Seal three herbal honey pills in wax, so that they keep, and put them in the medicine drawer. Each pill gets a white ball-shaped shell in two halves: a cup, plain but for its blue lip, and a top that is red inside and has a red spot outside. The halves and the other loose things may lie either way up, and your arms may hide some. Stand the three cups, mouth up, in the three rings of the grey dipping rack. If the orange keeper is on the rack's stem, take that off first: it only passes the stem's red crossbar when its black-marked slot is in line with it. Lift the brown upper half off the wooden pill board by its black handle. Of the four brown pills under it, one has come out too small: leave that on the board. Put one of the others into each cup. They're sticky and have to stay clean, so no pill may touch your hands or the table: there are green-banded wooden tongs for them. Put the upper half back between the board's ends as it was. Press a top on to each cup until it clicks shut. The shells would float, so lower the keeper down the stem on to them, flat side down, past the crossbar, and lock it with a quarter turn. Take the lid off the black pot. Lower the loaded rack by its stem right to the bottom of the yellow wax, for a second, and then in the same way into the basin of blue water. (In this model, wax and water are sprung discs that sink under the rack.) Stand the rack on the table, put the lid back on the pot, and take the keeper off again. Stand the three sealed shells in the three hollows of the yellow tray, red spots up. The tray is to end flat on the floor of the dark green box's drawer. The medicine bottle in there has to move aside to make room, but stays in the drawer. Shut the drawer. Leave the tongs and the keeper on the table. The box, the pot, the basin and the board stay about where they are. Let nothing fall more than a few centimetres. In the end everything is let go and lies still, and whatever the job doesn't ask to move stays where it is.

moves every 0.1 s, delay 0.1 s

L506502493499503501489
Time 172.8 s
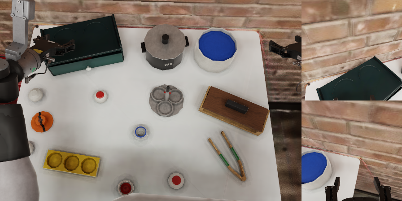C568 R595670365484557580598500520070e589660238 L433675368523559577596500472070e429660240

L511505486498506502489
L523510470496513504493
L533514457495519506500
L538518450494522507500
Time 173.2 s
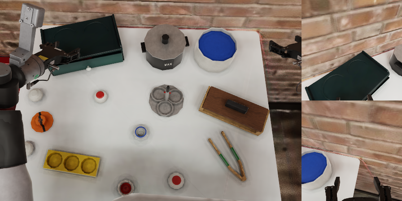C568 R595670365484557580598500520070e589660238 L442677358533564570589503455060e424659235

L539519448494523507500
L540518447494523507500
L540518447494524508500
L540518447494524508500
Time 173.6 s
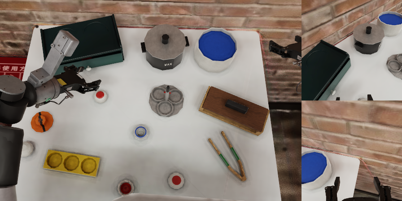C568 R595670365484557580598500520070e589660238 L460684337547573550569505427060e414655227

L539518447494523507500
L540518447494523507500
L540517448494523507500
L535513455495520506500
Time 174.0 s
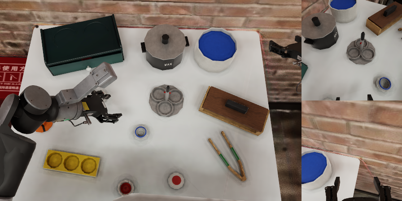C568 R595670365484557580598500520070e589660238 L478692314553582523538502407060e407649227

L529511463496517505500e488487517
L520507475497512503500e489487516
L510505485498508503500
L504502494499503502500
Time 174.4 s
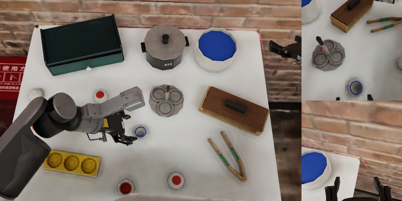C568 R595670365484557580598500520070e589660238 L486695305552584512523499403060e404647230

hold
hold
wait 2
L502504500
L505507500
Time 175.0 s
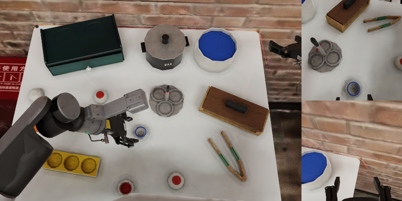C568 R595670365484557580598500520070e589660238 L486695304551585512523499403060e404647232

L509512501
L512516501500501499500e505504504
L512516501e505503505
L510515501
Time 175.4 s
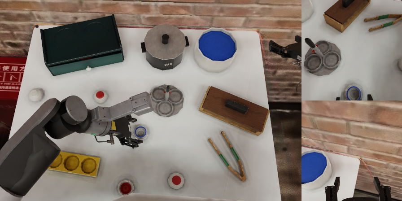C568 R595670365484557580598500520070e589660238 L490701305552585511522499403060e406648233

L508511501
L507508500
L504504501
L502501501
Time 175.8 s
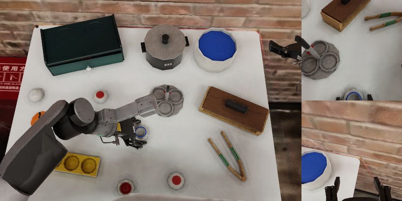C568 R595670365484557580598500520070e589660238 L492704305552585511522499403060e407649234

hold
hold
L501501500500500500460
L501500500500500500460
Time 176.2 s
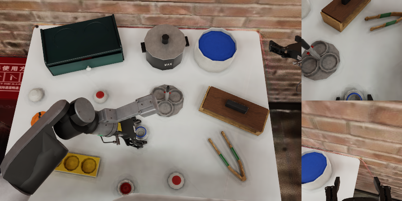C568 R595670365484557580598500520070e589660238 L492704305552585511522499403047e408649234

L501500500500500500460
L500500500500500500460
L500500500500500500460
L500500500500500500460
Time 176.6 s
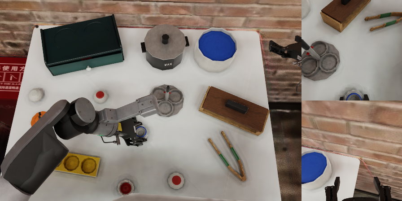C568 R595670365484557580598500520070e589660238 L493704305552585511522499402044e408649234

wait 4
L500495500
L500491500
L500479501
L499469501
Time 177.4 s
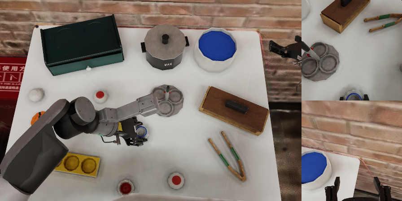C568 R595670365484557580598500520070e589660238 L493699305552585510522498403044e408648238

L505476525502506500490
L511488548501512500490
L514493560501513500490e519482566
L515493561501513500490e523476565
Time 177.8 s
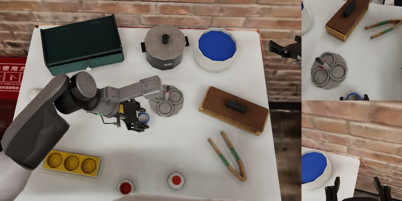C568 R595670365484557580598500520070e589660238 L497694319554584503508498400044e412645251

L510495553501511502490
L510495543501509501490
L507496528501506500490
L504498518500503500490e506482520
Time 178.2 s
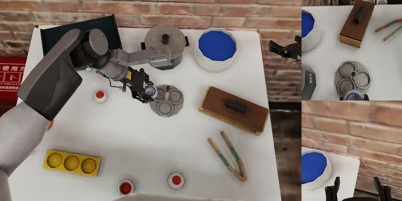C568 R595670365484557580598500520070e589660238 L500693336553585497494500400044e419638269

L502499508e500485512
L496500505
L498501501
hold
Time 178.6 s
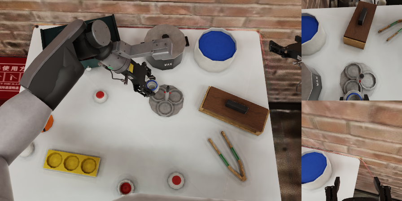C568 R595670365484557580598500520070e589660238 L501692338553585495493499400044e421635273

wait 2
L502504500
L505507500
L512513498
L517519498e508498507
L514519496e505495507
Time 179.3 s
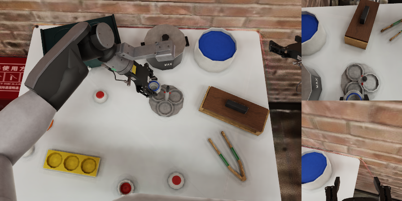C568 R595670365484557580598500520070e589660238 L505697338554584496493499400044e422636273

L505516498
L503510499
L503508498
L502505498
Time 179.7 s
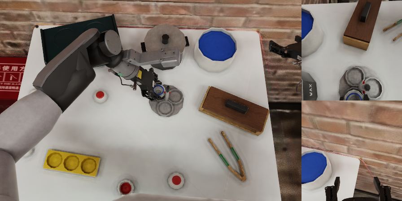C568 R595670365484557580598500520070e589660238 L506702338553585496493500400044e423635275

L501502498e499497502
Le499496502
hold
hold
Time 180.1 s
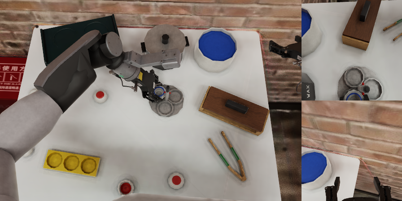C568 R595670365484557580598500520070e589660238 L506703337553585496493499400044e423635275

hold
hold
L500500500500500500514
L500500500500500500511
L500500500500500500508
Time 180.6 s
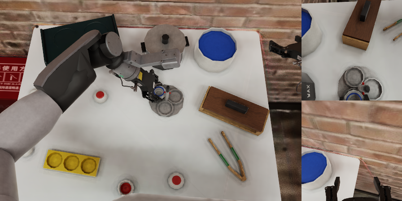C568 R595670365484557580598500520070e589660238 L506703337553585496493499400054e423634275

hold
L497495500
L494490501
L482481502500498500500e482485499
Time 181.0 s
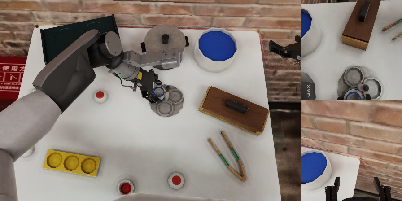C568 R595670365484557580598500520070e589660238 L505701337553585495492499400054e420633274

L473475503500496501500e473481496
L451480503500488503500
L440486500499482503500
L431492499499479504500
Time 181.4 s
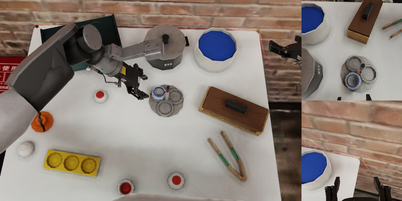C568 R595670365484557580598500520070e589660238 L488693338551586503509498400054e409627268

L433493498499480503500
L433496497498480503500
L432498497498479504500
L432500497498479504500
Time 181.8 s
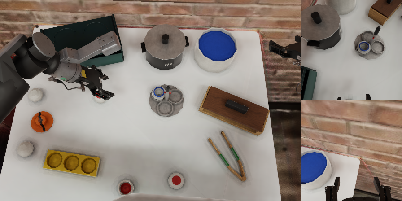C568 R595670365484557580598500520070e589660238 L457690336543589517542497409054e394622253

L432501497498479503500
L431504498499479504500
L431506497498479504500
L433510496498480504500
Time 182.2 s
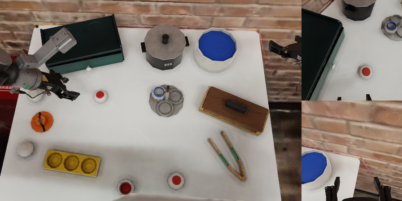C568 R595670365484557580598500520070e589660238 L434691335534590526564497423054e388617242

L431513497498480504500
L441513496498482503500
L449511498498485503500e497499489
L467507498499490502500e499503493
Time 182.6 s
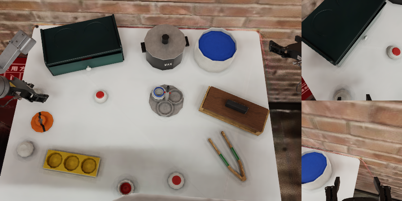C568 R595670365484557580598500520070e589660238 L409695334523592531581500442054e385613236

L480505498499493501500
L492504498499497500500
L496502499
hold
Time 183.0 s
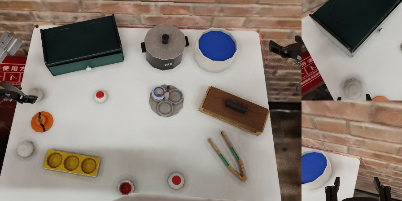C568 R595670365484557580598500520070e589660238 L405697334520593532585500447054e385613235

hold
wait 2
L500503502500500500506
L501507503500500500506
L505514504
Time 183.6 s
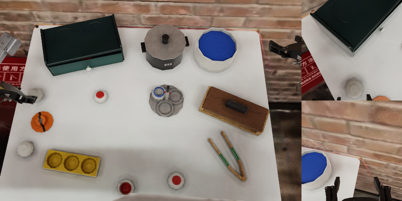C568 R595670365484557580598500520070e589660238 L404698334520593532585500447059e385615235

L507519505
L507519505
L506517506
L504513504
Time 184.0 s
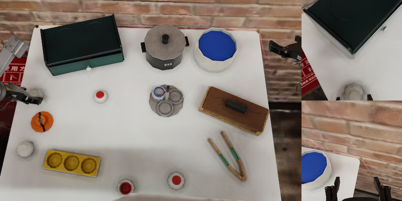C568 R595670365484557580598500520070e589660238 L406705336520593532585500447059e387619237

L504510503
L502505502
L502502501
hold
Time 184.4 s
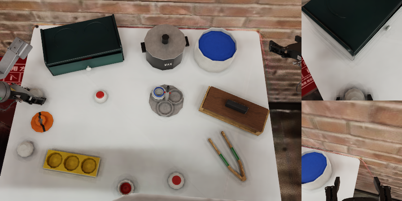C568 R595670365484557580598500520070e589660238 L406707337520593532585500447059e388621239

hold
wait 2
L501500500500500500460
L501500500500500500460
L501500500500500500460
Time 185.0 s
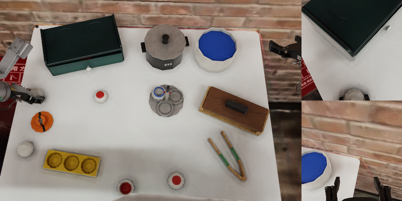C568 R595670365484557580598500520070e589660238 L407707337520593532585500447045e388621239

L500500500500500500460
L500500499500500500460
L500500499500500500460
hold
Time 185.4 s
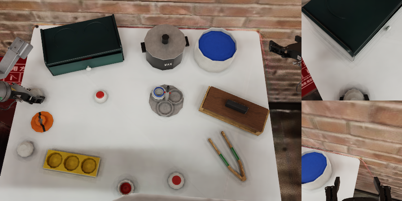C568 R595670365484557580598500520070e588660238 L407707337520593532585500447045e388621239

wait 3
R495499496501499501490 L500494500
R490499493502497503490 L500488500
R477499484504494507493 L509472499498500495490
R468498477506492509500 L518458497497500491490
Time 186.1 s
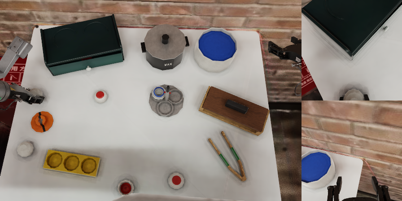C568 R588669360474552582596506527061e586662232 L410700335525593529585493447045e387618238

R460499470507491511500 L527447496496499487490
R457500467508490512500 L536445492493499483490
R455500466508489512500 L539444492493499482490
R456501465507489512500 L538444492493499482490
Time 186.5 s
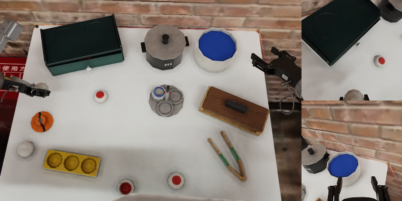C568 R570667347454535581589518543061e579665220 L426679331548586519580466451045e386614238

R456500466507489513500 L540451491493499481490
R456500466507490513500 L542458491492499480490
R456500466507490512500 L547471488491499478490
R456499466508489512500 L551479488491499476490
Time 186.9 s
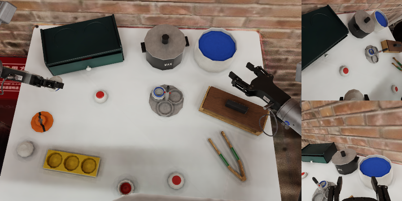C568 R554665335438518576578526557061e573666209 L442664327570571512568441457045e386615239

R455499467508489513500e493495472 L551492484489499476490
R455500467507489513500e499494474 L553499483488499475490
R454504465506488512500 L554502482487499474490e508519502
R454502466506488512500 L554501483488499474490e508517503
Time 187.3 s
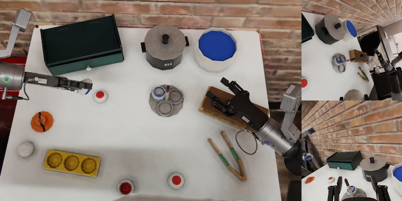C568 R536663321425496565561531573061e570665199 L465660321592540505539413469045e389622240

R456500468506489512500e502495485 L553504482487499476490
R458499470507490512500e508495488 L555503481487500475490
R465504473505491508500 L555502481488500474490
R471502479503493507500 L555501482487499474490e522532502
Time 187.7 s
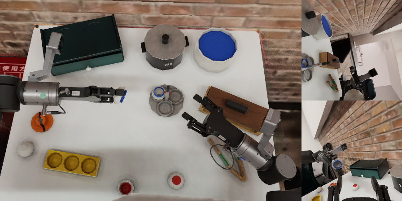C568 R518662308418476552544531584061e571663195 L490659315600499503499401487045e396634241

R481500487502496505500e512498499 L548501484489499477490e521527502
R488500492501497504500e520498500 L540502485491500481490
R494503494 L527501491493500487490
R498502498 L518501494496500492490
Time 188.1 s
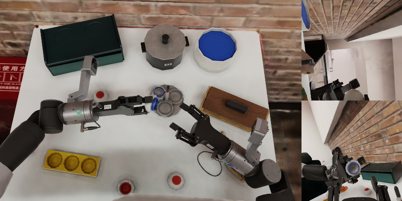C568 R514662304417472548539532586061e573663194 L503660310597477504477403498045e403643241

Re510499501 L508500498498499496490
Re510499501 L503501499
R499501499 Le498497503
Le498497504
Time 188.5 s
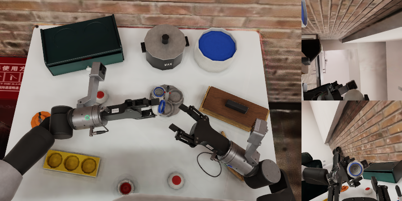C568 R514662304417472548539532586061e576662195 L505660310596473506473404499045e405645241

hold
hold
hold
R496499502
R493497505
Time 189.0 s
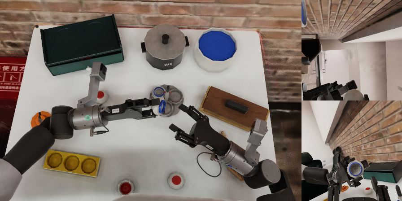C568 R513662305417472548539532586061e575663196 L505660310596473506473404499045e404644242

R487494508
R482493510e501503510
R482492510e501503510
R485493508
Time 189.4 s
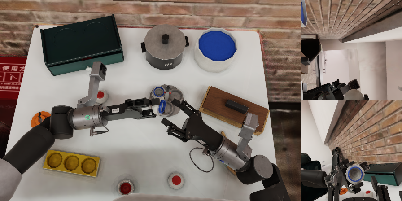C568 R507660309417472549539532586061e575664198 L505660310596473506473404499045e404644242

R489495506
R491496505
R495498503
R498499501
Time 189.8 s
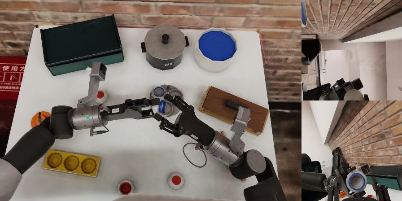C568 R505658310417471548539532586061e574664200 L505660310596473506473404499045e404644242

hold
hold
R499501500499500499460
R499500500499500499460
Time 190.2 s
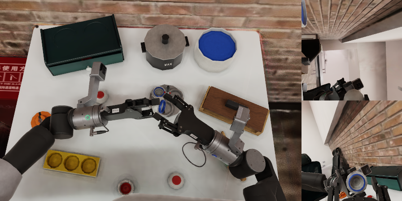C568 R504659310417472549540532586047e574664200 L505660310596473506473404499045e404644242

R500499499500500500460
R501500499500500500460
R501500499500500500460
R501500500500500500460
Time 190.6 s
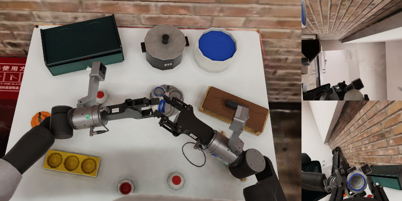C568 R504658310417473548539532586045e574664200 L505659310596473506473404499045e404644242

hold
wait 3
L501500499500501501516
L501500499500501500516
L500500500500500500513
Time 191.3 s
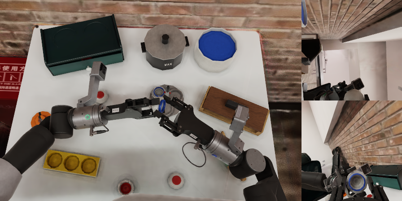C568 R504658310417473548539532586045e574664200 L505660309596474505474403499057e404644242

hold
hold
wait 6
R504499500 L494501500
R508498500 L488503500
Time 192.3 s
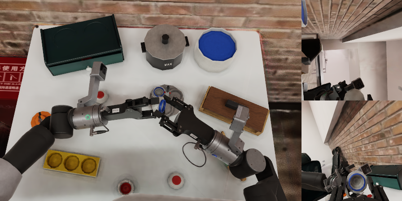C568 R505658310417472548539532586045e575664201 L505659310596473505473404499059e404644241

R511505505499498492490 L475508500
R511513509498495485490 L465510500
R513513515498494479490 L460513503502499504500
R512513517498494476490 L460513505504499507500
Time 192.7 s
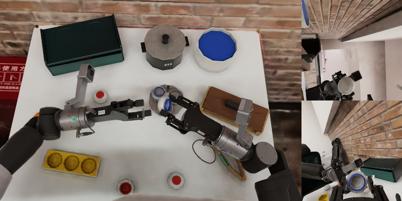C568 R509663313411491544540529587045e582663206 L492663309597475505475403497059e400640240

R512505518499494475490 L462509514511497514500
R511501517498493475490 L464506521516496520500
R511497517498493476490 L465501524519496522500
R511496518499493476490 L465502524519496522500
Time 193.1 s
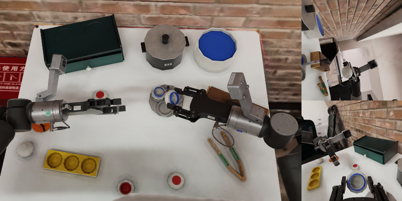C568 R514667321410529533539517590045e596659223 L475667316600504508506403475059e393630239

R511496518499492475490 L465502523518497522500
R511496518498492475490 L465502523518497523500
R512497520498493476490 L465500524519496522500
R513497520499493476490 L465501523519496522500
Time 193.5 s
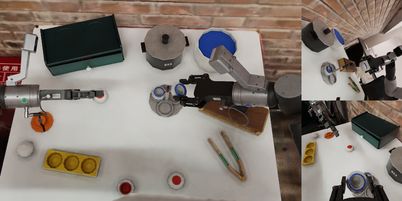C568 R518667326421557523534509594045e603651240 L462669324594530516534417455059e388621238

R513498520499493476490 L465502522518497522500
R513498520498494476490 L466501522518497522500
R510509517499495480490e507461540 L466501523518496522500
R508518515500496484490e505468529 L466501522518497522500
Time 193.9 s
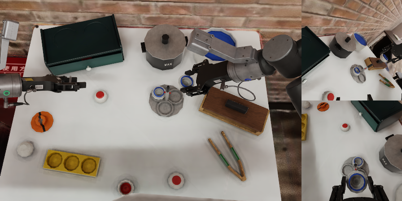C568 R522670332443581514526501597045e606639258 L445671335575556534563453439059e384612234

R508535509499497489490 L466503520518497522500
R504543505500499495490 L466503520518496521500
R501545500 L471503516514497519500
R499542496 L476503514512498516500
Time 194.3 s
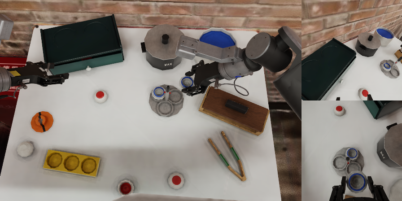C568 R524684335449585514524499597045e605636262 L433672342556566550575486435059e383606231

R499529498 L485501510509499510500
R500519498e500501499 L490503504504499506500
R500509500e502497501 L495503501501500503500
R502504500
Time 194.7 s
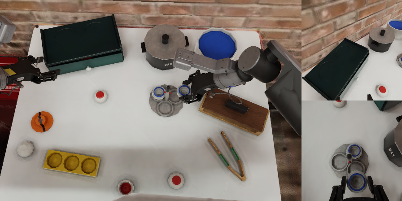C568 R523692334448585513524500597045e604638260 L428672345548567557576499436059e382604230

hold
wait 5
R499502501
R497504502
R491510503
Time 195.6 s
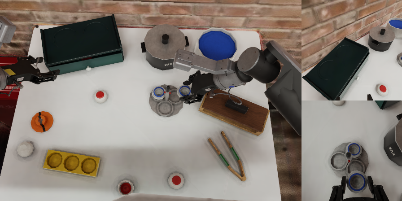C568 R523693334449585513525500597045e604638261 L428673345548567557576499435059e382604231

R487514504
R487516503
R488517502
R493515500
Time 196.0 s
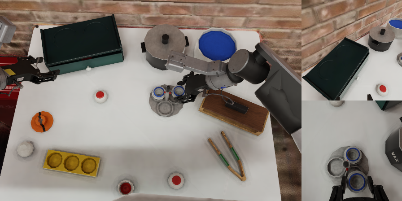C568 R519699336449585514525499597045e600640262 L428673345548567557576499435059e382604231

R496513498
R498510499
R498508498
R499504498
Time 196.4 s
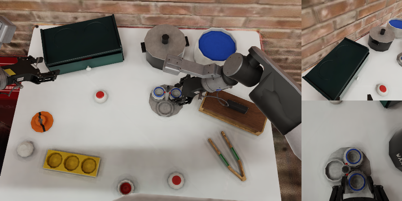C568 R518702336449585513525499597045e598641262 L428673345548567557576499435059e382604231

R499503498
R499502499
hold
hold
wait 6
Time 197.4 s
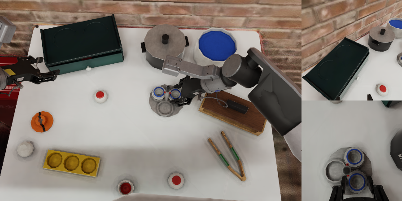C568 R518703336449585513525500597045e598642262 L428673345548567557576499435059e382604230

R500500500500500500514 L498502496500501501500
R500499501500500500510 L496503492499502502500
R500499501500500500508 L490508482498506504500
L487512475497509506500
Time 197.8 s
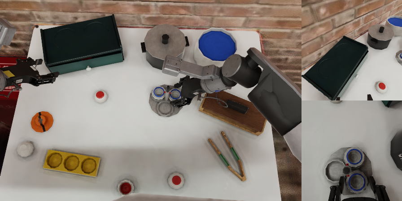C568 R517703336449585513525500597053e598642262 L426675340550570552572501430059e382601229

R503495500 L480517468495510508500
R506490499 L478518463495512508500
R514480498 L475519461495512509500
R520472497501502501500 L475519460495512509500
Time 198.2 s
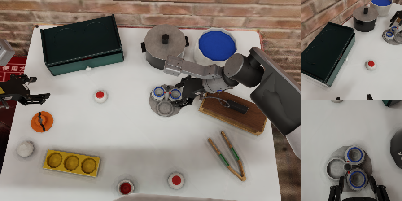C568 R521698335449585513525500597053e603640259 L419682325549578538558504418059e381594226

R538472502503510503500 L476519460495513509500
R552475503504516506500 L476519460494513509500
R561480502504518506500 L477518460494513509500
R561480501504518506500 L477518461495512509500
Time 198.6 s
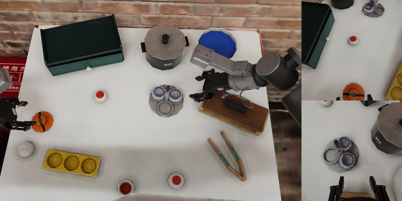C568 R538688337446580527542498591053e612638249 L411688310545586524542503409059e382589225

R560480501504518506500 L479517463495511508500
R560480500504518506500 L481515465495511507500
R559480500504518506500 L485512473496509506500
R558481500504518505500e510496462 L487510478497506505500
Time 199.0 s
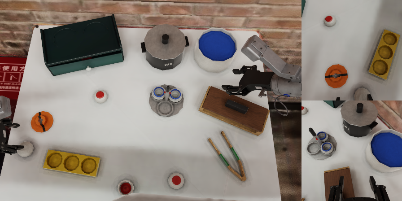C568 R565678339449571548567498574053e622635232 L403695296538592511526501403059e382585224

R549484500503515504500e505499470 L492506486498504503500
R539487499502512504500 L495503490499503501500
R527492499502508503500 L498501495
R517495499501505502500 L498501498
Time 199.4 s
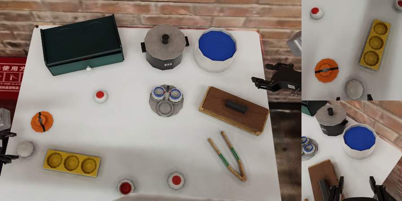C568 R579673340453567558578500563053e624634224 L402696293537592509522500403059e382584224

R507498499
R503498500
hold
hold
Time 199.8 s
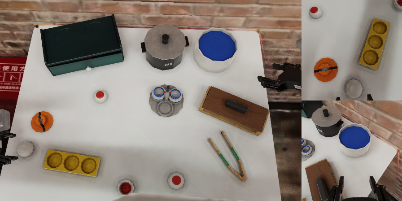C568 R580673340454567558578501562053e624634222 L402697292537592509522500403059e382584224

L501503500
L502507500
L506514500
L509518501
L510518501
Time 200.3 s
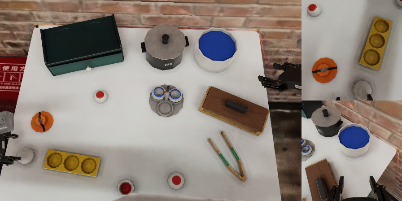C568 R580673340454567558579501562053e624634222 L403701293537593509522500403059e382586225

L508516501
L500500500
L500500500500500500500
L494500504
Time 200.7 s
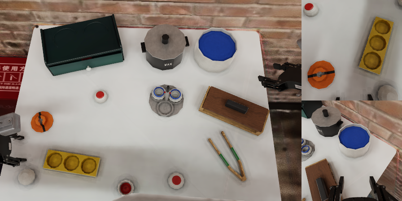C568 R580672340454567558579501562053e624634222 L403703293536593509522501403060e381589225

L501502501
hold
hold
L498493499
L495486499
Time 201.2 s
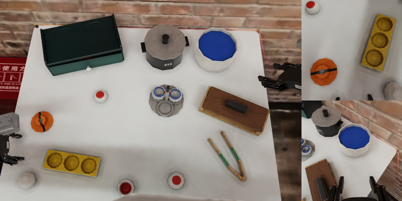C568 R580672340454567558578501562053e624634222 L403702293536593509523501403060e382588225

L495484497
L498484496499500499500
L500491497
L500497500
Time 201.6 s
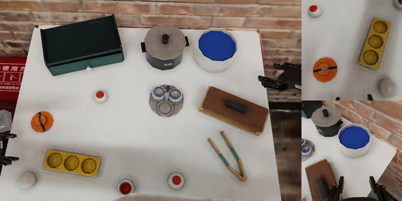C568 R580672340454567558578501562053e624634222 L402697292537593508523500403060e382583224

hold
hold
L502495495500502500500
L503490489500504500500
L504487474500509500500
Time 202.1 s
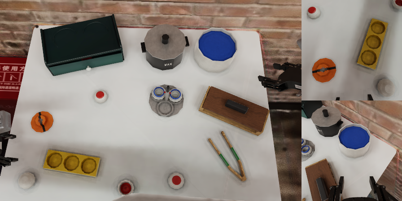C568 R580672340454567558578501562053e624634222 L403695290537593507520500402060e383580223

L507486461500513500500
L507498457499514500500
L506510459499513500500
L505513471499508500500
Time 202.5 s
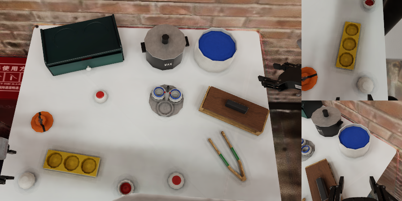C568 R580672340454567558578501562053e624634222 L406694274538593500499501400060e385572222

L503510481499504500500
L502505491
L502502496
hold
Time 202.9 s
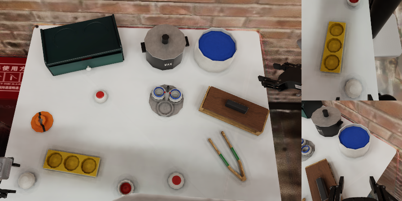C568 R580672340454567558578501562053e624634222 L407696271538593499497500400060e385571222

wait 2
L502504499
L503507499
L506513499
L508518498
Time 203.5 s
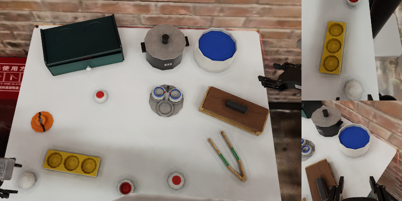C568 R580672340454567558578501562053e624634222 L408700271537593499496500400060e384574223

L508518498
L507517498
L505513499
L504509499
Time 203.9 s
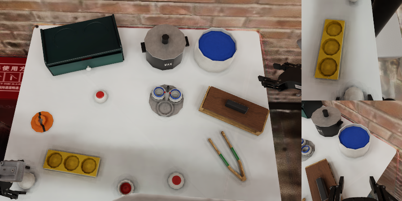C568 R580672340454567558578501562053e624634222 L411706270538593499496500400060e383578224

L501504500
hold
hold
hold
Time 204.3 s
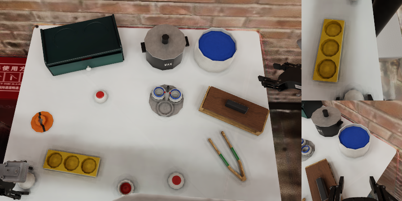C568 R580672340454567558578501562053e624634222 L411707270538593499496500400060e383580224

L499501500499500500460
L500501500499500500460
L500500501500500500460
L500500501501500500460
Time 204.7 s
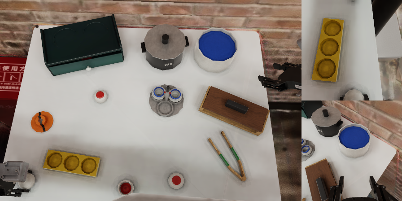C568 R580672340454567558578501562053e624634222 L411707270538593498496499400044e383580224

L500500501501500500460
L500500500500500500460
hold
hold
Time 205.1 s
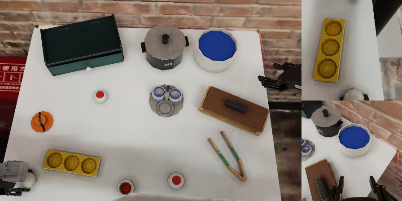C568 R580672340454567558578501562053e624634222 L411707270538593498496500400044e383579224

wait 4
R495498498499501502507 L500494500
R491495496498501505507 L500489500
R480491491494502512500 L502476501500500499490
R472490487491504518500 L505466503500499497490
R466491485491505521500 L527469514499496488490
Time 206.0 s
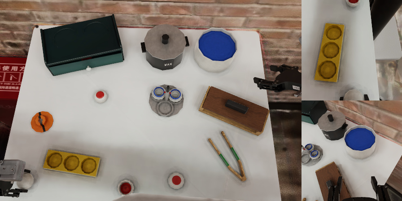C568 R573669336445564554579519558060e621638221 L412699270540592498498498400044e383577223

R464495484490505522500 L549475522497492479490
R463496484489505522500 L558478527497490475490
R463496484489505523500 L557478527497490475490
R463495484489505523500e473524489 L557479526496491475490
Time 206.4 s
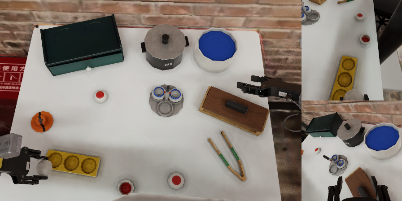C568 R556667328429551548570556544060e609650218 L437687281572569502512490401044e382584224

R463495484489506523500e470523487 L558479525496491475490
R464496483489506522500 L558478526497490475490
R463496483489505523500 L558478525496490475490
R463495484489505523500e469514480 L558478524496490475490
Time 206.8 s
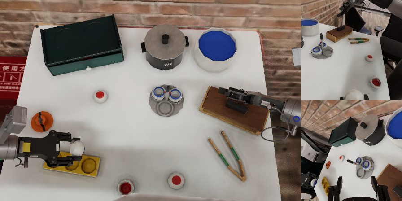C568 R542664321419534547550582527060e596659212 L461678292591539511521478405044e382599227

R465498483488506522500e469511478 L558478524496491474490
R463498482488505523500 L558478524496491474490
R463497482489505523500 L559477524496490474490
R464497483489506522500e481499471 L558477523496490475490
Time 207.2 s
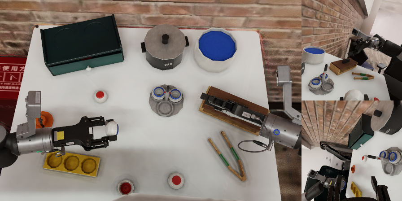C568 R529663315415518549526596510060e586662203 L481670301597508523524466409044e386616230

R464497483488505522500e490494471 L557478522495490475490
R469501482490503518500 L549481519496491478490
R474500486492503515500 L542484515497493481490
R483498492494502510500e502495488 L528490511498495487490e523533499
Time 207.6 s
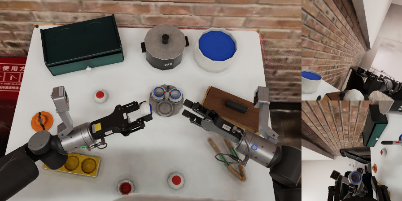C568 R518662308415502553500600495060e581661194 L501662310591480535523454414044e394634233

R489499495496501506500e512495494 L518494507498497492490e517522497
R494501496 L506497505499498497490
R497501498 L501498502
hold
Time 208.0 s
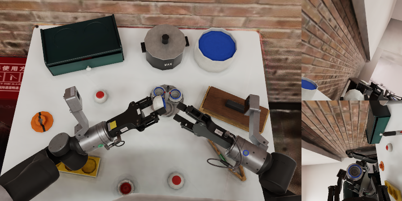C568 R515661307416500554495599491060e581660192 L506661312589474538522451415044e399641233

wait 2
R496499502
R493499504
R487498508
R483498512
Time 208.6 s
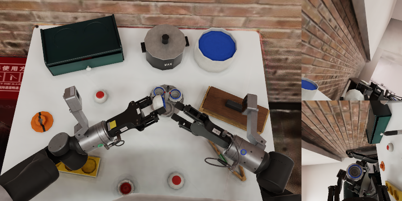C568 R512661308416500554495599491060e580661194 L506661312589474538522451415044e399641233

R483498512e496506513
R485498511e497505512
R488500508
R491500506
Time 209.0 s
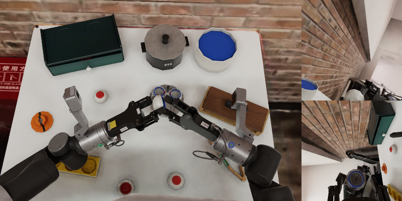C568 R506661312416500554494599491060e578663197 L506661312589474538522451415044e399641233

R495500504
R498500502
hold
hold
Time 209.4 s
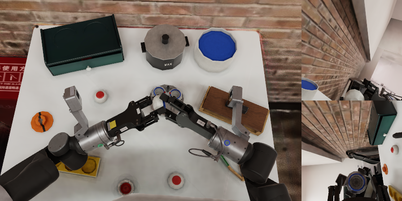C568 R505661313416500554494599492060e577663198 L506661312589474538522451415044e399641233

R500500501500500500460
R500500501500500500460
R500500501500500500460
R500501501500500500460
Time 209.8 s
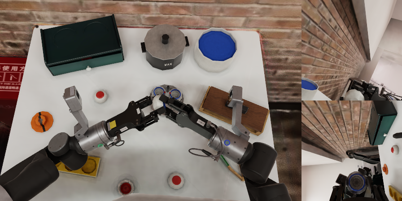C568 R505660313416499554494599492044e577663199 L506661312589474538522451415044e399641233

R500501501500500500460
R500501501500501500460
hold
hold
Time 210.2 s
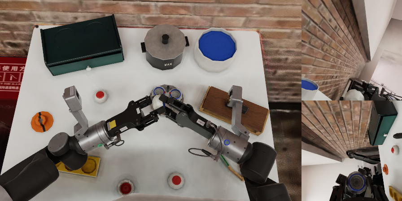C568 R505660313416499554494599492044e577663199 L505661312589474538522451415044e399641233

hold
hold
L501500500500500499516
L501500500500500499516
L501500500500500500513
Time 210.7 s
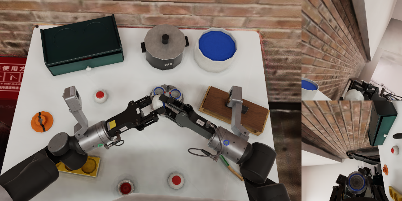C568 R505661313416500554494599492044e577663198 L506660312589473538521451415057e399641233

hold
hold
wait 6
R505498501 L497501499
R509497503 L493502497
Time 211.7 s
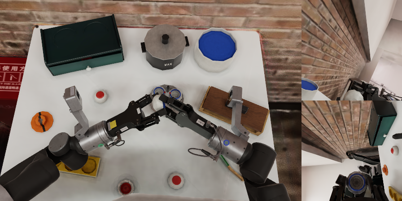C568 R505660313416499554493599491044e577663199 L505661312589474538522451415058e399641232

R510504504501500490490 L485504494
R510510504502501481490 L479506492
R507504504504502476490 L469508500499498505500
R502500503504502474490 L463509508499497511500
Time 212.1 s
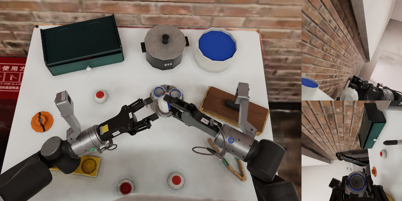C568 R510665315420522556522597493044e581663201 L495664310589479539525452416058e394634230

R498496502505501475490 L458507517499496516500
R498496502505501475490 L455505523498495519500
R498496502505501474490 L454503527499494521500
R498495503505501475490 L454502527499494521500
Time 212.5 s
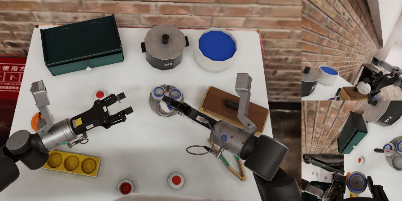C568 R510667315434545560554584496044e582664206 L479667318589502546542456420058e387621229

R497495503505501475490 L455502526499495521500
R497495503504501475490 L454502527499495521500
R495494503504500475490 L454502527499495521500
R495495504505500475490 L454502527499495521500
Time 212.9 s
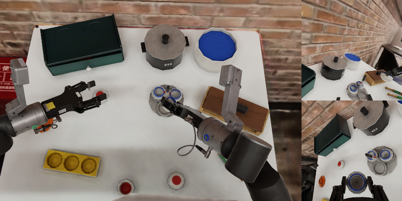C568 R512669316458564564582557498044e577666216 L460670327580531551559469426058e383608229

R495495504505500476490 L454501528499494520500
R495498503504500475490e436506499 L454501529499494520500
R495507503504500477490e439505487 L457501528499495520500
R488520496500501484490 L459499527500495518500
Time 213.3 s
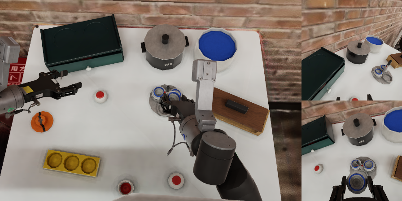C568 R512669319485570570597523499044e566668221 L441673337563556554571486431058e382603229

R493536498500500485490 L468497522500496514500
R494547500500500488490 L475498518500496511500
R498547501500500490490e509500494 L485498513501498506500
R497542500501499492490e503500491 L491498509501499503500
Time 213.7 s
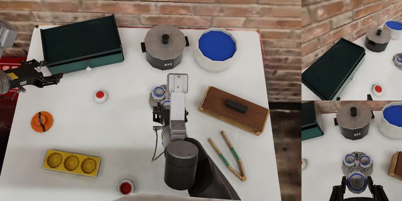C568 R511687319499570571600503498044e564668219 L429673344549566556576499435058e382603230

R496531497500500496490 L496499504
R498520497 L500498502
R499507500 L501498502
R500502500 L501498501
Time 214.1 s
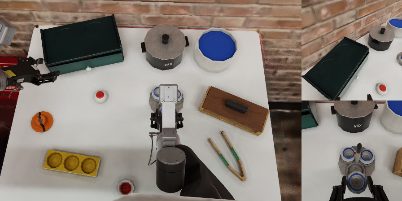C568 R510694318501570571600501498044e564668217 L428673344548567557576499436058e382604230

L501499501
Le501505499
L501499501
L502501500
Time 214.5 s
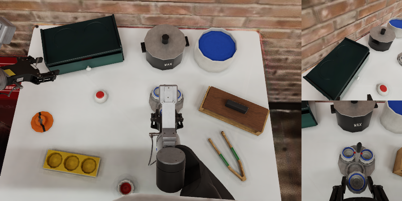C568 R510694318501570571600501498044e565668217 L428673345548567557577500436058e382604230

hold
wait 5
R500502503
R500503505
R502507512
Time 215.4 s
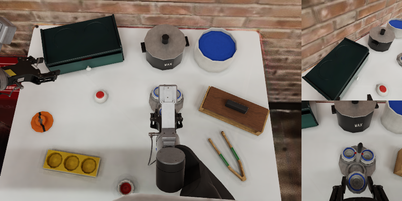C568 R510694319501570571600501498044e565668218 L428673345548566557576499436058e382605230

R502509517
R503511517500500499490e495500509
R502511516e495500508
R502512509
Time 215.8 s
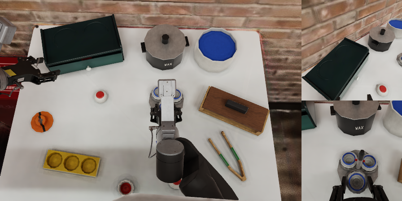C568 R510699325500570571600500499044e564668221 L428673345548566557576499436058e382605230

R502510505
R501508502
R501506502
R501503501
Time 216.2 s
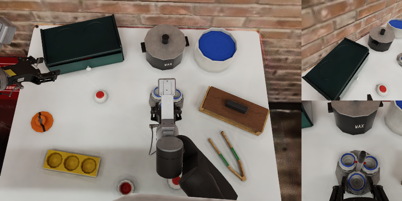C568 R510702327501570571600500499044e564668222 L428673345548566557576499436058e382605230

hold
hold
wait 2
R500500500500500500514
R500500500500500500510
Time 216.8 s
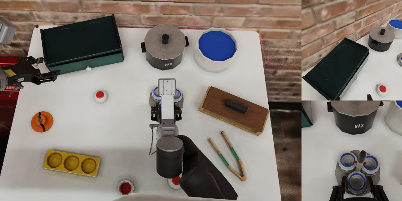C568 R510702327501570571600500499044e564668222 L428673345548566557576499436058e382605230

R500500500500500500508
hold
R500496496
R500493492
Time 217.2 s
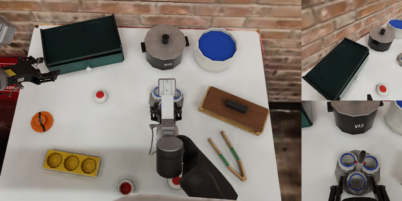C568 R510701327501570572600500498052e564668221 L428673345548566557576499436058e382605230

R499485482
R498478475
R513475491498491500500
R529475510497481499500
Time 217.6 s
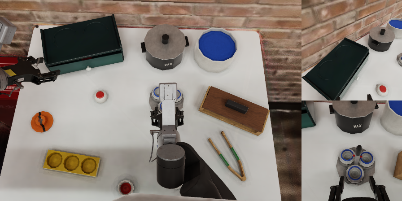C568 R512693320493572569600501510052e573666221 L428673345548566557576499436058e382605230

R552474525499478497500
R556475528499476497500
R561482523499476495500
R562487517499475494500e603428530
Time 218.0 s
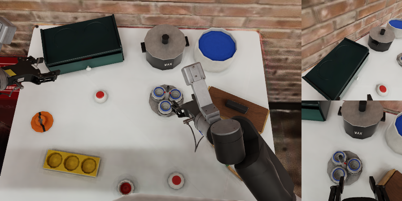C568 R528687328471575560591501542052e596656229 L428673345548566557576499436058e382605230

R563494509498475494500e594412520
R567498505498475493500
R565500494498475494500
R564500486497474494500
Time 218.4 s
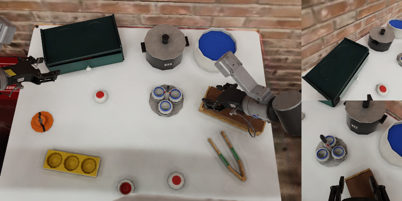C568 R548685328453578542567500574052e625629235 L428673345548566557576499436058e382605230

R557501483497478495500
R546500484498484496500
R529501488498489498500
R519500494499494499500
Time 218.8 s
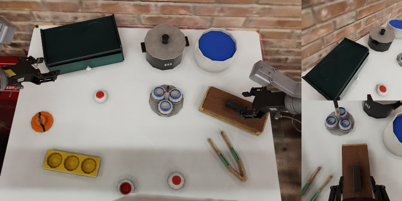C568 R566685321448581525543500590052e632614232 L428673345548566557576499436058e382605230

R508500498
R503500500
hold
hold
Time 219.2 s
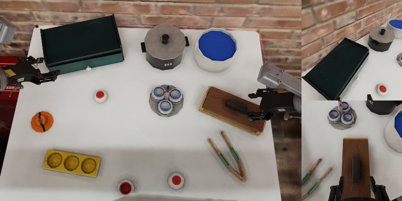C568 R568685320447582524542500591052e632613232 L428673345548566557576499436058e382605230

R498503502500500500488
R496506503500500500488
R492512505499500500492
R489516506
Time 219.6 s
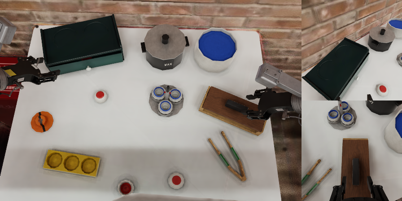C568 R567688321448582524542500591041e631615233 L428673345548566557576499436058e382605230

R488515505
R490514505
R493511504
R494508502
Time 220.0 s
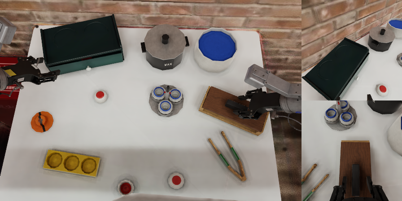C568 R562693323448582524541500591041e629619236 L428673345548566557576499436058e382605230

R497504501
R499502500
hold
hold
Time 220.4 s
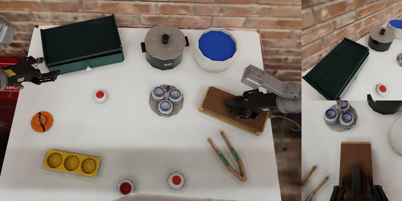C568 R562694323448582524542500591041e629620236 L428673345548566557576499436058e382605230

R500501500500500500460
R500501500500500500460
R500501500500500500474
R500501500500500500486
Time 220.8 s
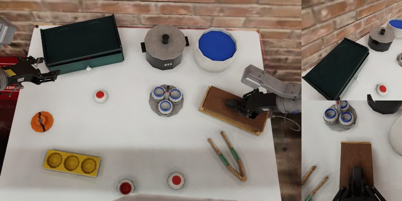C568 R562694324448582524542500591016e629620236 L428673345548566557576499436058e382605230

R500501499500500500485
R500501499500500500485
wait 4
R500495499
R500489499
R498477499500499500490
R495466500
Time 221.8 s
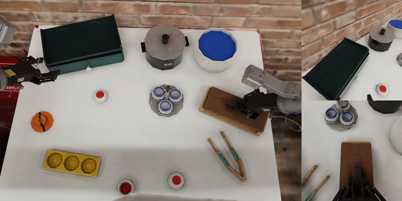C568 R562689322448582522541501591016e629620237 L428673345548566557576499436058e382605230

R472474491502492500490
R450488479502486500490
R437496471500484501490
R437497471500484501490
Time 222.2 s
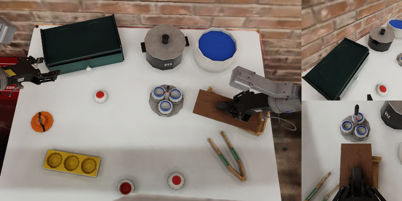C568 R543686314445583514525500597016e627622241 L428673345548566557576499436058e382605230

R437497473500484501490
R438499472500484502490
R440508473500485502490e477526521
R444517474500486501490e473528520
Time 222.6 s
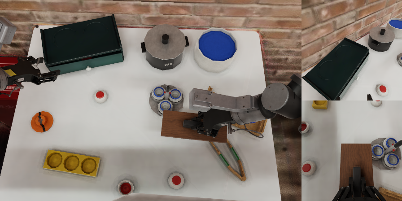C568 R520689303443582503504499600016e619630248 L428673345548566557576499436058e382605230

R447525473499487501490
R452531475499488501490
R471527485499493501490
R489522493
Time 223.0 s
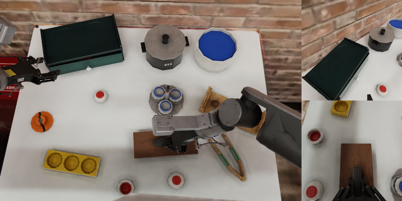C568 R505700295443582495491500600016e611638253 L428673345548566557576499436058e382605230

R498514500
R499507499
hold
hold
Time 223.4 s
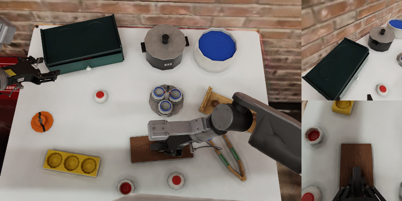C568 R505703295443582494491500600016e609639253 L428673345548566557576499436058e382605230

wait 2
R500500500500500500514
R500501500500500500512
R500501500500500500509
hold
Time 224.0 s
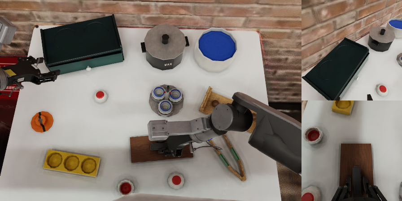C568 R505703295443582495491500600026e609639253 L428673345548566557576499436058e382605230

R503495500
R506491500
R513480501
R518471503
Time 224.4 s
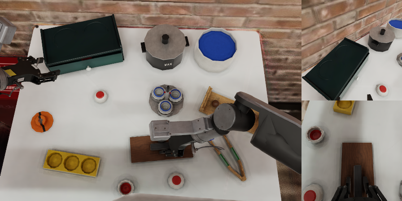C568 R508700294443582493491501600026e612637251 L428673345548566557576499436058e382605230

R525474503502505501500
R529480500503510503500
R535494491503518504500
R538503486503523506500
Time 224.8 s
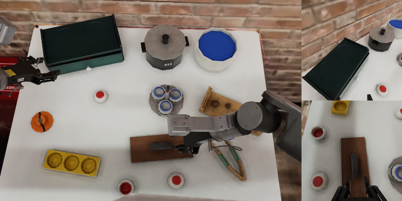C568 R518691296439579507507496600026e621629241 L428673345548566557576499436058e382605230

R540508479502525506500
R541509479502525506500
R541509477501524506500
R542510477501525505500
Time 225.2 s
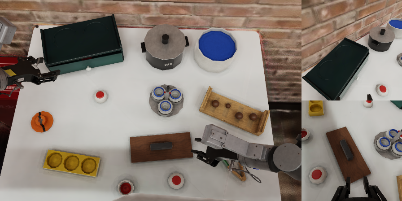C568 R534692291438570535544494590026e632615223 L428673345548566557576499436058e382605230

R541510477501525505500
R539510475501524506500
R538510476501523506500
R537510477500523506500
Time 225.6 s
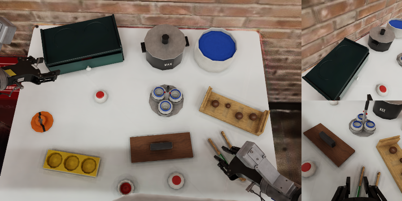C568 R550694286449561561574495567026e635599219 L428673345548566557576499436058e382605230

R532510482500520505500
R525510485500516504500
R511511492500509502500
R500513496
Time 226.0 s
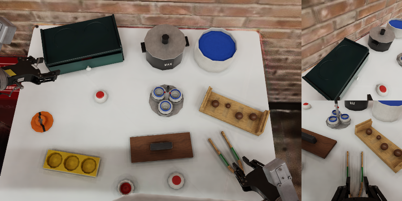C568 R561698281461557572588500547026e635598219 L428673345548566557576499436058e382605230

R498507500
R500502500
hold
hold
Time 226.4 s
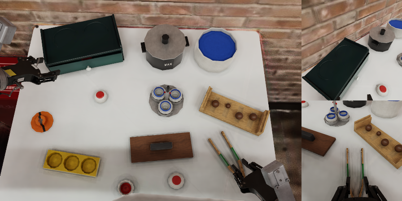C568 R560699281461557572588500547026e635600218 L428673345548566557576499436058e382605230

R498502502500500500536
R496504505500500500536
R494507512500501501524
R492510517501501501507
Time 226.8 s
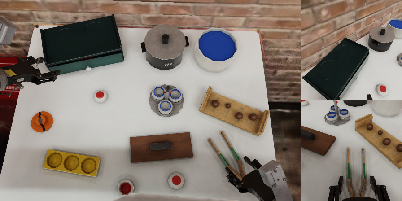C568 R559701283462558572588501547061e635603217 L428673345548566557576499436058e382605230

R492509517
R493508516
R496505513
R497503510
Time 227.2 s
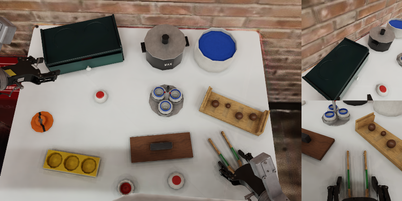C568 R556705288461557572588500547062e634610216 L428673345548566557576499436058e382605230

R498501506
R499499504
R500499502
R500499502
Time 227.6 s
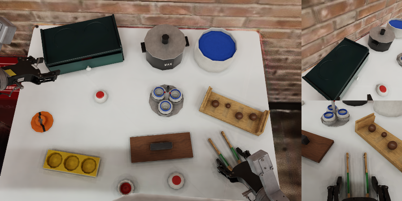C568 R556706289462557573589500547062e633612216 L428673345548566557576499436058e382605230

hold
hold
R500499501500500500474
R500500501500500500474
R500500501500500500484
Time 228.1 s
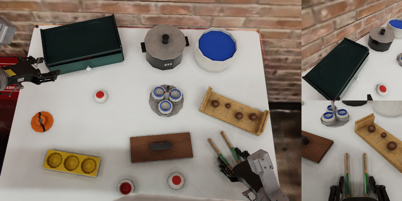C568 R556706289462557573589500547039e633612216 L428673345548566557576499436058e382605230

hold
hold
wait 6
R500494500
R500488500
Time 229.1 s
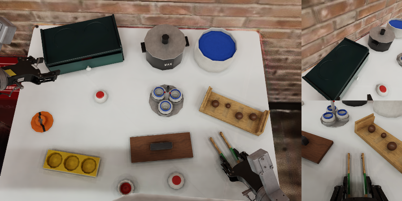C568 R556704289462557573589500546037e634610216 L428673345548566557576499436058e382605230

R499484504500494500500
R498484507500487500500
R499489514501479499500
R499496519501474499500
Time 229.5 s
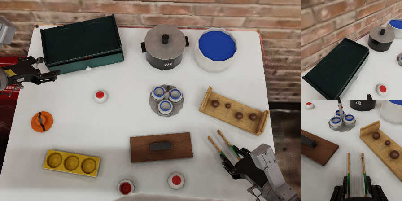C568 R553700290447557563578503563037e634606218 L428673345548566557576499436058e382605230

R503501523502475498500
R502501524503475499500
R502508517502486500500
R504514513502497499500
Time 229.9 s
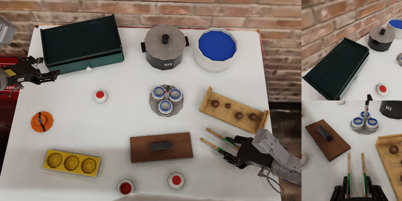C568 R553702298431557544554500584037e634609219 L428673345548566557576499436058e382605230

R499513501
R499508499
R499504499
R499502499
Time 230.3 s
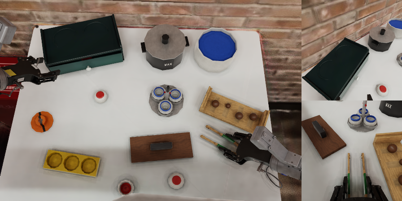C568 R553705298431557543553500585037e633614220 L428673345548566557576499436058e382605230

hold
hold
hold
hold
hold
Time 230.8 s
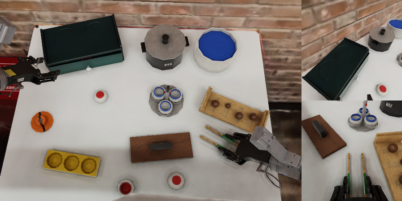C568 R553705298430557543553500585037e633614220 L428673345548566557576499436058e382605230

hold
R500500500500500500519
R500500501500500500519
R500500501500500500512
hold
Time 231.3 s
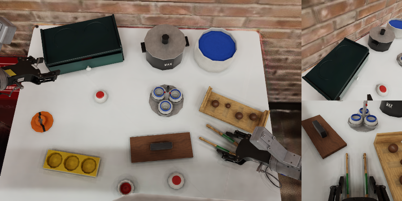C568 R553705298430557543553500585056e633613220 L428673345548566557576499436058e382605230

R504497497
R508494495
R515488488
R521483484
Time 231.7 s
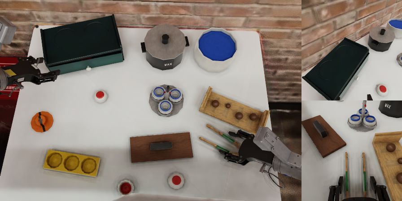C568 R556702297430556544553500585056e634609220 L428673345548566557576499436058e382605230

R516487487495500493500
R508492493491500487500
R499489500494499491500
R498491503497500494500
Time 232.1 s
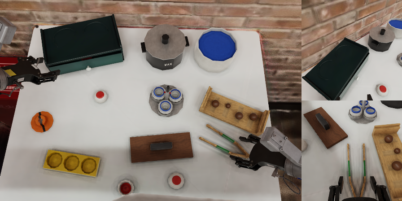C568 R561699293438569538553501585056e635599220 L428673345548566557576499436058e382605230

R498496501499500497500
R498497501
hold
hold
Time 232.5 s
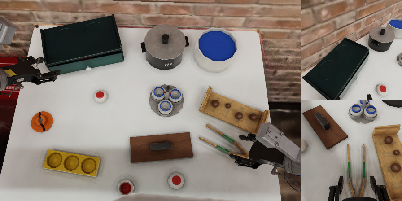C568 R560698293440571537553500585056e635598220 L428673345548566557576499436058e382605230

hold
R498502503500500500506
R495504504500500500506
R491509508
R488513510
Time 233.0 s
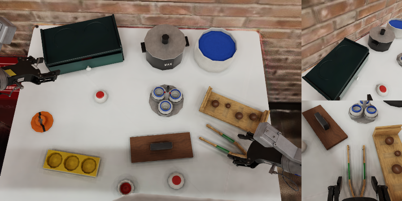C568 R559700295440571537553500585061e635602220 L428673345548566557576499436058e382605230

R487512510
R488511509
R491508507
R493506504
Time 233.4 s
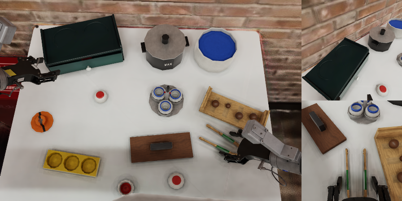C568 R554705298440570538553500585061e634610221 L428673345548566557576499436058e382605230

R497504502
R499502500
hold
hold
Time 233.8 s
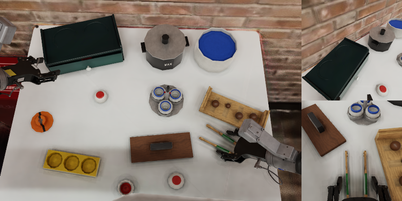C568 R553706298440570538553500585061e633612221 L428673345548566557576499436058e382605230

R500501499500500500476
R500501499500500500476
R500500500500500500485
hold
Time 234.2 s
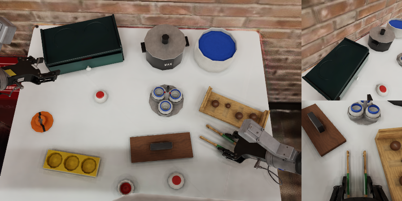C568 R553706298440570538553500585039e633612221 L428673345548566557576499436058e382605230

hold
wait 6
R500495500
R500490500
R500477500
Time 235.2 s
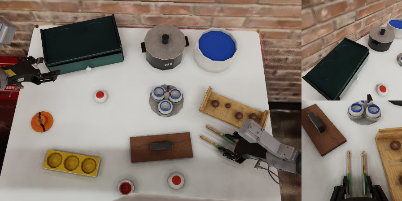C568 R553703298440570537553501585039e634609221 L428673345548566557576499436058e382605230

R500467501
R503464510500495495500
R505465517499491491500
R507467531499487487500
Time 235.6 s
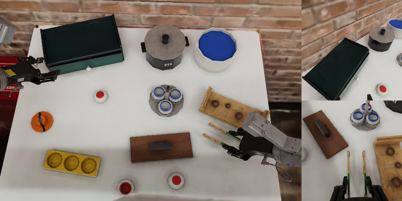C568 R555692300442576531547500588039e634607223 L428673345548566557576499436058e382605230

R508473538498482484500
R506479547499482484500
R505485548499483484500
R503490544497482484500
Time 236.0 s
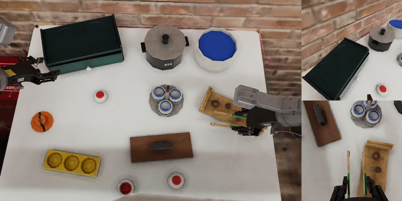C568 R559687312459591512520496598038e628618237 L428673345548566557576499436058e382605230

R504492543497482484500
R503493537498485487500
R503494531498488489500
R503496521499491491500
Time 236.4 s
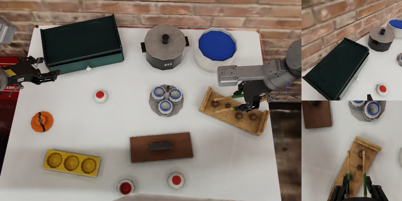C568 R561687326477597499497500600038e620619256 L428673345548566557576499436058e382605230

R504495515500494494500
R502497507500497498500
R501498503
hold
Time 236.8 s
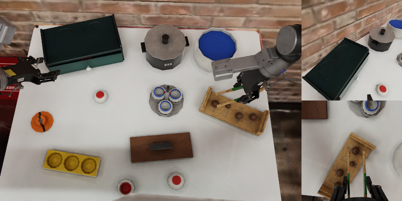C568 R562685329482598499492500600038e617614263 L428673345548566557576499436058e382605230

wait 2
R499503500
R499506500
R500512499
R500516498e500493503
R500516498e500490504
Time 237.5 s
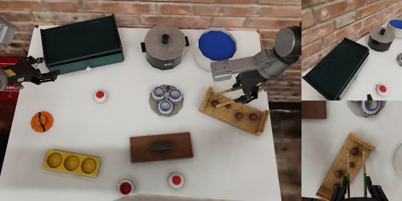C568 R561690329481598498492500600038e617614264 L428673345548566557576499436058e382605230

R504511501
R503508502
R500507500
R500505499e500494502
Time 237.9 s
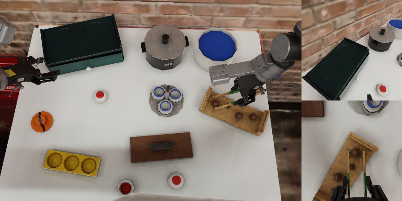C568 R562693330482598499492500600038e617612264 L428673345548566557576499436058e382605230

R500502499e500493502
R502499502
hold
hold
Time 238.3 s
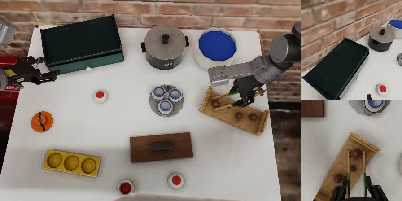C568 R562693329482598498492500600038e617611265 L428673345548566557576499436058e382605230

R501500500500500499494
R501500500500500499494
hold
hold
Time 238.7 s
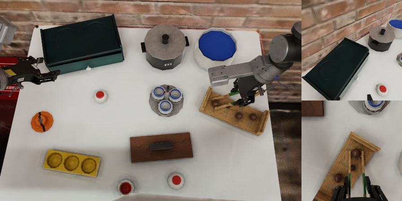C568 R562693329483598498492500600034e617610265 L428673345548566557576499436058e382605230

hold
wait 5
R500495500
R500490500
R500478501
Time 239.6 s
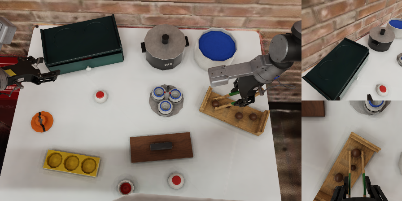C568 R562692329483599498492501600034e617609265 L428673345548566557576499436058e382605230

R500469502
R500465521502498501500e495476512
R500467538502496501500e484474524
R487475544502491499500
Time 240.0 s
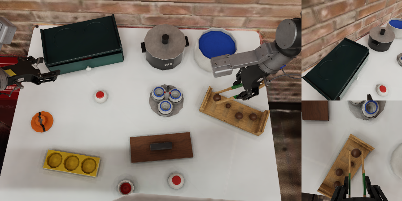C568 R562680335483598497488501599034e613604270 L428673345548566557576499436058e382605230

R468484538501486500500
R452494530500482500500
R446498526500481500500e445486536
R443499525501480499500
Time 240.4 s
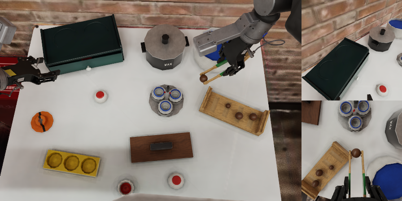C568 R544677347483598493464501593034e595599283 L428673345548566557576499436058e382605230

R445498527502480499500
R446501517500482500500
R451504511501484499500
R463508497501489498500
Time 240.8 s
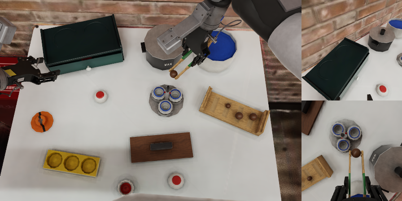C568 R520678353486598489439500579034e571596291 L428673345548566557576499436058e382605230

R473512484501494499500
R484510484500496500500
R491506488e499492500
R496502496e498492500
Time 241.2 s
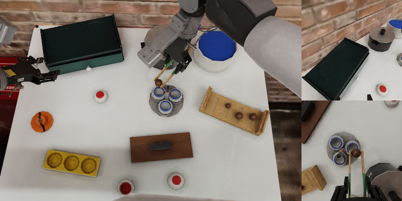C568 R514681347487598489436500576034e566595292 L428673345548566557576499436058e382605230

hold
hold
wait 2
R500503499
R501506498
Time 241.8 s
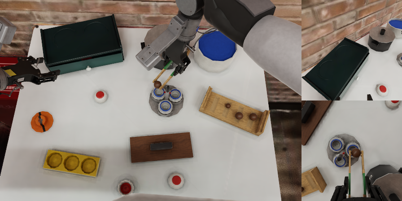C568 R514681347487599489435500576034e566594292 L428673345548566557576499436058e382605230

R504512496
R505517495
R504517495
R502514497
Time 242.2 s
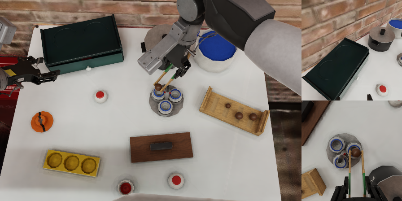C568 R515687346487599489435500576034e567595292 L428673345548566557576499436058e382605230

R501510499e495500500
R500507500e495498500
R502502501
hold
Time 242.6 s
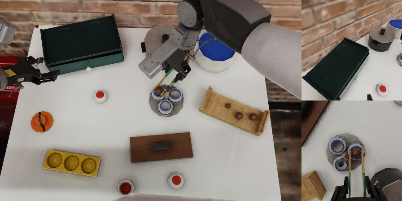C568 R515689346487599489435500576034e566595292 L428673345548566557576499436058e382605230

hold
hold
R500501500500500500504
R500500500
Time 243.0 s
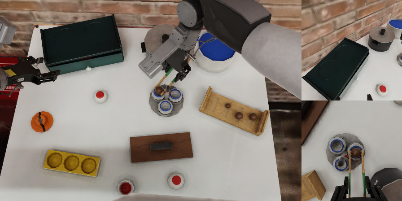C568 R515689346487599489435500576035e566595292 L428673345548566557576499436058e382605230

hold
hold
hold
hold
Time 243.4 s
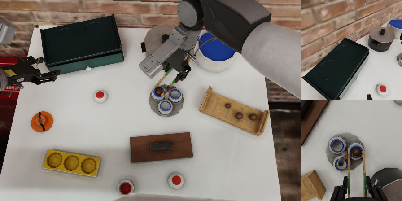C568 R515689346487599489435500576037e566595292 L428673345548566557576499436058e382605230

hold
hold
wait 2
R496497502
R493494505
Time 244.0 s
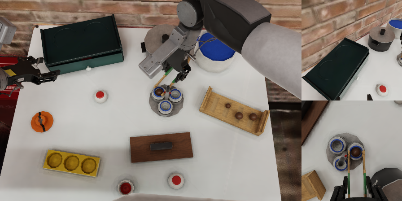C568 R514688346488599489435500576037e563595292 L428673345548566557576499436058e382605230

R486486510
R480480514
R497479516501502500500
R518481515501504500500
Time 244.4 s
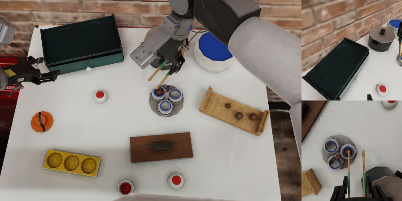C568 R510682350488599489436501576037e561594291 L428673345548566557576499436058e382605230

R543482512501507498500
R555485508502508497500
R561491495502509497500
R560495484502510497500
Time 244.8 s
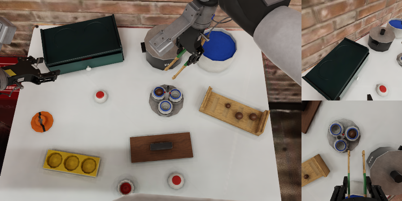C568 R529676353490599493445501583038e572589290 L428673345548566557576499436058e382605230

R560497476502509496500
R560498474502509496500
R559498473501509497500
R559498473501509497500
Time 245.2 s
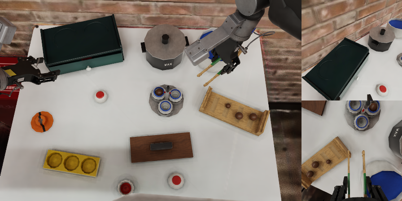C568 R557676343495600497458501591038e597580280 L428673345548566557576499436058e382605230

R558499473502510497500
R558499473502510497500
R547503472501508497500
R537507471501507498500
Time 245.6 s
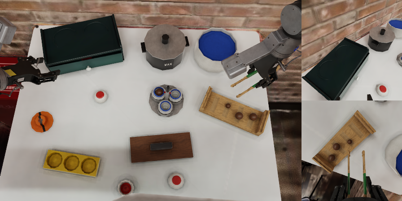C568 R576676334499600499468500595038e611578270 L428673345548566557576499436058e382605230

R513514470501504499500e524511476
R495518472e517516484
R486516478
R492511485
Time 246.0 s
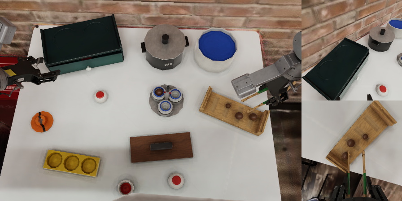C568 R578682323500600500472500596038e618580263 L428673345548566557576499436058e382605230

R497505494
R499503497
hold
hold
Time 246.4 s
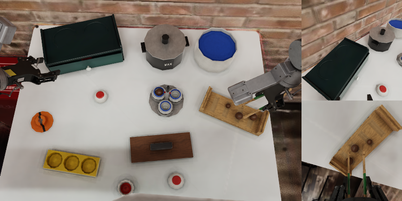C568 R577683322500600500472500596038e619581263 L428673345548566557576499436058e382605230

hold
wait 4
R500503500
R499506500
R499511500
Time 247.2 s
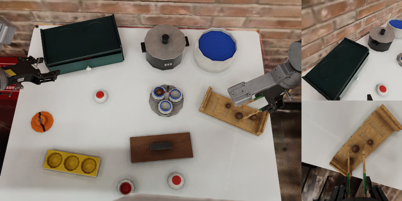C568 R577685321500600500472500596038e619582263 L428673345548566557576499436058e382605230

R499514501
R500514500
R501512499e501512501
R501509500e502512500
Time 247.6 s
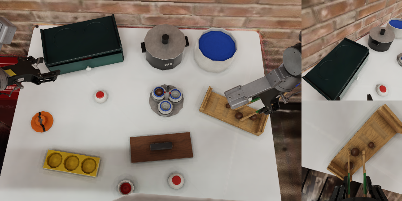C568 R577689322501600501471500596038e618584264 L428673345548566557576499436058e382605230

R500507499
R501503500
hold
hold
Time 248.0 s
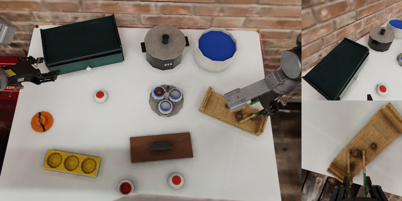C568 R577691321500600500472500596038e619586264 L428673345548566557576499436058e382605230

hold
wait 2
R500500501500500500495
R500500500500500500495
hold
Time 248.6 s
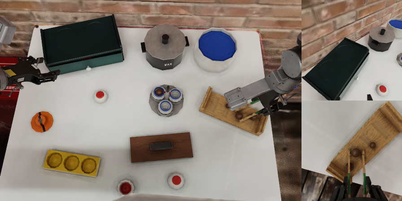C568 R577691322500600500472500596034e619586264 L428673345548566557576499436058e382605230

hold
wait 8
R500495500
R500491500
R495481499500501501500
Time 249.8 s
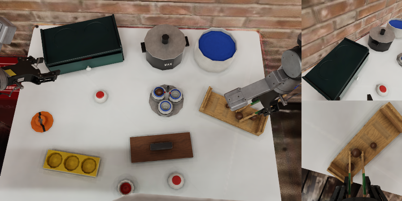C568 R577690321500600500472500596034e619585264 L428673345548566557576499436058e382605230

R491474497500502501500
R472479487501506503500
R455487477501509504500
R446493477500509505500
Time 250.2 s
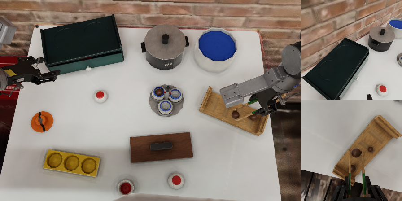C568 R567682315497600500481499598034e619584263 L428673345548566557576499436058e382605230

R444495485500510505500
R442499495499511505500
R440501502499511506500
R444501514500510505500e476524528
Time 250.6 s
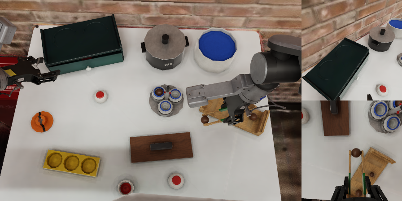C568 R544681312489599501499499600034e614587270 L428673345548566557576499436058e382605230

R449501521499510505500e472524528
R457502522499508505500
R467502522500506503500
R478501515499505502500
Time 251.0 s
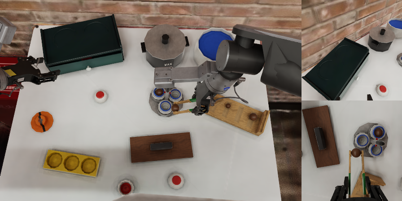C568 R526681321484599503511499599034e604594279 L428673345548566557576499436058e382605230

R485501509499503501500
R493501505
R497501502
hold
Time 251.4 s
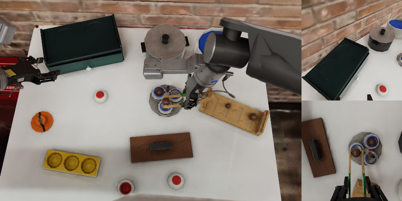C568 R523681323483599502513500599034e600596281 L428673345548566557576499436058e382605230

hold
hold
R500503500
R500507501
R500512502
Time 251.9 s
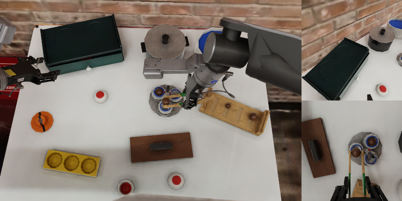C568 R523682324483598502513500599034e600597281 L428673345548566557576499436058e382605230

R501517502
R501516501
R501513499
R501508500e498496501
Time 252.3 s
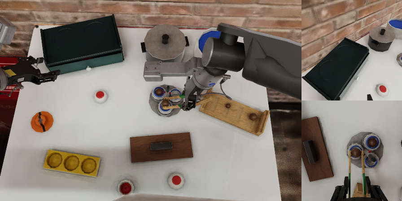C568 R523687324483598502513500599034e599598282 L428673345548566557576499436058e382605230

R501506500e498494502
R502502502
hold
hold
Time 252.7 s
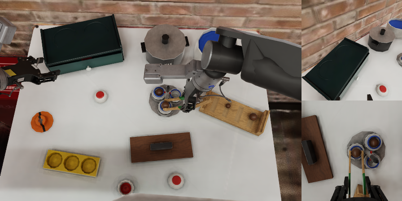C568 R523689324483598502513500599034e598598282 L428673345548566557576499436058e382605230

hold
R500500501501500500504
hold
hold
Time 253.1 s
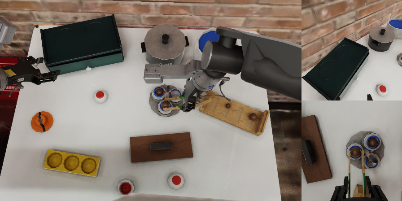C568 R523689324483598503513499599037e598598282 L428673345548566557576499436058e382605230

hold
hold
hold
hold
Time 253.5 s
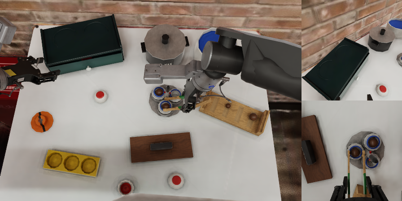C568 R523689324483598503513499599038e599598282 L428673345548566557576499436058e382605230

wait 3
R499496496
R499493492
R501485485
R504479481500501499500
R528477487499503496500
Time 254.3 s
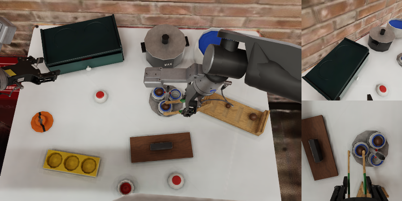C568 R524684318484599502514500599038e603595279 L428673345548566557576499436059e382605230

R551478494498504494500e523468481
R564484499499506491500e524467477
R565487500499506491500
R565493498499506491500
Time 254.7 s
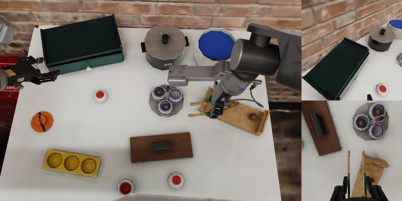C568 R550677316496600499522501598038e612585271 L428673345548566557576499436059e382605230

R565497498499506491500
R563503496498506492500
R563507497498506492500
R554509497498506493500
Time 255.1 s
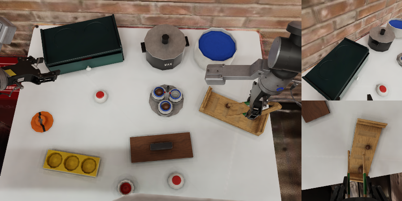C568 R572679315507600497529501596038e618581264 L428673345548566557576499436059e382605230

R545509498499505494500
R530506499499503496500
R519504499499502497500
R509501501
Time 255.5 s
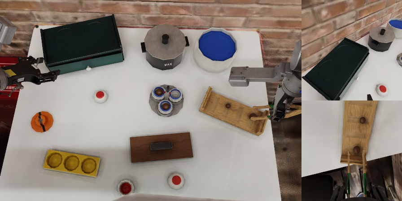C568 R585682314513599495533500594038e620581261 L428673345548566557576499436059e382605230

R504500500
R502500501
hold
hold
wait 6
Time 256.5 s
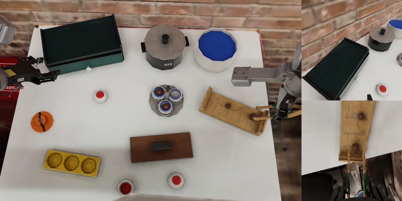C568 R586682314513599495534500594038e621581261 L428673345548566557576499436059e382605230

R500503500
R499506499
R498511499
R498514499
R498514498
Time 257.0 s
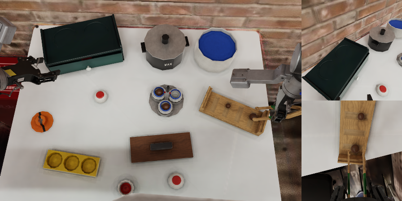C568 R586686314514599496533500594038e620583262 L428673345548566557576499436059e382605230

R498513498
R498509499
R499507500
R499504500
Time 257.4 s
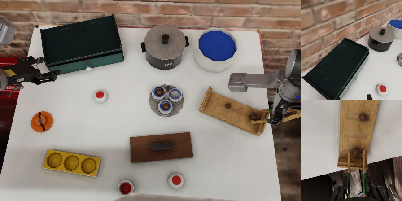C568 R586690314514599495533500594038e620585262 L428673345548566557576499436059e382605230

hold
hold
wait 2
R499500500500500500494
R499500500500500500494
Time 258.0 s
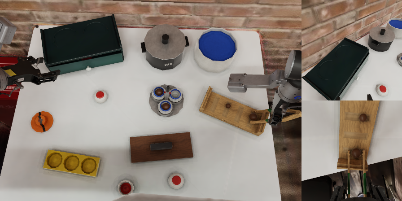C568 R586690314514599495534500594036e620585263 L428673345548566557576499436059e382605230

hold
hold
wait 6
R500495500
R500490500
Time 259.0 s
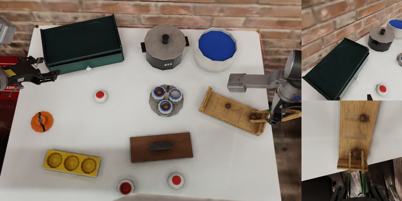C568 R586690314513599495533500594034e620584262 L428673345548566557576499436059e382605230

R497480502
R493473504501500501500
R473473513503500505500
R455476519504500507500
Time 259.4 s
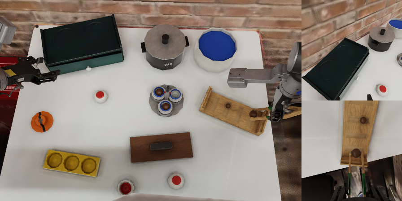C568 R580681315510599496534501594034e619582263 L428673345548566557576499436059e382605230

R446484522504499508500
R445491521504500508500
R445497521503500508500
R444501521503499509500
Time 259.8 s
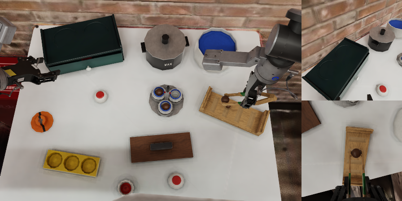C568 R554676325496600502534500594034e612585271 L428673345548566557576499436059e382605230

R449505526504500510500
R453507530503500510500
R462510519502500507500
R469512506501500504500
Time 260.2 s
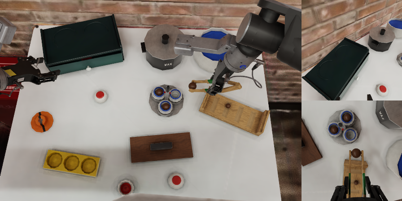C568 R536678333485599506534500594034e605591278 L428673345548566557576499436059e382605230

R479511497
R487508495
R494504497e496496502
R498501498e497493502
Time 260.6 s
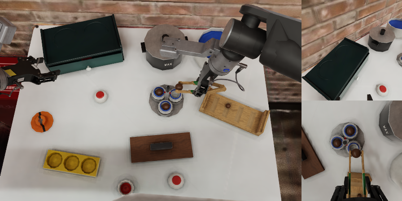C568 R531681331483598505534501594034e602594280 L428673345548566557576499436059e382605230

R502498502
R501499502
hold
hold
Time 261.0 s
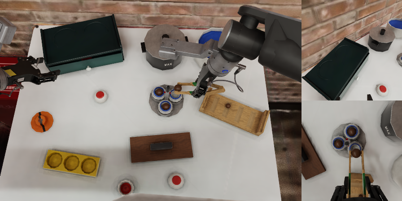C568 R531681332483598505534500594034e602593280 L428673345548566557576499436059e382605230

R500503501
R499506501
R498512500
R497517499
R498516499e494499504
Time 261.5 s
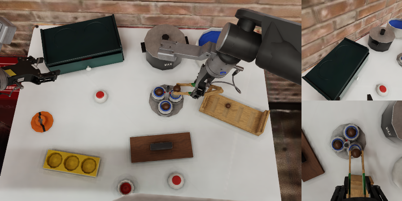C568 R530685332484598506534500594034e601594281 L428673345548566557576499436059e382605230

R499512499e495495503
R503506503
R502504502
R501503501
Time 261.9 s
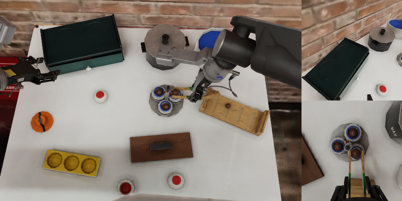C568 R530688331483598506534500594034e599594282 L428673345548566557576499436059e382605230

R501502500
hold
hold
R501501501500500499504
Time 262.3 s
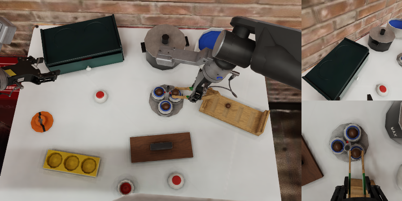C568 R530689331483598506534500594034e599594282 L428673345548566557576499436059e382605230

hold
hold
hold
hold
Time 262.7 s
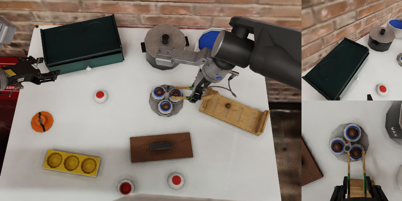C568 R530689332484599505534500594037e599594282 L428673345548566557576499436059e382605230

hold
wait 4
R503496501
R507493503
R516486504501501502500
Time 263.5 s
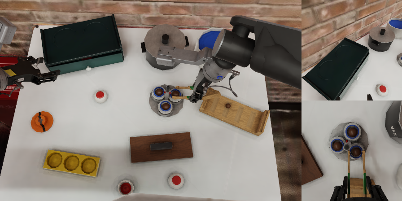C568 R531688332485599505533500594037e602593280 L428673345548566557576499436059e382605230

R522481503502501503500
R525487480507504511500
R524495456511507519500
R526503439510509523500
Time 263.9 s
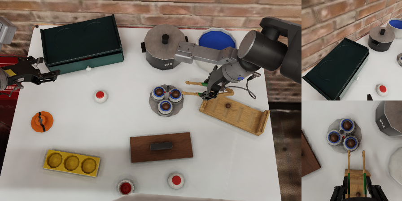C568 R541683326470594516538496592037e615593265 L428673345548566557576499436059e382605230

R525505440509509523500
R523520446508508519500
R521535453506507516500
R517545457504506514500
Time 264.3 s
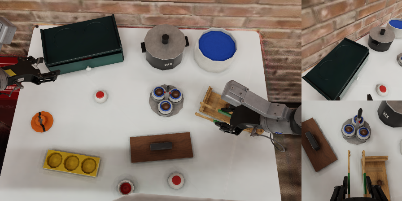C568 R549688307446578533548496588037e633598237 L428673345548566557576499436059e382605230

R516550463503506512500
R511541476500504506500
R506530488
R499513498
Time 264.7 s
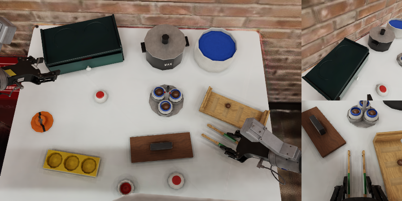C568 R554703298440571538553498585037e634601230 L428673345548566557576499436059e382605230

R499508498
R500504499
hold
hold
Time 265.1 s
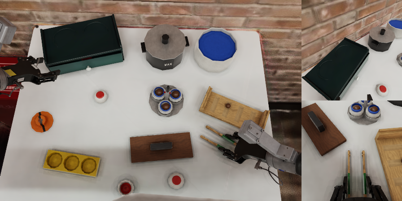C568 R554705298440571538553499585037e634602232 L428673345548566557576499436059e382605230

hold
R500500500500500500519
R500500500500500500519
R500500500500500500511
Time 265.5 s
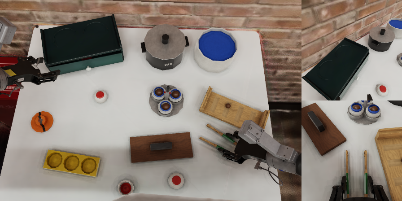C568 R554705298440571538553499585054e634602232 L428673345548566557576499436059e382605230

hold
R502496498
R505493496
R512484493
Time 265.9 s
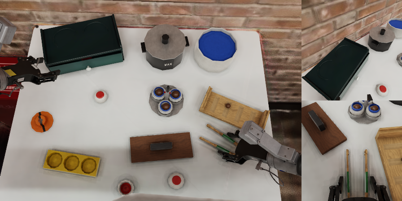C568 R555704296440571537552499585055e634600228 L428673345548566557576499436059e382605230

R517477490
R510476492501498499500
R500477494500495499500
R471484501500487497500
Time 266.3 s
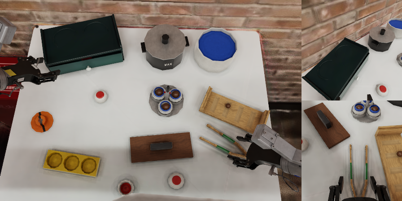C568 R558697292440572534549500587055e635598224 L428673345548566557576499436059e382605230

R450491508500481495500
R435492508500477496500
R436493508500477496500
R438494508499478496500
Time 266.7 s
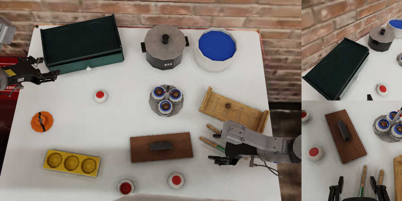C568 R537696293438577515522499598055e631602240 L428673345548566557576499436059e382605230

R439495509499479495500e472517562
R449495508500482496500e472517550
R455496504500486498500
R472499503500491498500
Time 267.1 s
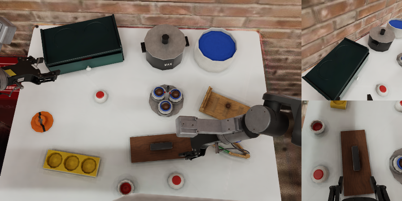C568 R515694294442582497495500600055e620606262 L428673345548566557576499436059e382605230

R481497503500494499500
R492498504
R497497503
R500498502
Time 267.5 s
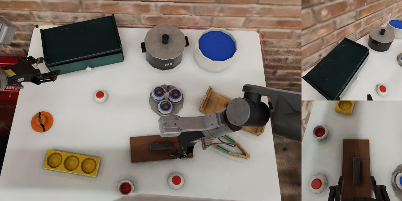C568 R512694295443582495491500600055e616607267 L428673345548566557576499436059e382605230

R500498501
R500498501
R499498501
R499498501
R499498501
R499498501
R499498501
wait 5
R498503500500500500485
R496506500500500500485
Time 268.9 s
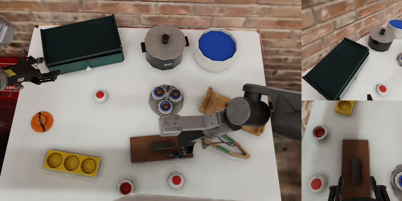C568 R511694295443582495491499600050e615607267 L428673345548566557576499436059e382605230

R492513500500500500490
R490518500
R490519498
R491517497
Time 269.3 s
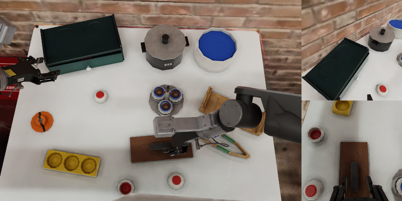C568 R507699296443582496491499600041e613610270 L428673345548566557576499436059e382605230

R493513497
R495510497
R499507498
R501504499
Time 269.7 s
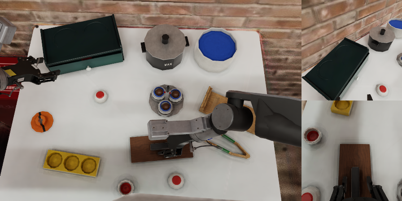C568 R505702295443582496491499600041e610612271 L428673345548566557576499436059e382605230

R501503499
R501503499
R501502499
R501502499
R501502499
R501502499
R501502499
R501502499
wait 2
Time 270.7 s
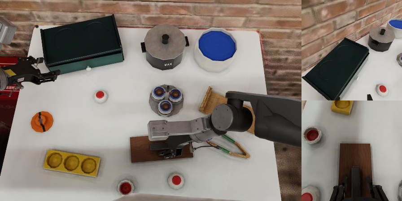C568 R505703295443582495491499600041e610613271 L428673345548566557576499436059e382605230

hold
R500500500499499500460
R500500500499499500460
R500500501500500500474
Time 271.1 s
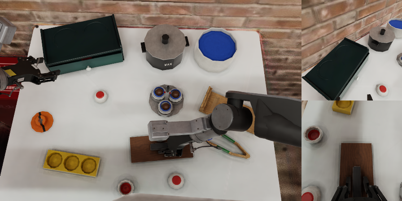C568 R505703295443582494490501600016e610613271 L428673345548566557576499436059e382605230

R500499501501500500485
R499499501501500500485
R500499501500500500485
hold
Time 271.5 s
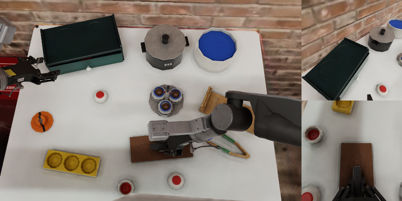C568 R505703295443582494490500600016e610612271 L428673345548566557576499436059e382605230

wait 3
R499494501
R499488500
R503474502501501501490
R507463504501502501490
R528462513501507500490
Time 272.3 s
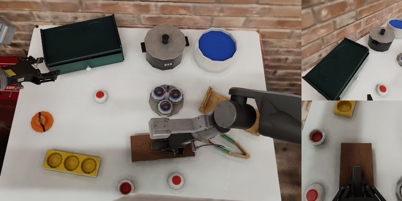C568 R509693295443582495493501600016e616608266 L428673345548566557576499436059e382605230

R547465521501511500490
R559474526501515500490e533488455
R560480526501515500490e528493454
R562491524501515500490
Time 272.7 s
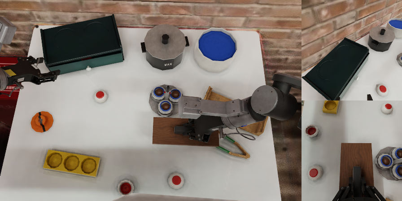C568 R528684304443582505509501600016e625603255 L428673345548566557576499436059e382605230

R563497525501515500490
R565504525500516500490
R564506526500516500490
R556510521500513500490
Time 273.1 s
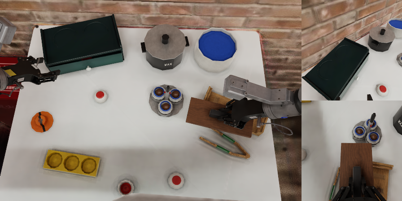C568 R553684315445582517530500595016e631601242 L428673345548566557576499436059e382605230

R547511517500511500490
R532509510499508500490
R520506506500505499490
R508503502
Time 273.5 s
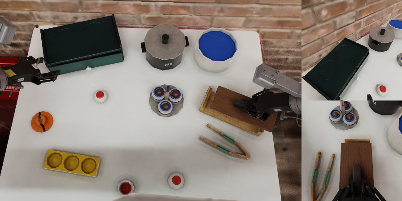C568 R567687321448582523541500591016e633600238 L428673345548566557576499436059e382605230

R503502500
hold
hold
R499502501
R496503502
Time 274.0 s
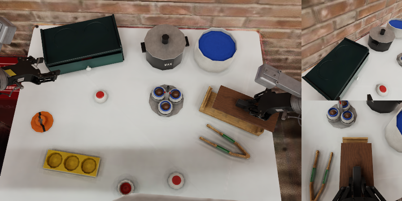C568 R568688321448582524542500591016e632601239 L428673345548566557576499436059e382605230

R489506504
R484509506
R487510504
R492510501
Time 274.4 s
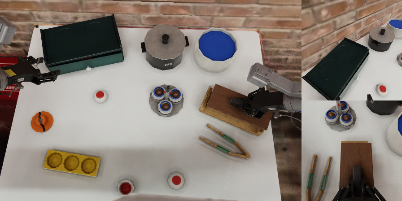C568 R563691323448582524541499591016e631602242 L428673345548566557576499436059e382605230

R497509500
R498509500
R499507500
R499505499
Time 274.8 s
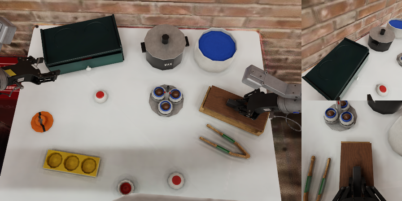C568 R562694323448582524541500591016e631603244 L428673345548566557576499436059e382605230

R500502500
hold
hold
hold
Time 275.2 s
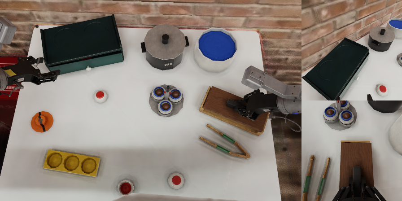C568 R562694323448582524542500591017e631603244 L428673345548567557576500435059e383606231

hold
R499500500500500500524 L504503498499501501500
R500500500500500500524 L507506496498503502500
R500500500500500500519 L518513493497507504500
L525520490496510505500
R503495498 L534525487494513506500
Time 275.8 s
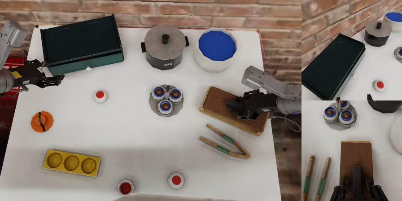C568 R562694323448582524541500591038e631603243 L434679342549572549570501429059e384610233

R506490497 L536528485494514507500
R513479495 L537526487495514506500
R518470493 L534525487494513506500
R522468505503507503500 L527520491495510505500
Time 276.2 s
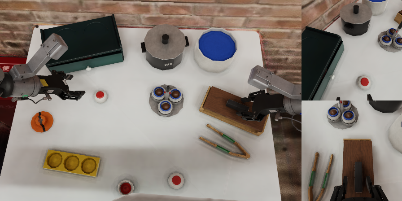C568 R567688320448582523541501591038e632601239 L447691336548581532554500416059e387618239

R522469517505514505500 L522515493497508504500
R523474528507520507500 L514510495498505503500
R522477536508524508500 L510507497498503501500
R520483532507521507500 L504503499
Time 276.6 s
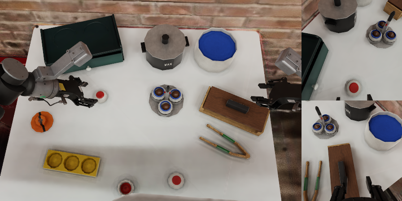C568 R576676333449572547567499574038e634599231 L454696334548584525547499412059e390622244

R517487526506518506500
R512491517504512504500
R507495509502507503500
R503497505501503502500
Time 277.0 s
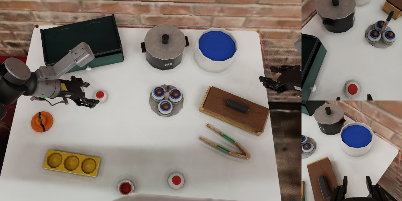C568 R580672340453567558578500563038e634599230 L454696334548584524547499412059e390623244

R502499501
hold
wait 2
L501503501
L502505502
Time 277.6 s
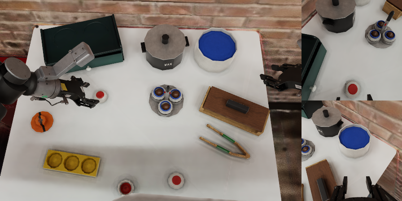C568 R580672340453567558578500562038e634599230 L454696334547585524547499412059e391623245

L507510503
L510514505
L511515504
L509514504
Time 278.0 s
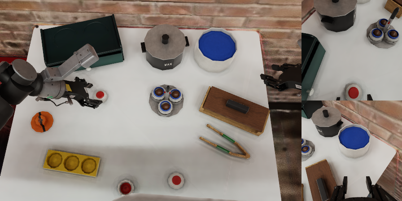C568 R580672340453567558578500562038e634599230 L457701335547585524547499412059e393626246

L508512504
L508511503
L507508503
L505506502
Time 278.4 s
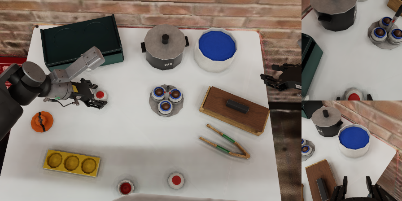C568 R580672340453567558578500562038e634599230 L460706336547585524547499412059e395629248

L502503501
L501500501
hold
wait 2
L501500500501500500460
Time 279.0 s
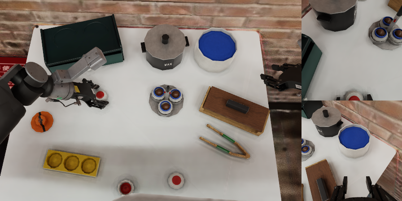C568 R580672340453567558578500562038e634599230 L460706337547585524547499412059e396629249

L501500500501500500460
L501500499500501500460
L500500499500500500460
L500500500500500500460
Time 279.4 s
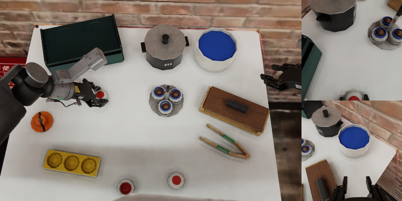C568 R580672340453567558578500562038e634599230 L460706337547585525547500412044e396629249

L500500500500500500460
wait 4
L500495500
L500490500
L501478501
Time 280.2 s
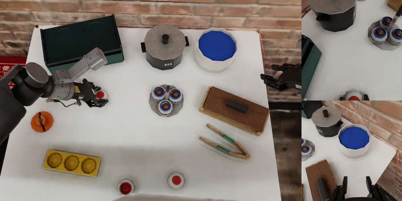C568 R580672340453567558578500562038e634599230 L460704336547585524547499412044e395628249

L501469501500501500490
L521473502501512500490
L541482503501521500490
L555487503500525499490
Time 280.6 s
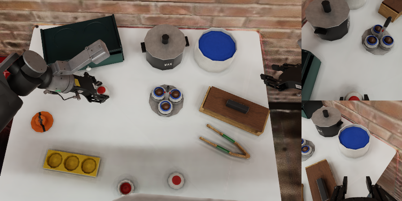C568 R580672340453567558578500562038e634599230 L471695336551585514528499404044e399627257

L555488504501526499490
L554489505501526499490
L552489504500526500490
L544490504500521500490
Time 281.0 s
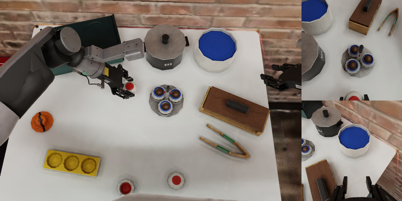C568 R580672340453567558578500562038e634599230 L492691338553585494491499400044e411627271

L537492504501517500490
L524496502501511500490
L516497501500507500490e513486515
L506499501500503500490e505487509
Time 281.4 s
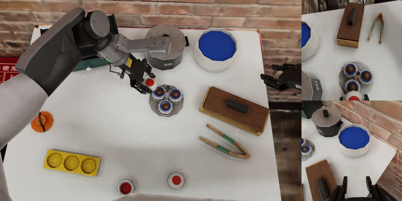C568 R580672340453567558578500562038e634599230 L501690338552584487476499403044e420625279

L500500502
hold
hold
hold
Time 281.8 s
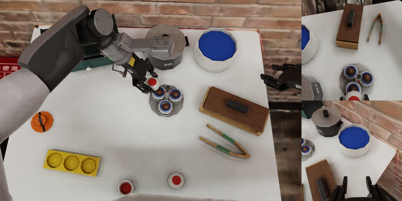C568 R580672340453567558578500562038e634599230 L501690339552584487476500403044e421623281

hold
L501502499
L503504499
L508509497
L513514496e509497506
L513516495e509496506
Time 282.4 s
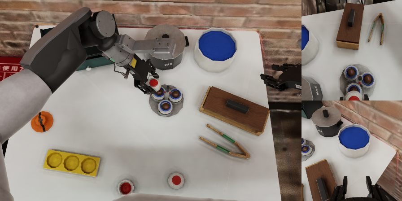C568 R580672340453567558578500562038e634599230 L505694338552584487476500403044e422623281

L508514497
L506509497
L504506497
L501504499
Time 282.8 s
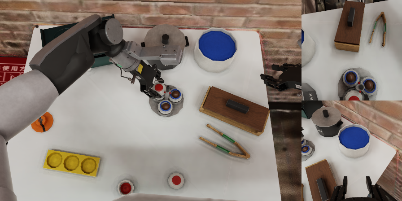C568 R580672340453567558578500562038e634599230 L507697337552584487476500403044e423623282

L501502499e502496503
Le502496503
hold
hold
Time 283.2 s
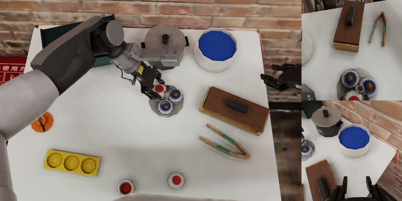C568 R580672340453567558578500562038e634599230 L507697337552584487476500403044e424622283

L500501501
hold
L500504500
L501506500
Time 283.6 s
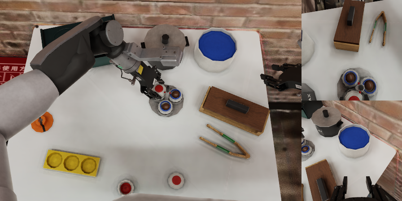C568 R580672340453567558578500562038e634599230 L507698337552584487476500403044e424622283

L501508499e504496503
L501508499e504496504
L499506500
L500505500
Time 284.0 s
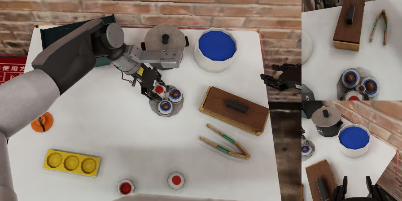C568 R580672340453567558578500562038e634599230 L507700337552584487476500403044e424621283

L500503500
L501502499
L500502499
L500502499
L501502499
L501502499
L500502499
L500502499
L500501499500500500514
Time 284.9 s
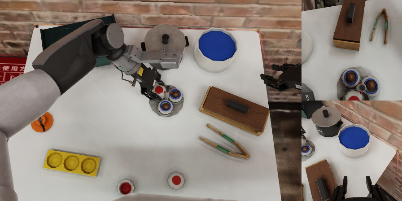C568 R580672340453567558578500562038e634599230 L507700337552584487476500403044e424621283

L500500500500500500510
L500500500500500500508
hold
L497496500
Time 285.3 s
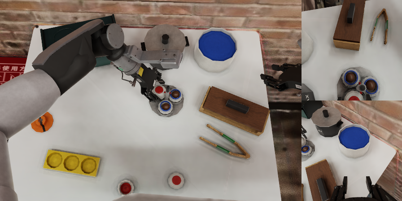C568 R580672340453567558578500562038e634599230 L507700337552584487476500403053e424621283

L494491501
L487480504
L483471506499500500500
L479478485e471483491
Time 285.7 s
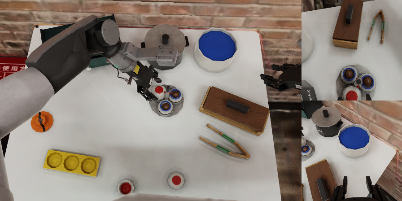C568 R580672340453567558578500562038e634599230 L502694337552584486475499403053e419618281

L479490462501501500500e459487479
L475502443
L477504438
L476505435499502500500
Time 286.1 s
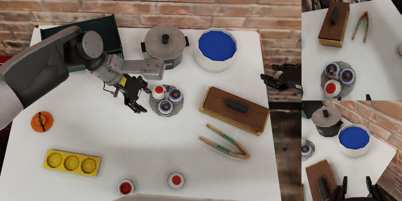C568 R580672340453567558578500562038e634599230 L493692315552585487474500403053e402613269

L477505435
L477505436499502500500
L477505435
L477504437
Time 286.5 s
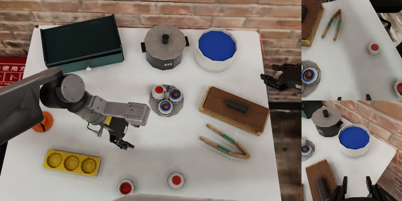C568 R580672340453567558578500562038e634599230 L485693293551585486472501404053e391610254

L478504437499501500500
L481503445e483488459
L484503453499501500500
L490502469
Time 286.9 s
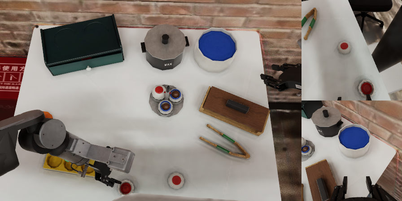C568 R580672340453567558578500562038e634599230 L478695270551585485471501404053e384605239

L494501480
L497501490
L499501496
hold
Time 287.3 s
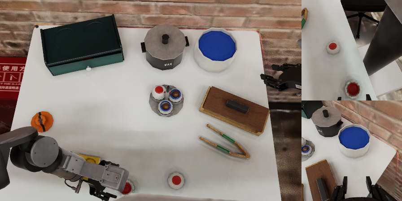C568 R580672340453567558578500562038e634599230 L477695266551585485471500404053e383603235

hold
L502503499500501500506
L504507498500501500506
L508513497
L510517496
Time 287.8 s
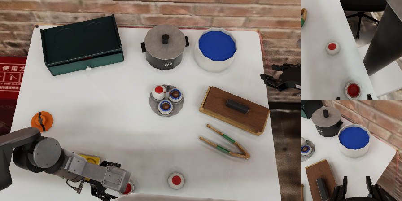C568 R580672340453567558578500562038e634599230 L478698266551585485470501404059e383604236

L510517495
L509515495
L507511496
L505508497
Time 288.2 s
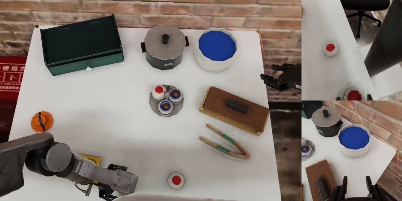C568 R580672340453567558578500562038e634599230 L482703265551584485470500405059e385608240

L502505499
L501503499
hold
hold
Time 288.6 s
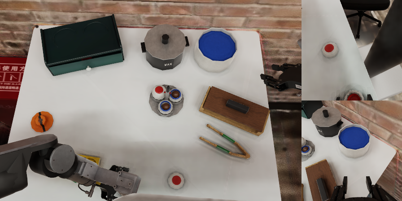C568 R580672340453567558578500562038e634599230 L483704265551584484470500405059e385610241

L500500500499500500460
L500500500499500500460
L500500500500500500460
L500500501500500500460
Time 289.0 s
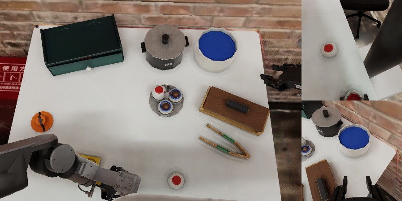C568 R580672340453567558578500562038e634599230 L482704264551584484470499405044e385610241

L500500501500500500460
L500500501501500500460
hold
hold
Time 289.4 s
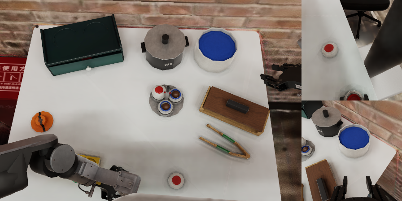C568 R580672340453567558578500562038e634599230 L483704265551584484470500405044e385610241

hold
hold
R496496499501499500522 L500494500
R493491497503499501522 L500488500
R485482494507496503513 L500474502
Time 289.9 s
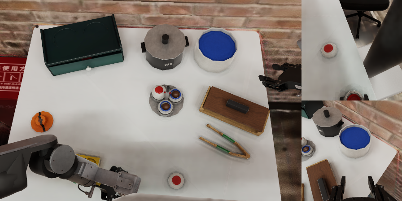C568 R579671339452565559578500563057e635598228 L482702264551584484470500405044e385608240

R480476492509493504500 L500464502
R471483487512491506500 L504466510494496497490
R465492484516489507500 L507472516486493494490
R461503479515488507500 L508480526482490492490
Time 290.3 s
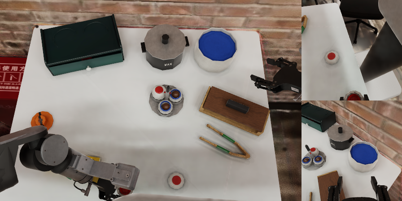C568 R565662334437545563567491573059e635598226 L484688266558577474477485404044e384606240

R461505479514488507500 L511484528480489490490
R460505479514488508500 L510487529479488490490
R460505479514488508500 L510487528478488490490
R461506480515488507500 L510486528478488490490
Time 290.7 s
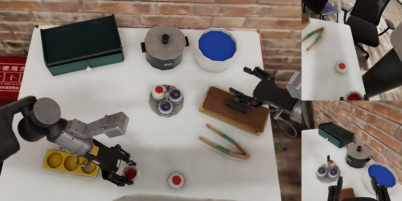C568 R549661326422522559555479581059e634602231 L489681276575556464489457410044e387611246

R461505481515487507500 L510487526477488490490
R461505481514487508500 L510487526477488490490
R461505481515488508500 L511488525477488490490
R460505481515488507500e487532522 L511487525477488490490
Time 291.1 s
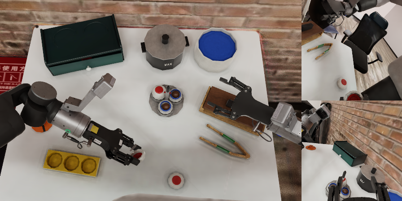C568 R535661319412502548544467583059e631609239 L492676285587533463494433426044e391616251

R460505481515488507500e484536520 L511487524477488490490
R463503484514489508500 L511487524477488490490
R465503484513489508500 L511487524476489489490
R471501489511492506500 L511487524476489489490e511521501
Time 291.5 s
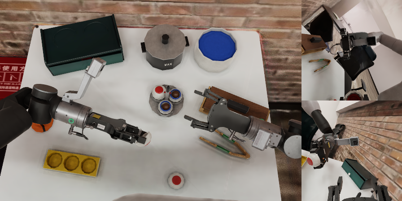C568 R519662310406482528533451581059e624622248 L497669296597502474490410456044e395623254

R477502492508494505500 L511487524477488490490e509520497
R485500495506496503500 L510487523477488490490
R490501497503498502500 L510487522477489489490
R496500499e497508497 L510489519480490491490
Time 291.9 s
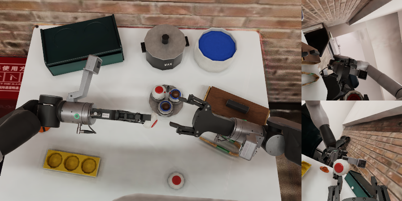C568 R513662307405476521531447579059e619628250 L500663306598483492482403483044e398629254

Re499506496 L508491516483492493490
L506492510489495494490
L505495506494497496490e502508495
L503497503497498498490
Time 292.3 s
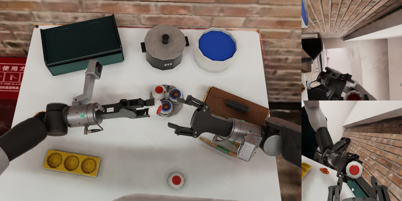C568 R513662307405475521531447579059e619630250 L502661311597475505475403499044e399632252

L501497501
L500498500
L500498501
L500498502
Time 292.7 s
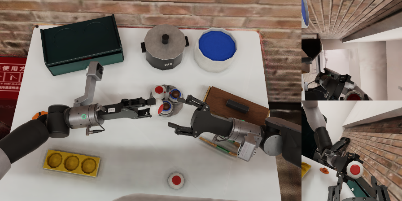C568 R513662307405475521531447579059e619630250 L503660310596474505474403499044e399633252

L500498502
L499498502
L499498502
L500498502
L500498502
L500498502
L500498501
L500498501
L500499501
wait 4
R496498501
R492497501
R485493501
R480491503
R480490503
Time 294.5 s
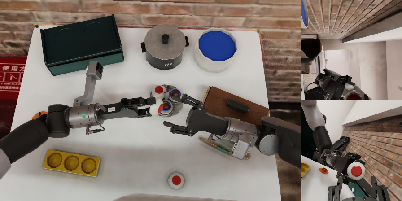C568 R507661308405476522532447579059e617631251 L503660311596474505474403499044e399633251

R482492503
R486494502
R489494501
R495496501
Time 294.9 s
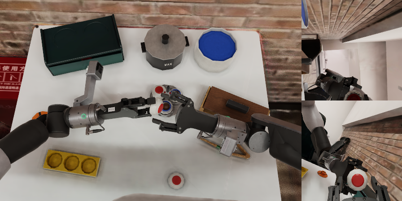C568 R502659309405476522532447579059e615632253 L503660311596474505474403499044e399633251

R498497500e499503498
R499498500e500503497
hold
hold
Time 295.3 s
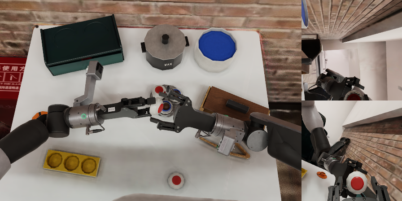C568 R502659309405476521531447579059e615632253 L503660311596474505474403499044e399633252

R500499500500499500460
R500499500500499500460
R500499500500500500460
R500500499500500500460
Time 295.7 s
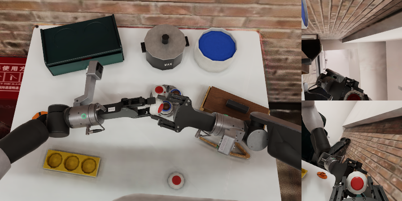C568 R502659309405476521531447579044e615632253 L503660311596474505474404499044e399633252

R500500499500500500460
R500499499500500500460
hold
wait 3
L500500500500500500516
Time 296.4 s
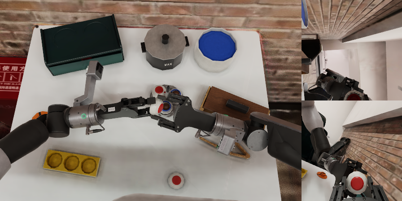C568 R502659309405476521531447579044e615632253 L503660311596474505474404499044e399633252

L500500500500500500516
L500500500500500500513
hold
hold
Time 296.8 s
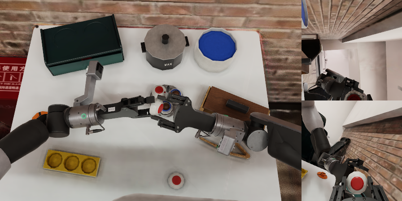C568 R502658309405476521531447579043e615632253 L503660311596474505474404499058e399633251

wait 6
R504500500 L494502500
R508499501 L488503500
R510503506497499494490 L475508500
R512508510494499488490 L465512499
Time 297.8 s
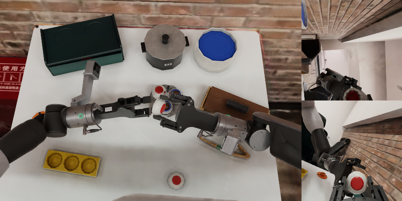C568 R504659310404479521529448581043e617629253 L498660310596472505473404498058e398632251

R513506515493498483490 L460515502502499504500
R512504516492497481490 L460514504504499507500
R512500519492498480490e511474501 L462509513510497514500e487487489
R512500519491498480490 L464506520516496521500e484481488
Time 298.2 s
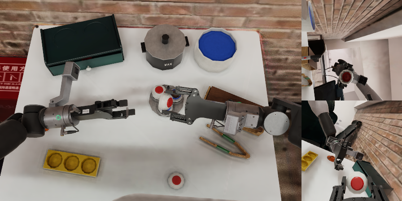C568 R509664317402513517510455589043e622618255 L481667313599488505489401488058e394626248

R512497519492498480490 L465501523518496522500
R512497519492497480490 L466501522518496522500
R511497519492497480490 L466501522519496522500
R511498521492498480490 L466501522519496522500
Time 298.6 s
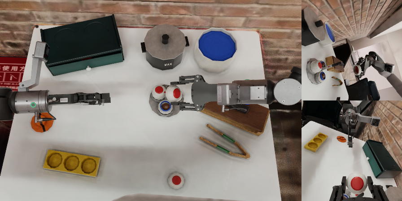C568 R514665322409541511495465594043e622611258 L468669320598516510519408466058e389618244

R510498521491498480490 L467500522518496521500
R510499520491497480490 L467500521518497522500
R510500520492497481490e480489527 L466501521518497522500
R510501520492498481490e476490528 L467500522519497521500
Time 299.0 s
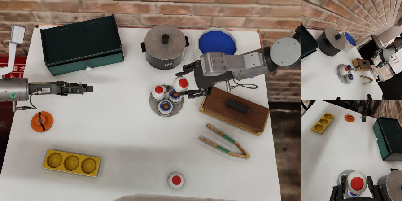C568 R520667330429570498482484597043e615604269 L452671331585546525552435444058e385609239

R507510518492499484490 L467501521518496522500
R505518516494498486490 L467501520518496522500
R505533510495498488490 L468500520518497522500
R503540508496499492490 L468501520517497521500
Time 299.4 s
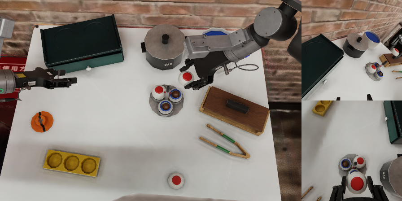C568 R522674336442581492478494597043e606603276 L439672338567562541570468436058e383604235

R503539503496500494490 L473500517515497518500
R502535501496500496490 L477501513513498516500
R500523501498500498490 L485502507508499511500
R500516499499500498490 L491503503504499506500
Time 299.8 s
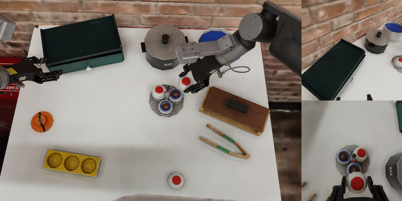C568 R523687337448584489477499597043e600606280 L430672345550567555576497435058e382601232

R500508499 L495502501502500503500
R500503499 L498502498
L499502498
L499502498
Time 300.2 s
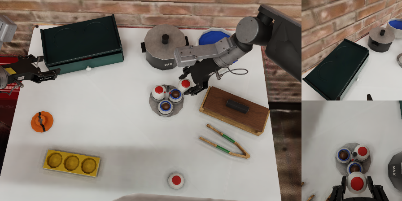C568 R523689337448585489477499597043e599608281 L429672345548567557576500435058e382601232

L500502498
L500502498
L499502498
L499503498
L499502498
L499502499
L499502499
L499502499
L499502499
L499502499
L499502499
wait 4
R497502500
R495504499
R491509498
R487514497
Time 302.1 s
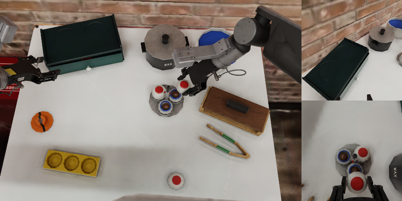C568 R521691337448585489477499597043e598609281 L429672345548567557576500435058e382601232

R487516496
R490515496
R495511497
R497507498
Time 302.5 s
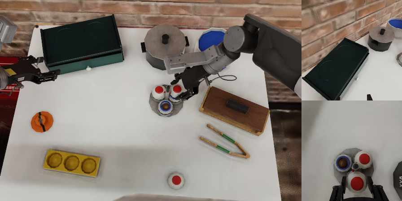C568 R517696335448585488477499597043e595611282 L429672345548567557576500435058e382601232

R499504500
hold
hold
hold
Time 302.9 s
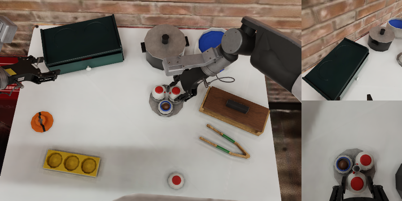C568 R517697335448585489477499597043e595612282 L429672345548567557576500435058e382601232

hold
R500502500
R500504500
R500506500
R500507500
R500507500
R500506499
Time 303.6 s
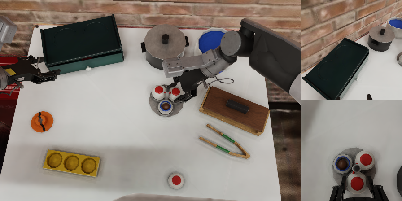C568 R517700335448585489477499597043e594613282 L429672345548567557576500435058e382601232

R500505499
R500503499
hold
hold
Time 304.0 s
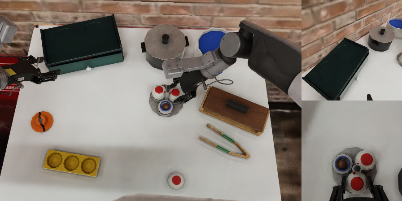C568 R517700335448585489477499597043e594613282 L429672345548567557576500435058e382601232

hold
R501502500
R501503500
R501503500
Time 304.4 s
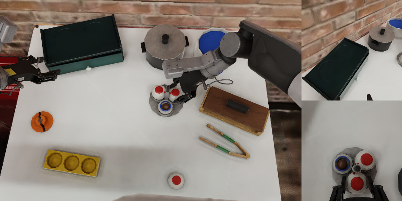C568 R517700335448585489477499597043e594613282 L429672345548567557576500435058e382601232

R501503499
R501503499
R501503499
R501503499
R501503499
R501503499
R501503499
R501501500500500500514 L506501494
R500500500500500500510 L511503489500502500500
R500500500500500500508 L524507476500506500500
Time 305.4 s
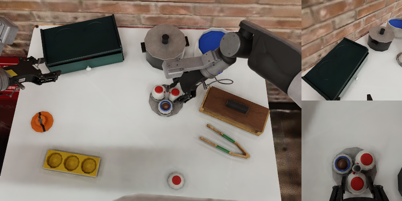C568 R517701335448585489477499597052e594613282 L431673343549567556576500434058e382600231

L534510467499508500500
R503494501 L542513459499510500500
R506489501 L543512457500510501500
R514477504 L544513455499510501500
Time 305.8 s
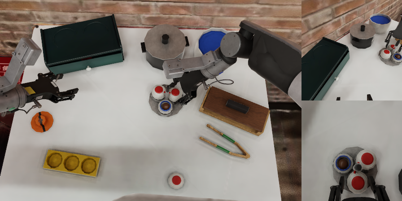C568 R518700335448585488477499597052e596612281 L446678329554568550567501426058e382598229

R520467505 L545513456499510500500
R528465507501507502500 L544513456499510500500
R534469506501513503500 L545513455499510500500
R543477504502520505500 L546512455499510499500
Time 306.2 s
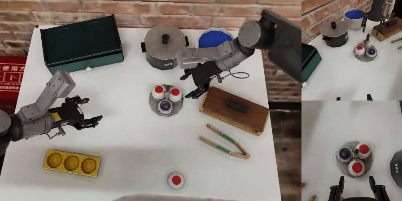C568 R529688337446584493485499599052e605608275 L464683312560569541556502417058e382599228

R547481503503526507500 L547512455498511499500
R552484499502528507500 L546512455498510500500
R551485497502528507500 L547511456499510500500
R550485498503528507500 L547512455499511499500
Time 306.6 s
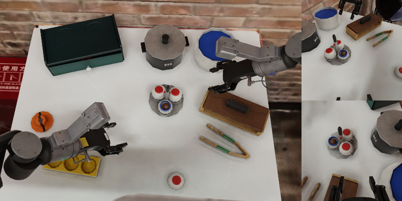C568 R548681339440578519526496597052e622605258 L482689295564570531543501410058e383605231

R551486498502528507500 L547512455499510499500
R551486498502528507500 L545511455499509499500
R551486498502527506500e515495452 L546510455498510499500
R543489497502523505500 L539509463498509499500e513535504
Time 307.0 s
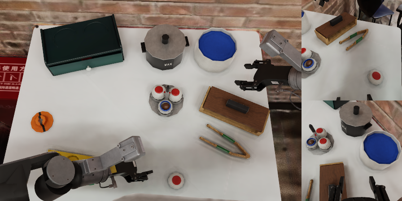C568 R569675341446571546563497578052e632603240 L500695278567571521530501405058e386616235

R537491497502520505500 L533505470499507499500e513531501
R524494497501513504500 L522503480499504499500
R515495498501508502500 L515501487500503498500
R505496499501504501500 L507501494
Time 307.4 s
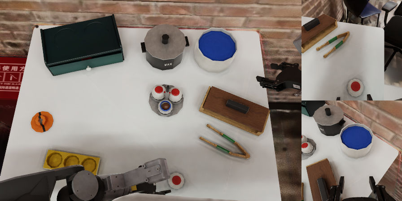C568 R580673340454567558578500562052e634601230 L510697269569570516522500402058e390625237

R501497500 L503500498
R499497500
R499497500
R499497501
R499498501
R499498501
R499498501
R499498501
R499498501
R500498500
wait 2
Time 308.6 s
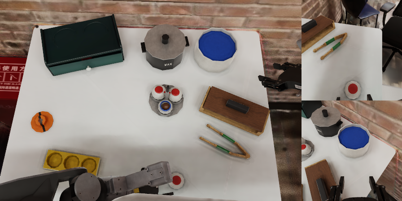C568 R580672340454567559579500562052e634600229 L510697269569570516522500402058e390627237

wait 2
L502502500
L504504501
L507509501
L510514502
L511514502
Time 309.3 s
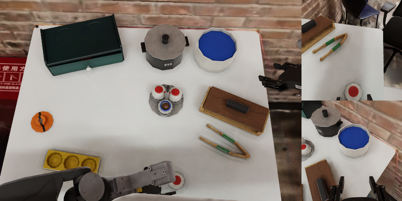C568 R580672340454567559579500562052e634600229 L513700269570570516522500402058e392630238

L511513501
L510512501
L509511501
L506508501
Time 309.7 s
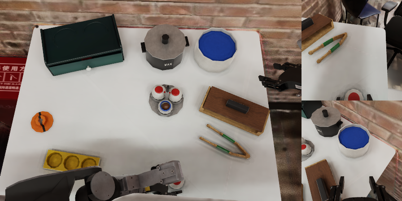C568 R580672340454567559579500562052e634600229 L518704270570570516522500402058e396635240

L504506500
L502504500
L500502499
hold
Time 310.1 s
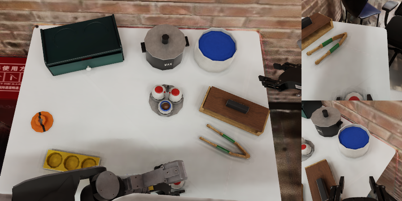C568 R580672340454567559579500562052e634600229 L519705271570570516522500402058e398637240

L499502499
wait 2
L499501500500500501460
L499501500500500501460
L500500500500500500460
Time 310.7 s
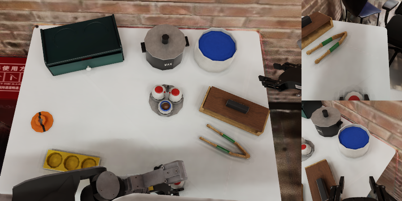C568 R580672340454567559579500562052e634600229 L519706271569570516522500403044e398637240

L500500500500500500460
L500500500500500500460
L500500500500500500460
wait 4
L500495500
L500490500
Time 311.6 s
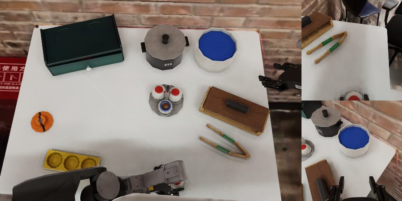C568 R580672340454567559579500562052e634600229 L519705270569571515522499402044e397636240

L499479502
L499470504
L496475523501489500490
L492485541501479500490
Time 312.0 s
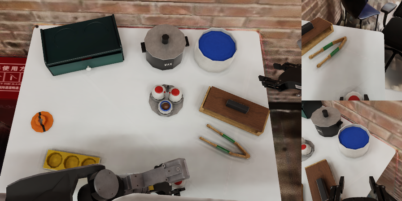C568 R580672340454567559579500562052e634600229 L518696274568571520529500404044e397636240

L491493546500476500490
L492493548500475500490
L491494549500474500490e521528486
L492494549500474499490e527532486
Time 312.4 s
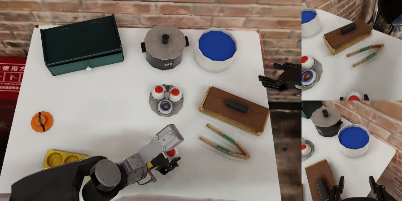C568 R580672340454567559579500562052e634600229 L512693297553571546565500424044e404645237

L492495547500475499490
L492495547500475499490
L494495539500479499490
L496496532500483499490
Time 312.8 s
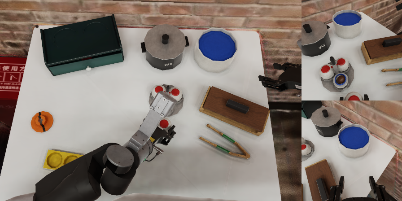C568 R580672340454567559579500562052e634600229 L508692314535571561587500450044e415655234

L497497522500489500490
L498498514500493500490
L499499507500497500490
L500499503
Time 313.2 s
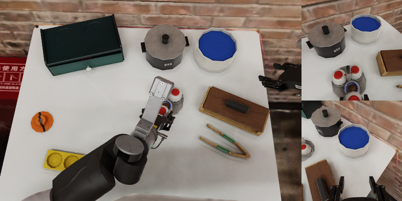C568 R580672340454567559579500562052e634600229 L508691319530571564591500457044e422659235

hold
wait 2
L501501504
L502503506
L505505511
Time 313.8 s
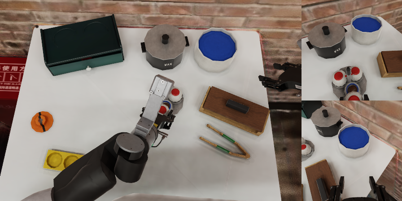C568 R580672340454567559579500562052e634600229 L508692320530571564591500458044e423659236

L508508516
L508510515
L506510513
L504508508
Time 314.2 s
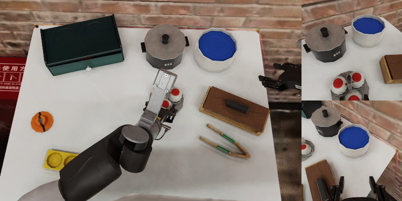C568 R580672340454567559579500562052e634600229 L511695326530571564591500458044e425659239

L501506504
L501503501
hold
hold
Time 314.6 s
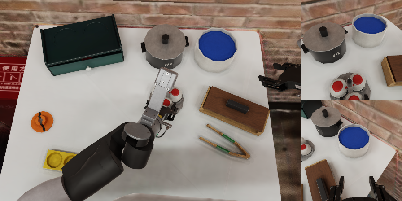C568 R580672340454567559579500562052e634600229 L511697327530571564591500458044e426659240

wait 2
L500501500
L500502500
L500504500
L500506500
L499507499
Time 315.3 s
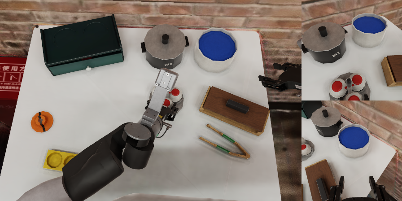C568 R580672340454567559579500562052e634600229 L511698327530571564591500458044e426659240

L499508499
L499507499
L499507499
L498505499
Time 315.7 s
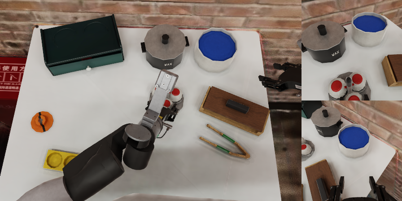C568 R580672340454567559579500562052e634600229 L511700327530571564591500458044e426659240

L498503499
L499502499
L499502499
L498502499
L498502499
L499502499
L499502499
L498502499
L498502499
L499502499
L499502499
L498502499
L498502499
L499502499
L499502499
L498502499
L498502499
L499502499
L499502499
L498502499
L498502499
L499502499
L499502499
L498502499
L498503499
L499504499
L498504499
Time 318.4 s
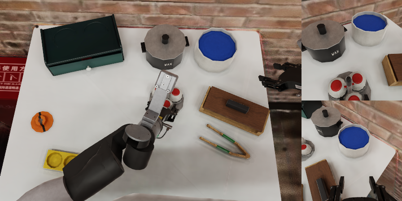C568 R580672340454567559579500562052e634600229 L511700327530570564591500458044e426659240

L498504498
L498504498
L498504498
L498504498
L498504498
L498504498
L498504498
L499502499500500500514
L500500500500500500510
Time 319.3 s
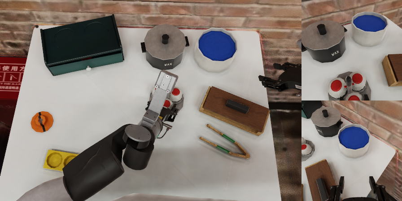C568 R580672340454567559579500562052e634600229 L511700327530570565591500458045e426659240

L500500499500500500508
hold
L498496496
L496492493
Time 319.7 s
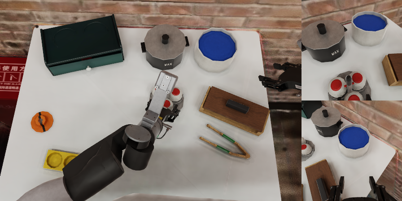C568 R580672340454567559579500562052e634600229 L511700327530570565591500458053e425659239

L491485484
L487478478499500500500
L469483482499505500500
L451491491501509499500
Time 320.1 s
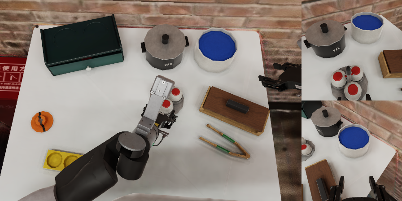C568 R580672340454567559579500562052e634600229 L503693318535570562588498452053e413651234

L434498498502510501500
L431501499502512501500e435435483
L429502500502512501500e446428483
L428503499501512502500
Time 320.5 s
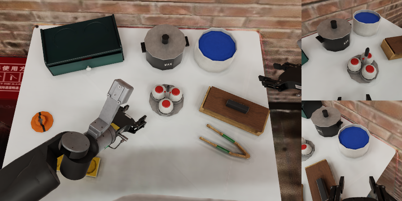C568 R580672340454567559579500562052e634600229 L478693316548568555577497437053e391627228

L427504499501512503500
L428504500501512502500
L428505499501512502500
L428505500501512502500
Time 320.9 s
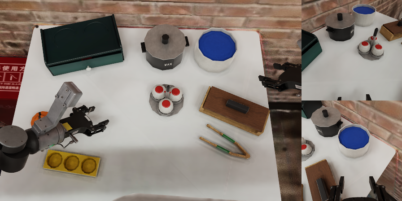C568 R580672340454567559579500562052e634600229 L455694315558567548565498424053e382606226

L429505499501512502500
L429504500501511501500
L430505500500511501500
L431504502501511501500
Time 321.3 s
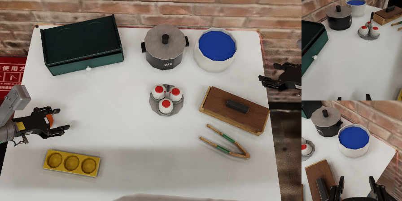C568 R580672340454567559579500562052e634600229 L424696311567567533546498411053e382602227

L443500505502509500500
L451500506502507499500
L469499506502504499500
L480498507502501500500
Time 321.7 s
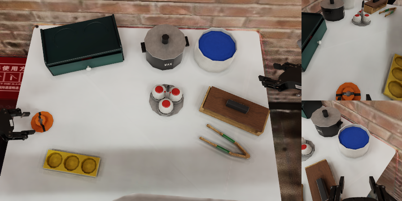C568 R580672340454567559579500562052e634600229 L407696311570566527537498407053e383609227

L492497504
L498498504
L502498502
L501499502
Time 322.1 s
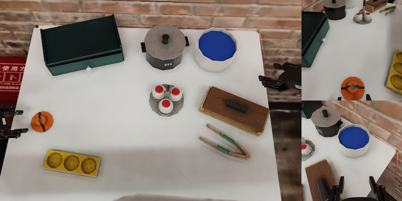C568 R580672340454567559579500562052e634600229 L406696312570566527537499407053e384612228

L501499502
L501499502
L501498501
L501498501
L501499501
L501499501
L501498501
L501499501
hold
hold
L500498501
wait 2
L502501502501500500492
L505503502501500500492
L512509503500500499495
L516514504
L517513505
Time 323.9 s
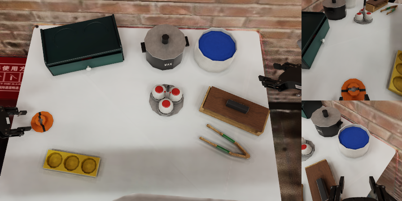C568 R580672340454567559579500562052e634600229 L409699313570566528537500407046e384614229

L515512505
L514510504
L513509504
L510507503
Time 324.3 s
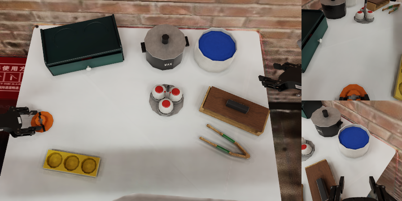C568 R580672340454567559579500562052e634600229 L414704315570566528537500407046e385618229

L508505502
L504503501
L502501501
hold
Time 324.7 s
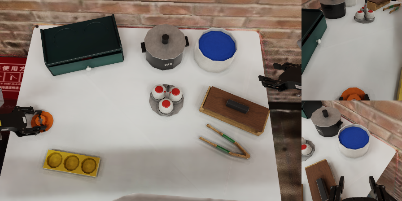C568 R580672340454567559579500562052e634600229 L416705316570565528537500407046e386619230

hold
hold
hold
L501501500500500500460
L501500500500500500460
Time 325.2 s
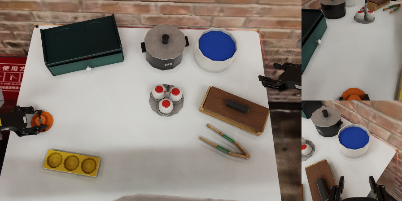C568 R580672340454567559579500562052e634600229 L416705316570565528537500407031e386620230

L501500500500500500467
L500500500500500500471
L500500500500500500471
L500500500500500500471
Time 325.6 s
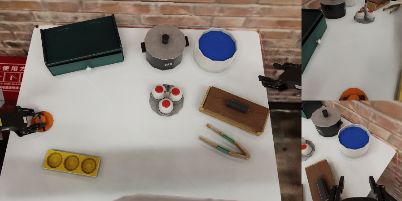C568 R580672340454567559579500562052e634600229 L416705316570565528537499407030e386618230

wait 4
L500495500
L500489500
L501477500
L502467502
L522467510500493501490
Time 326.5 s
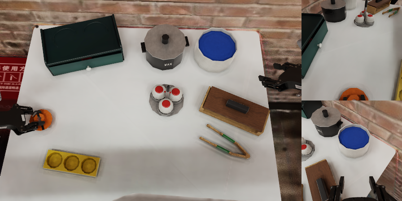C568 R580672340454567559579500562052e634600229 L417697316571565528537499407030e384613229

L543471517500486501490
L557474512500487500490
L558475512500487500490
L560479510499486500490
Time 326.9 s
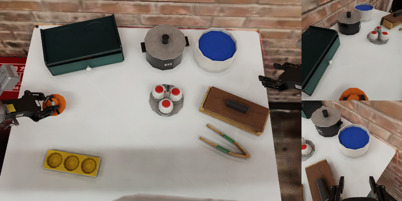C568 R580672340454567559579500562052e634600229 L438685326559566546561500421029e382604227

L562482509500485500490
L565486505501485499490
L569489502501484498490
L570492499501484498490
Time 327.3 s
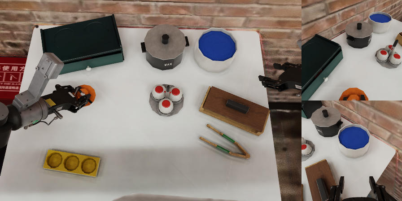C568 R580672340454567559579500562052e634600229 L457682329545568558578501438029e386614228

L573492497501484497490
L572491492501484496490
L572488488501484496490e570585507
L569487483500484497490e584577502
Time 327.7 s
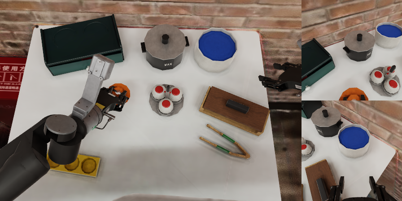C568 R580672340454567559579500562052e634600229 L482680329527566570592503461029e404643232

L569486478499485496490
L559488479499488496490
L549491482499490497490
L532495487499493499490e557517482
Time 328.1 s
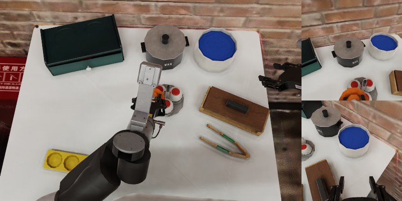C568 R580672340454567559579500562052e634600229 L506675322513565575598501482029e435664231

L523497491499496498490e543510479
L509502494498497498490
L502502498
hold
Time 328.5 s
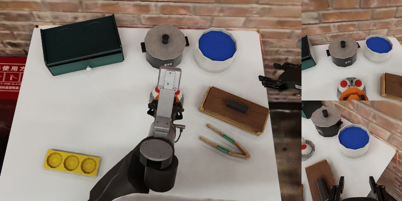C568 R580672340454567559579500562052e634600229 L510674320512566574599499484029e446666229

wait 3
L500500505
L501500511
L503499523
L505499533e517499517
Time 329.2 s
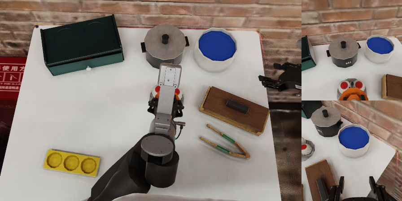C568 R580672340454567559579500562052e634600229 L511675324512566574599499485029e448666231

L504500532e516498516
L504503525
L501507514
L500509505
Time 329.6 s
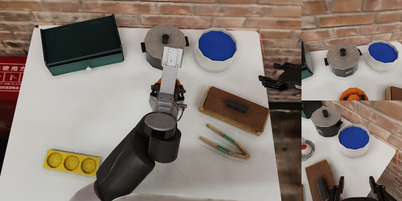C568 R580672340454567559579500562052e634600229 L512677335512566574599499485029e451666236

L499514500
L500517499
L499522499
L500524499
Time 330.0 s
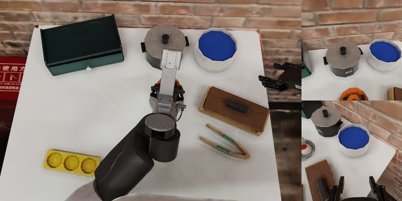C568 R580672340454567559579500562052e634600229 L512682335512566574599499485029e449666236

L499522499
L499519499
L499516499
L500516499
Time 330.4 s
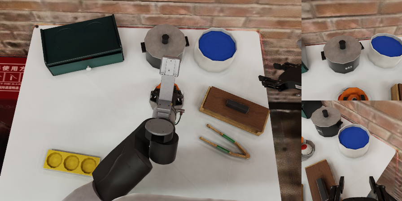C568 R580672340454567559579500562052e634600229 L512691335512566574599499485029e446665236

L500513499
L499510498
L499505499
L500503499
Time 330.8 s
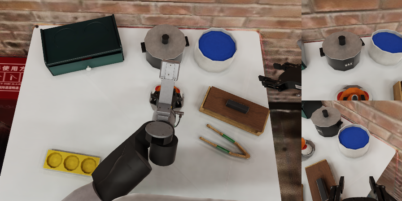C568 R580672340454567559579500562052e634600229 L512694335512566574599499485029e445665235

hold
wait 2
L500500499500503500490
L500500500500507500490
L500500500500516501490
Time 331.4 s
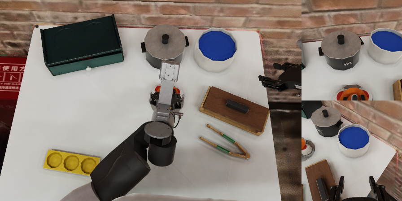C568 R580672340454567559579500562052e634600229 L512694335516566573598499480029e440664237

L500499500501523501490
L497499501501525501490
L496499501501526501490
L496499501501527501490
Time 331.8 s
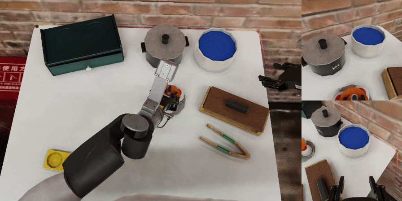C568 R580672340454567559579500562052e634600229 L514694334542565563584498446029e424657243

L495500502501527502490
L494500504501526502490
L494499504501526501490
L494499504501526501490
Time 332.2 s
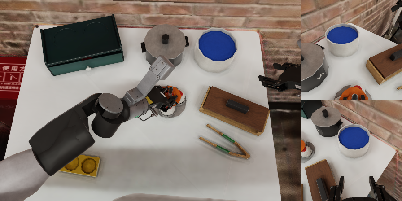C568 R580672340454567559579500562052e634600229 L515694332564565540555498417029e411644254

L494500505502526502490
L495500506502526502490
L496500506501526501490e511487525
L497499506501526501490e518490526
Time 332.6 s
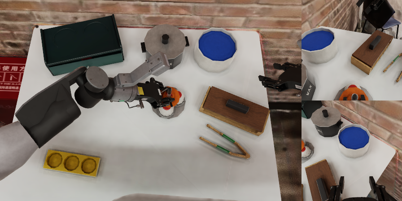C568 R580672340454567559579500562052e634600229 L514694332575565512517499401029e411635264

L499499505500525500490
L499499505500521500490
L500499506501517501490
L500499505501512501490
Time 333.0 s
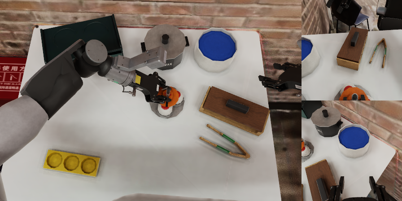C568 R580672340454567559579500562052e634600229 L513694332575565487483499401029e418632273

L501499504500507500490
L501499502
hold
hold
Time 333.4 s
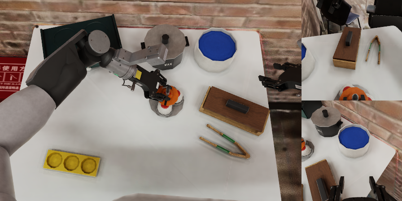C568 R580672340454567559579500562052e634600229 L513694332574565482477499403029e422631277

hold
hold
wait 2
L500500500500500500514
L499501499500500500514
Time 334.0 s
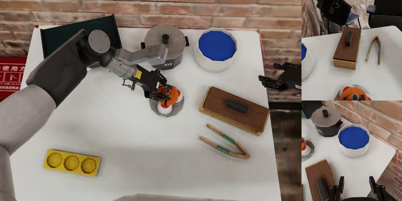C568 R580672340454567559579500562052e634600229 L513694333574565482477499403030e422631277

L499501499500500500512
hold
L495497500
L491494502
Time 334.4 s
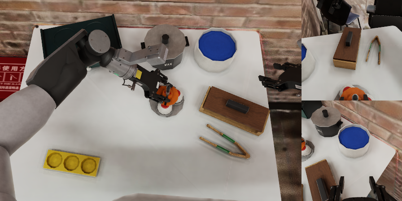C568 R580672340454567559579500562052e634600229 L512693332574565482477499403042e421629277

L483485506e488485502
L476477509e483480502
L478479518501493502500
L486483526501486502500
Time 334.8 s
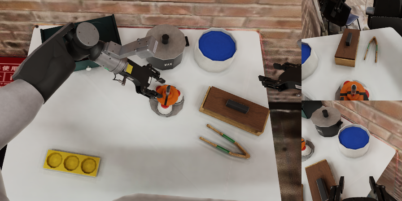C568 R580672340454567559579500562052e634600229 L505687336574566485482498402042e417626277

L495486532501479501500
L500488538500474502500
L502491536499474502500
L504491536500474502500
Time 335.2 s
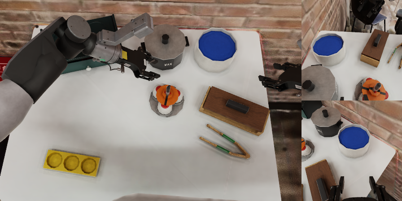C568 R580672340454567559579500562052e634600229 L504682352572568512517499402042e414625275

L504491536500474502500
L506490534499475501500
L506492529499479500500
L506493523500482500500
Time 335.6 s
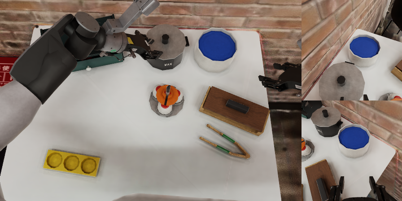C568 R580672340454567559579500562052e634600229 L504679367561570537552499415042e417628275

L505496515500488500500
L505497508500494500500
L501499504499497500500
hold
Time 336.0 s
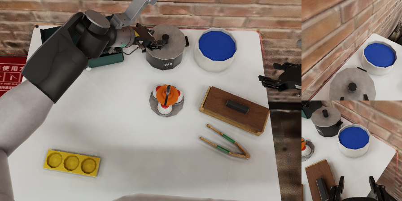C568 R580672340454567559579500562052e634600229 L505678372555571544562500422042e421631276

hold
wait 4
L502502501
L504504503
L508509506
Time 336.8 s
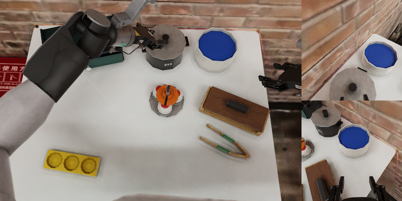C568 R580672340454567559579500562052e634600229 L506679373555571544563499422042e424631277

L511514508
L512515508
L511514508
L509511507
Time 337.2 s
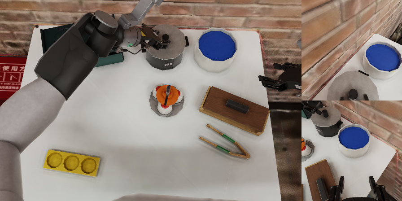C568 R580672340454567559579500562052e634600229 L510685376556571544563499422042e428632279

L508510506
L506508505
L505506503
L502502502
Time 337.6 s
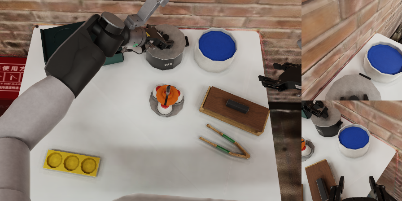C568 R580672340454567559579500562052e634600229 L512687378555571544563499422042e432632280

hold
hold
hold
L500500500501500500460
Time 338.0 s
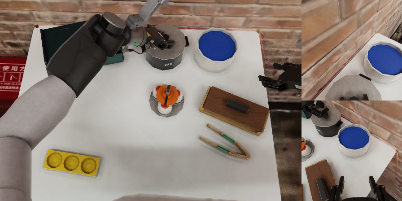C568 R580672340454567559579500562052e634600229 L512687378555571544563499422035e432632281

L500500500501500500460
L500501499500500500471
L499501500500500501477
L499501500500500501477
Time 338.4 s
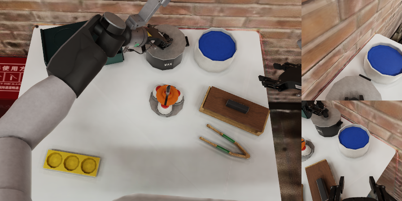C568 R580672340454567559579500562052e634600229 L513687378556570544563499422023e432632281

L499501500500500500477
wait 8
L499495500
L499489500
L499476497
L499465494
L490473472
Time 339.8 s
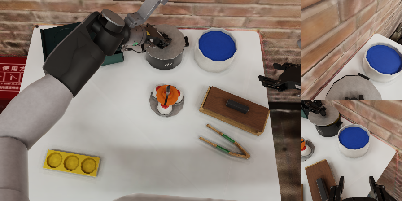C568 R580672340454567559579500562052e634600229 L511681376555572543563499422023e427632278

L481487450
L469499442
L463499446
L454502457
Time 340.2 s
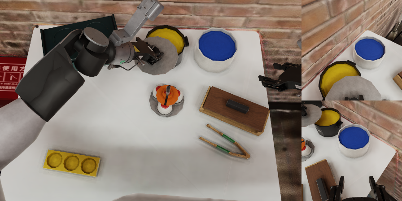C568 R580672340454567559579500562052e634600229 L498678353555571544563499422023e409634263

L451507463
L450521476e467491460
L451534484e476493466
L452543490
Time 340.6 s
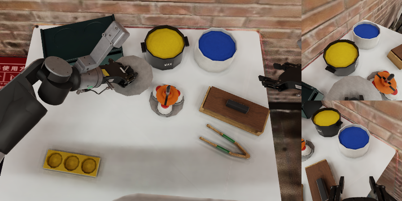C568 R580672340454567559579500562052e634600229 L481686344556570544562500422023e398631250

L452547494
L470539496
L488530497
L501514499
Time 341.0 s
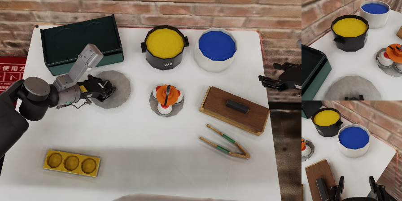C568 R580672340454567559579500562052e634600229 L468701342555571544563500422023e394630244

L503507499
L503502501
L503500501
L503499500
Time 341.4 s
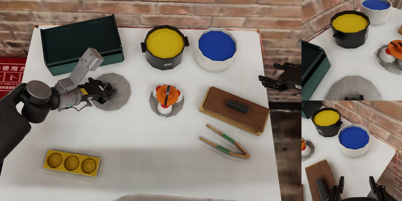C568 R580672340454567559579500562052e634600229 L468703342555571544563500422023e395631244

L503499500
L502499500
L502499500
L502499500
L503499500
L503499500
L502499500
L502499500
L502499500
L502499500
L502499500
L502499500
L502499500
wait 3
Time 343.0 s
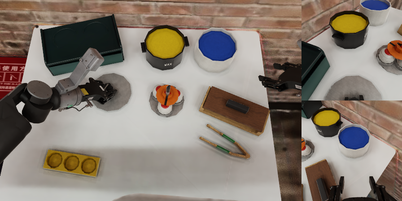C568 R580672340454567559579500562052e634600229 L468703341555571544563499422023e395631244

hold
R494500500499498499482 L500500500500500500514
R488501499499496499482 L500500500500500500512
R472499499499492498488 L500500500500500500509
R460500497498489497500 L499501499
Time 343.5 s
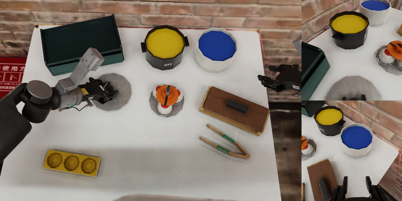C568 R574673339452570553574499568035e633602233 L468703341555571544563499422034e395631244

R448499496498485497500 L496497497
R444500495498484496500 L492492495
R442500496497484496500 L482482491
R442500495497483497500 L475474488
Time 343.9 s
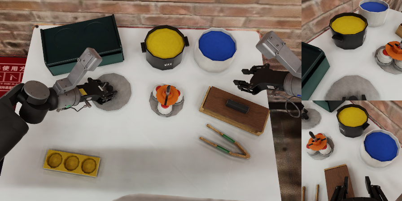C568 R552674336446575539557498582034e630605244 L465698338556570544562499422034e391626240

R443500496498484496500 L458468499501495500500
R445502496497484496500e480515538 L446465509502492500500
R446501495497484496500e477515537 L440464514502491500500
R448501496497486497500 L441464514502491500500
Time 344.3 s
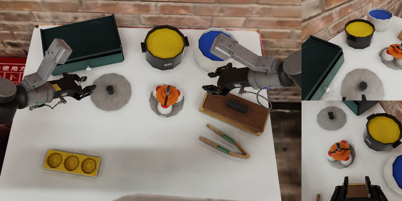C568 R533675333444579525539499592034e623609257 L448685340554568550569498428034e386615235

R457501496498488498500 L447469513502491500500
R466500498499490498500 L454474511501493500500
R479501499499494498500 L469483506500495501500
R486500500500496498500 L478488506501496501500
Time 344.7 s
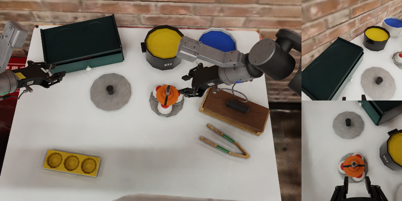C568 R518675331444581515525500597034e615611267 L430674344549567556576499435034e383606231

R494501501 L490495503
R498500500 L494498501
L497499500
L497500500
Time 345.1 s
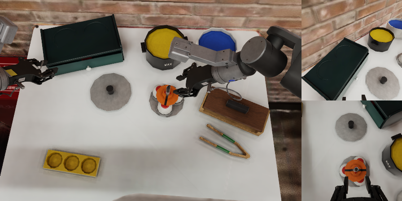C568 R517675331444582514524500597034e614611269 L429673345548567557577499436034e382604230

hold
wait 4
R498503501
R497505501
R492512502
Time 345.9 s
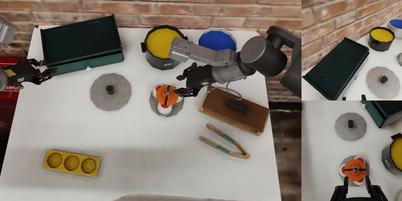C568 R517676332445582514524499597034e613611269 L428673344548567557577499436034e382604230

R489517503
R488518502
R489517502
R490515501
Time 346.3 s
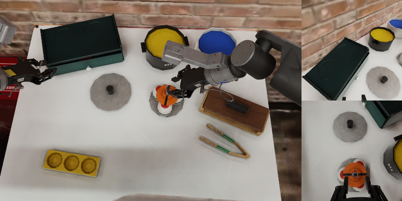C568 R513682333445582514524499597034e610614271 L428673344548567557577499436034e382604230

R491514501
R493510501
R494508500
R496504500
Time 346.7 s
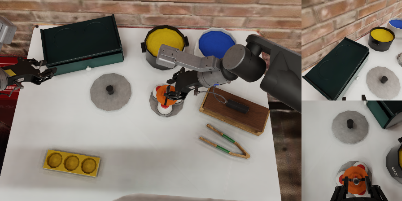C568 R511686333445582514524500597034e607616272 L428673345548567557577499436034e382604230

R498502499
hold
hold
R499501500500499501466
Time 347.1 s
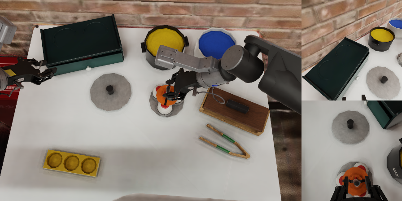C568 R510687333445582514524500597034e607616273 L428673345548567557577499436034e382604230

R499501500500499501466
R500501500499500500480
R500501500499500500491
R500501500500500500490
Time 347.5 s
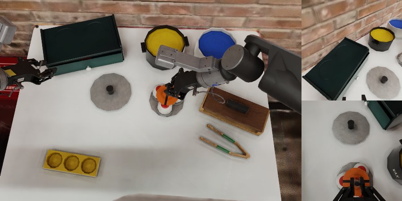C568 R510686333444582513523500597011e607616273 L428673345548567557577499436034e382604230

R500501500500500500490
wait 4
R500495499
R500490499
R500475500
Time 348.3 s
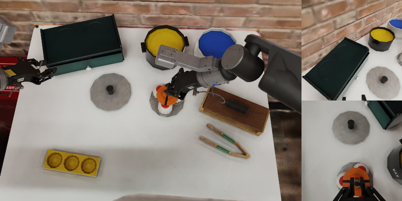C568 R511686333444582513523501597011e607615273 L428673345548567557577499436034e382604230

R498460502
R497449517502506501490
R498447528502511501490
R497452542502516501490
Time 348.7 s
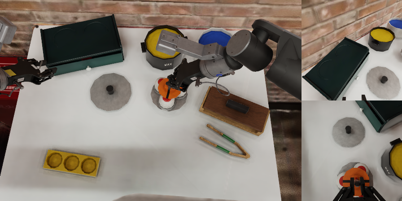C568 R511671337446583517532501595011e606612275 L428673345548567557577500436034e382604230

R496458552502520501490
R496475559502524501490
R495489562501526502490
R495505552499522502490
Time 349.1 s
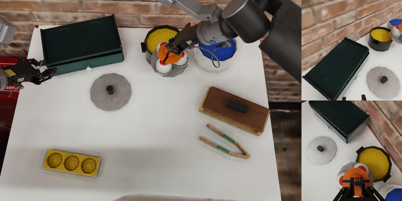C568 R511661362456582536563499578011e597613280 L428673345548567557577500436034e382604230

R494511542500518502490
R495509527500512501490
R495505516499507502490
R496499508500503502490
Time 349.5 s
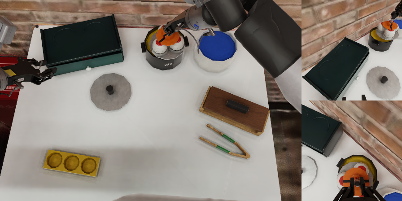C568 R510666375463582544577500564011e586618284 L428673345548567557577500436034e382604230

R498497503e500494502
R497496501e501493502
R500495503
R499494503
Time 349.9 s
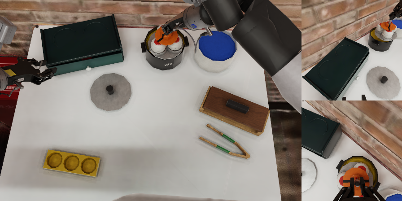C568 R510666375463582544577500564011e585617284 L428673345548567557577500436034e382604230

R499495502
R499495501
R499494501
R499495501
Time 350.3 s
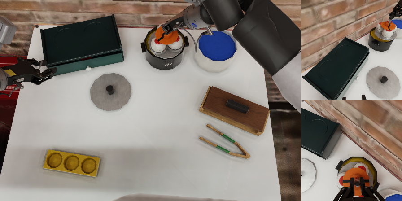C568 R510666375463582544577500564011e585617284 L428673345548567557577500436034e382604230

R498496501
R498496501
R498496501
R498496501
R498496501
R499497501
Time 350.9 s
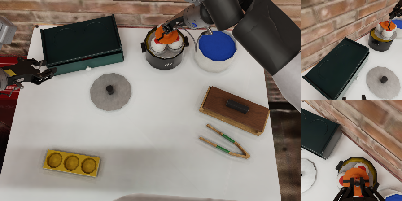C568 R510665375463582544577500564011e585617285 L428673345548567557577500436034e382604230

R499498501
hold
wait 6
R501501502
R501503504
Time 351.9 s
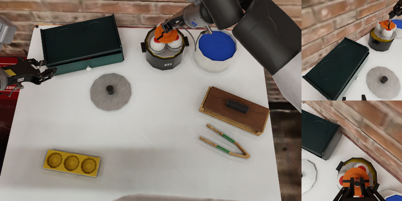C568 R509665376462581544577501564011e585616285 L428673345548567557577500436034e382604230

R502507507
R501511509
R502513506e498493503
R501514501e501495501
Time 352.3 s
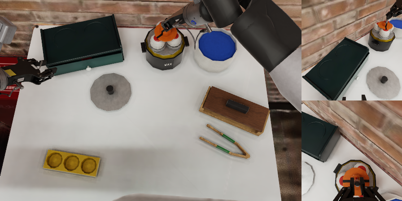C568 R509668378461581544577502564011e584616285 L428673345548567557577500436034e382604230

R503516500
R504518500
R503522499
R501525498
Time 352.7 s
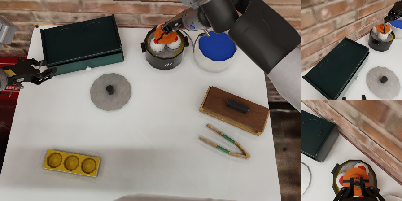C568 R510674379462581545577500564011e583616285 L428673345548567557577500436034e382604230

R501525497
R501525497
R501521497
R501517498
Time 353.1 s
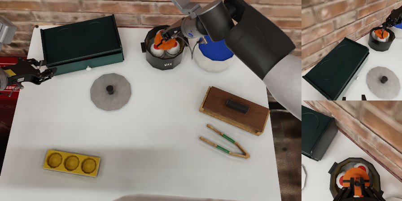C568 R510681379462581545577500564011e582618285 L428673345548567557577500436034e382604230

R501512498
R501510498
R500507498
R501506497
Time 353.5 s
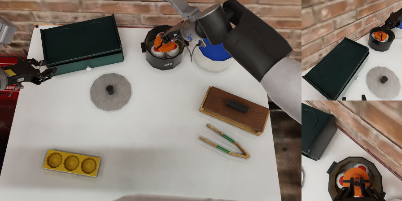C568 R509683379462581545577500564011e582619285 L428673345548567557577500436034e382604230

R501506497
R501506497
R501506497
R501506497
R501506497
R501506497
R501505497
R502505497
R502505497
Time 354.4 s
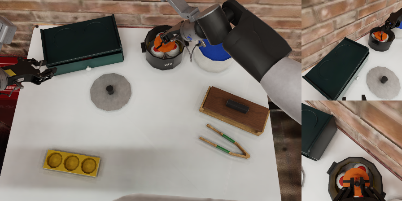C568 R509683379462581545577500564011e582619285 L428673345548567557577500436034e382604230

R502505497
R502505497
R502505497
R501505498
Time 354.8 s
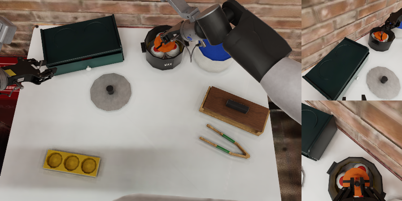C568 R509683379462581545577500564011e582619285 L428673345548567557577500436034e382604230

R501505498
R502505497
R502505497
R502501497
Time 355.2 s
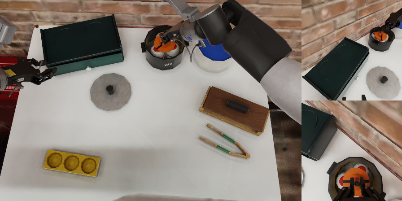C568 R509683379462581545577500564011e582619285 L428673345548567557577500436034e382604230

R502497498
R501486498
R501475499
R499464503
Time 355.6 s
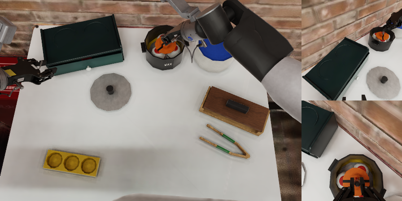C568 R510681377463582543577501564011e583618285 L428673345548567557577500436034e382604230

R499459505
R499458504
R499458504
R507465503501499501490
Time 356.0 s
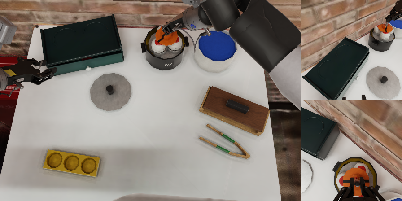C568 R510667377463582543577501564011e586613286 L428673345548567557577500436034e382604230

R516470503502497501490
R539486501502492500490e531474492
R555498499501488500490e537473487
R569503500501490498490
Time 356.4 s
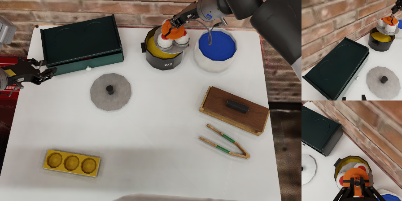C568 R521663376456582537567503574011e593606284 L428673345548567557577500436034e382604230

R566502501502490499490
R553501500501491499490
R546501501501494499490
R529498502501495500490
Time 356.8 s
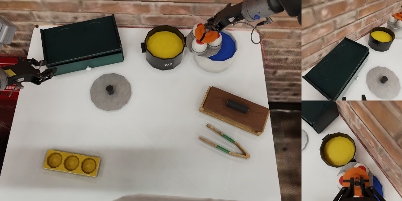C568 R543665375452582531556501583011e602601280 L428673345548567557577500436034e382604230

R520498503
R508495503
R503495502
R501495502
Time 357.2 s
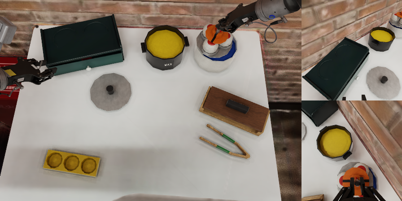C568 R548666375452582530555502584011e603600279 L428673345548567557577500436034e382604230

R500495502
R499495502
R499495502
R499496502
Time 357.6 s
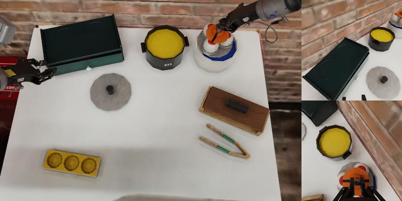C568 R548666375452582531555501584011e604600279 L428673345548567557577500436034e382604230

R500497501
R500498501
R500498501
R500498501
R499498501
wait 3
R502500500
R505502500
R509506500500499501490
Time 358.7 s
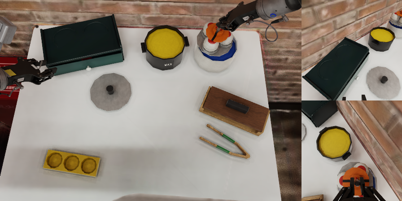C568 R548665376451582531555501584011e604600279 L428673345548567557577500436034e382604230

R513510499
R511516498
R505517498
R501519499
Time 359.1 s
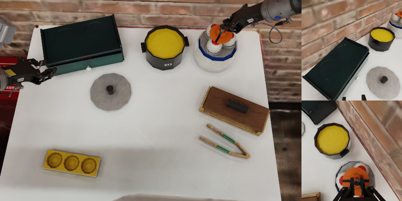C568 R552669376450581531554501584011e604602278 L428673345548567557577500436034e382604230

R501520499
R501523498
R501524498
R501525498
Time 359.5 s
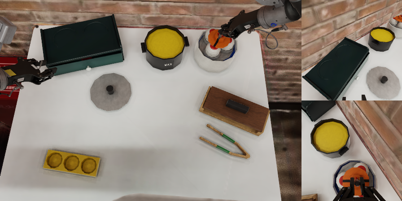C568 R551676376450581531554501584011e603605279 L428673345548567557577500436034e382604230

R501525498
R501521498
R501517498
R501512498
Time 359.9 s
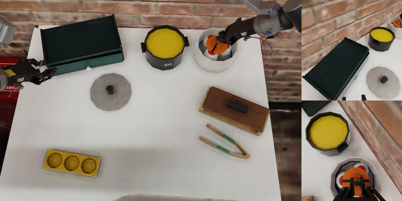C568 R551683376450581531554501584011e601608279 L428673345548567557577500436034e382604230

R501510498
R501507498
R501506498
R501506498
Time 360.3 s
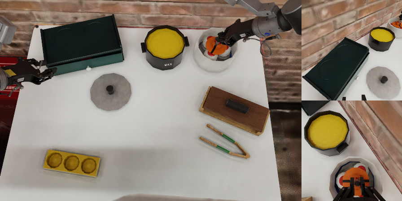C568 R551683376450581531554501584011e601609280 L428673345548567557577500436034e382604230

R501506497
R501506497
R501506497
R502506497
R502506497
R501506497
R501506497
R502506497
R502506497
R501506497
R501506497
R502506497
R502506497
R501506497
R501506497
R502506497
R502506497
R501506497
R501506497
R502506497
R502506497
R501506497
R501506497
R502506497
R502506497
R501506497
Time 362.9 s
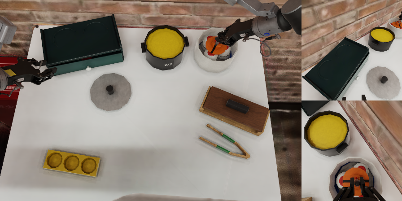C568 R551683376450581531554501584011e600609280 L428673345548567557577500436034e382604230

R501506497
R502506497
R502506497
R501506497
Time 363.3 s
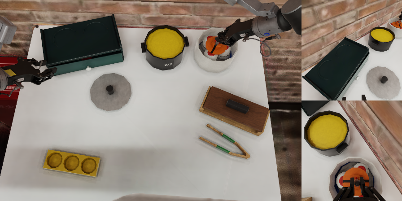C568 R551683376450581531554501584011e601609280 L428673345548567557577500436034e382604230

R501506497
R502506497
R502501497
R502497497
R502484497
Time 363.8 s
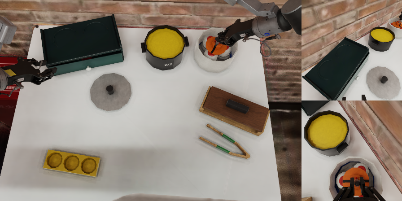C568 R551683376450581531554501584011e601607279 L428673345548567557577500436034e382604230

R501472498
R501465499
R501463499
R501462499500501500490
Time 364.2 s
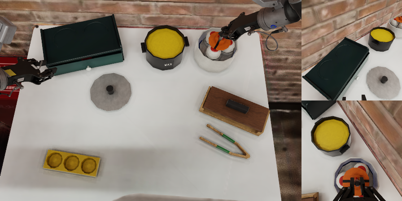C568 R552671375451582530554502584011e605603278 L428673345548567557577500436034e382604230

R501461500
R483475482501502500490
R466488465501504500490e524511478
R453499449499503501490e522521477
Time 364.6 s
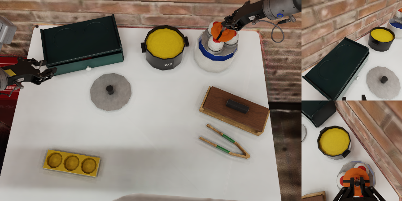C568 R546660369453582533558500581011e610601274 L428673345548567557577500436034e382604230

R452502448499503502490
R453503446499503501490
R453502448499504500490
R452505448499503501490
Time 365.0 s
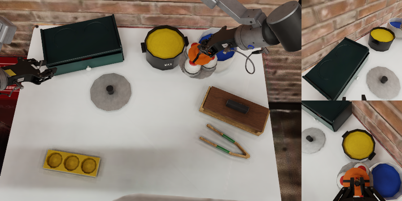C568 R526660346456582538566500575011e614611268 L428673345548567557577500436034e382604230

R452507448500502501490
R454515449499502501490e491520502
R454521451499502501490e488514506
R460531454499503499490
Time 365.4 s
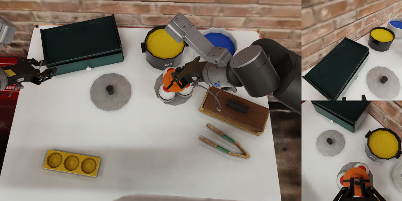C568 R511664330458581541570501571011e610620268 L428673345548567557577500436034e382604230

R460538454499502500490
R462544455498501500490
R464546457498502500490
R477538471
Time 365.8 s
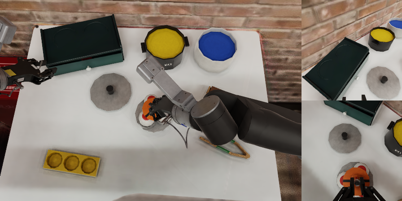C568 R498679315460581544574500567011e604629269 L428673345548567557577500436034e382604230

R489529483
R499518496
R500511497
R499506497
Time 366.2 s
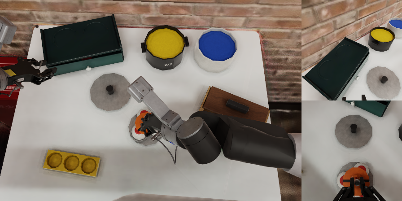C568 R495686311460581543573501568011e600634268 L428673345548567557577500436034e382604230

R500505497
R501505496
R501505496
R500505496
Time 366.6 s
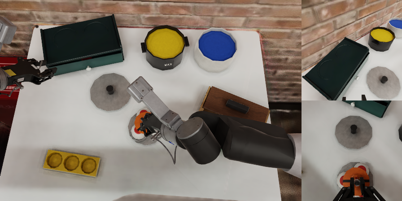C568 R495686311459581543574501568011e600634268 L428673345548567557577500436034e382604230

R500505496
R501505496
R501505497
R501505496
R501505496
R501505496
R501505496
R501505496
R500505498499500500526 L505503499500501500510
R500505499499501500526 L510506497500502500510
R501504499500501499520 L523514493499504500506
R500502498500500499505 L532521490499505501500
R502498495 L541526487498507501500
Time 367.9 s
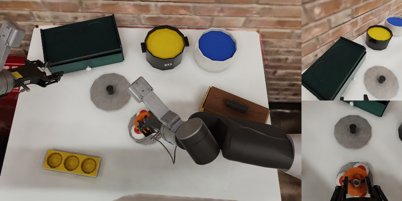C568 R495687312460581543574501567035e601634268 L435677343549568555574501433043e383608232

R504493493 L545528485498508500500
R509481488 L545527486498507500500
R513472484500499500500 L542526487498506500500
R525474492 L536520489499506500500
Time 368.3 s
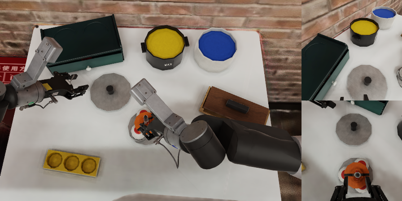C568 R498681306460582542574501567035e605631265 L452689338553570548567500426043e386616235

R537479502502500501500 L529515491499505500500
R552488515503502502500 L520509495
R561495523504502502500 L514506497
R568500526504504501500e539474452 L507503499
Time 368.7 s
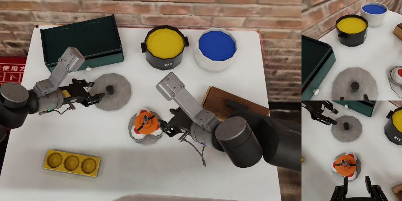C568 R515675311456578545573502568035e619622255 L460693336554571545564500423043e388621237

R567500525503504501500e531474453 L504501499
R568502524502504501500 L502501499
R569501526503504501500
R569501525504504501500
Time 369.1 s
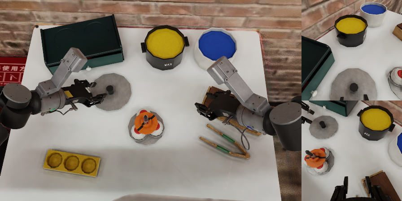C568 R540674322454574550575502566035e630611239 L460694336555571545564500423043e388622237

R568501525504504501500
R567502524503504501500
R567502525503504501500
R558501521502504501500
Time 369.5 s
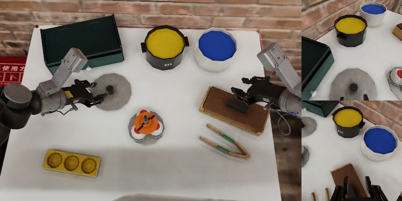C568 R568673334454569556577501563035e634604229 L461694335555571545564499423043e388622237

R550501518502503501500
R533500513
R523501508
R509500504
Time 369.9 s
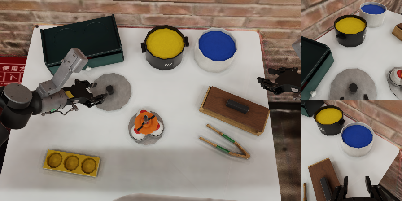C568 R579673339454568558578500562035e634603228 L461694335555571545564499423043e388622237

R504500502
hold
hold
L502502501500498500500
L503504502500495500500
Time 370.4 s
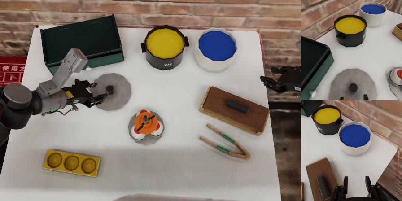C568 R580673339454568558579500562035e634603228 L461695336553571546566500425043e389624237

L509509503500488500500
L513512505500482500500
L516513503499486499500
L514512504499492499500
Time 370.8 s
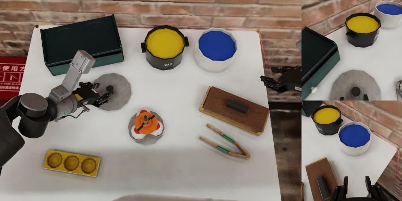C568 R580673339454568558579500562035e634603228 L464699338543571555579500438043e391629237

L509510508500496499500
L507510508
L503508507
L503504506
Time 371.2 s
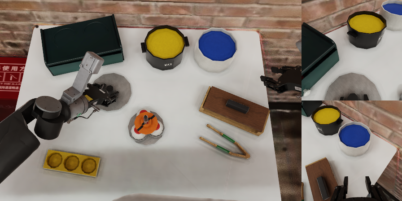C568 R580673339454568558579500562035e634603228 L468703340542571557581499441043e395634239

L501502504
L500500502
hold
L499499502
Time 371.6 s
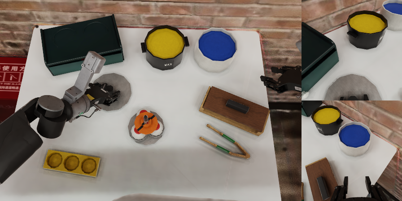C568 R580673339454568558579500562035e634603228 L468704341542571557581499441043e396635239

L499499502
hold
L499499501500500500460
L499499501500500500460
L499500501500500500471
L499500501500500500479
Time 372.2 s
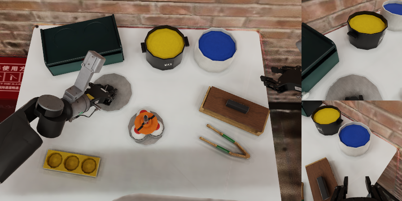C568 R580673339454568558579500562035e634603228 L468704341542571557581499441022e396635239

L499500501500500500479
L499500500500500500479
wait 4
L499494500
L500489501
L506471506
L512456512
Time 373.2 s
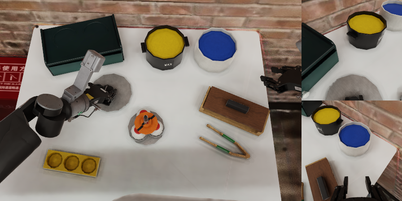C568 R580673339454568558579500562035e634603228 L469698341541572555581499441022e396634242

L522443520
L529440524
L540449529
L545462533
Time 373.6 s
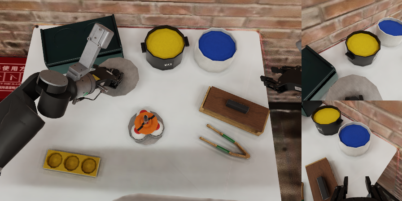C568 R580673339454568558579500562035e634603228 L480679351541572556581500441022e404637252

L551482535
L555495537
L549506531
L541509527
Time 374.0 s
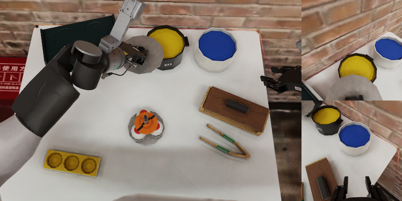C568 R580673339454568558579500562035e634603228 L498678363542571557581499441022e417641264

L527507518
L518503511
L508500506
L504499502e500495504
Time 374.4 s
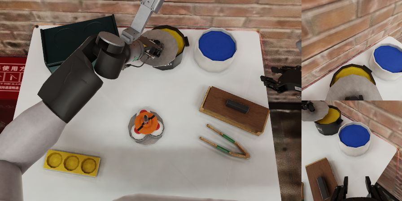C568 R580673339454568558579500562035e634603228 L505681369542571557581499441022e425641270

L502498501e498495503
L499498502
L499498502
L499498502
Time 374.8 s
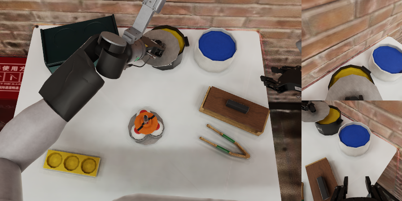C568 R580673339454568558579500562035e634603228 L506681369542571557581499441022e425640271

L499498502
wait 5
L503500503
L505502506
L512504513
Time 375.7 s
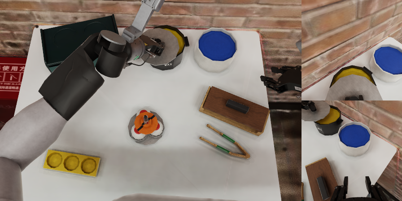C568 R580673339454568558579500562035e634603228 L506681370542571557581499441022e426639273

L516506519
L516507518
L513508515
L507510507
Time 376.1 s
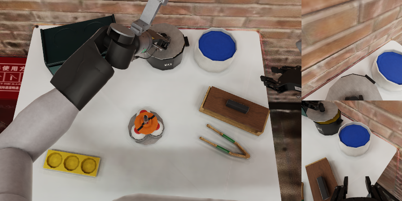C568 R580673339454568558579500562035e634603228 L511684378542571557581499441022e432638276

L503510502
L502509499
L502508498
L502505498
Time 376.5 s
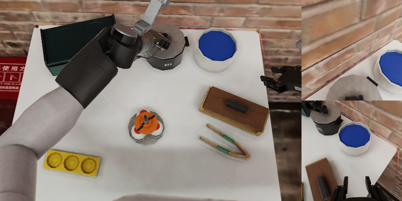C568 R580673339454568558579500562035e634603228 L511687378542571557581499441022e434638277

L502503498
L502501498
L502501499
L502501499
L502501499
L502501499
L502501499
L502501498
L501501499
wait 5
L500500499500500500522
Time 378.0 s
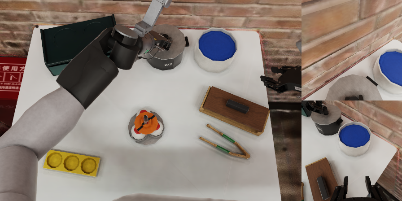C568 R580673339454568558579500562035e634603228 L511687378542571557581499441022e434638277

L500500500500500500522
L500500500500500500518
hold
L497496497
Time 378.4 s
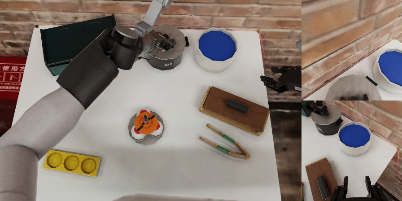C568 R580673339454568558579500562035e634603228 L512687378542571557581499441042e433638277

L495493494
L488485488
L484478483500501500500
L485484477501511501500
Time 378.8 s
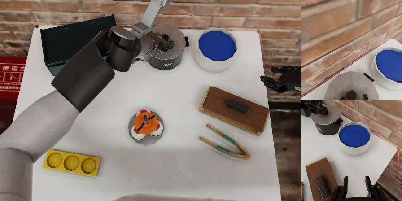C568 R580673339454568558579500562035e634603228 L509681371545571554578499437042e426636275

L487493473501520502500
L484500472501524504500
L484500473501526504500
L484501473501526504500
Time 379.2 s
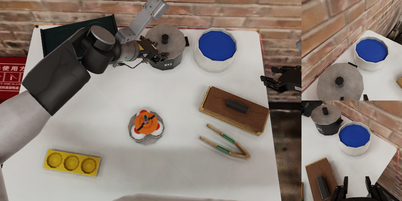C568 R580673339454568558579500562035e634603228 L506681359558572538554500416042e416629273

L484501473501525504500
L484502473501525504500
L485502474501525504500
L485501474500525504500
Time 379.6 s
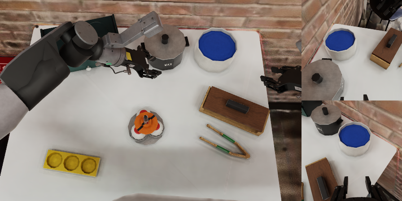C568 R580673339454568558579500562035e634603228 L502682346565575513517503401042e409621274

L486501474500525504500
L486501475501525503500e501494504
L487501473501525503500e503495505
L490501473500525503500
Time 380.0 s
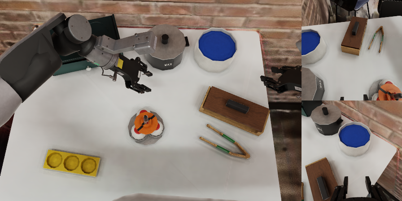C568 R580673339454568558579500562035e634603228 L497683333562577488478502403042e410617276

L490501473500526503500
L490501473501525502500
L491501473501525502500
L492501477500521503500e509473514
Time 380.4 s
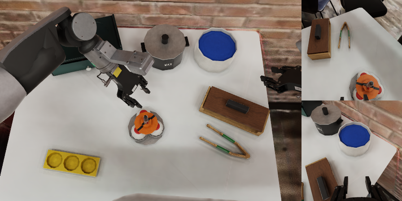C568 R580673339454568558579500562035e634603228 L493683320550579466442501418042e412613279

L492500483501518503500
L492500490501512503500
L496500494500507502500
L498500498501503501500
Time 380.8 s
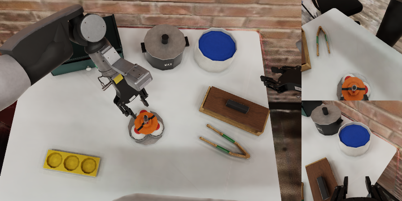C568 R580673339454568558579500562035e634603228 L491684314540581457428499431042e415606283

hold
hold
hold
hold
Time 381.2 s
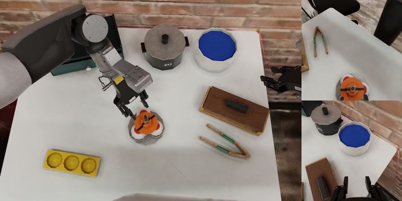C568 R580673339454568558579500562035e634603228 L491683314540581457427500431042e416605284

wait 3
L501503499
L502505498
L505512494
L508517492e509495506
L509518490499502500500e511492507
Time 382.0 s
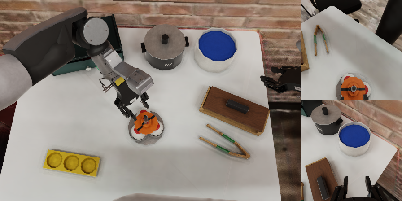C568 R580673339454568558579500562035e634603228 L494688313542581458428500430042e416605284

L505515492
L506513493
L506512492
L505509492e507495504
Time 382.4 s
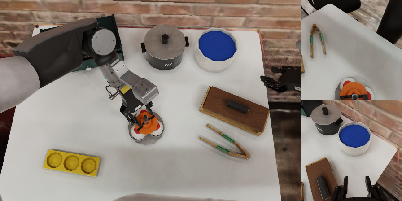C568 R580673339454568558579500562036e634603228 L496693310540581457427500431042e419603286

L504507494e507492505
L501503498
hold
hold
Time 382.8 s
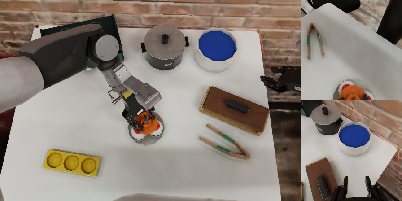C568 R580673339454568558579500562036e634603228 L496695309540581457427500432042e421602287

hold
hold
L500500500500500500460
L500500500500500500460
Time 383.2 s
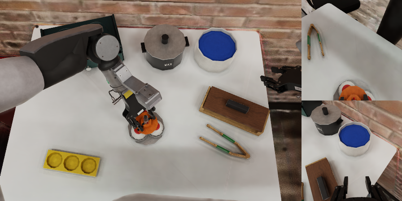C568 R580673339454568558579500562036e634603228 L497695309540581457427500432029e421602287

L500500500500500500471
L500500500500500500471
L500500500500500500471
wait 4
L500500500500496500490
L500500500500493500490
L499500500500486500490
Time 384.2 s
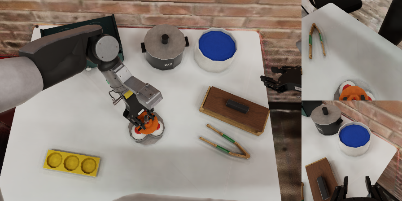C568 R580673339454568558579500562036e634603228 L497695310543581461433500426029e417602284

L499500500500479500490
L498499499499476500490
L498499499499475500490
L498499499500475500490
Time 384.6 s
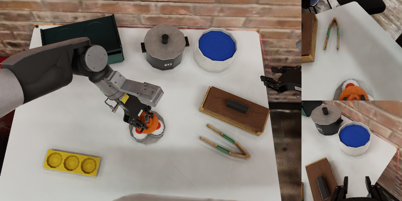C568 R580673339454568558579500562036e634603228 L497695311554581478463500407029e408601278

L498499498500474500490
L499499497499474500490
L500499497499475500490
L500499497500475500490
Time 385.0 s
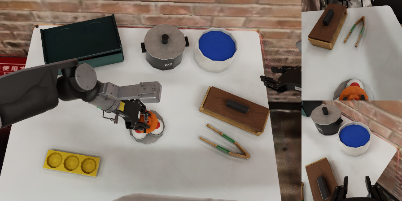C568 R580673339454568558579500562036e634603228 L497694311558581498497500400029e400602271

L500499497500475500490
L500499496499475499490
L500500497499475499490e490519483
L500500496500475500490e494521485
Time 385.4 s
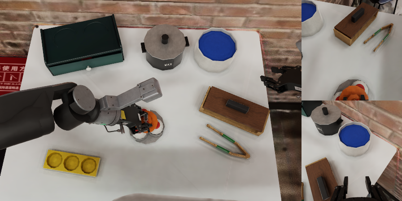C568 R580673339454568558579500562036e634603228 L497694312553581524540500408029e396607264

L501500496499475499490
L501500495499480499490
L501500496500484500490
L503500497500490500490
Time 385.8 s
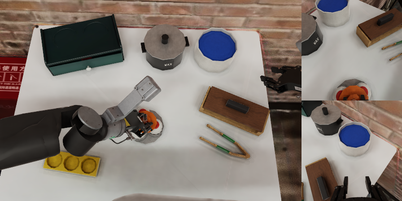C568 R580673339454568558579500562036e634603228 L496694312545581537564500423029e395612262

L504500497499495499490
L502500498
L502499498
L502499499
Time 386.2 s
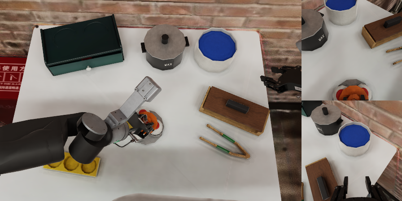C568 R580673339454568558579500562036e634603228 L496694311543581539567500426029e396614262

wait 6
L499498500500499500490
L499497500500497500490
L499490500
L500483500
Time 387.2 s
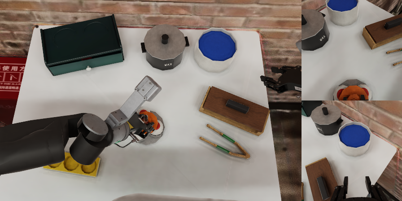C568 R580673339454568558579500562036e634603228 L497693311543582539569499428029e396613262

L499473502
L498467503
L499462504
L499459504
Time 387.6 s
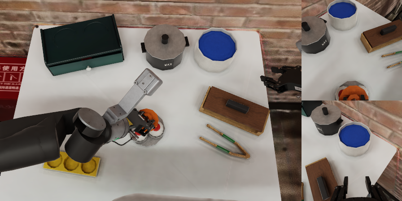C568 R580673339454568558579500562036e634603228 L497681310543582538569498428029e394610261

L497460507
L494464510e494492494
L474488523502494500490e489497484
L458512534501490500490
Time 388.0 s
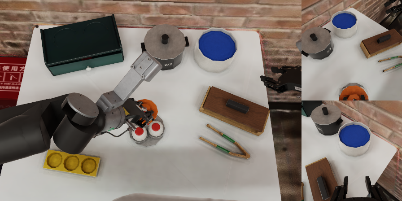C568 R580673339454568558579500562036e634603228 L491670316542581542571499430029e390605255

L443522523499488501490
L439519509500487501490
L451535493499490501490
L465552483499493500490
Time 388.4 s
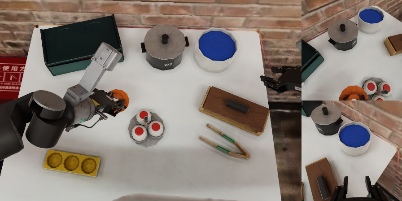C568 R580673339454568558579500562036e634603228 L471680319535580549581500441029e386605245

L472563476497494500490
L472565475497495501490
L482550483498497501490
L491535490497498501490
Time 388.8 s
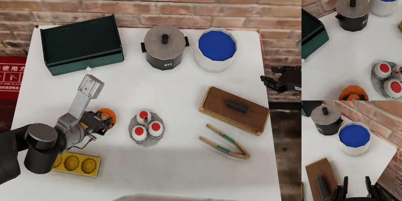C568 R580673339454568558579500562036e634603228 L463700313532581549584500446029e385607241

L498518497e502511501
L498511499e501508498
L499506499
L499502499
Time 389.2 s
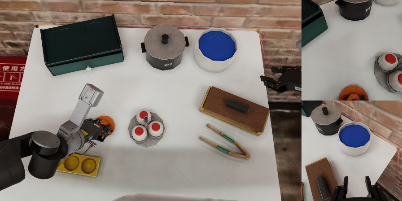C568 R580673339454568558579500562036e634603228 L463705312532581548584499446029e385609241

hold
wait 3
L499500500500500500514
L500500500500500500512
L500500500500500500510
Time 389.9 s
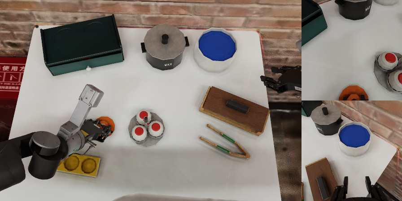C568 R580673339454568558579500562036e634603228 L463705312532581548584499446039e385609241

hold
L499497498
L497493496
L493485492
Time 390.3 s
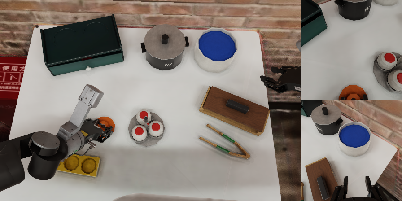C568 R580673339454568558579500562036e634603228 L463704311532581548584499446040e385608240

L490478489
L508478488498506503500
L526481488495512506500
L545482491494517507500
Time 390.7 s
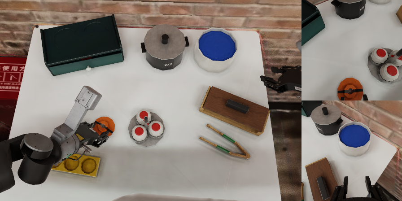C568 R580673339454568558579500562036e634603228 L467696304532587539577500437040e385607242

L552485493493519508500
L548487496494517506500
L538489499496513504500
L524493501498508503500e516511523
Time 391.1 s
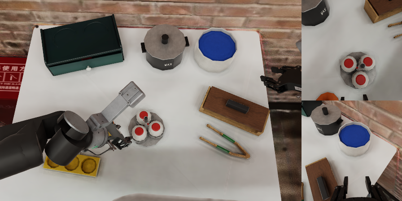C568 R580673339454568558579500562036e634603228 L483693301531592524563499423040e390612253

L516495501499506502500
L507498500
L503499501
hold
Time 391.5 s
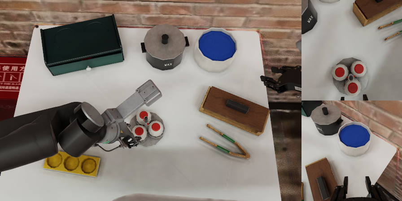C568 R580673339454568558579500562036e634603228 L487691302531593522559499419040e394614258

hold
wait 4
L501503501500500500512
L502505501500500500512
L504512502500500500508
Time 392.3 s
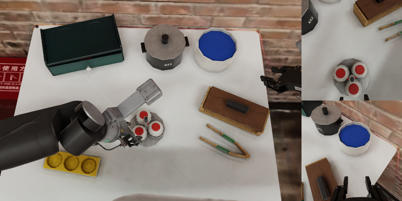C568 R580673339454568558579500562036e634603228 L487692303530593522559500419051e395615259

L506518502
L506519500
L506517500e507502509
L505516500e507500509
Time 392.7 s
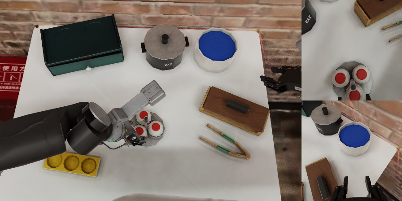C568 R580673339454568558579500562036e634603228 L490698304531593522559500419052e397617262

L503514502
L502510501
L502508500
L502505498
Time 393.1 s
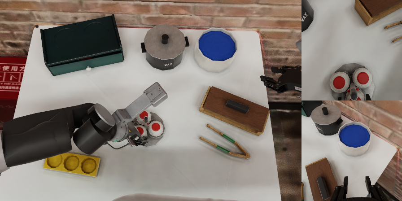C568 R580673339454568558579500562036e634603228 L491702305530593523559500419052e399618264

L500503498
L500502498
L500502498
L500502498
L500502498
L499502498
hold
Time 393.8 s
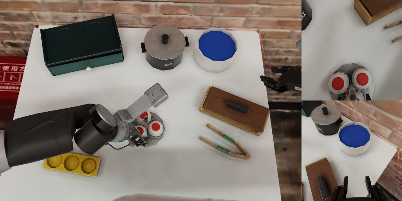C568 R580673339454568558579500562036e634603228 L491703305530593522559500419052e399618264

hold
hold
L500500499500500500460
L500500500500500500460
L500500500500500500460
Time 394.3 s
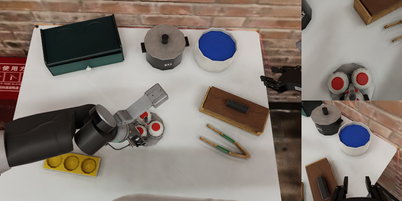C568 R580673339454568558579500562036e634603228 L491703305530593522559500419045e399618264

L500500500500500500460
L500500500500500500460
hold
hold
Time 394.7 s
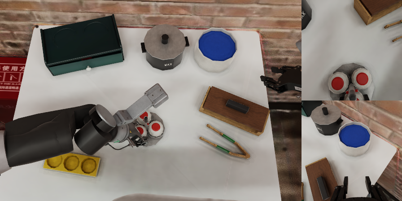C568 R580673339454568558579500562036e634603228 L491703305530593522559500419045e399618264

hold
hold
hold
hold
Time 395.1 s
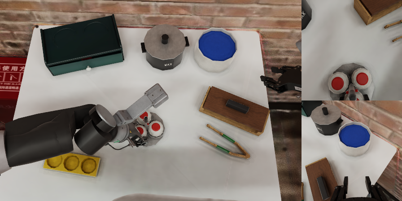C568 R580673339454568558579500562036e634603228 L491703305530593522559500419045e399618264

hold
L499495499
L499490499
L498478500
L497468500
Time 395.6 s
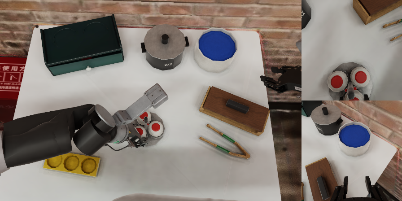C568 R580673339454568558579500562036e634603228 L491699303530593521559499419045e397616262

L480473495501503500490
L462483488501505500490
L447493483501505501490
L443498479500507500490
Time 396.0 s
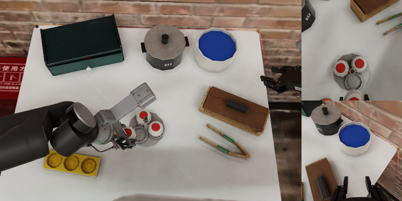C568 R580673339454568558579500562036e634603228 L478692299532593520553500415045e389607250

L441499477500507500490
L439499478500506501490
L442499478499506501490
L442499480500505501490
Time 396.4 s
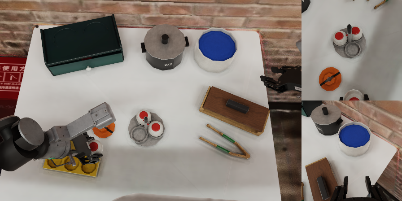C568 R580673339454568558579500562036e634603228 L456691288535592515541500409045e382596227

L450499484500504501490
L458500485499503501490
L473500490
L481500495500500501490
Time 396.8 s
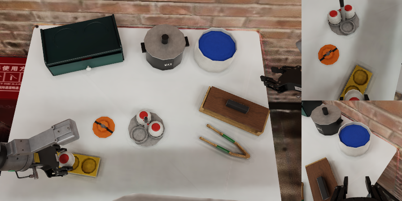C568 R580673339454568558579500562036e634603228 L439691282535593513536500407045e382589212

L492500498
L496500501
hold
hold
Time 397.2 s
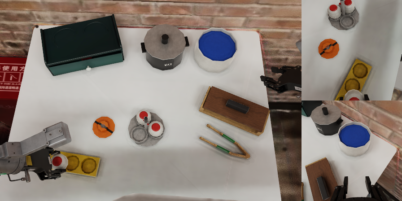C568 R580673339454568558579500562036e634603228 L437691281535593513536500407045e383588210

hold
hold
hold
hold
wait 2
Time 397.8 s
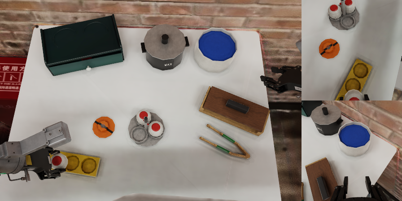C568 R580673339454568558579500562036e634603228 L437691281535593513536500407045e383588210

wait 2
L502502500
L504505501
L508511501
L512517501
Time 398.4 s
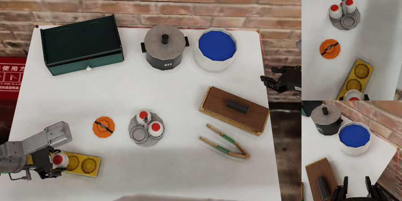C568 R580673339454568558579500562036e634603228 L439694283534593514536501407045e382589213

L512519500
L510518500
L506516499
L503513498
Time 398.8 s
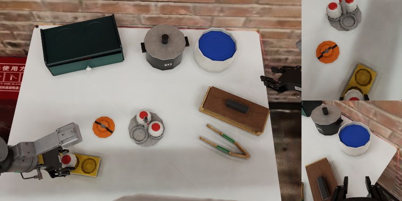C568 R580673339454568558579500562036e634603228 L442700283534593514536500407045e381592218

L502510498
L502507498
L502504498
L501502498
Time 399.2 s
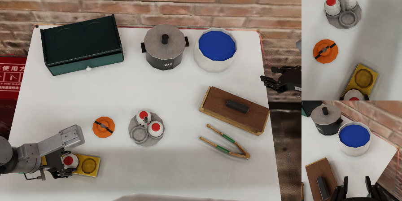C568 R580673339454568558579500562036e634603228 L442702283535593513536500407045e381593220

hold
hold
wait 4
L500500500500500500514
L500499500500500500510
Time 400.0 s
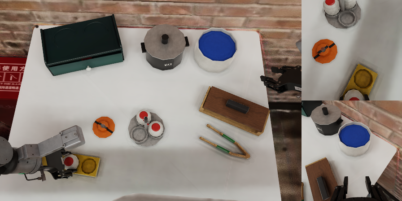C568 R580673339454568558579500562036e634603228 L442703283535593513536500407046e381593220

L500499500500500500508
L499500500
L498495500
L496490499
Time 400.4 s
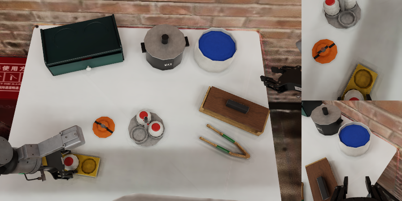C568 R580673339454568558579500562036e634603228 L442702282535593512535499407054e381592219

L492479499
L489470499
L504470510502508500500
L521474520502515500500
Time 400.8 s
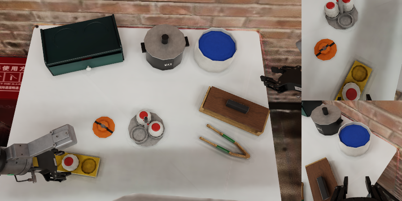C568 R580673339454568558579500562036e634603228 L440693282535593510531499405054e382591217

L538479530501522499500
L545484537501525500500
L549489540502526499500
L550493538502527499500
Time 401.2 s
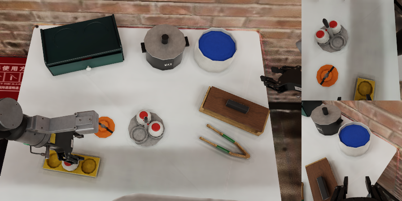C568 R580673339454568558579500562036e634603228 L457687294537593497497498400054e384599236

L550497537502527499500
L550498537501526499500
L548503537501525500500
L548507536501525500500
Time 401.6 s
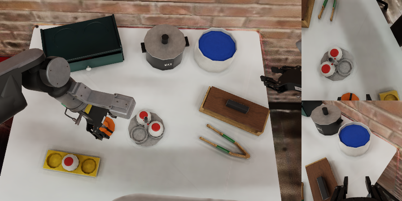C568 R580673339454568558579500562036e634603228 L478688310534593482455500411054e398607265

L541509529500521500500
L533508525500517500500
L521506517500511501500
L513503511501507501500
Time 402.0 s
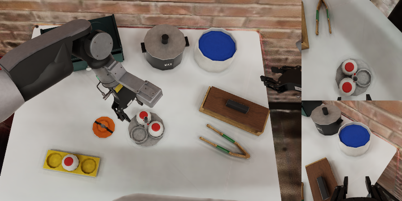C568 R580673339454568558579500562036e634603228 L489691318529592475437499422054e411609279

L505501506501503500500e510489509
L502500503e504488505
L497499503
hold
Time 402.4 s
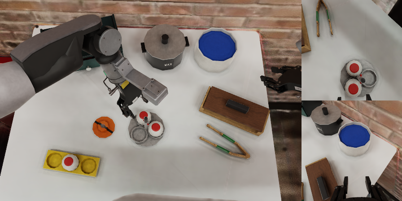C568 R580673339454568558579500562036e634603228 L491691320528593475435500424054e414607282

hold
hold
L501502499
L502505498
L503511496
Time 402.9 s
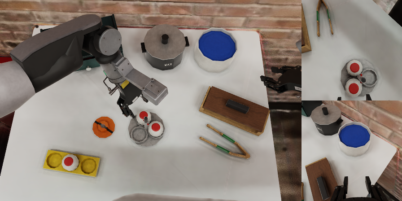C568 R580673339454568558579500562036e634603228 L491692320529593476435500424054e415607283

L505517494499499500500e506496504
L505518493e507494505
L502515496
L503513497
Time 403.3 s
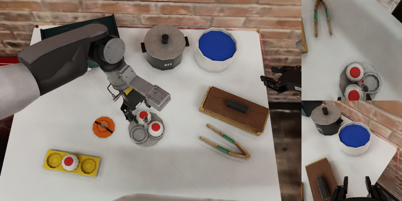C568 R580673339454568558579500562036e634603228 L493698318529592475436500423054e417607284

L503514496
L502511496
L502508497e504496503
L501504499e503494503
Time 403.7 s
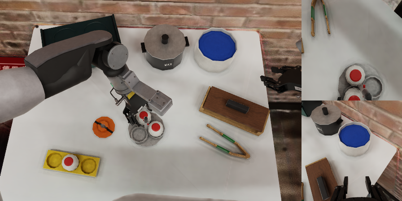C568 R580673339454568558579500562036e634603228 L495703316530592475436500423054e418608284

hold
hold
hold
hold
L501500500500500500460
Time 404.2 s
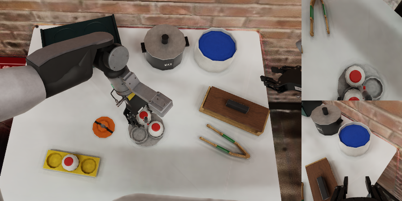C568 R580673339454568558579500562036e634603228 L494703316529592475436499423049e419607285

L501500500500500500460
L500500500500500500460
L500500500500500500460
L500500500500500500460
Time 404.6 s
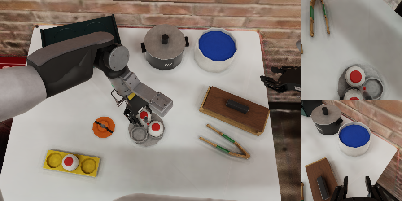C568 R580673339454568558579500562036e634603228 L494703316529592475436499423045e419607285

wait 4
L499495501
L499490502
L499477503
L499467505
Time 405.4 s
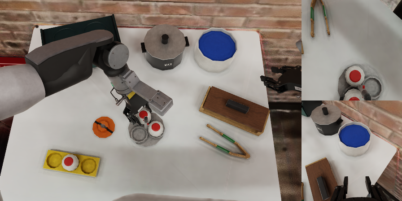C568 R580673339454568558579500562036e634603228 L494697316528592474435499424045e417604285

L487470516501499500490
L473477524501498500490e491480497
L454490513501495500490e475483486
L440501498501493501490
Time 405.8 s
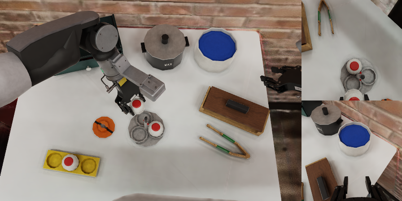C568 R580673339454568558579500562036e634603228 L481690321530593477438500421045e410599279

L437506485500493501490
L440503482500493500490
L441501479500493500490
L441500477500493500490
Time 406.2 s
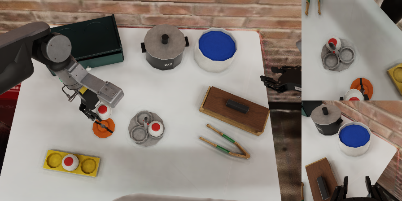C568 R580673339454568558579500562036e634603228 L456691313531593480446500416044e395596264

L445499472499493499490
L447500469499493500490
L452500463500494500490
L457499459500494500490
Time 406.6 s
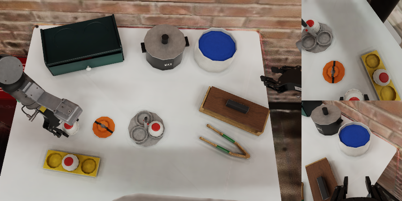C568 R580673339454568558579500562036e634603228 L438691302533593482452500412044e386595247

L465499462500495500490
L472499467500495499490
L482499478500497499490
L488500486
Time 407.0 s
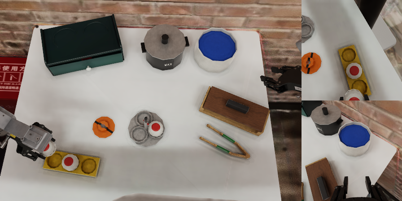C568 R580673339454568558579500562036e634603228 L426691288534593484458500409044e382596230

L496499494
L498500497
L500500499
hold
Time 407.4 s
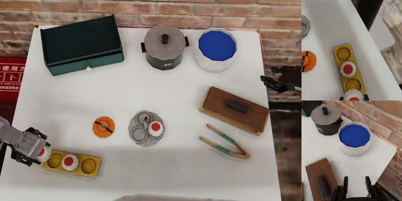C568 R580673339454568558579500562036e634603228 L425691287534593484458500409044e381596227

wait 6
L501502499
L503505498
L507511496499499500490
L510516494
L510518493
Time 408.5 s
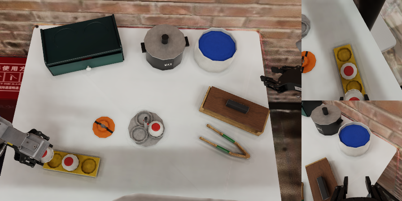C568 R580673339454568558579500562036e634603228 L428696286535593485459500409044e381596228

L508518494
L504515496
L501513498
L500509499
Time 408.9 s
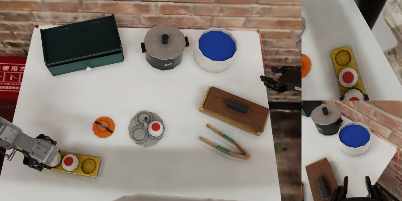C568 R580673339454568558579500562036e634603228 L429701285535592484459500409044e382596231

L500506499
L500504499
L500502499
hold
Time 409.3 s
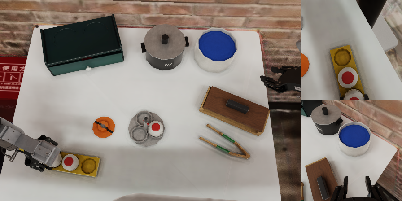C568 R580673339454568558579500562036e634603228 L429702284535592484459499409044e382596232

hold
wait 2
R495501498500499500518 L500500500500500500514
R490502496500497500518 L500500500500500500510
R477506491500492500510 L500500500500500500508
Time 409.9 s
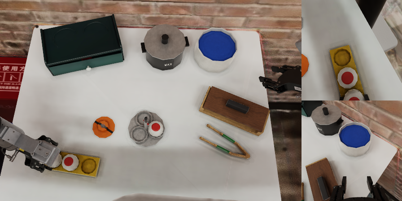C568 R578674338453567557576500564052e634603229 L429702284535592484459499409053e382596232

R468510487500488500500
R459513483499485500500 L498494501
R454513481499484500500 L496489502
R451513480499483500500 L492476507
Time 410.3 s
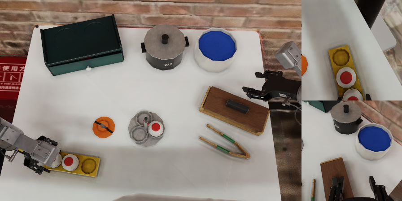C568 R562678331442568545561499579052e633607233 L428699284534592483459498409053e382596230

R451513480499483500500 L489466509
R452512481500483500500 L490465518502494498500
R451511482500483500500 L493469525503489496500
R452512482499483500500 L497478535503481494500
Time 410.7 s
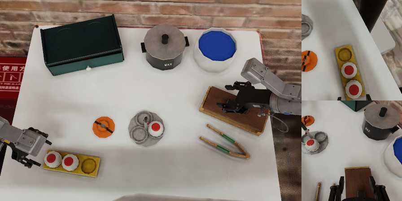C568 R545683324435569531543499590052e630612239 L425688289538591486465500406053e381596227

R452512482499483499500 L501485543503475492500
R454512482500484499500e485523521 L502488545503473491500
R453512482500483500500e482524522 L503488545503473491500
R455512482499485500500 L503488544502474491500
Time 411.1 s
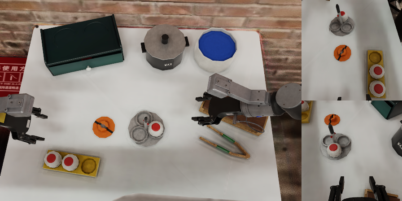C568 R524689315430570512516499599052e624620249 L426682310553584511510507401053e381596227

R458511484499486500500 L503489543502474491500
R467508487499488500500 L503489543502474491500
R474507491500490500500 L503490541502474491500
R483505495500494500500 L503490541502474491500
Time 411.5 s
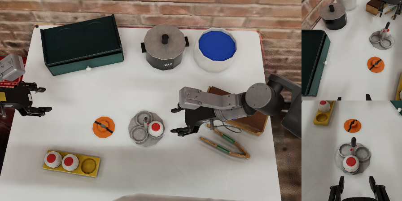C568 R513692310429570501501500600052e618625256 L427677326555577533545506411053e382595229

R489503496500496500500 L505490540502475490500
R496502498 L506491534502479492500
R498500500 L505493529501482494500
L504494519501488495500
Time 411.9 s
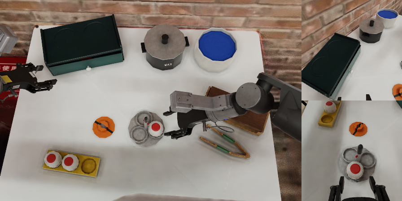C568 R510693308429570499498500600052e616626258 L427674342549569554573501431054e382595232

L504497511500494497500
L502499505500497499500
L501499502
hold
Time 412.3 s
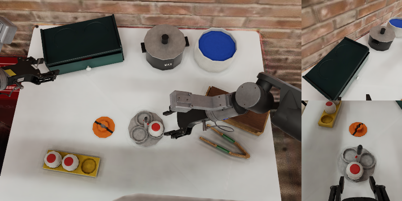C568 R510693309429570499498500600052e615626258 L428673345548567557576500436054e382595234

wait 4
R498503500
R497505500
R492509499
R488513498500501500500
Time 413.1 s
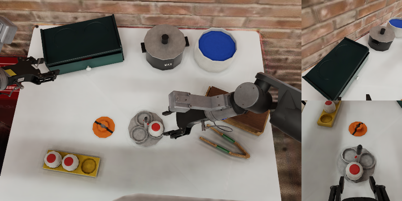C568 R508695309429571499498499600052e614627259 L428673345548567557577500436054e382595234

R486514497
R487513497
R489512499
R490511499
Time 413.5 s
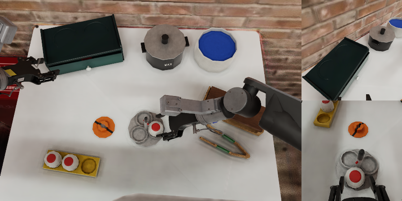C568 R503699309429571500499499600052e611630261 L428673345548567557577500436054e382595234

R492508499
R494505498
R497503499
R499502499
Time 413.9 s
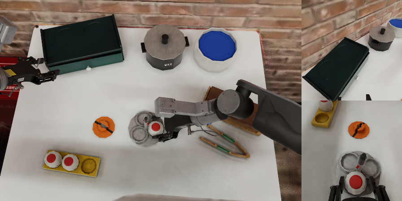C568 R501701308429571499499500600052e609631261 L428673345548567557577500436054e382595234

hold
hold
R499501499500500500460
R500500500500500500460
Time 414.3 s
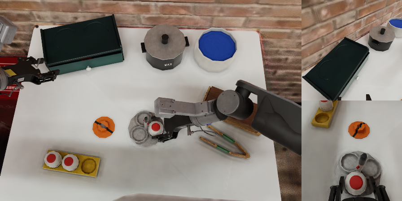C568 R501702308429571499499499600045e609632261 L428673345548567557577500436054e382595234

R500500500500500500460
R500500500500500500460
R500500500500500500460
hold
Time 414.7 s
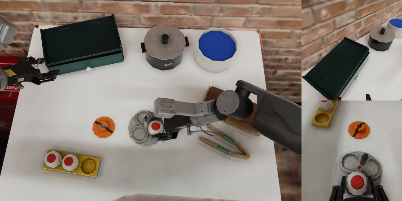C568 R501702308429571499499499600045e609632261 L428673345548567557577500436054e382595234

hold
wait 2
R501494499
R501489499
R504474500
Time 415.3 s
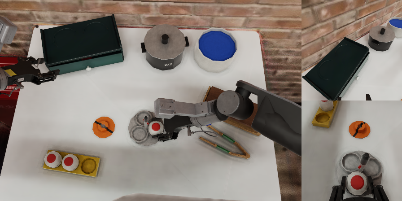C568 R502699307430571499498500600045e611630261 L428673345548567557577500436054e382595234

R506462501
R508468491
R508480480
R488495463
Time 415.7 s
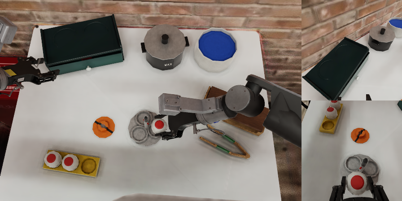C568 R504689304429571499499499600045e613628259 L428673345548567557577500436054e382595234

R467503453500501500490
R450504448e483529496
R445502452498500501490e473535500
R439499466
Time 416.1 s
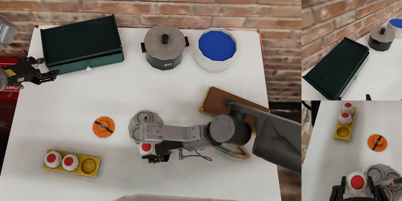C568 R489692287431572502502499600045e609635258 L428673345548567557577500436054e382595234

R437499475
R443501488500500502490
R450503496
R466503500
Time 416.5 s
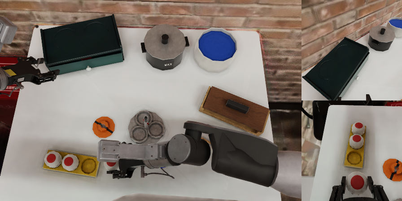C568 R465693281429571502502499600045e593646262 L428673345548567557577500436054e382595234

R478501500
R491501500
R497500500
hold
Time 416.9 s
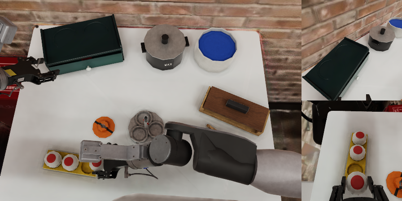C568 R461693281429570502502499600045e587648263 L428673345548567557577500436054e382595234

hold
hold
hold
hold
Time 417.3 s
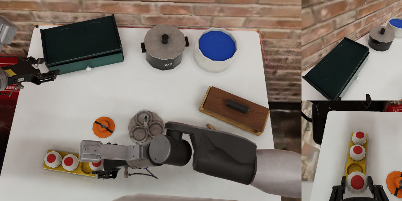C568 R461693281429571502502499600045e586648263 L428673345548567557577500436054e382595234

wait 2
R497501500
R494503500
R488507500
R482510500
R481511499
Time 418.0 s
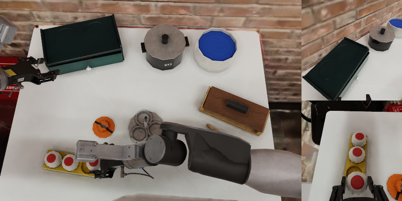C568 R457695281429571502502499600045e583649263 L428673345548567557577500436054e382595234

R482512499
R490512499
R496512499
R500510500
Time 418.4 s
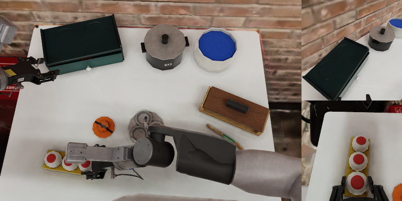C568 R452700281429571502502499600045e578650264 L428673345548567557577500436054e382595234

R500507499
R500503498
R500502498
hold
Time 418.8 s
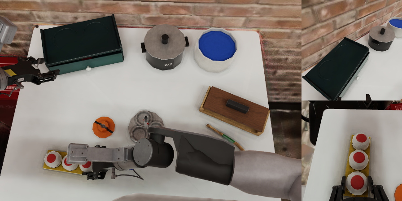C568 R452702281429571502502499600045e578651263 L428673345548567557577500436054e382595234

hold
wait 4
R500500501500500500514 L500501506500499500486
R500500501500500500510 L500502511500497500486
R500500501500500500508 L502505519500493500491
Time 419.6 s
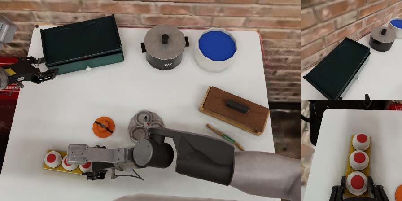C568 R452702281429571502502499600053e578651263 L428673347546567558578500438041e383596236

L504507525499490500500
R504495500 L512507518498485501500
R507492500 L518505510499481501500
R516483500 L526505503499481500500
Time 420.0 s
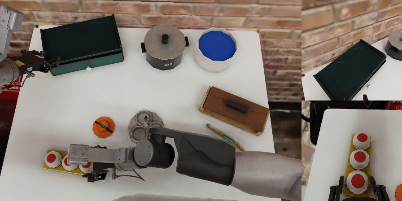C568 R454701281429571502502499600053e581650263 L430675355530568567591500459040e384596243

R523475500 L526505503499481500500
R537473504500504500500 L527504504499481500500
R547474508500507500500 L527504504499481500500
R556477510501510501500 L527505504499481500500
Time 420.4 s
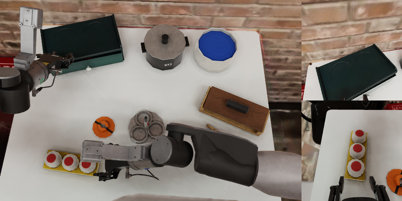C568 R467691282430571505506500600053e593647259 L437677357507569572600500490040e388599252

R559478510501511501500 L527506504499481500500e521517535
R561480510500511500500 L525513500499484500500e522521531
R561480512500511500500 L523521496499487499500
R561484515501512500500e542474460 L517531491499491499500
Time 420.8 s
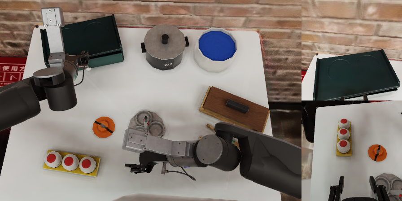C568 R491682287430570515522500598053e612639248 L445682357488570570599500517040e396605265

R561488517501512500500e538471459 L515535489499494499500
R560493518500512500500 L509535487498496500500
R562496523501512500500 L508530488499497501500
R562499525500512500500 L504520492
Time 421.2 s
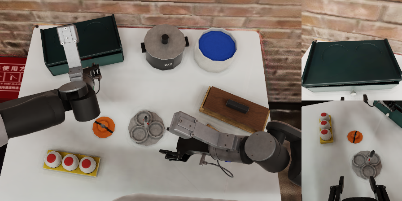C568 R514678296432568528538499593053e626626234 L449694353483570569597500524040e401611270

R563502526500513499500 L504514494
R562502528500513499500 L501506498
R562502528500513499500 L502503500
R560500531500512499500 L502500501
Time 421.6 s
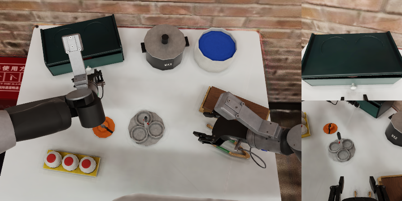C568 R541678309438568540555500583053e633611226 L450698352483571568597500524040e403613271

R558498532500512499500
R556494537501512499500
R554492539501512499500
R551489542501512500500
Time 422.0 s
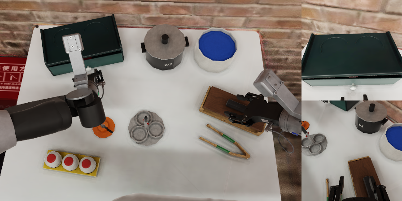C568 R563677324446568550568500573053e634605224 L450698352483571568597500524040e403613271

R549488542501512500500
R541488537502510500500
R534489531502508501500
R522493521501505501500e498511504
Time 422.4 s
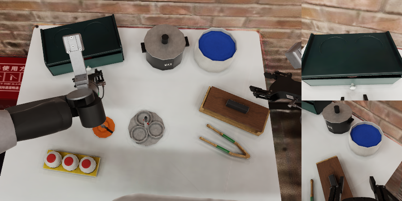C568 R577674336452567557577500564053e634607225 L450698352483571568597500524040e403613271

R514494514500504500500e498510502
R505498505
R501499502
hold
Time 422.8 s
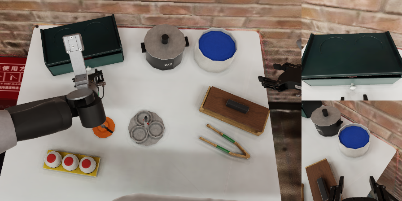C568 R580672340454567558579500562053e634609226 L450698352483571568597500524040e403613271

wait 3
L499503502
L498505505
L495511509
L493516512
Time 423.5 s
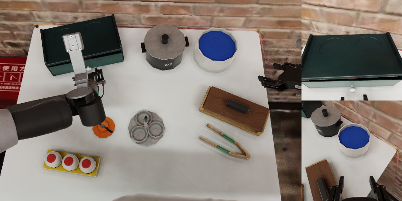C568 R580672340454567558579500562053e634609226 L450699355483570569597500524040e404614272

L493517512
L495515510
L497511507
L498508504
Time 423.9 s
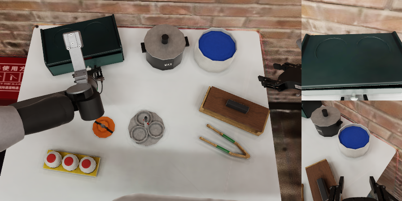C568 R580672340454567558579500562053e634609226 L448704359483570569597500524040e406616273

L499505501
L499503499
hold
hold
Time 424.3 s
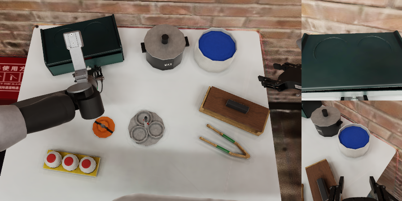C568 R580672340454567558579500562053e634609226 L447705360483571569597500524040e407616273

hold
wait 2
L500500500500499499460
L500500500500499499460
L500499501500500500474
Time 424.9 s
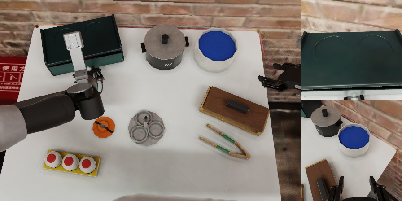C568 R580672340454567558579500562053e634609226 L447706359483571568597500524016e407617273

L499499501500500500485
L499499501500500500485
L499499501500500500485
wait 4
L500499497
L501499493
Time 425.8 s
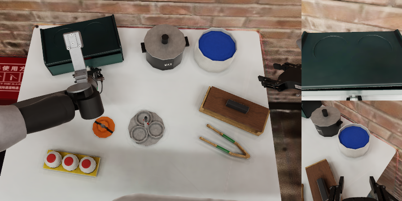C568 R580672340454567558579500562053e634609226 L447706359483571568597500524016e406617273

L504500484
L506500477
L508500473
L508501472
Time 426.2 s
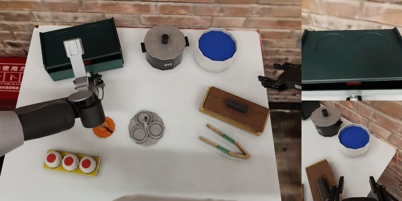C568 R580672340454567558579500562053e634609226 L449705351483571568597500525016e405617271

L509501471
L509501470
L509501470
L508501470e495507492
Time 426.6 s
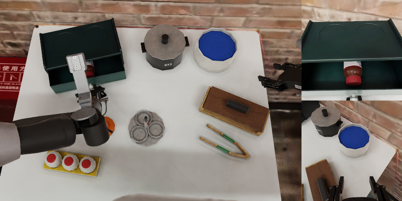C568 R580672340454567558579500562053e634609226 L452705339482571569597500525016e403618268

L508501474e496507492
L507501477
L505501484
L504501490
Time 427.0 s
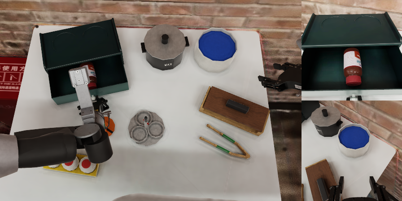C568 R580672340454567558579500562053e634609226 L454705332483571568597500525016e402619267

L503501495
L502501497
L502501497
L502501497
L502501498
L502501498
L502501498
L502501498
L502501498
L502501498
L502500498
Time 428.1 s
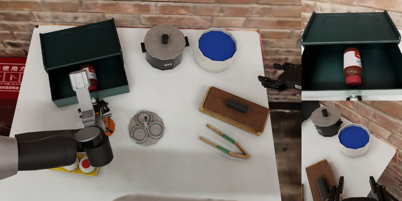C568 R580672340454567558579500562053e634609226 L454706331483571568597500525016e401619266

hold
hold
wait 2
L501500498
L501500495
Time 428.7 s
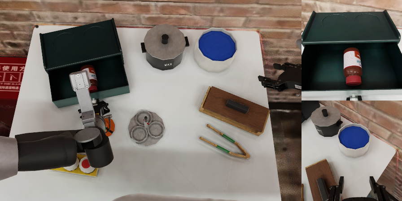C568 R580672340454567558579500562053e634609226 L455706330483571568597500525016e401620266

L502500492
L501500491
L501500493
L500500495
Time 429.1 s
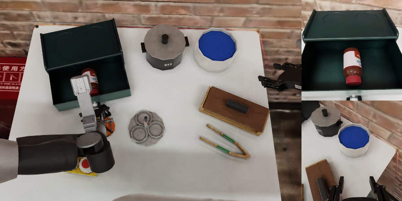C568 R580672340454567558579500562053e634609226 L456706327483571568597500524016e401620266

L499500498
hold
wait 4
L499500500500500500519
L500500500500500500519
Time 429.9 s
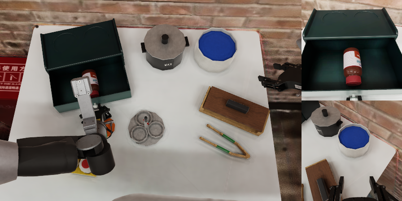C568 R580672340454567558579500562053e634609226 L456706326483571568597499524024e401620266

L501500500500500500515
hold
L501496497
L502493493
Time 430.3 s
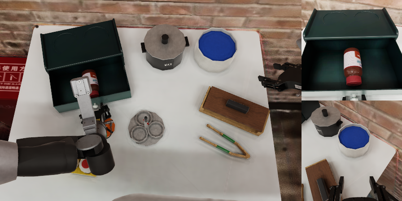C568 R580672340454567558579500562053e634609226 L456705326483571568597499524033e401619265

L502484486
L502476479500501500500
L489466484498512501500
L474459490496522502500
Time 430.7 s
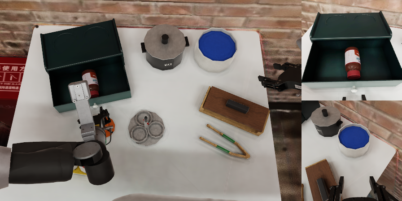C568 R580672340454567558579500562053e634609226 L457696319490572568599500515033e395613258

L464461498497523503500
L468468502498523503500
L473482509497523503500
L477492514497523503500
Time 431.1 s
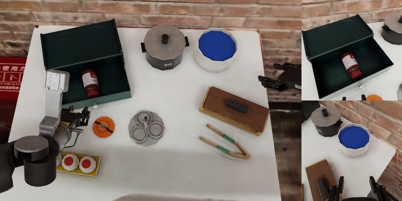C568 R580672340454567558579500562053e634609226 L446685318516577562596503471033e382598234

L478495518498523503500
L479497518497523503500
L480497519497523504500
L481497520497524504500
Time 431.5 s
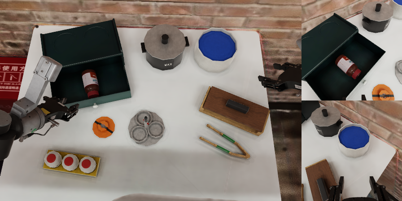C568 R580672340454567558579500562053e634609226 L440685323532581550581504441033e382596229

L483497520497524503500
L483498520497524502500
L484498520497524502500
L485498520497524503500
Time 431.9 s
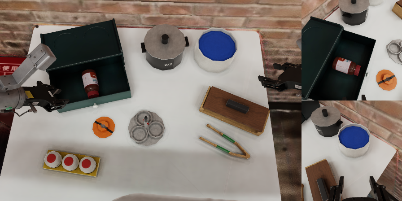C568 R580672340454567558579500562053e634609226 L434685329546585526548501412033e384597239

L489499521498523503500
L492501522498521503500
L505507523498512502500e516512536
L517512525499504501500e516515531
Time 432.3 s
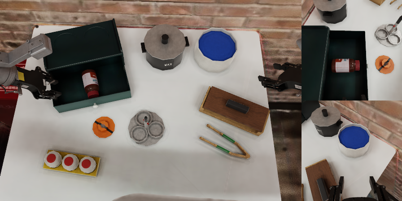C568 R580672340454567558579500562053e634609226 L431685336548587513526500403033e387598251

L520512516
L513508510
L506503506
L503501503
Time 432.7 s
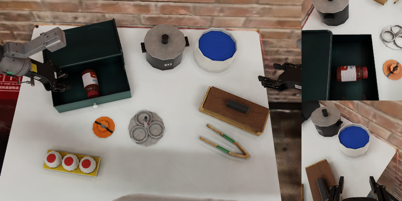C568 R580672340454567558579500562053e634609226 L437689340548587511525499403033e391601258

L501500502
hold
hold
hold
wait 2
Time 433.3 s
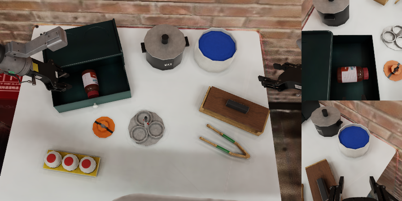C568 R580672340454567558579500562053e634609226 L437689341548587512525499403033e391602259

hold
L502503501500500500492
L504507501500500500492
L508514501500501500495
L512521501
L515526501
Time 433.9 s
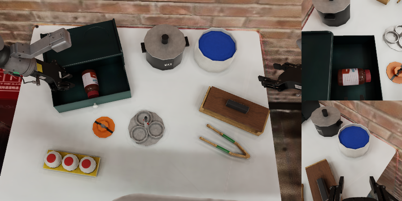C568 R580672340454567558579500562053e634609226 L441695343548587512525500403026e393604261

L515527500
L514526501
L514525501
L512515500
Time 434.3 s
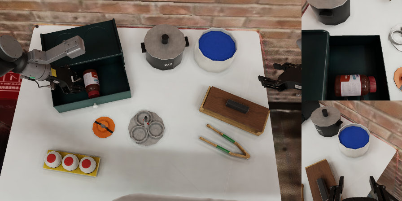C568 R580672340454567558579500562053e634609226 L446704344548587512525500403026e396607265

L509506499
L508501501
L509501501
L511500501
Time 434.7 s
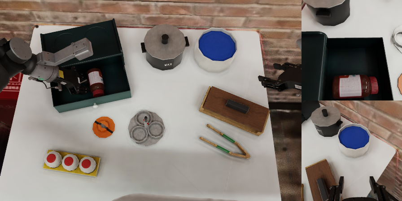C568 R580672340454567558579500562053e634609226 L450705344548587512525499403026e399609267

L512500501
L514499502
L514499502
L514499503e504506502
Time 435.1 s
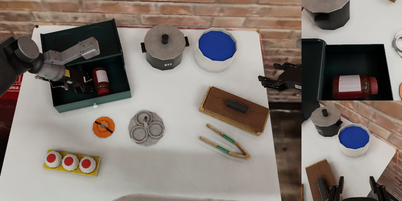C568 R580672340454567558579500561053e634609226 L454706345548587512525499403026e400610269

L514499503e504507502
L514500502
L513500502
L512500502
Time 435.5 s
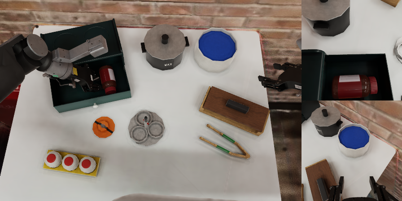C568 R580672340454567558579500561053e634609226 L459705347548587512524499403026e402612270

L512500502
L511500502
L510500502
L508500502
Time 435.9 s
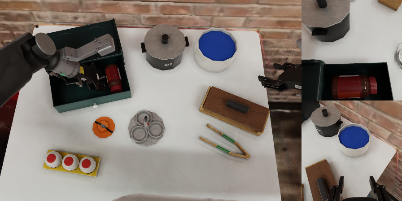C568 R580672340454567558579500561053e634609226 L464705348548587512524499403026e403612272

L507500501
L505499501
L504499500
L503500500
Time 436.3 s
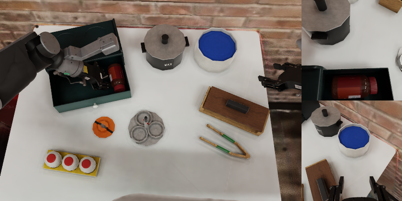C568 R580672340454567558579500561053e634609226 L465706348548587512524499403026e404612273

L502500500
hold
hold
hold
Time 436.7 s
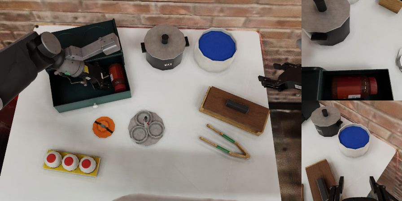C568 R580672340454567558579500561053e634609226 L466706348548587512524499403026e404612273

L497494499500500499518
L494490499500500499518
L484478498501500500511
L478469497
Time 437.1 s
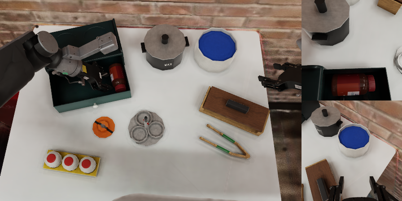C568 R580672340454567558579500561053e634609226 L462700347549586511524499403043e401609270

L474464497
L474463496
L476468476500504503500
L478475457500508505500
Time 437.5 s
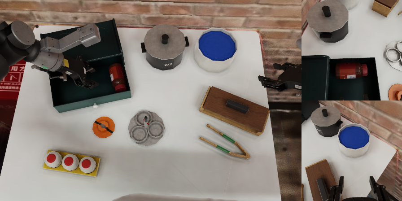C568 R580672340454567558579500561053e634609226 L454688342548587510522500402043e394604262

L480483442500510506500
L479488437500511507500e475491452
L481494434500512507500e479494451
L482498434500511507500
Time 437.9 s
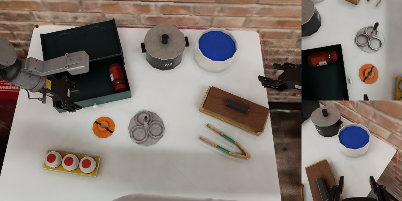C568 R580672340454567558579500561053e634609226 L446683317539592503505501400043e385599245

L482507435499511507500
L483515437499511506500
L486520444499509505500
L488521452499508504500
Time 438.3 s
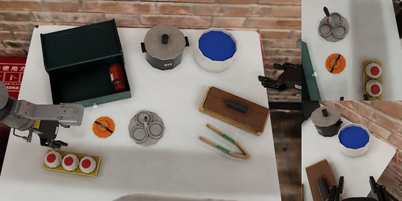C568 R580672340454567558579500561053e634609226 L439689291529596498488501401043e382596228

L492515467499505503500
L495510478498503502500
L497505490
L499502495
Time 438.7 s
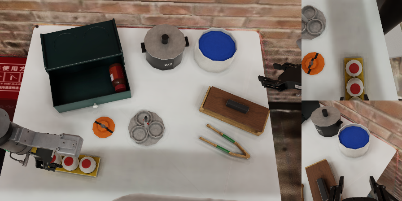C568 R580672340454567558579500561053e634609226 L438692284527596495483500401043e381595223

L499500498
L499500498
L499501498
L499501498
L499500498
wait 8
L501504500500499500524
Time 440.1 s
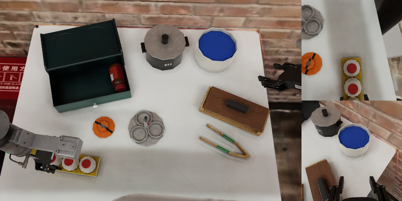C568 R580672340454567558579500561053e634609226 L438693283527596495484499401048e381595223

L502507500500499500524
L505515499500500500515
L506521498
L506522496
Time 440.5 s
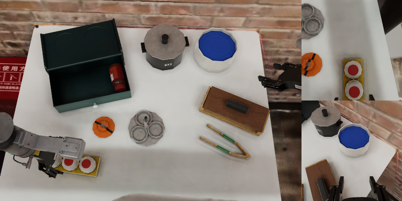C568 R580672340454567558579500561053e634609226 L439698283527596496484500401067e381596226

L506521497
L505518498
L504516498
L503512498
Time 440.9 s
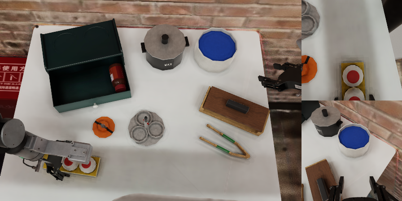C568 R580672340454567558579500561053e634609226 L441705283527596496484500401067e382597230

L502509498
L501505500
L500503500
hold
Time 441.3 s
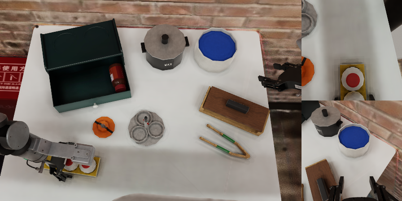C568 R580672340454567558579500561053e634609226 L442707282527596495484500401067e382598231

hold
L500501500500499500460
L500501500500499500460
L500500500500500500460
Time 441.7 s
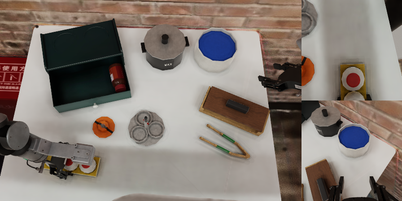C568 R580672340454567558579500561053e634609226 L442707283527596495485500401054e382598231

L500500500500500500460
L500500500500500500460
L500500500500500500460
hold
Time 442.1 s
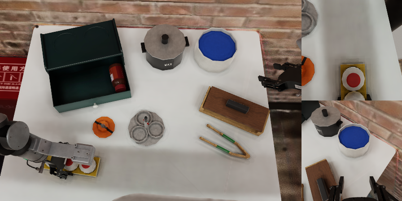C568 R580672340454567558579500561053e634609226 L442707283527596495485500401054e382598231

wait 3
L500495500
L500489500
L501473509501498500490
L502461517501497500490
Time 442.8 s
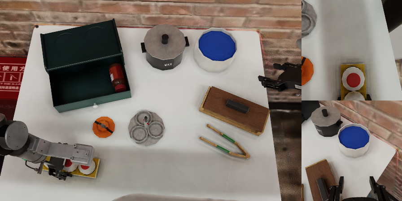C568 R580672340454567558579500561053e634609226 L442702282527596494486498401054e382597230

L504453533502495499490
L505450544502493499490
L505457555503492500490
L506465559503491500490
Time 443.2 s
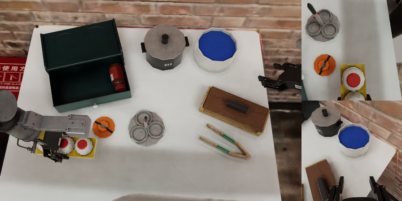C568 R580672340454567558579500561053e634609226 L443683299528596497497498400054e383597236

L507479563502490500490
L507490566502489500490
L507504565501489500490
L507513564501489500490
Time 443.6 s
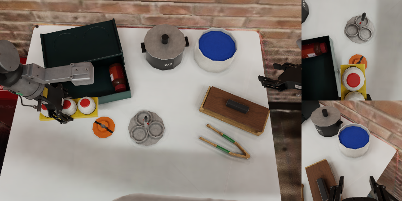C568 R580672340454567558579500561053e634609226 L444681322527596502511499401054e387599250

L506519553500491500490
L506520543500492500490e522517531
L504514529500495500490e515513520
L504509518500497500490
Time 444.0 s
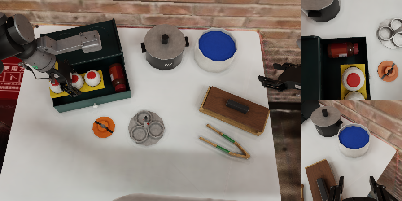C568 R580672340454567558579500561053e634609226 L445689340526596505523499403054e394604263

L502503509
L502500503
L501499501
L501499501
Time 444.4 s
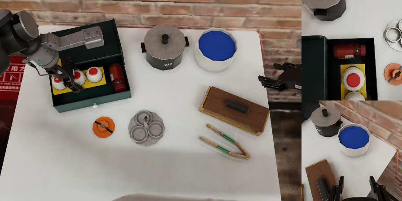C568 R580672340454567558579500561053e634609226 L446689342526596506523499403054e396605265

L501499502
L501498502
L501498501
L502499501
L502499501
L501498501
L501498501
L501498501
L501498501
L501499501
L501499501
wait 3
L502501501
L502504501
L501511500
L501518499
L500523498
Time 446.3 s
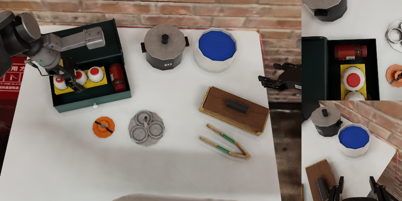C568 R580672340454567558579500561053e634609226 L446693342526596507523500403054e397606266

L500525498
L499526497
L499526497
L499520497
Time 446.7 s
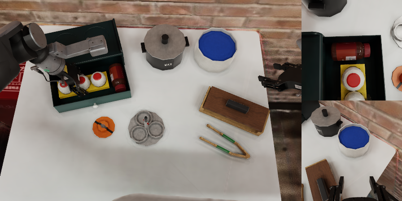C568 R580672340454567558579500561053e634609226 L447702342527596507523500403054e398610267

L499514497
L500509499
L499507499
L499505498
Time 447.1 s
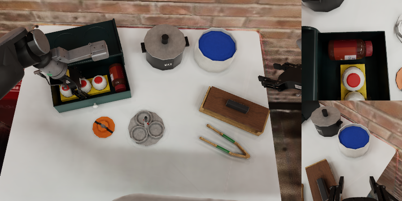C568 R580672340454567558579500561053e634609226 L447705342527596506523500403054e399611268

L499503498
L499502498
L499502499
L499502499
L500502498
L500502498
L500502498
L499502498
L499502498
L499502498
L499502498
L499502498
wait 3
L500500500500500500514
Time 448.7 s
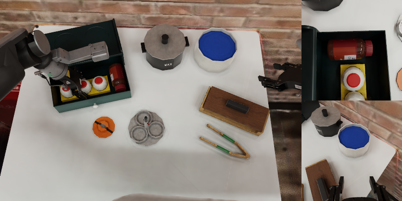C568 R580672340454567558579500561053e634609226 L447706342526596506523500403054e400612268

L500500500500500500510
L500500500500500500508
hold
L500494500
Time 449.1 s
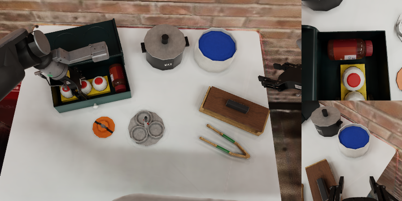C568 R580672340454567558579500561053e634609226 L447706342526596506523500403063e399611267

L500488500
L499474502
L499463502
L500455504
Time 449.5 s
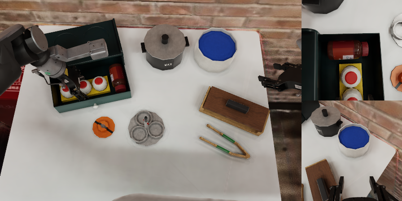C568 R580672340454567558579500561053e634609226 L446696341526596505523498403063e397607266

L500454504
L502463502503494498500
L503472499505487497500
L505486491507480496500
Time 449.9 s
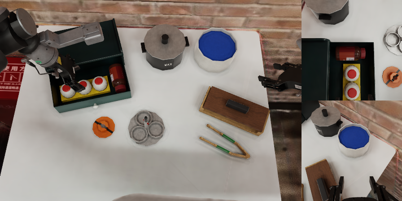C568 R580672340454567558579500561053e634609226 L447683341528596511533501406063e393604261

L507495487508476495500
L507501482507475495500
L508501483508475495500
L508501482507475495500
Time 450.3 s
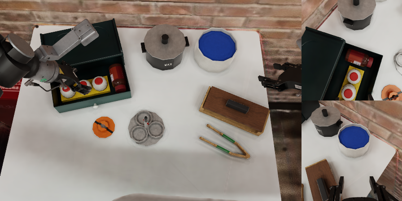C568 R580672340454567558579500561053e634609226 L451682336525590536570509429063e388608249

L507501482507474495500
L507501482508473495500
L508501481508472495500
L509502480507472495500
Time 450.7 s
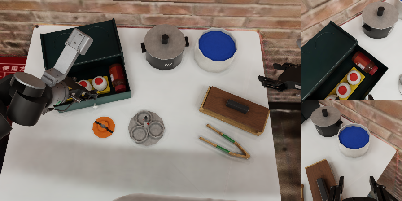C568 R580672340454567558579500561053e634609226 L452681332514584553590511459063e386612243

L510501481507474494500
L513501482508476494500
L512503481507476494500e515536504
L513515483506478494500e519542503
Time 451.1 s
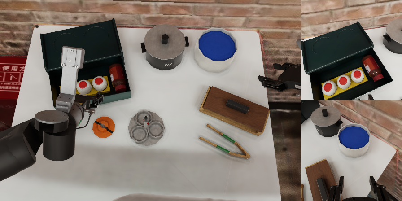C568 R580672340454567558579500561053e634609226 L455681325494574567600506503063e391622244

L512526485505480494500
L509539487502486496500
L507545491501491497500
L503535494501494499500
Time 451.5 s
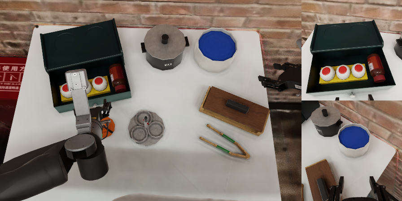C568 R580672340454567558579500561053e634609226 L457695322484571569598500522063e397634244

L503523495500496499500
L502510498
L500503500e502505495
L500500501e501504496
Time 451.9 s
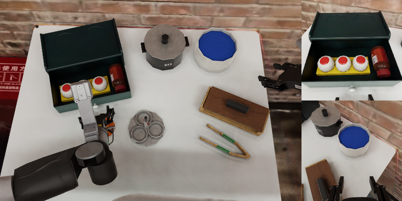C568 R580672340454567558579500561053e634609226 L458699320483571568597500525063e399638243

hold
hold
hold
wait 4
L499503502500500500469
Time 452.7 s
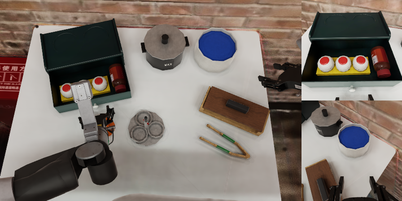C568 R580672340454567558579500561054e634609226 L458699321483571568597499525063e400639243

L499505504500500500469
L497510508500500501480
L496514512
L495513513
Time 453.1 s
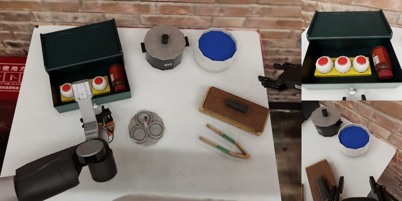C568 R580672340454567558579500561054e634609226 L457704324483571568597500525032e401640243

L496509513
L496504514e504504499
L496500516e503504499
L495500519
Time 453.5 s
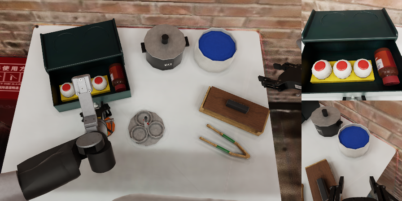C568 R580672340454567558579500561054e634609226 L455705329483571568597500524032e402641244

L494500523
L493498527
L493498527
L494498527
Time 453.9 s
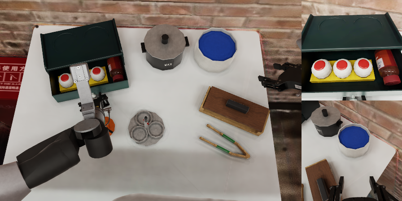C568 R580672340454567558579500561054e634609226 L453706340483571568597500524032e404641247

L494498526
L494498525
L494498524e507504505
L494497522e507504504
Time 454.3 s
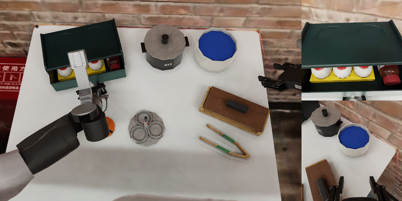C568 R580672340454567558579500561054e634609226 L451706348483571568597500524032e406641250

L495498520
L496499517
L496498516
L497498514
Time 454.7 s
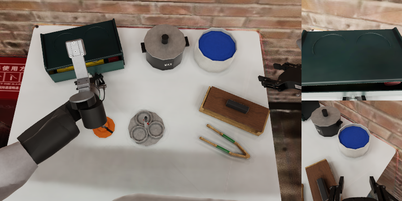C568 R580672340454567558579500561054e634609226 L449706355483571568597500524032e408642253

L497498512
L497498511
L497498512
L497498510
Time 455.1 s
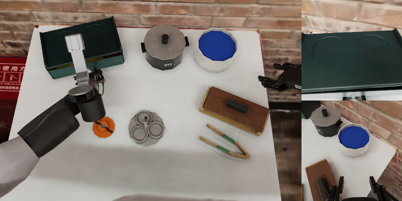C568 R580672340454567558579500561054e634609226 L448706359483571568597500524032e409642255

L498497508
L498498505
L499498503
L499498502
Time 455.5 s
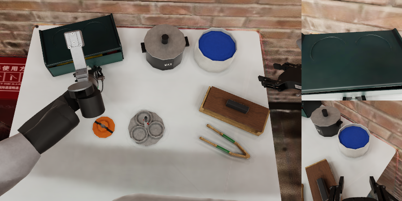C568 R580672340454567558579500561054e634609226 L448706360483571568597500524032e410642256

L499498502
L499498502
L499498502
L500498501
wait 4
L501495497
L502491492
L503483482
L504478474
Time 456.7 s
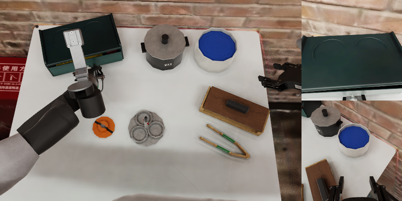C568 R580672340454567558579500561054e634609226 L448700356482571569597500525032e406639253

L500475476500508499500
L494475480500514499500
L479476486501521501500
L475477490501527501500
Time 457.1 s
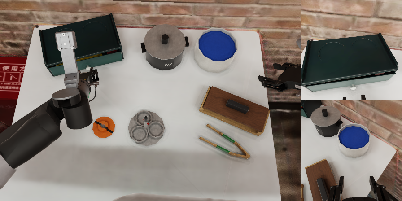C568 R580672340454567558579500561054e634609226 L449690350499570572600497504032e396630246

L466478491501527502500
L467478492502527502500
L466478493502526502500
L465478494501525502500
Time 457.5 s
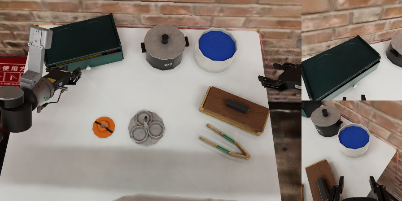C568 R580672340454567558579500561054e634609226 L438679346533567566590498457032e384609235

L469480496501521501500
L473483497501518501500
L481490498500512501500
L486494500500506501500
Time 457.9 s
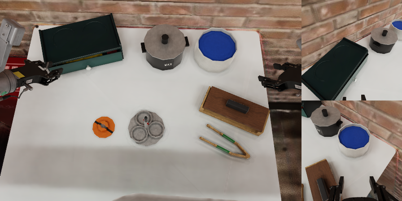C568 R580672340454567558579500561054e634609226 L430673345547567558578499438032e382602231

L494498499
L496500500
L498501499
L498501499
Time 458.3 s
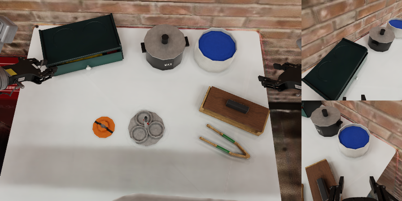C568 R580672340454567558579500561054e634609226 L429672345548567557576500435032e382602231

L499501499
L499501499
L498501499
L498501499
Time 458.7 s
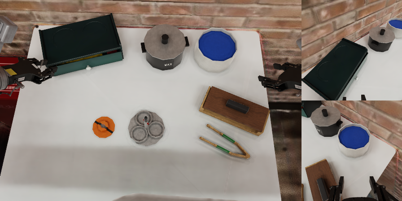C568 R580672340454567558579500561054e634609226 L429672345548567557576500435032e382602231

L499501499
L499501499
L498502499
L498502499
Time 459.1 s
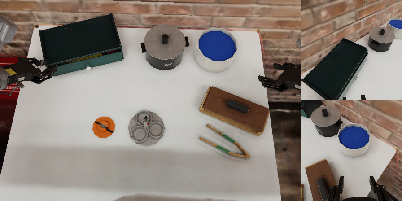C568 R580672340454567558579500561054e634609226 L429672345548567557576500436032e382602231

L499502498
L499502498
L499502498
L499502498
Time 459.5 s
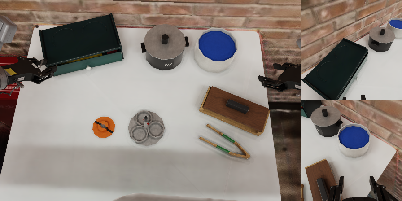C568 R580672340454567558579500561054e634609226 L429672345548567557576500436032e382602231

L499502498
L499502498
L499502499
hold
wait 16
done
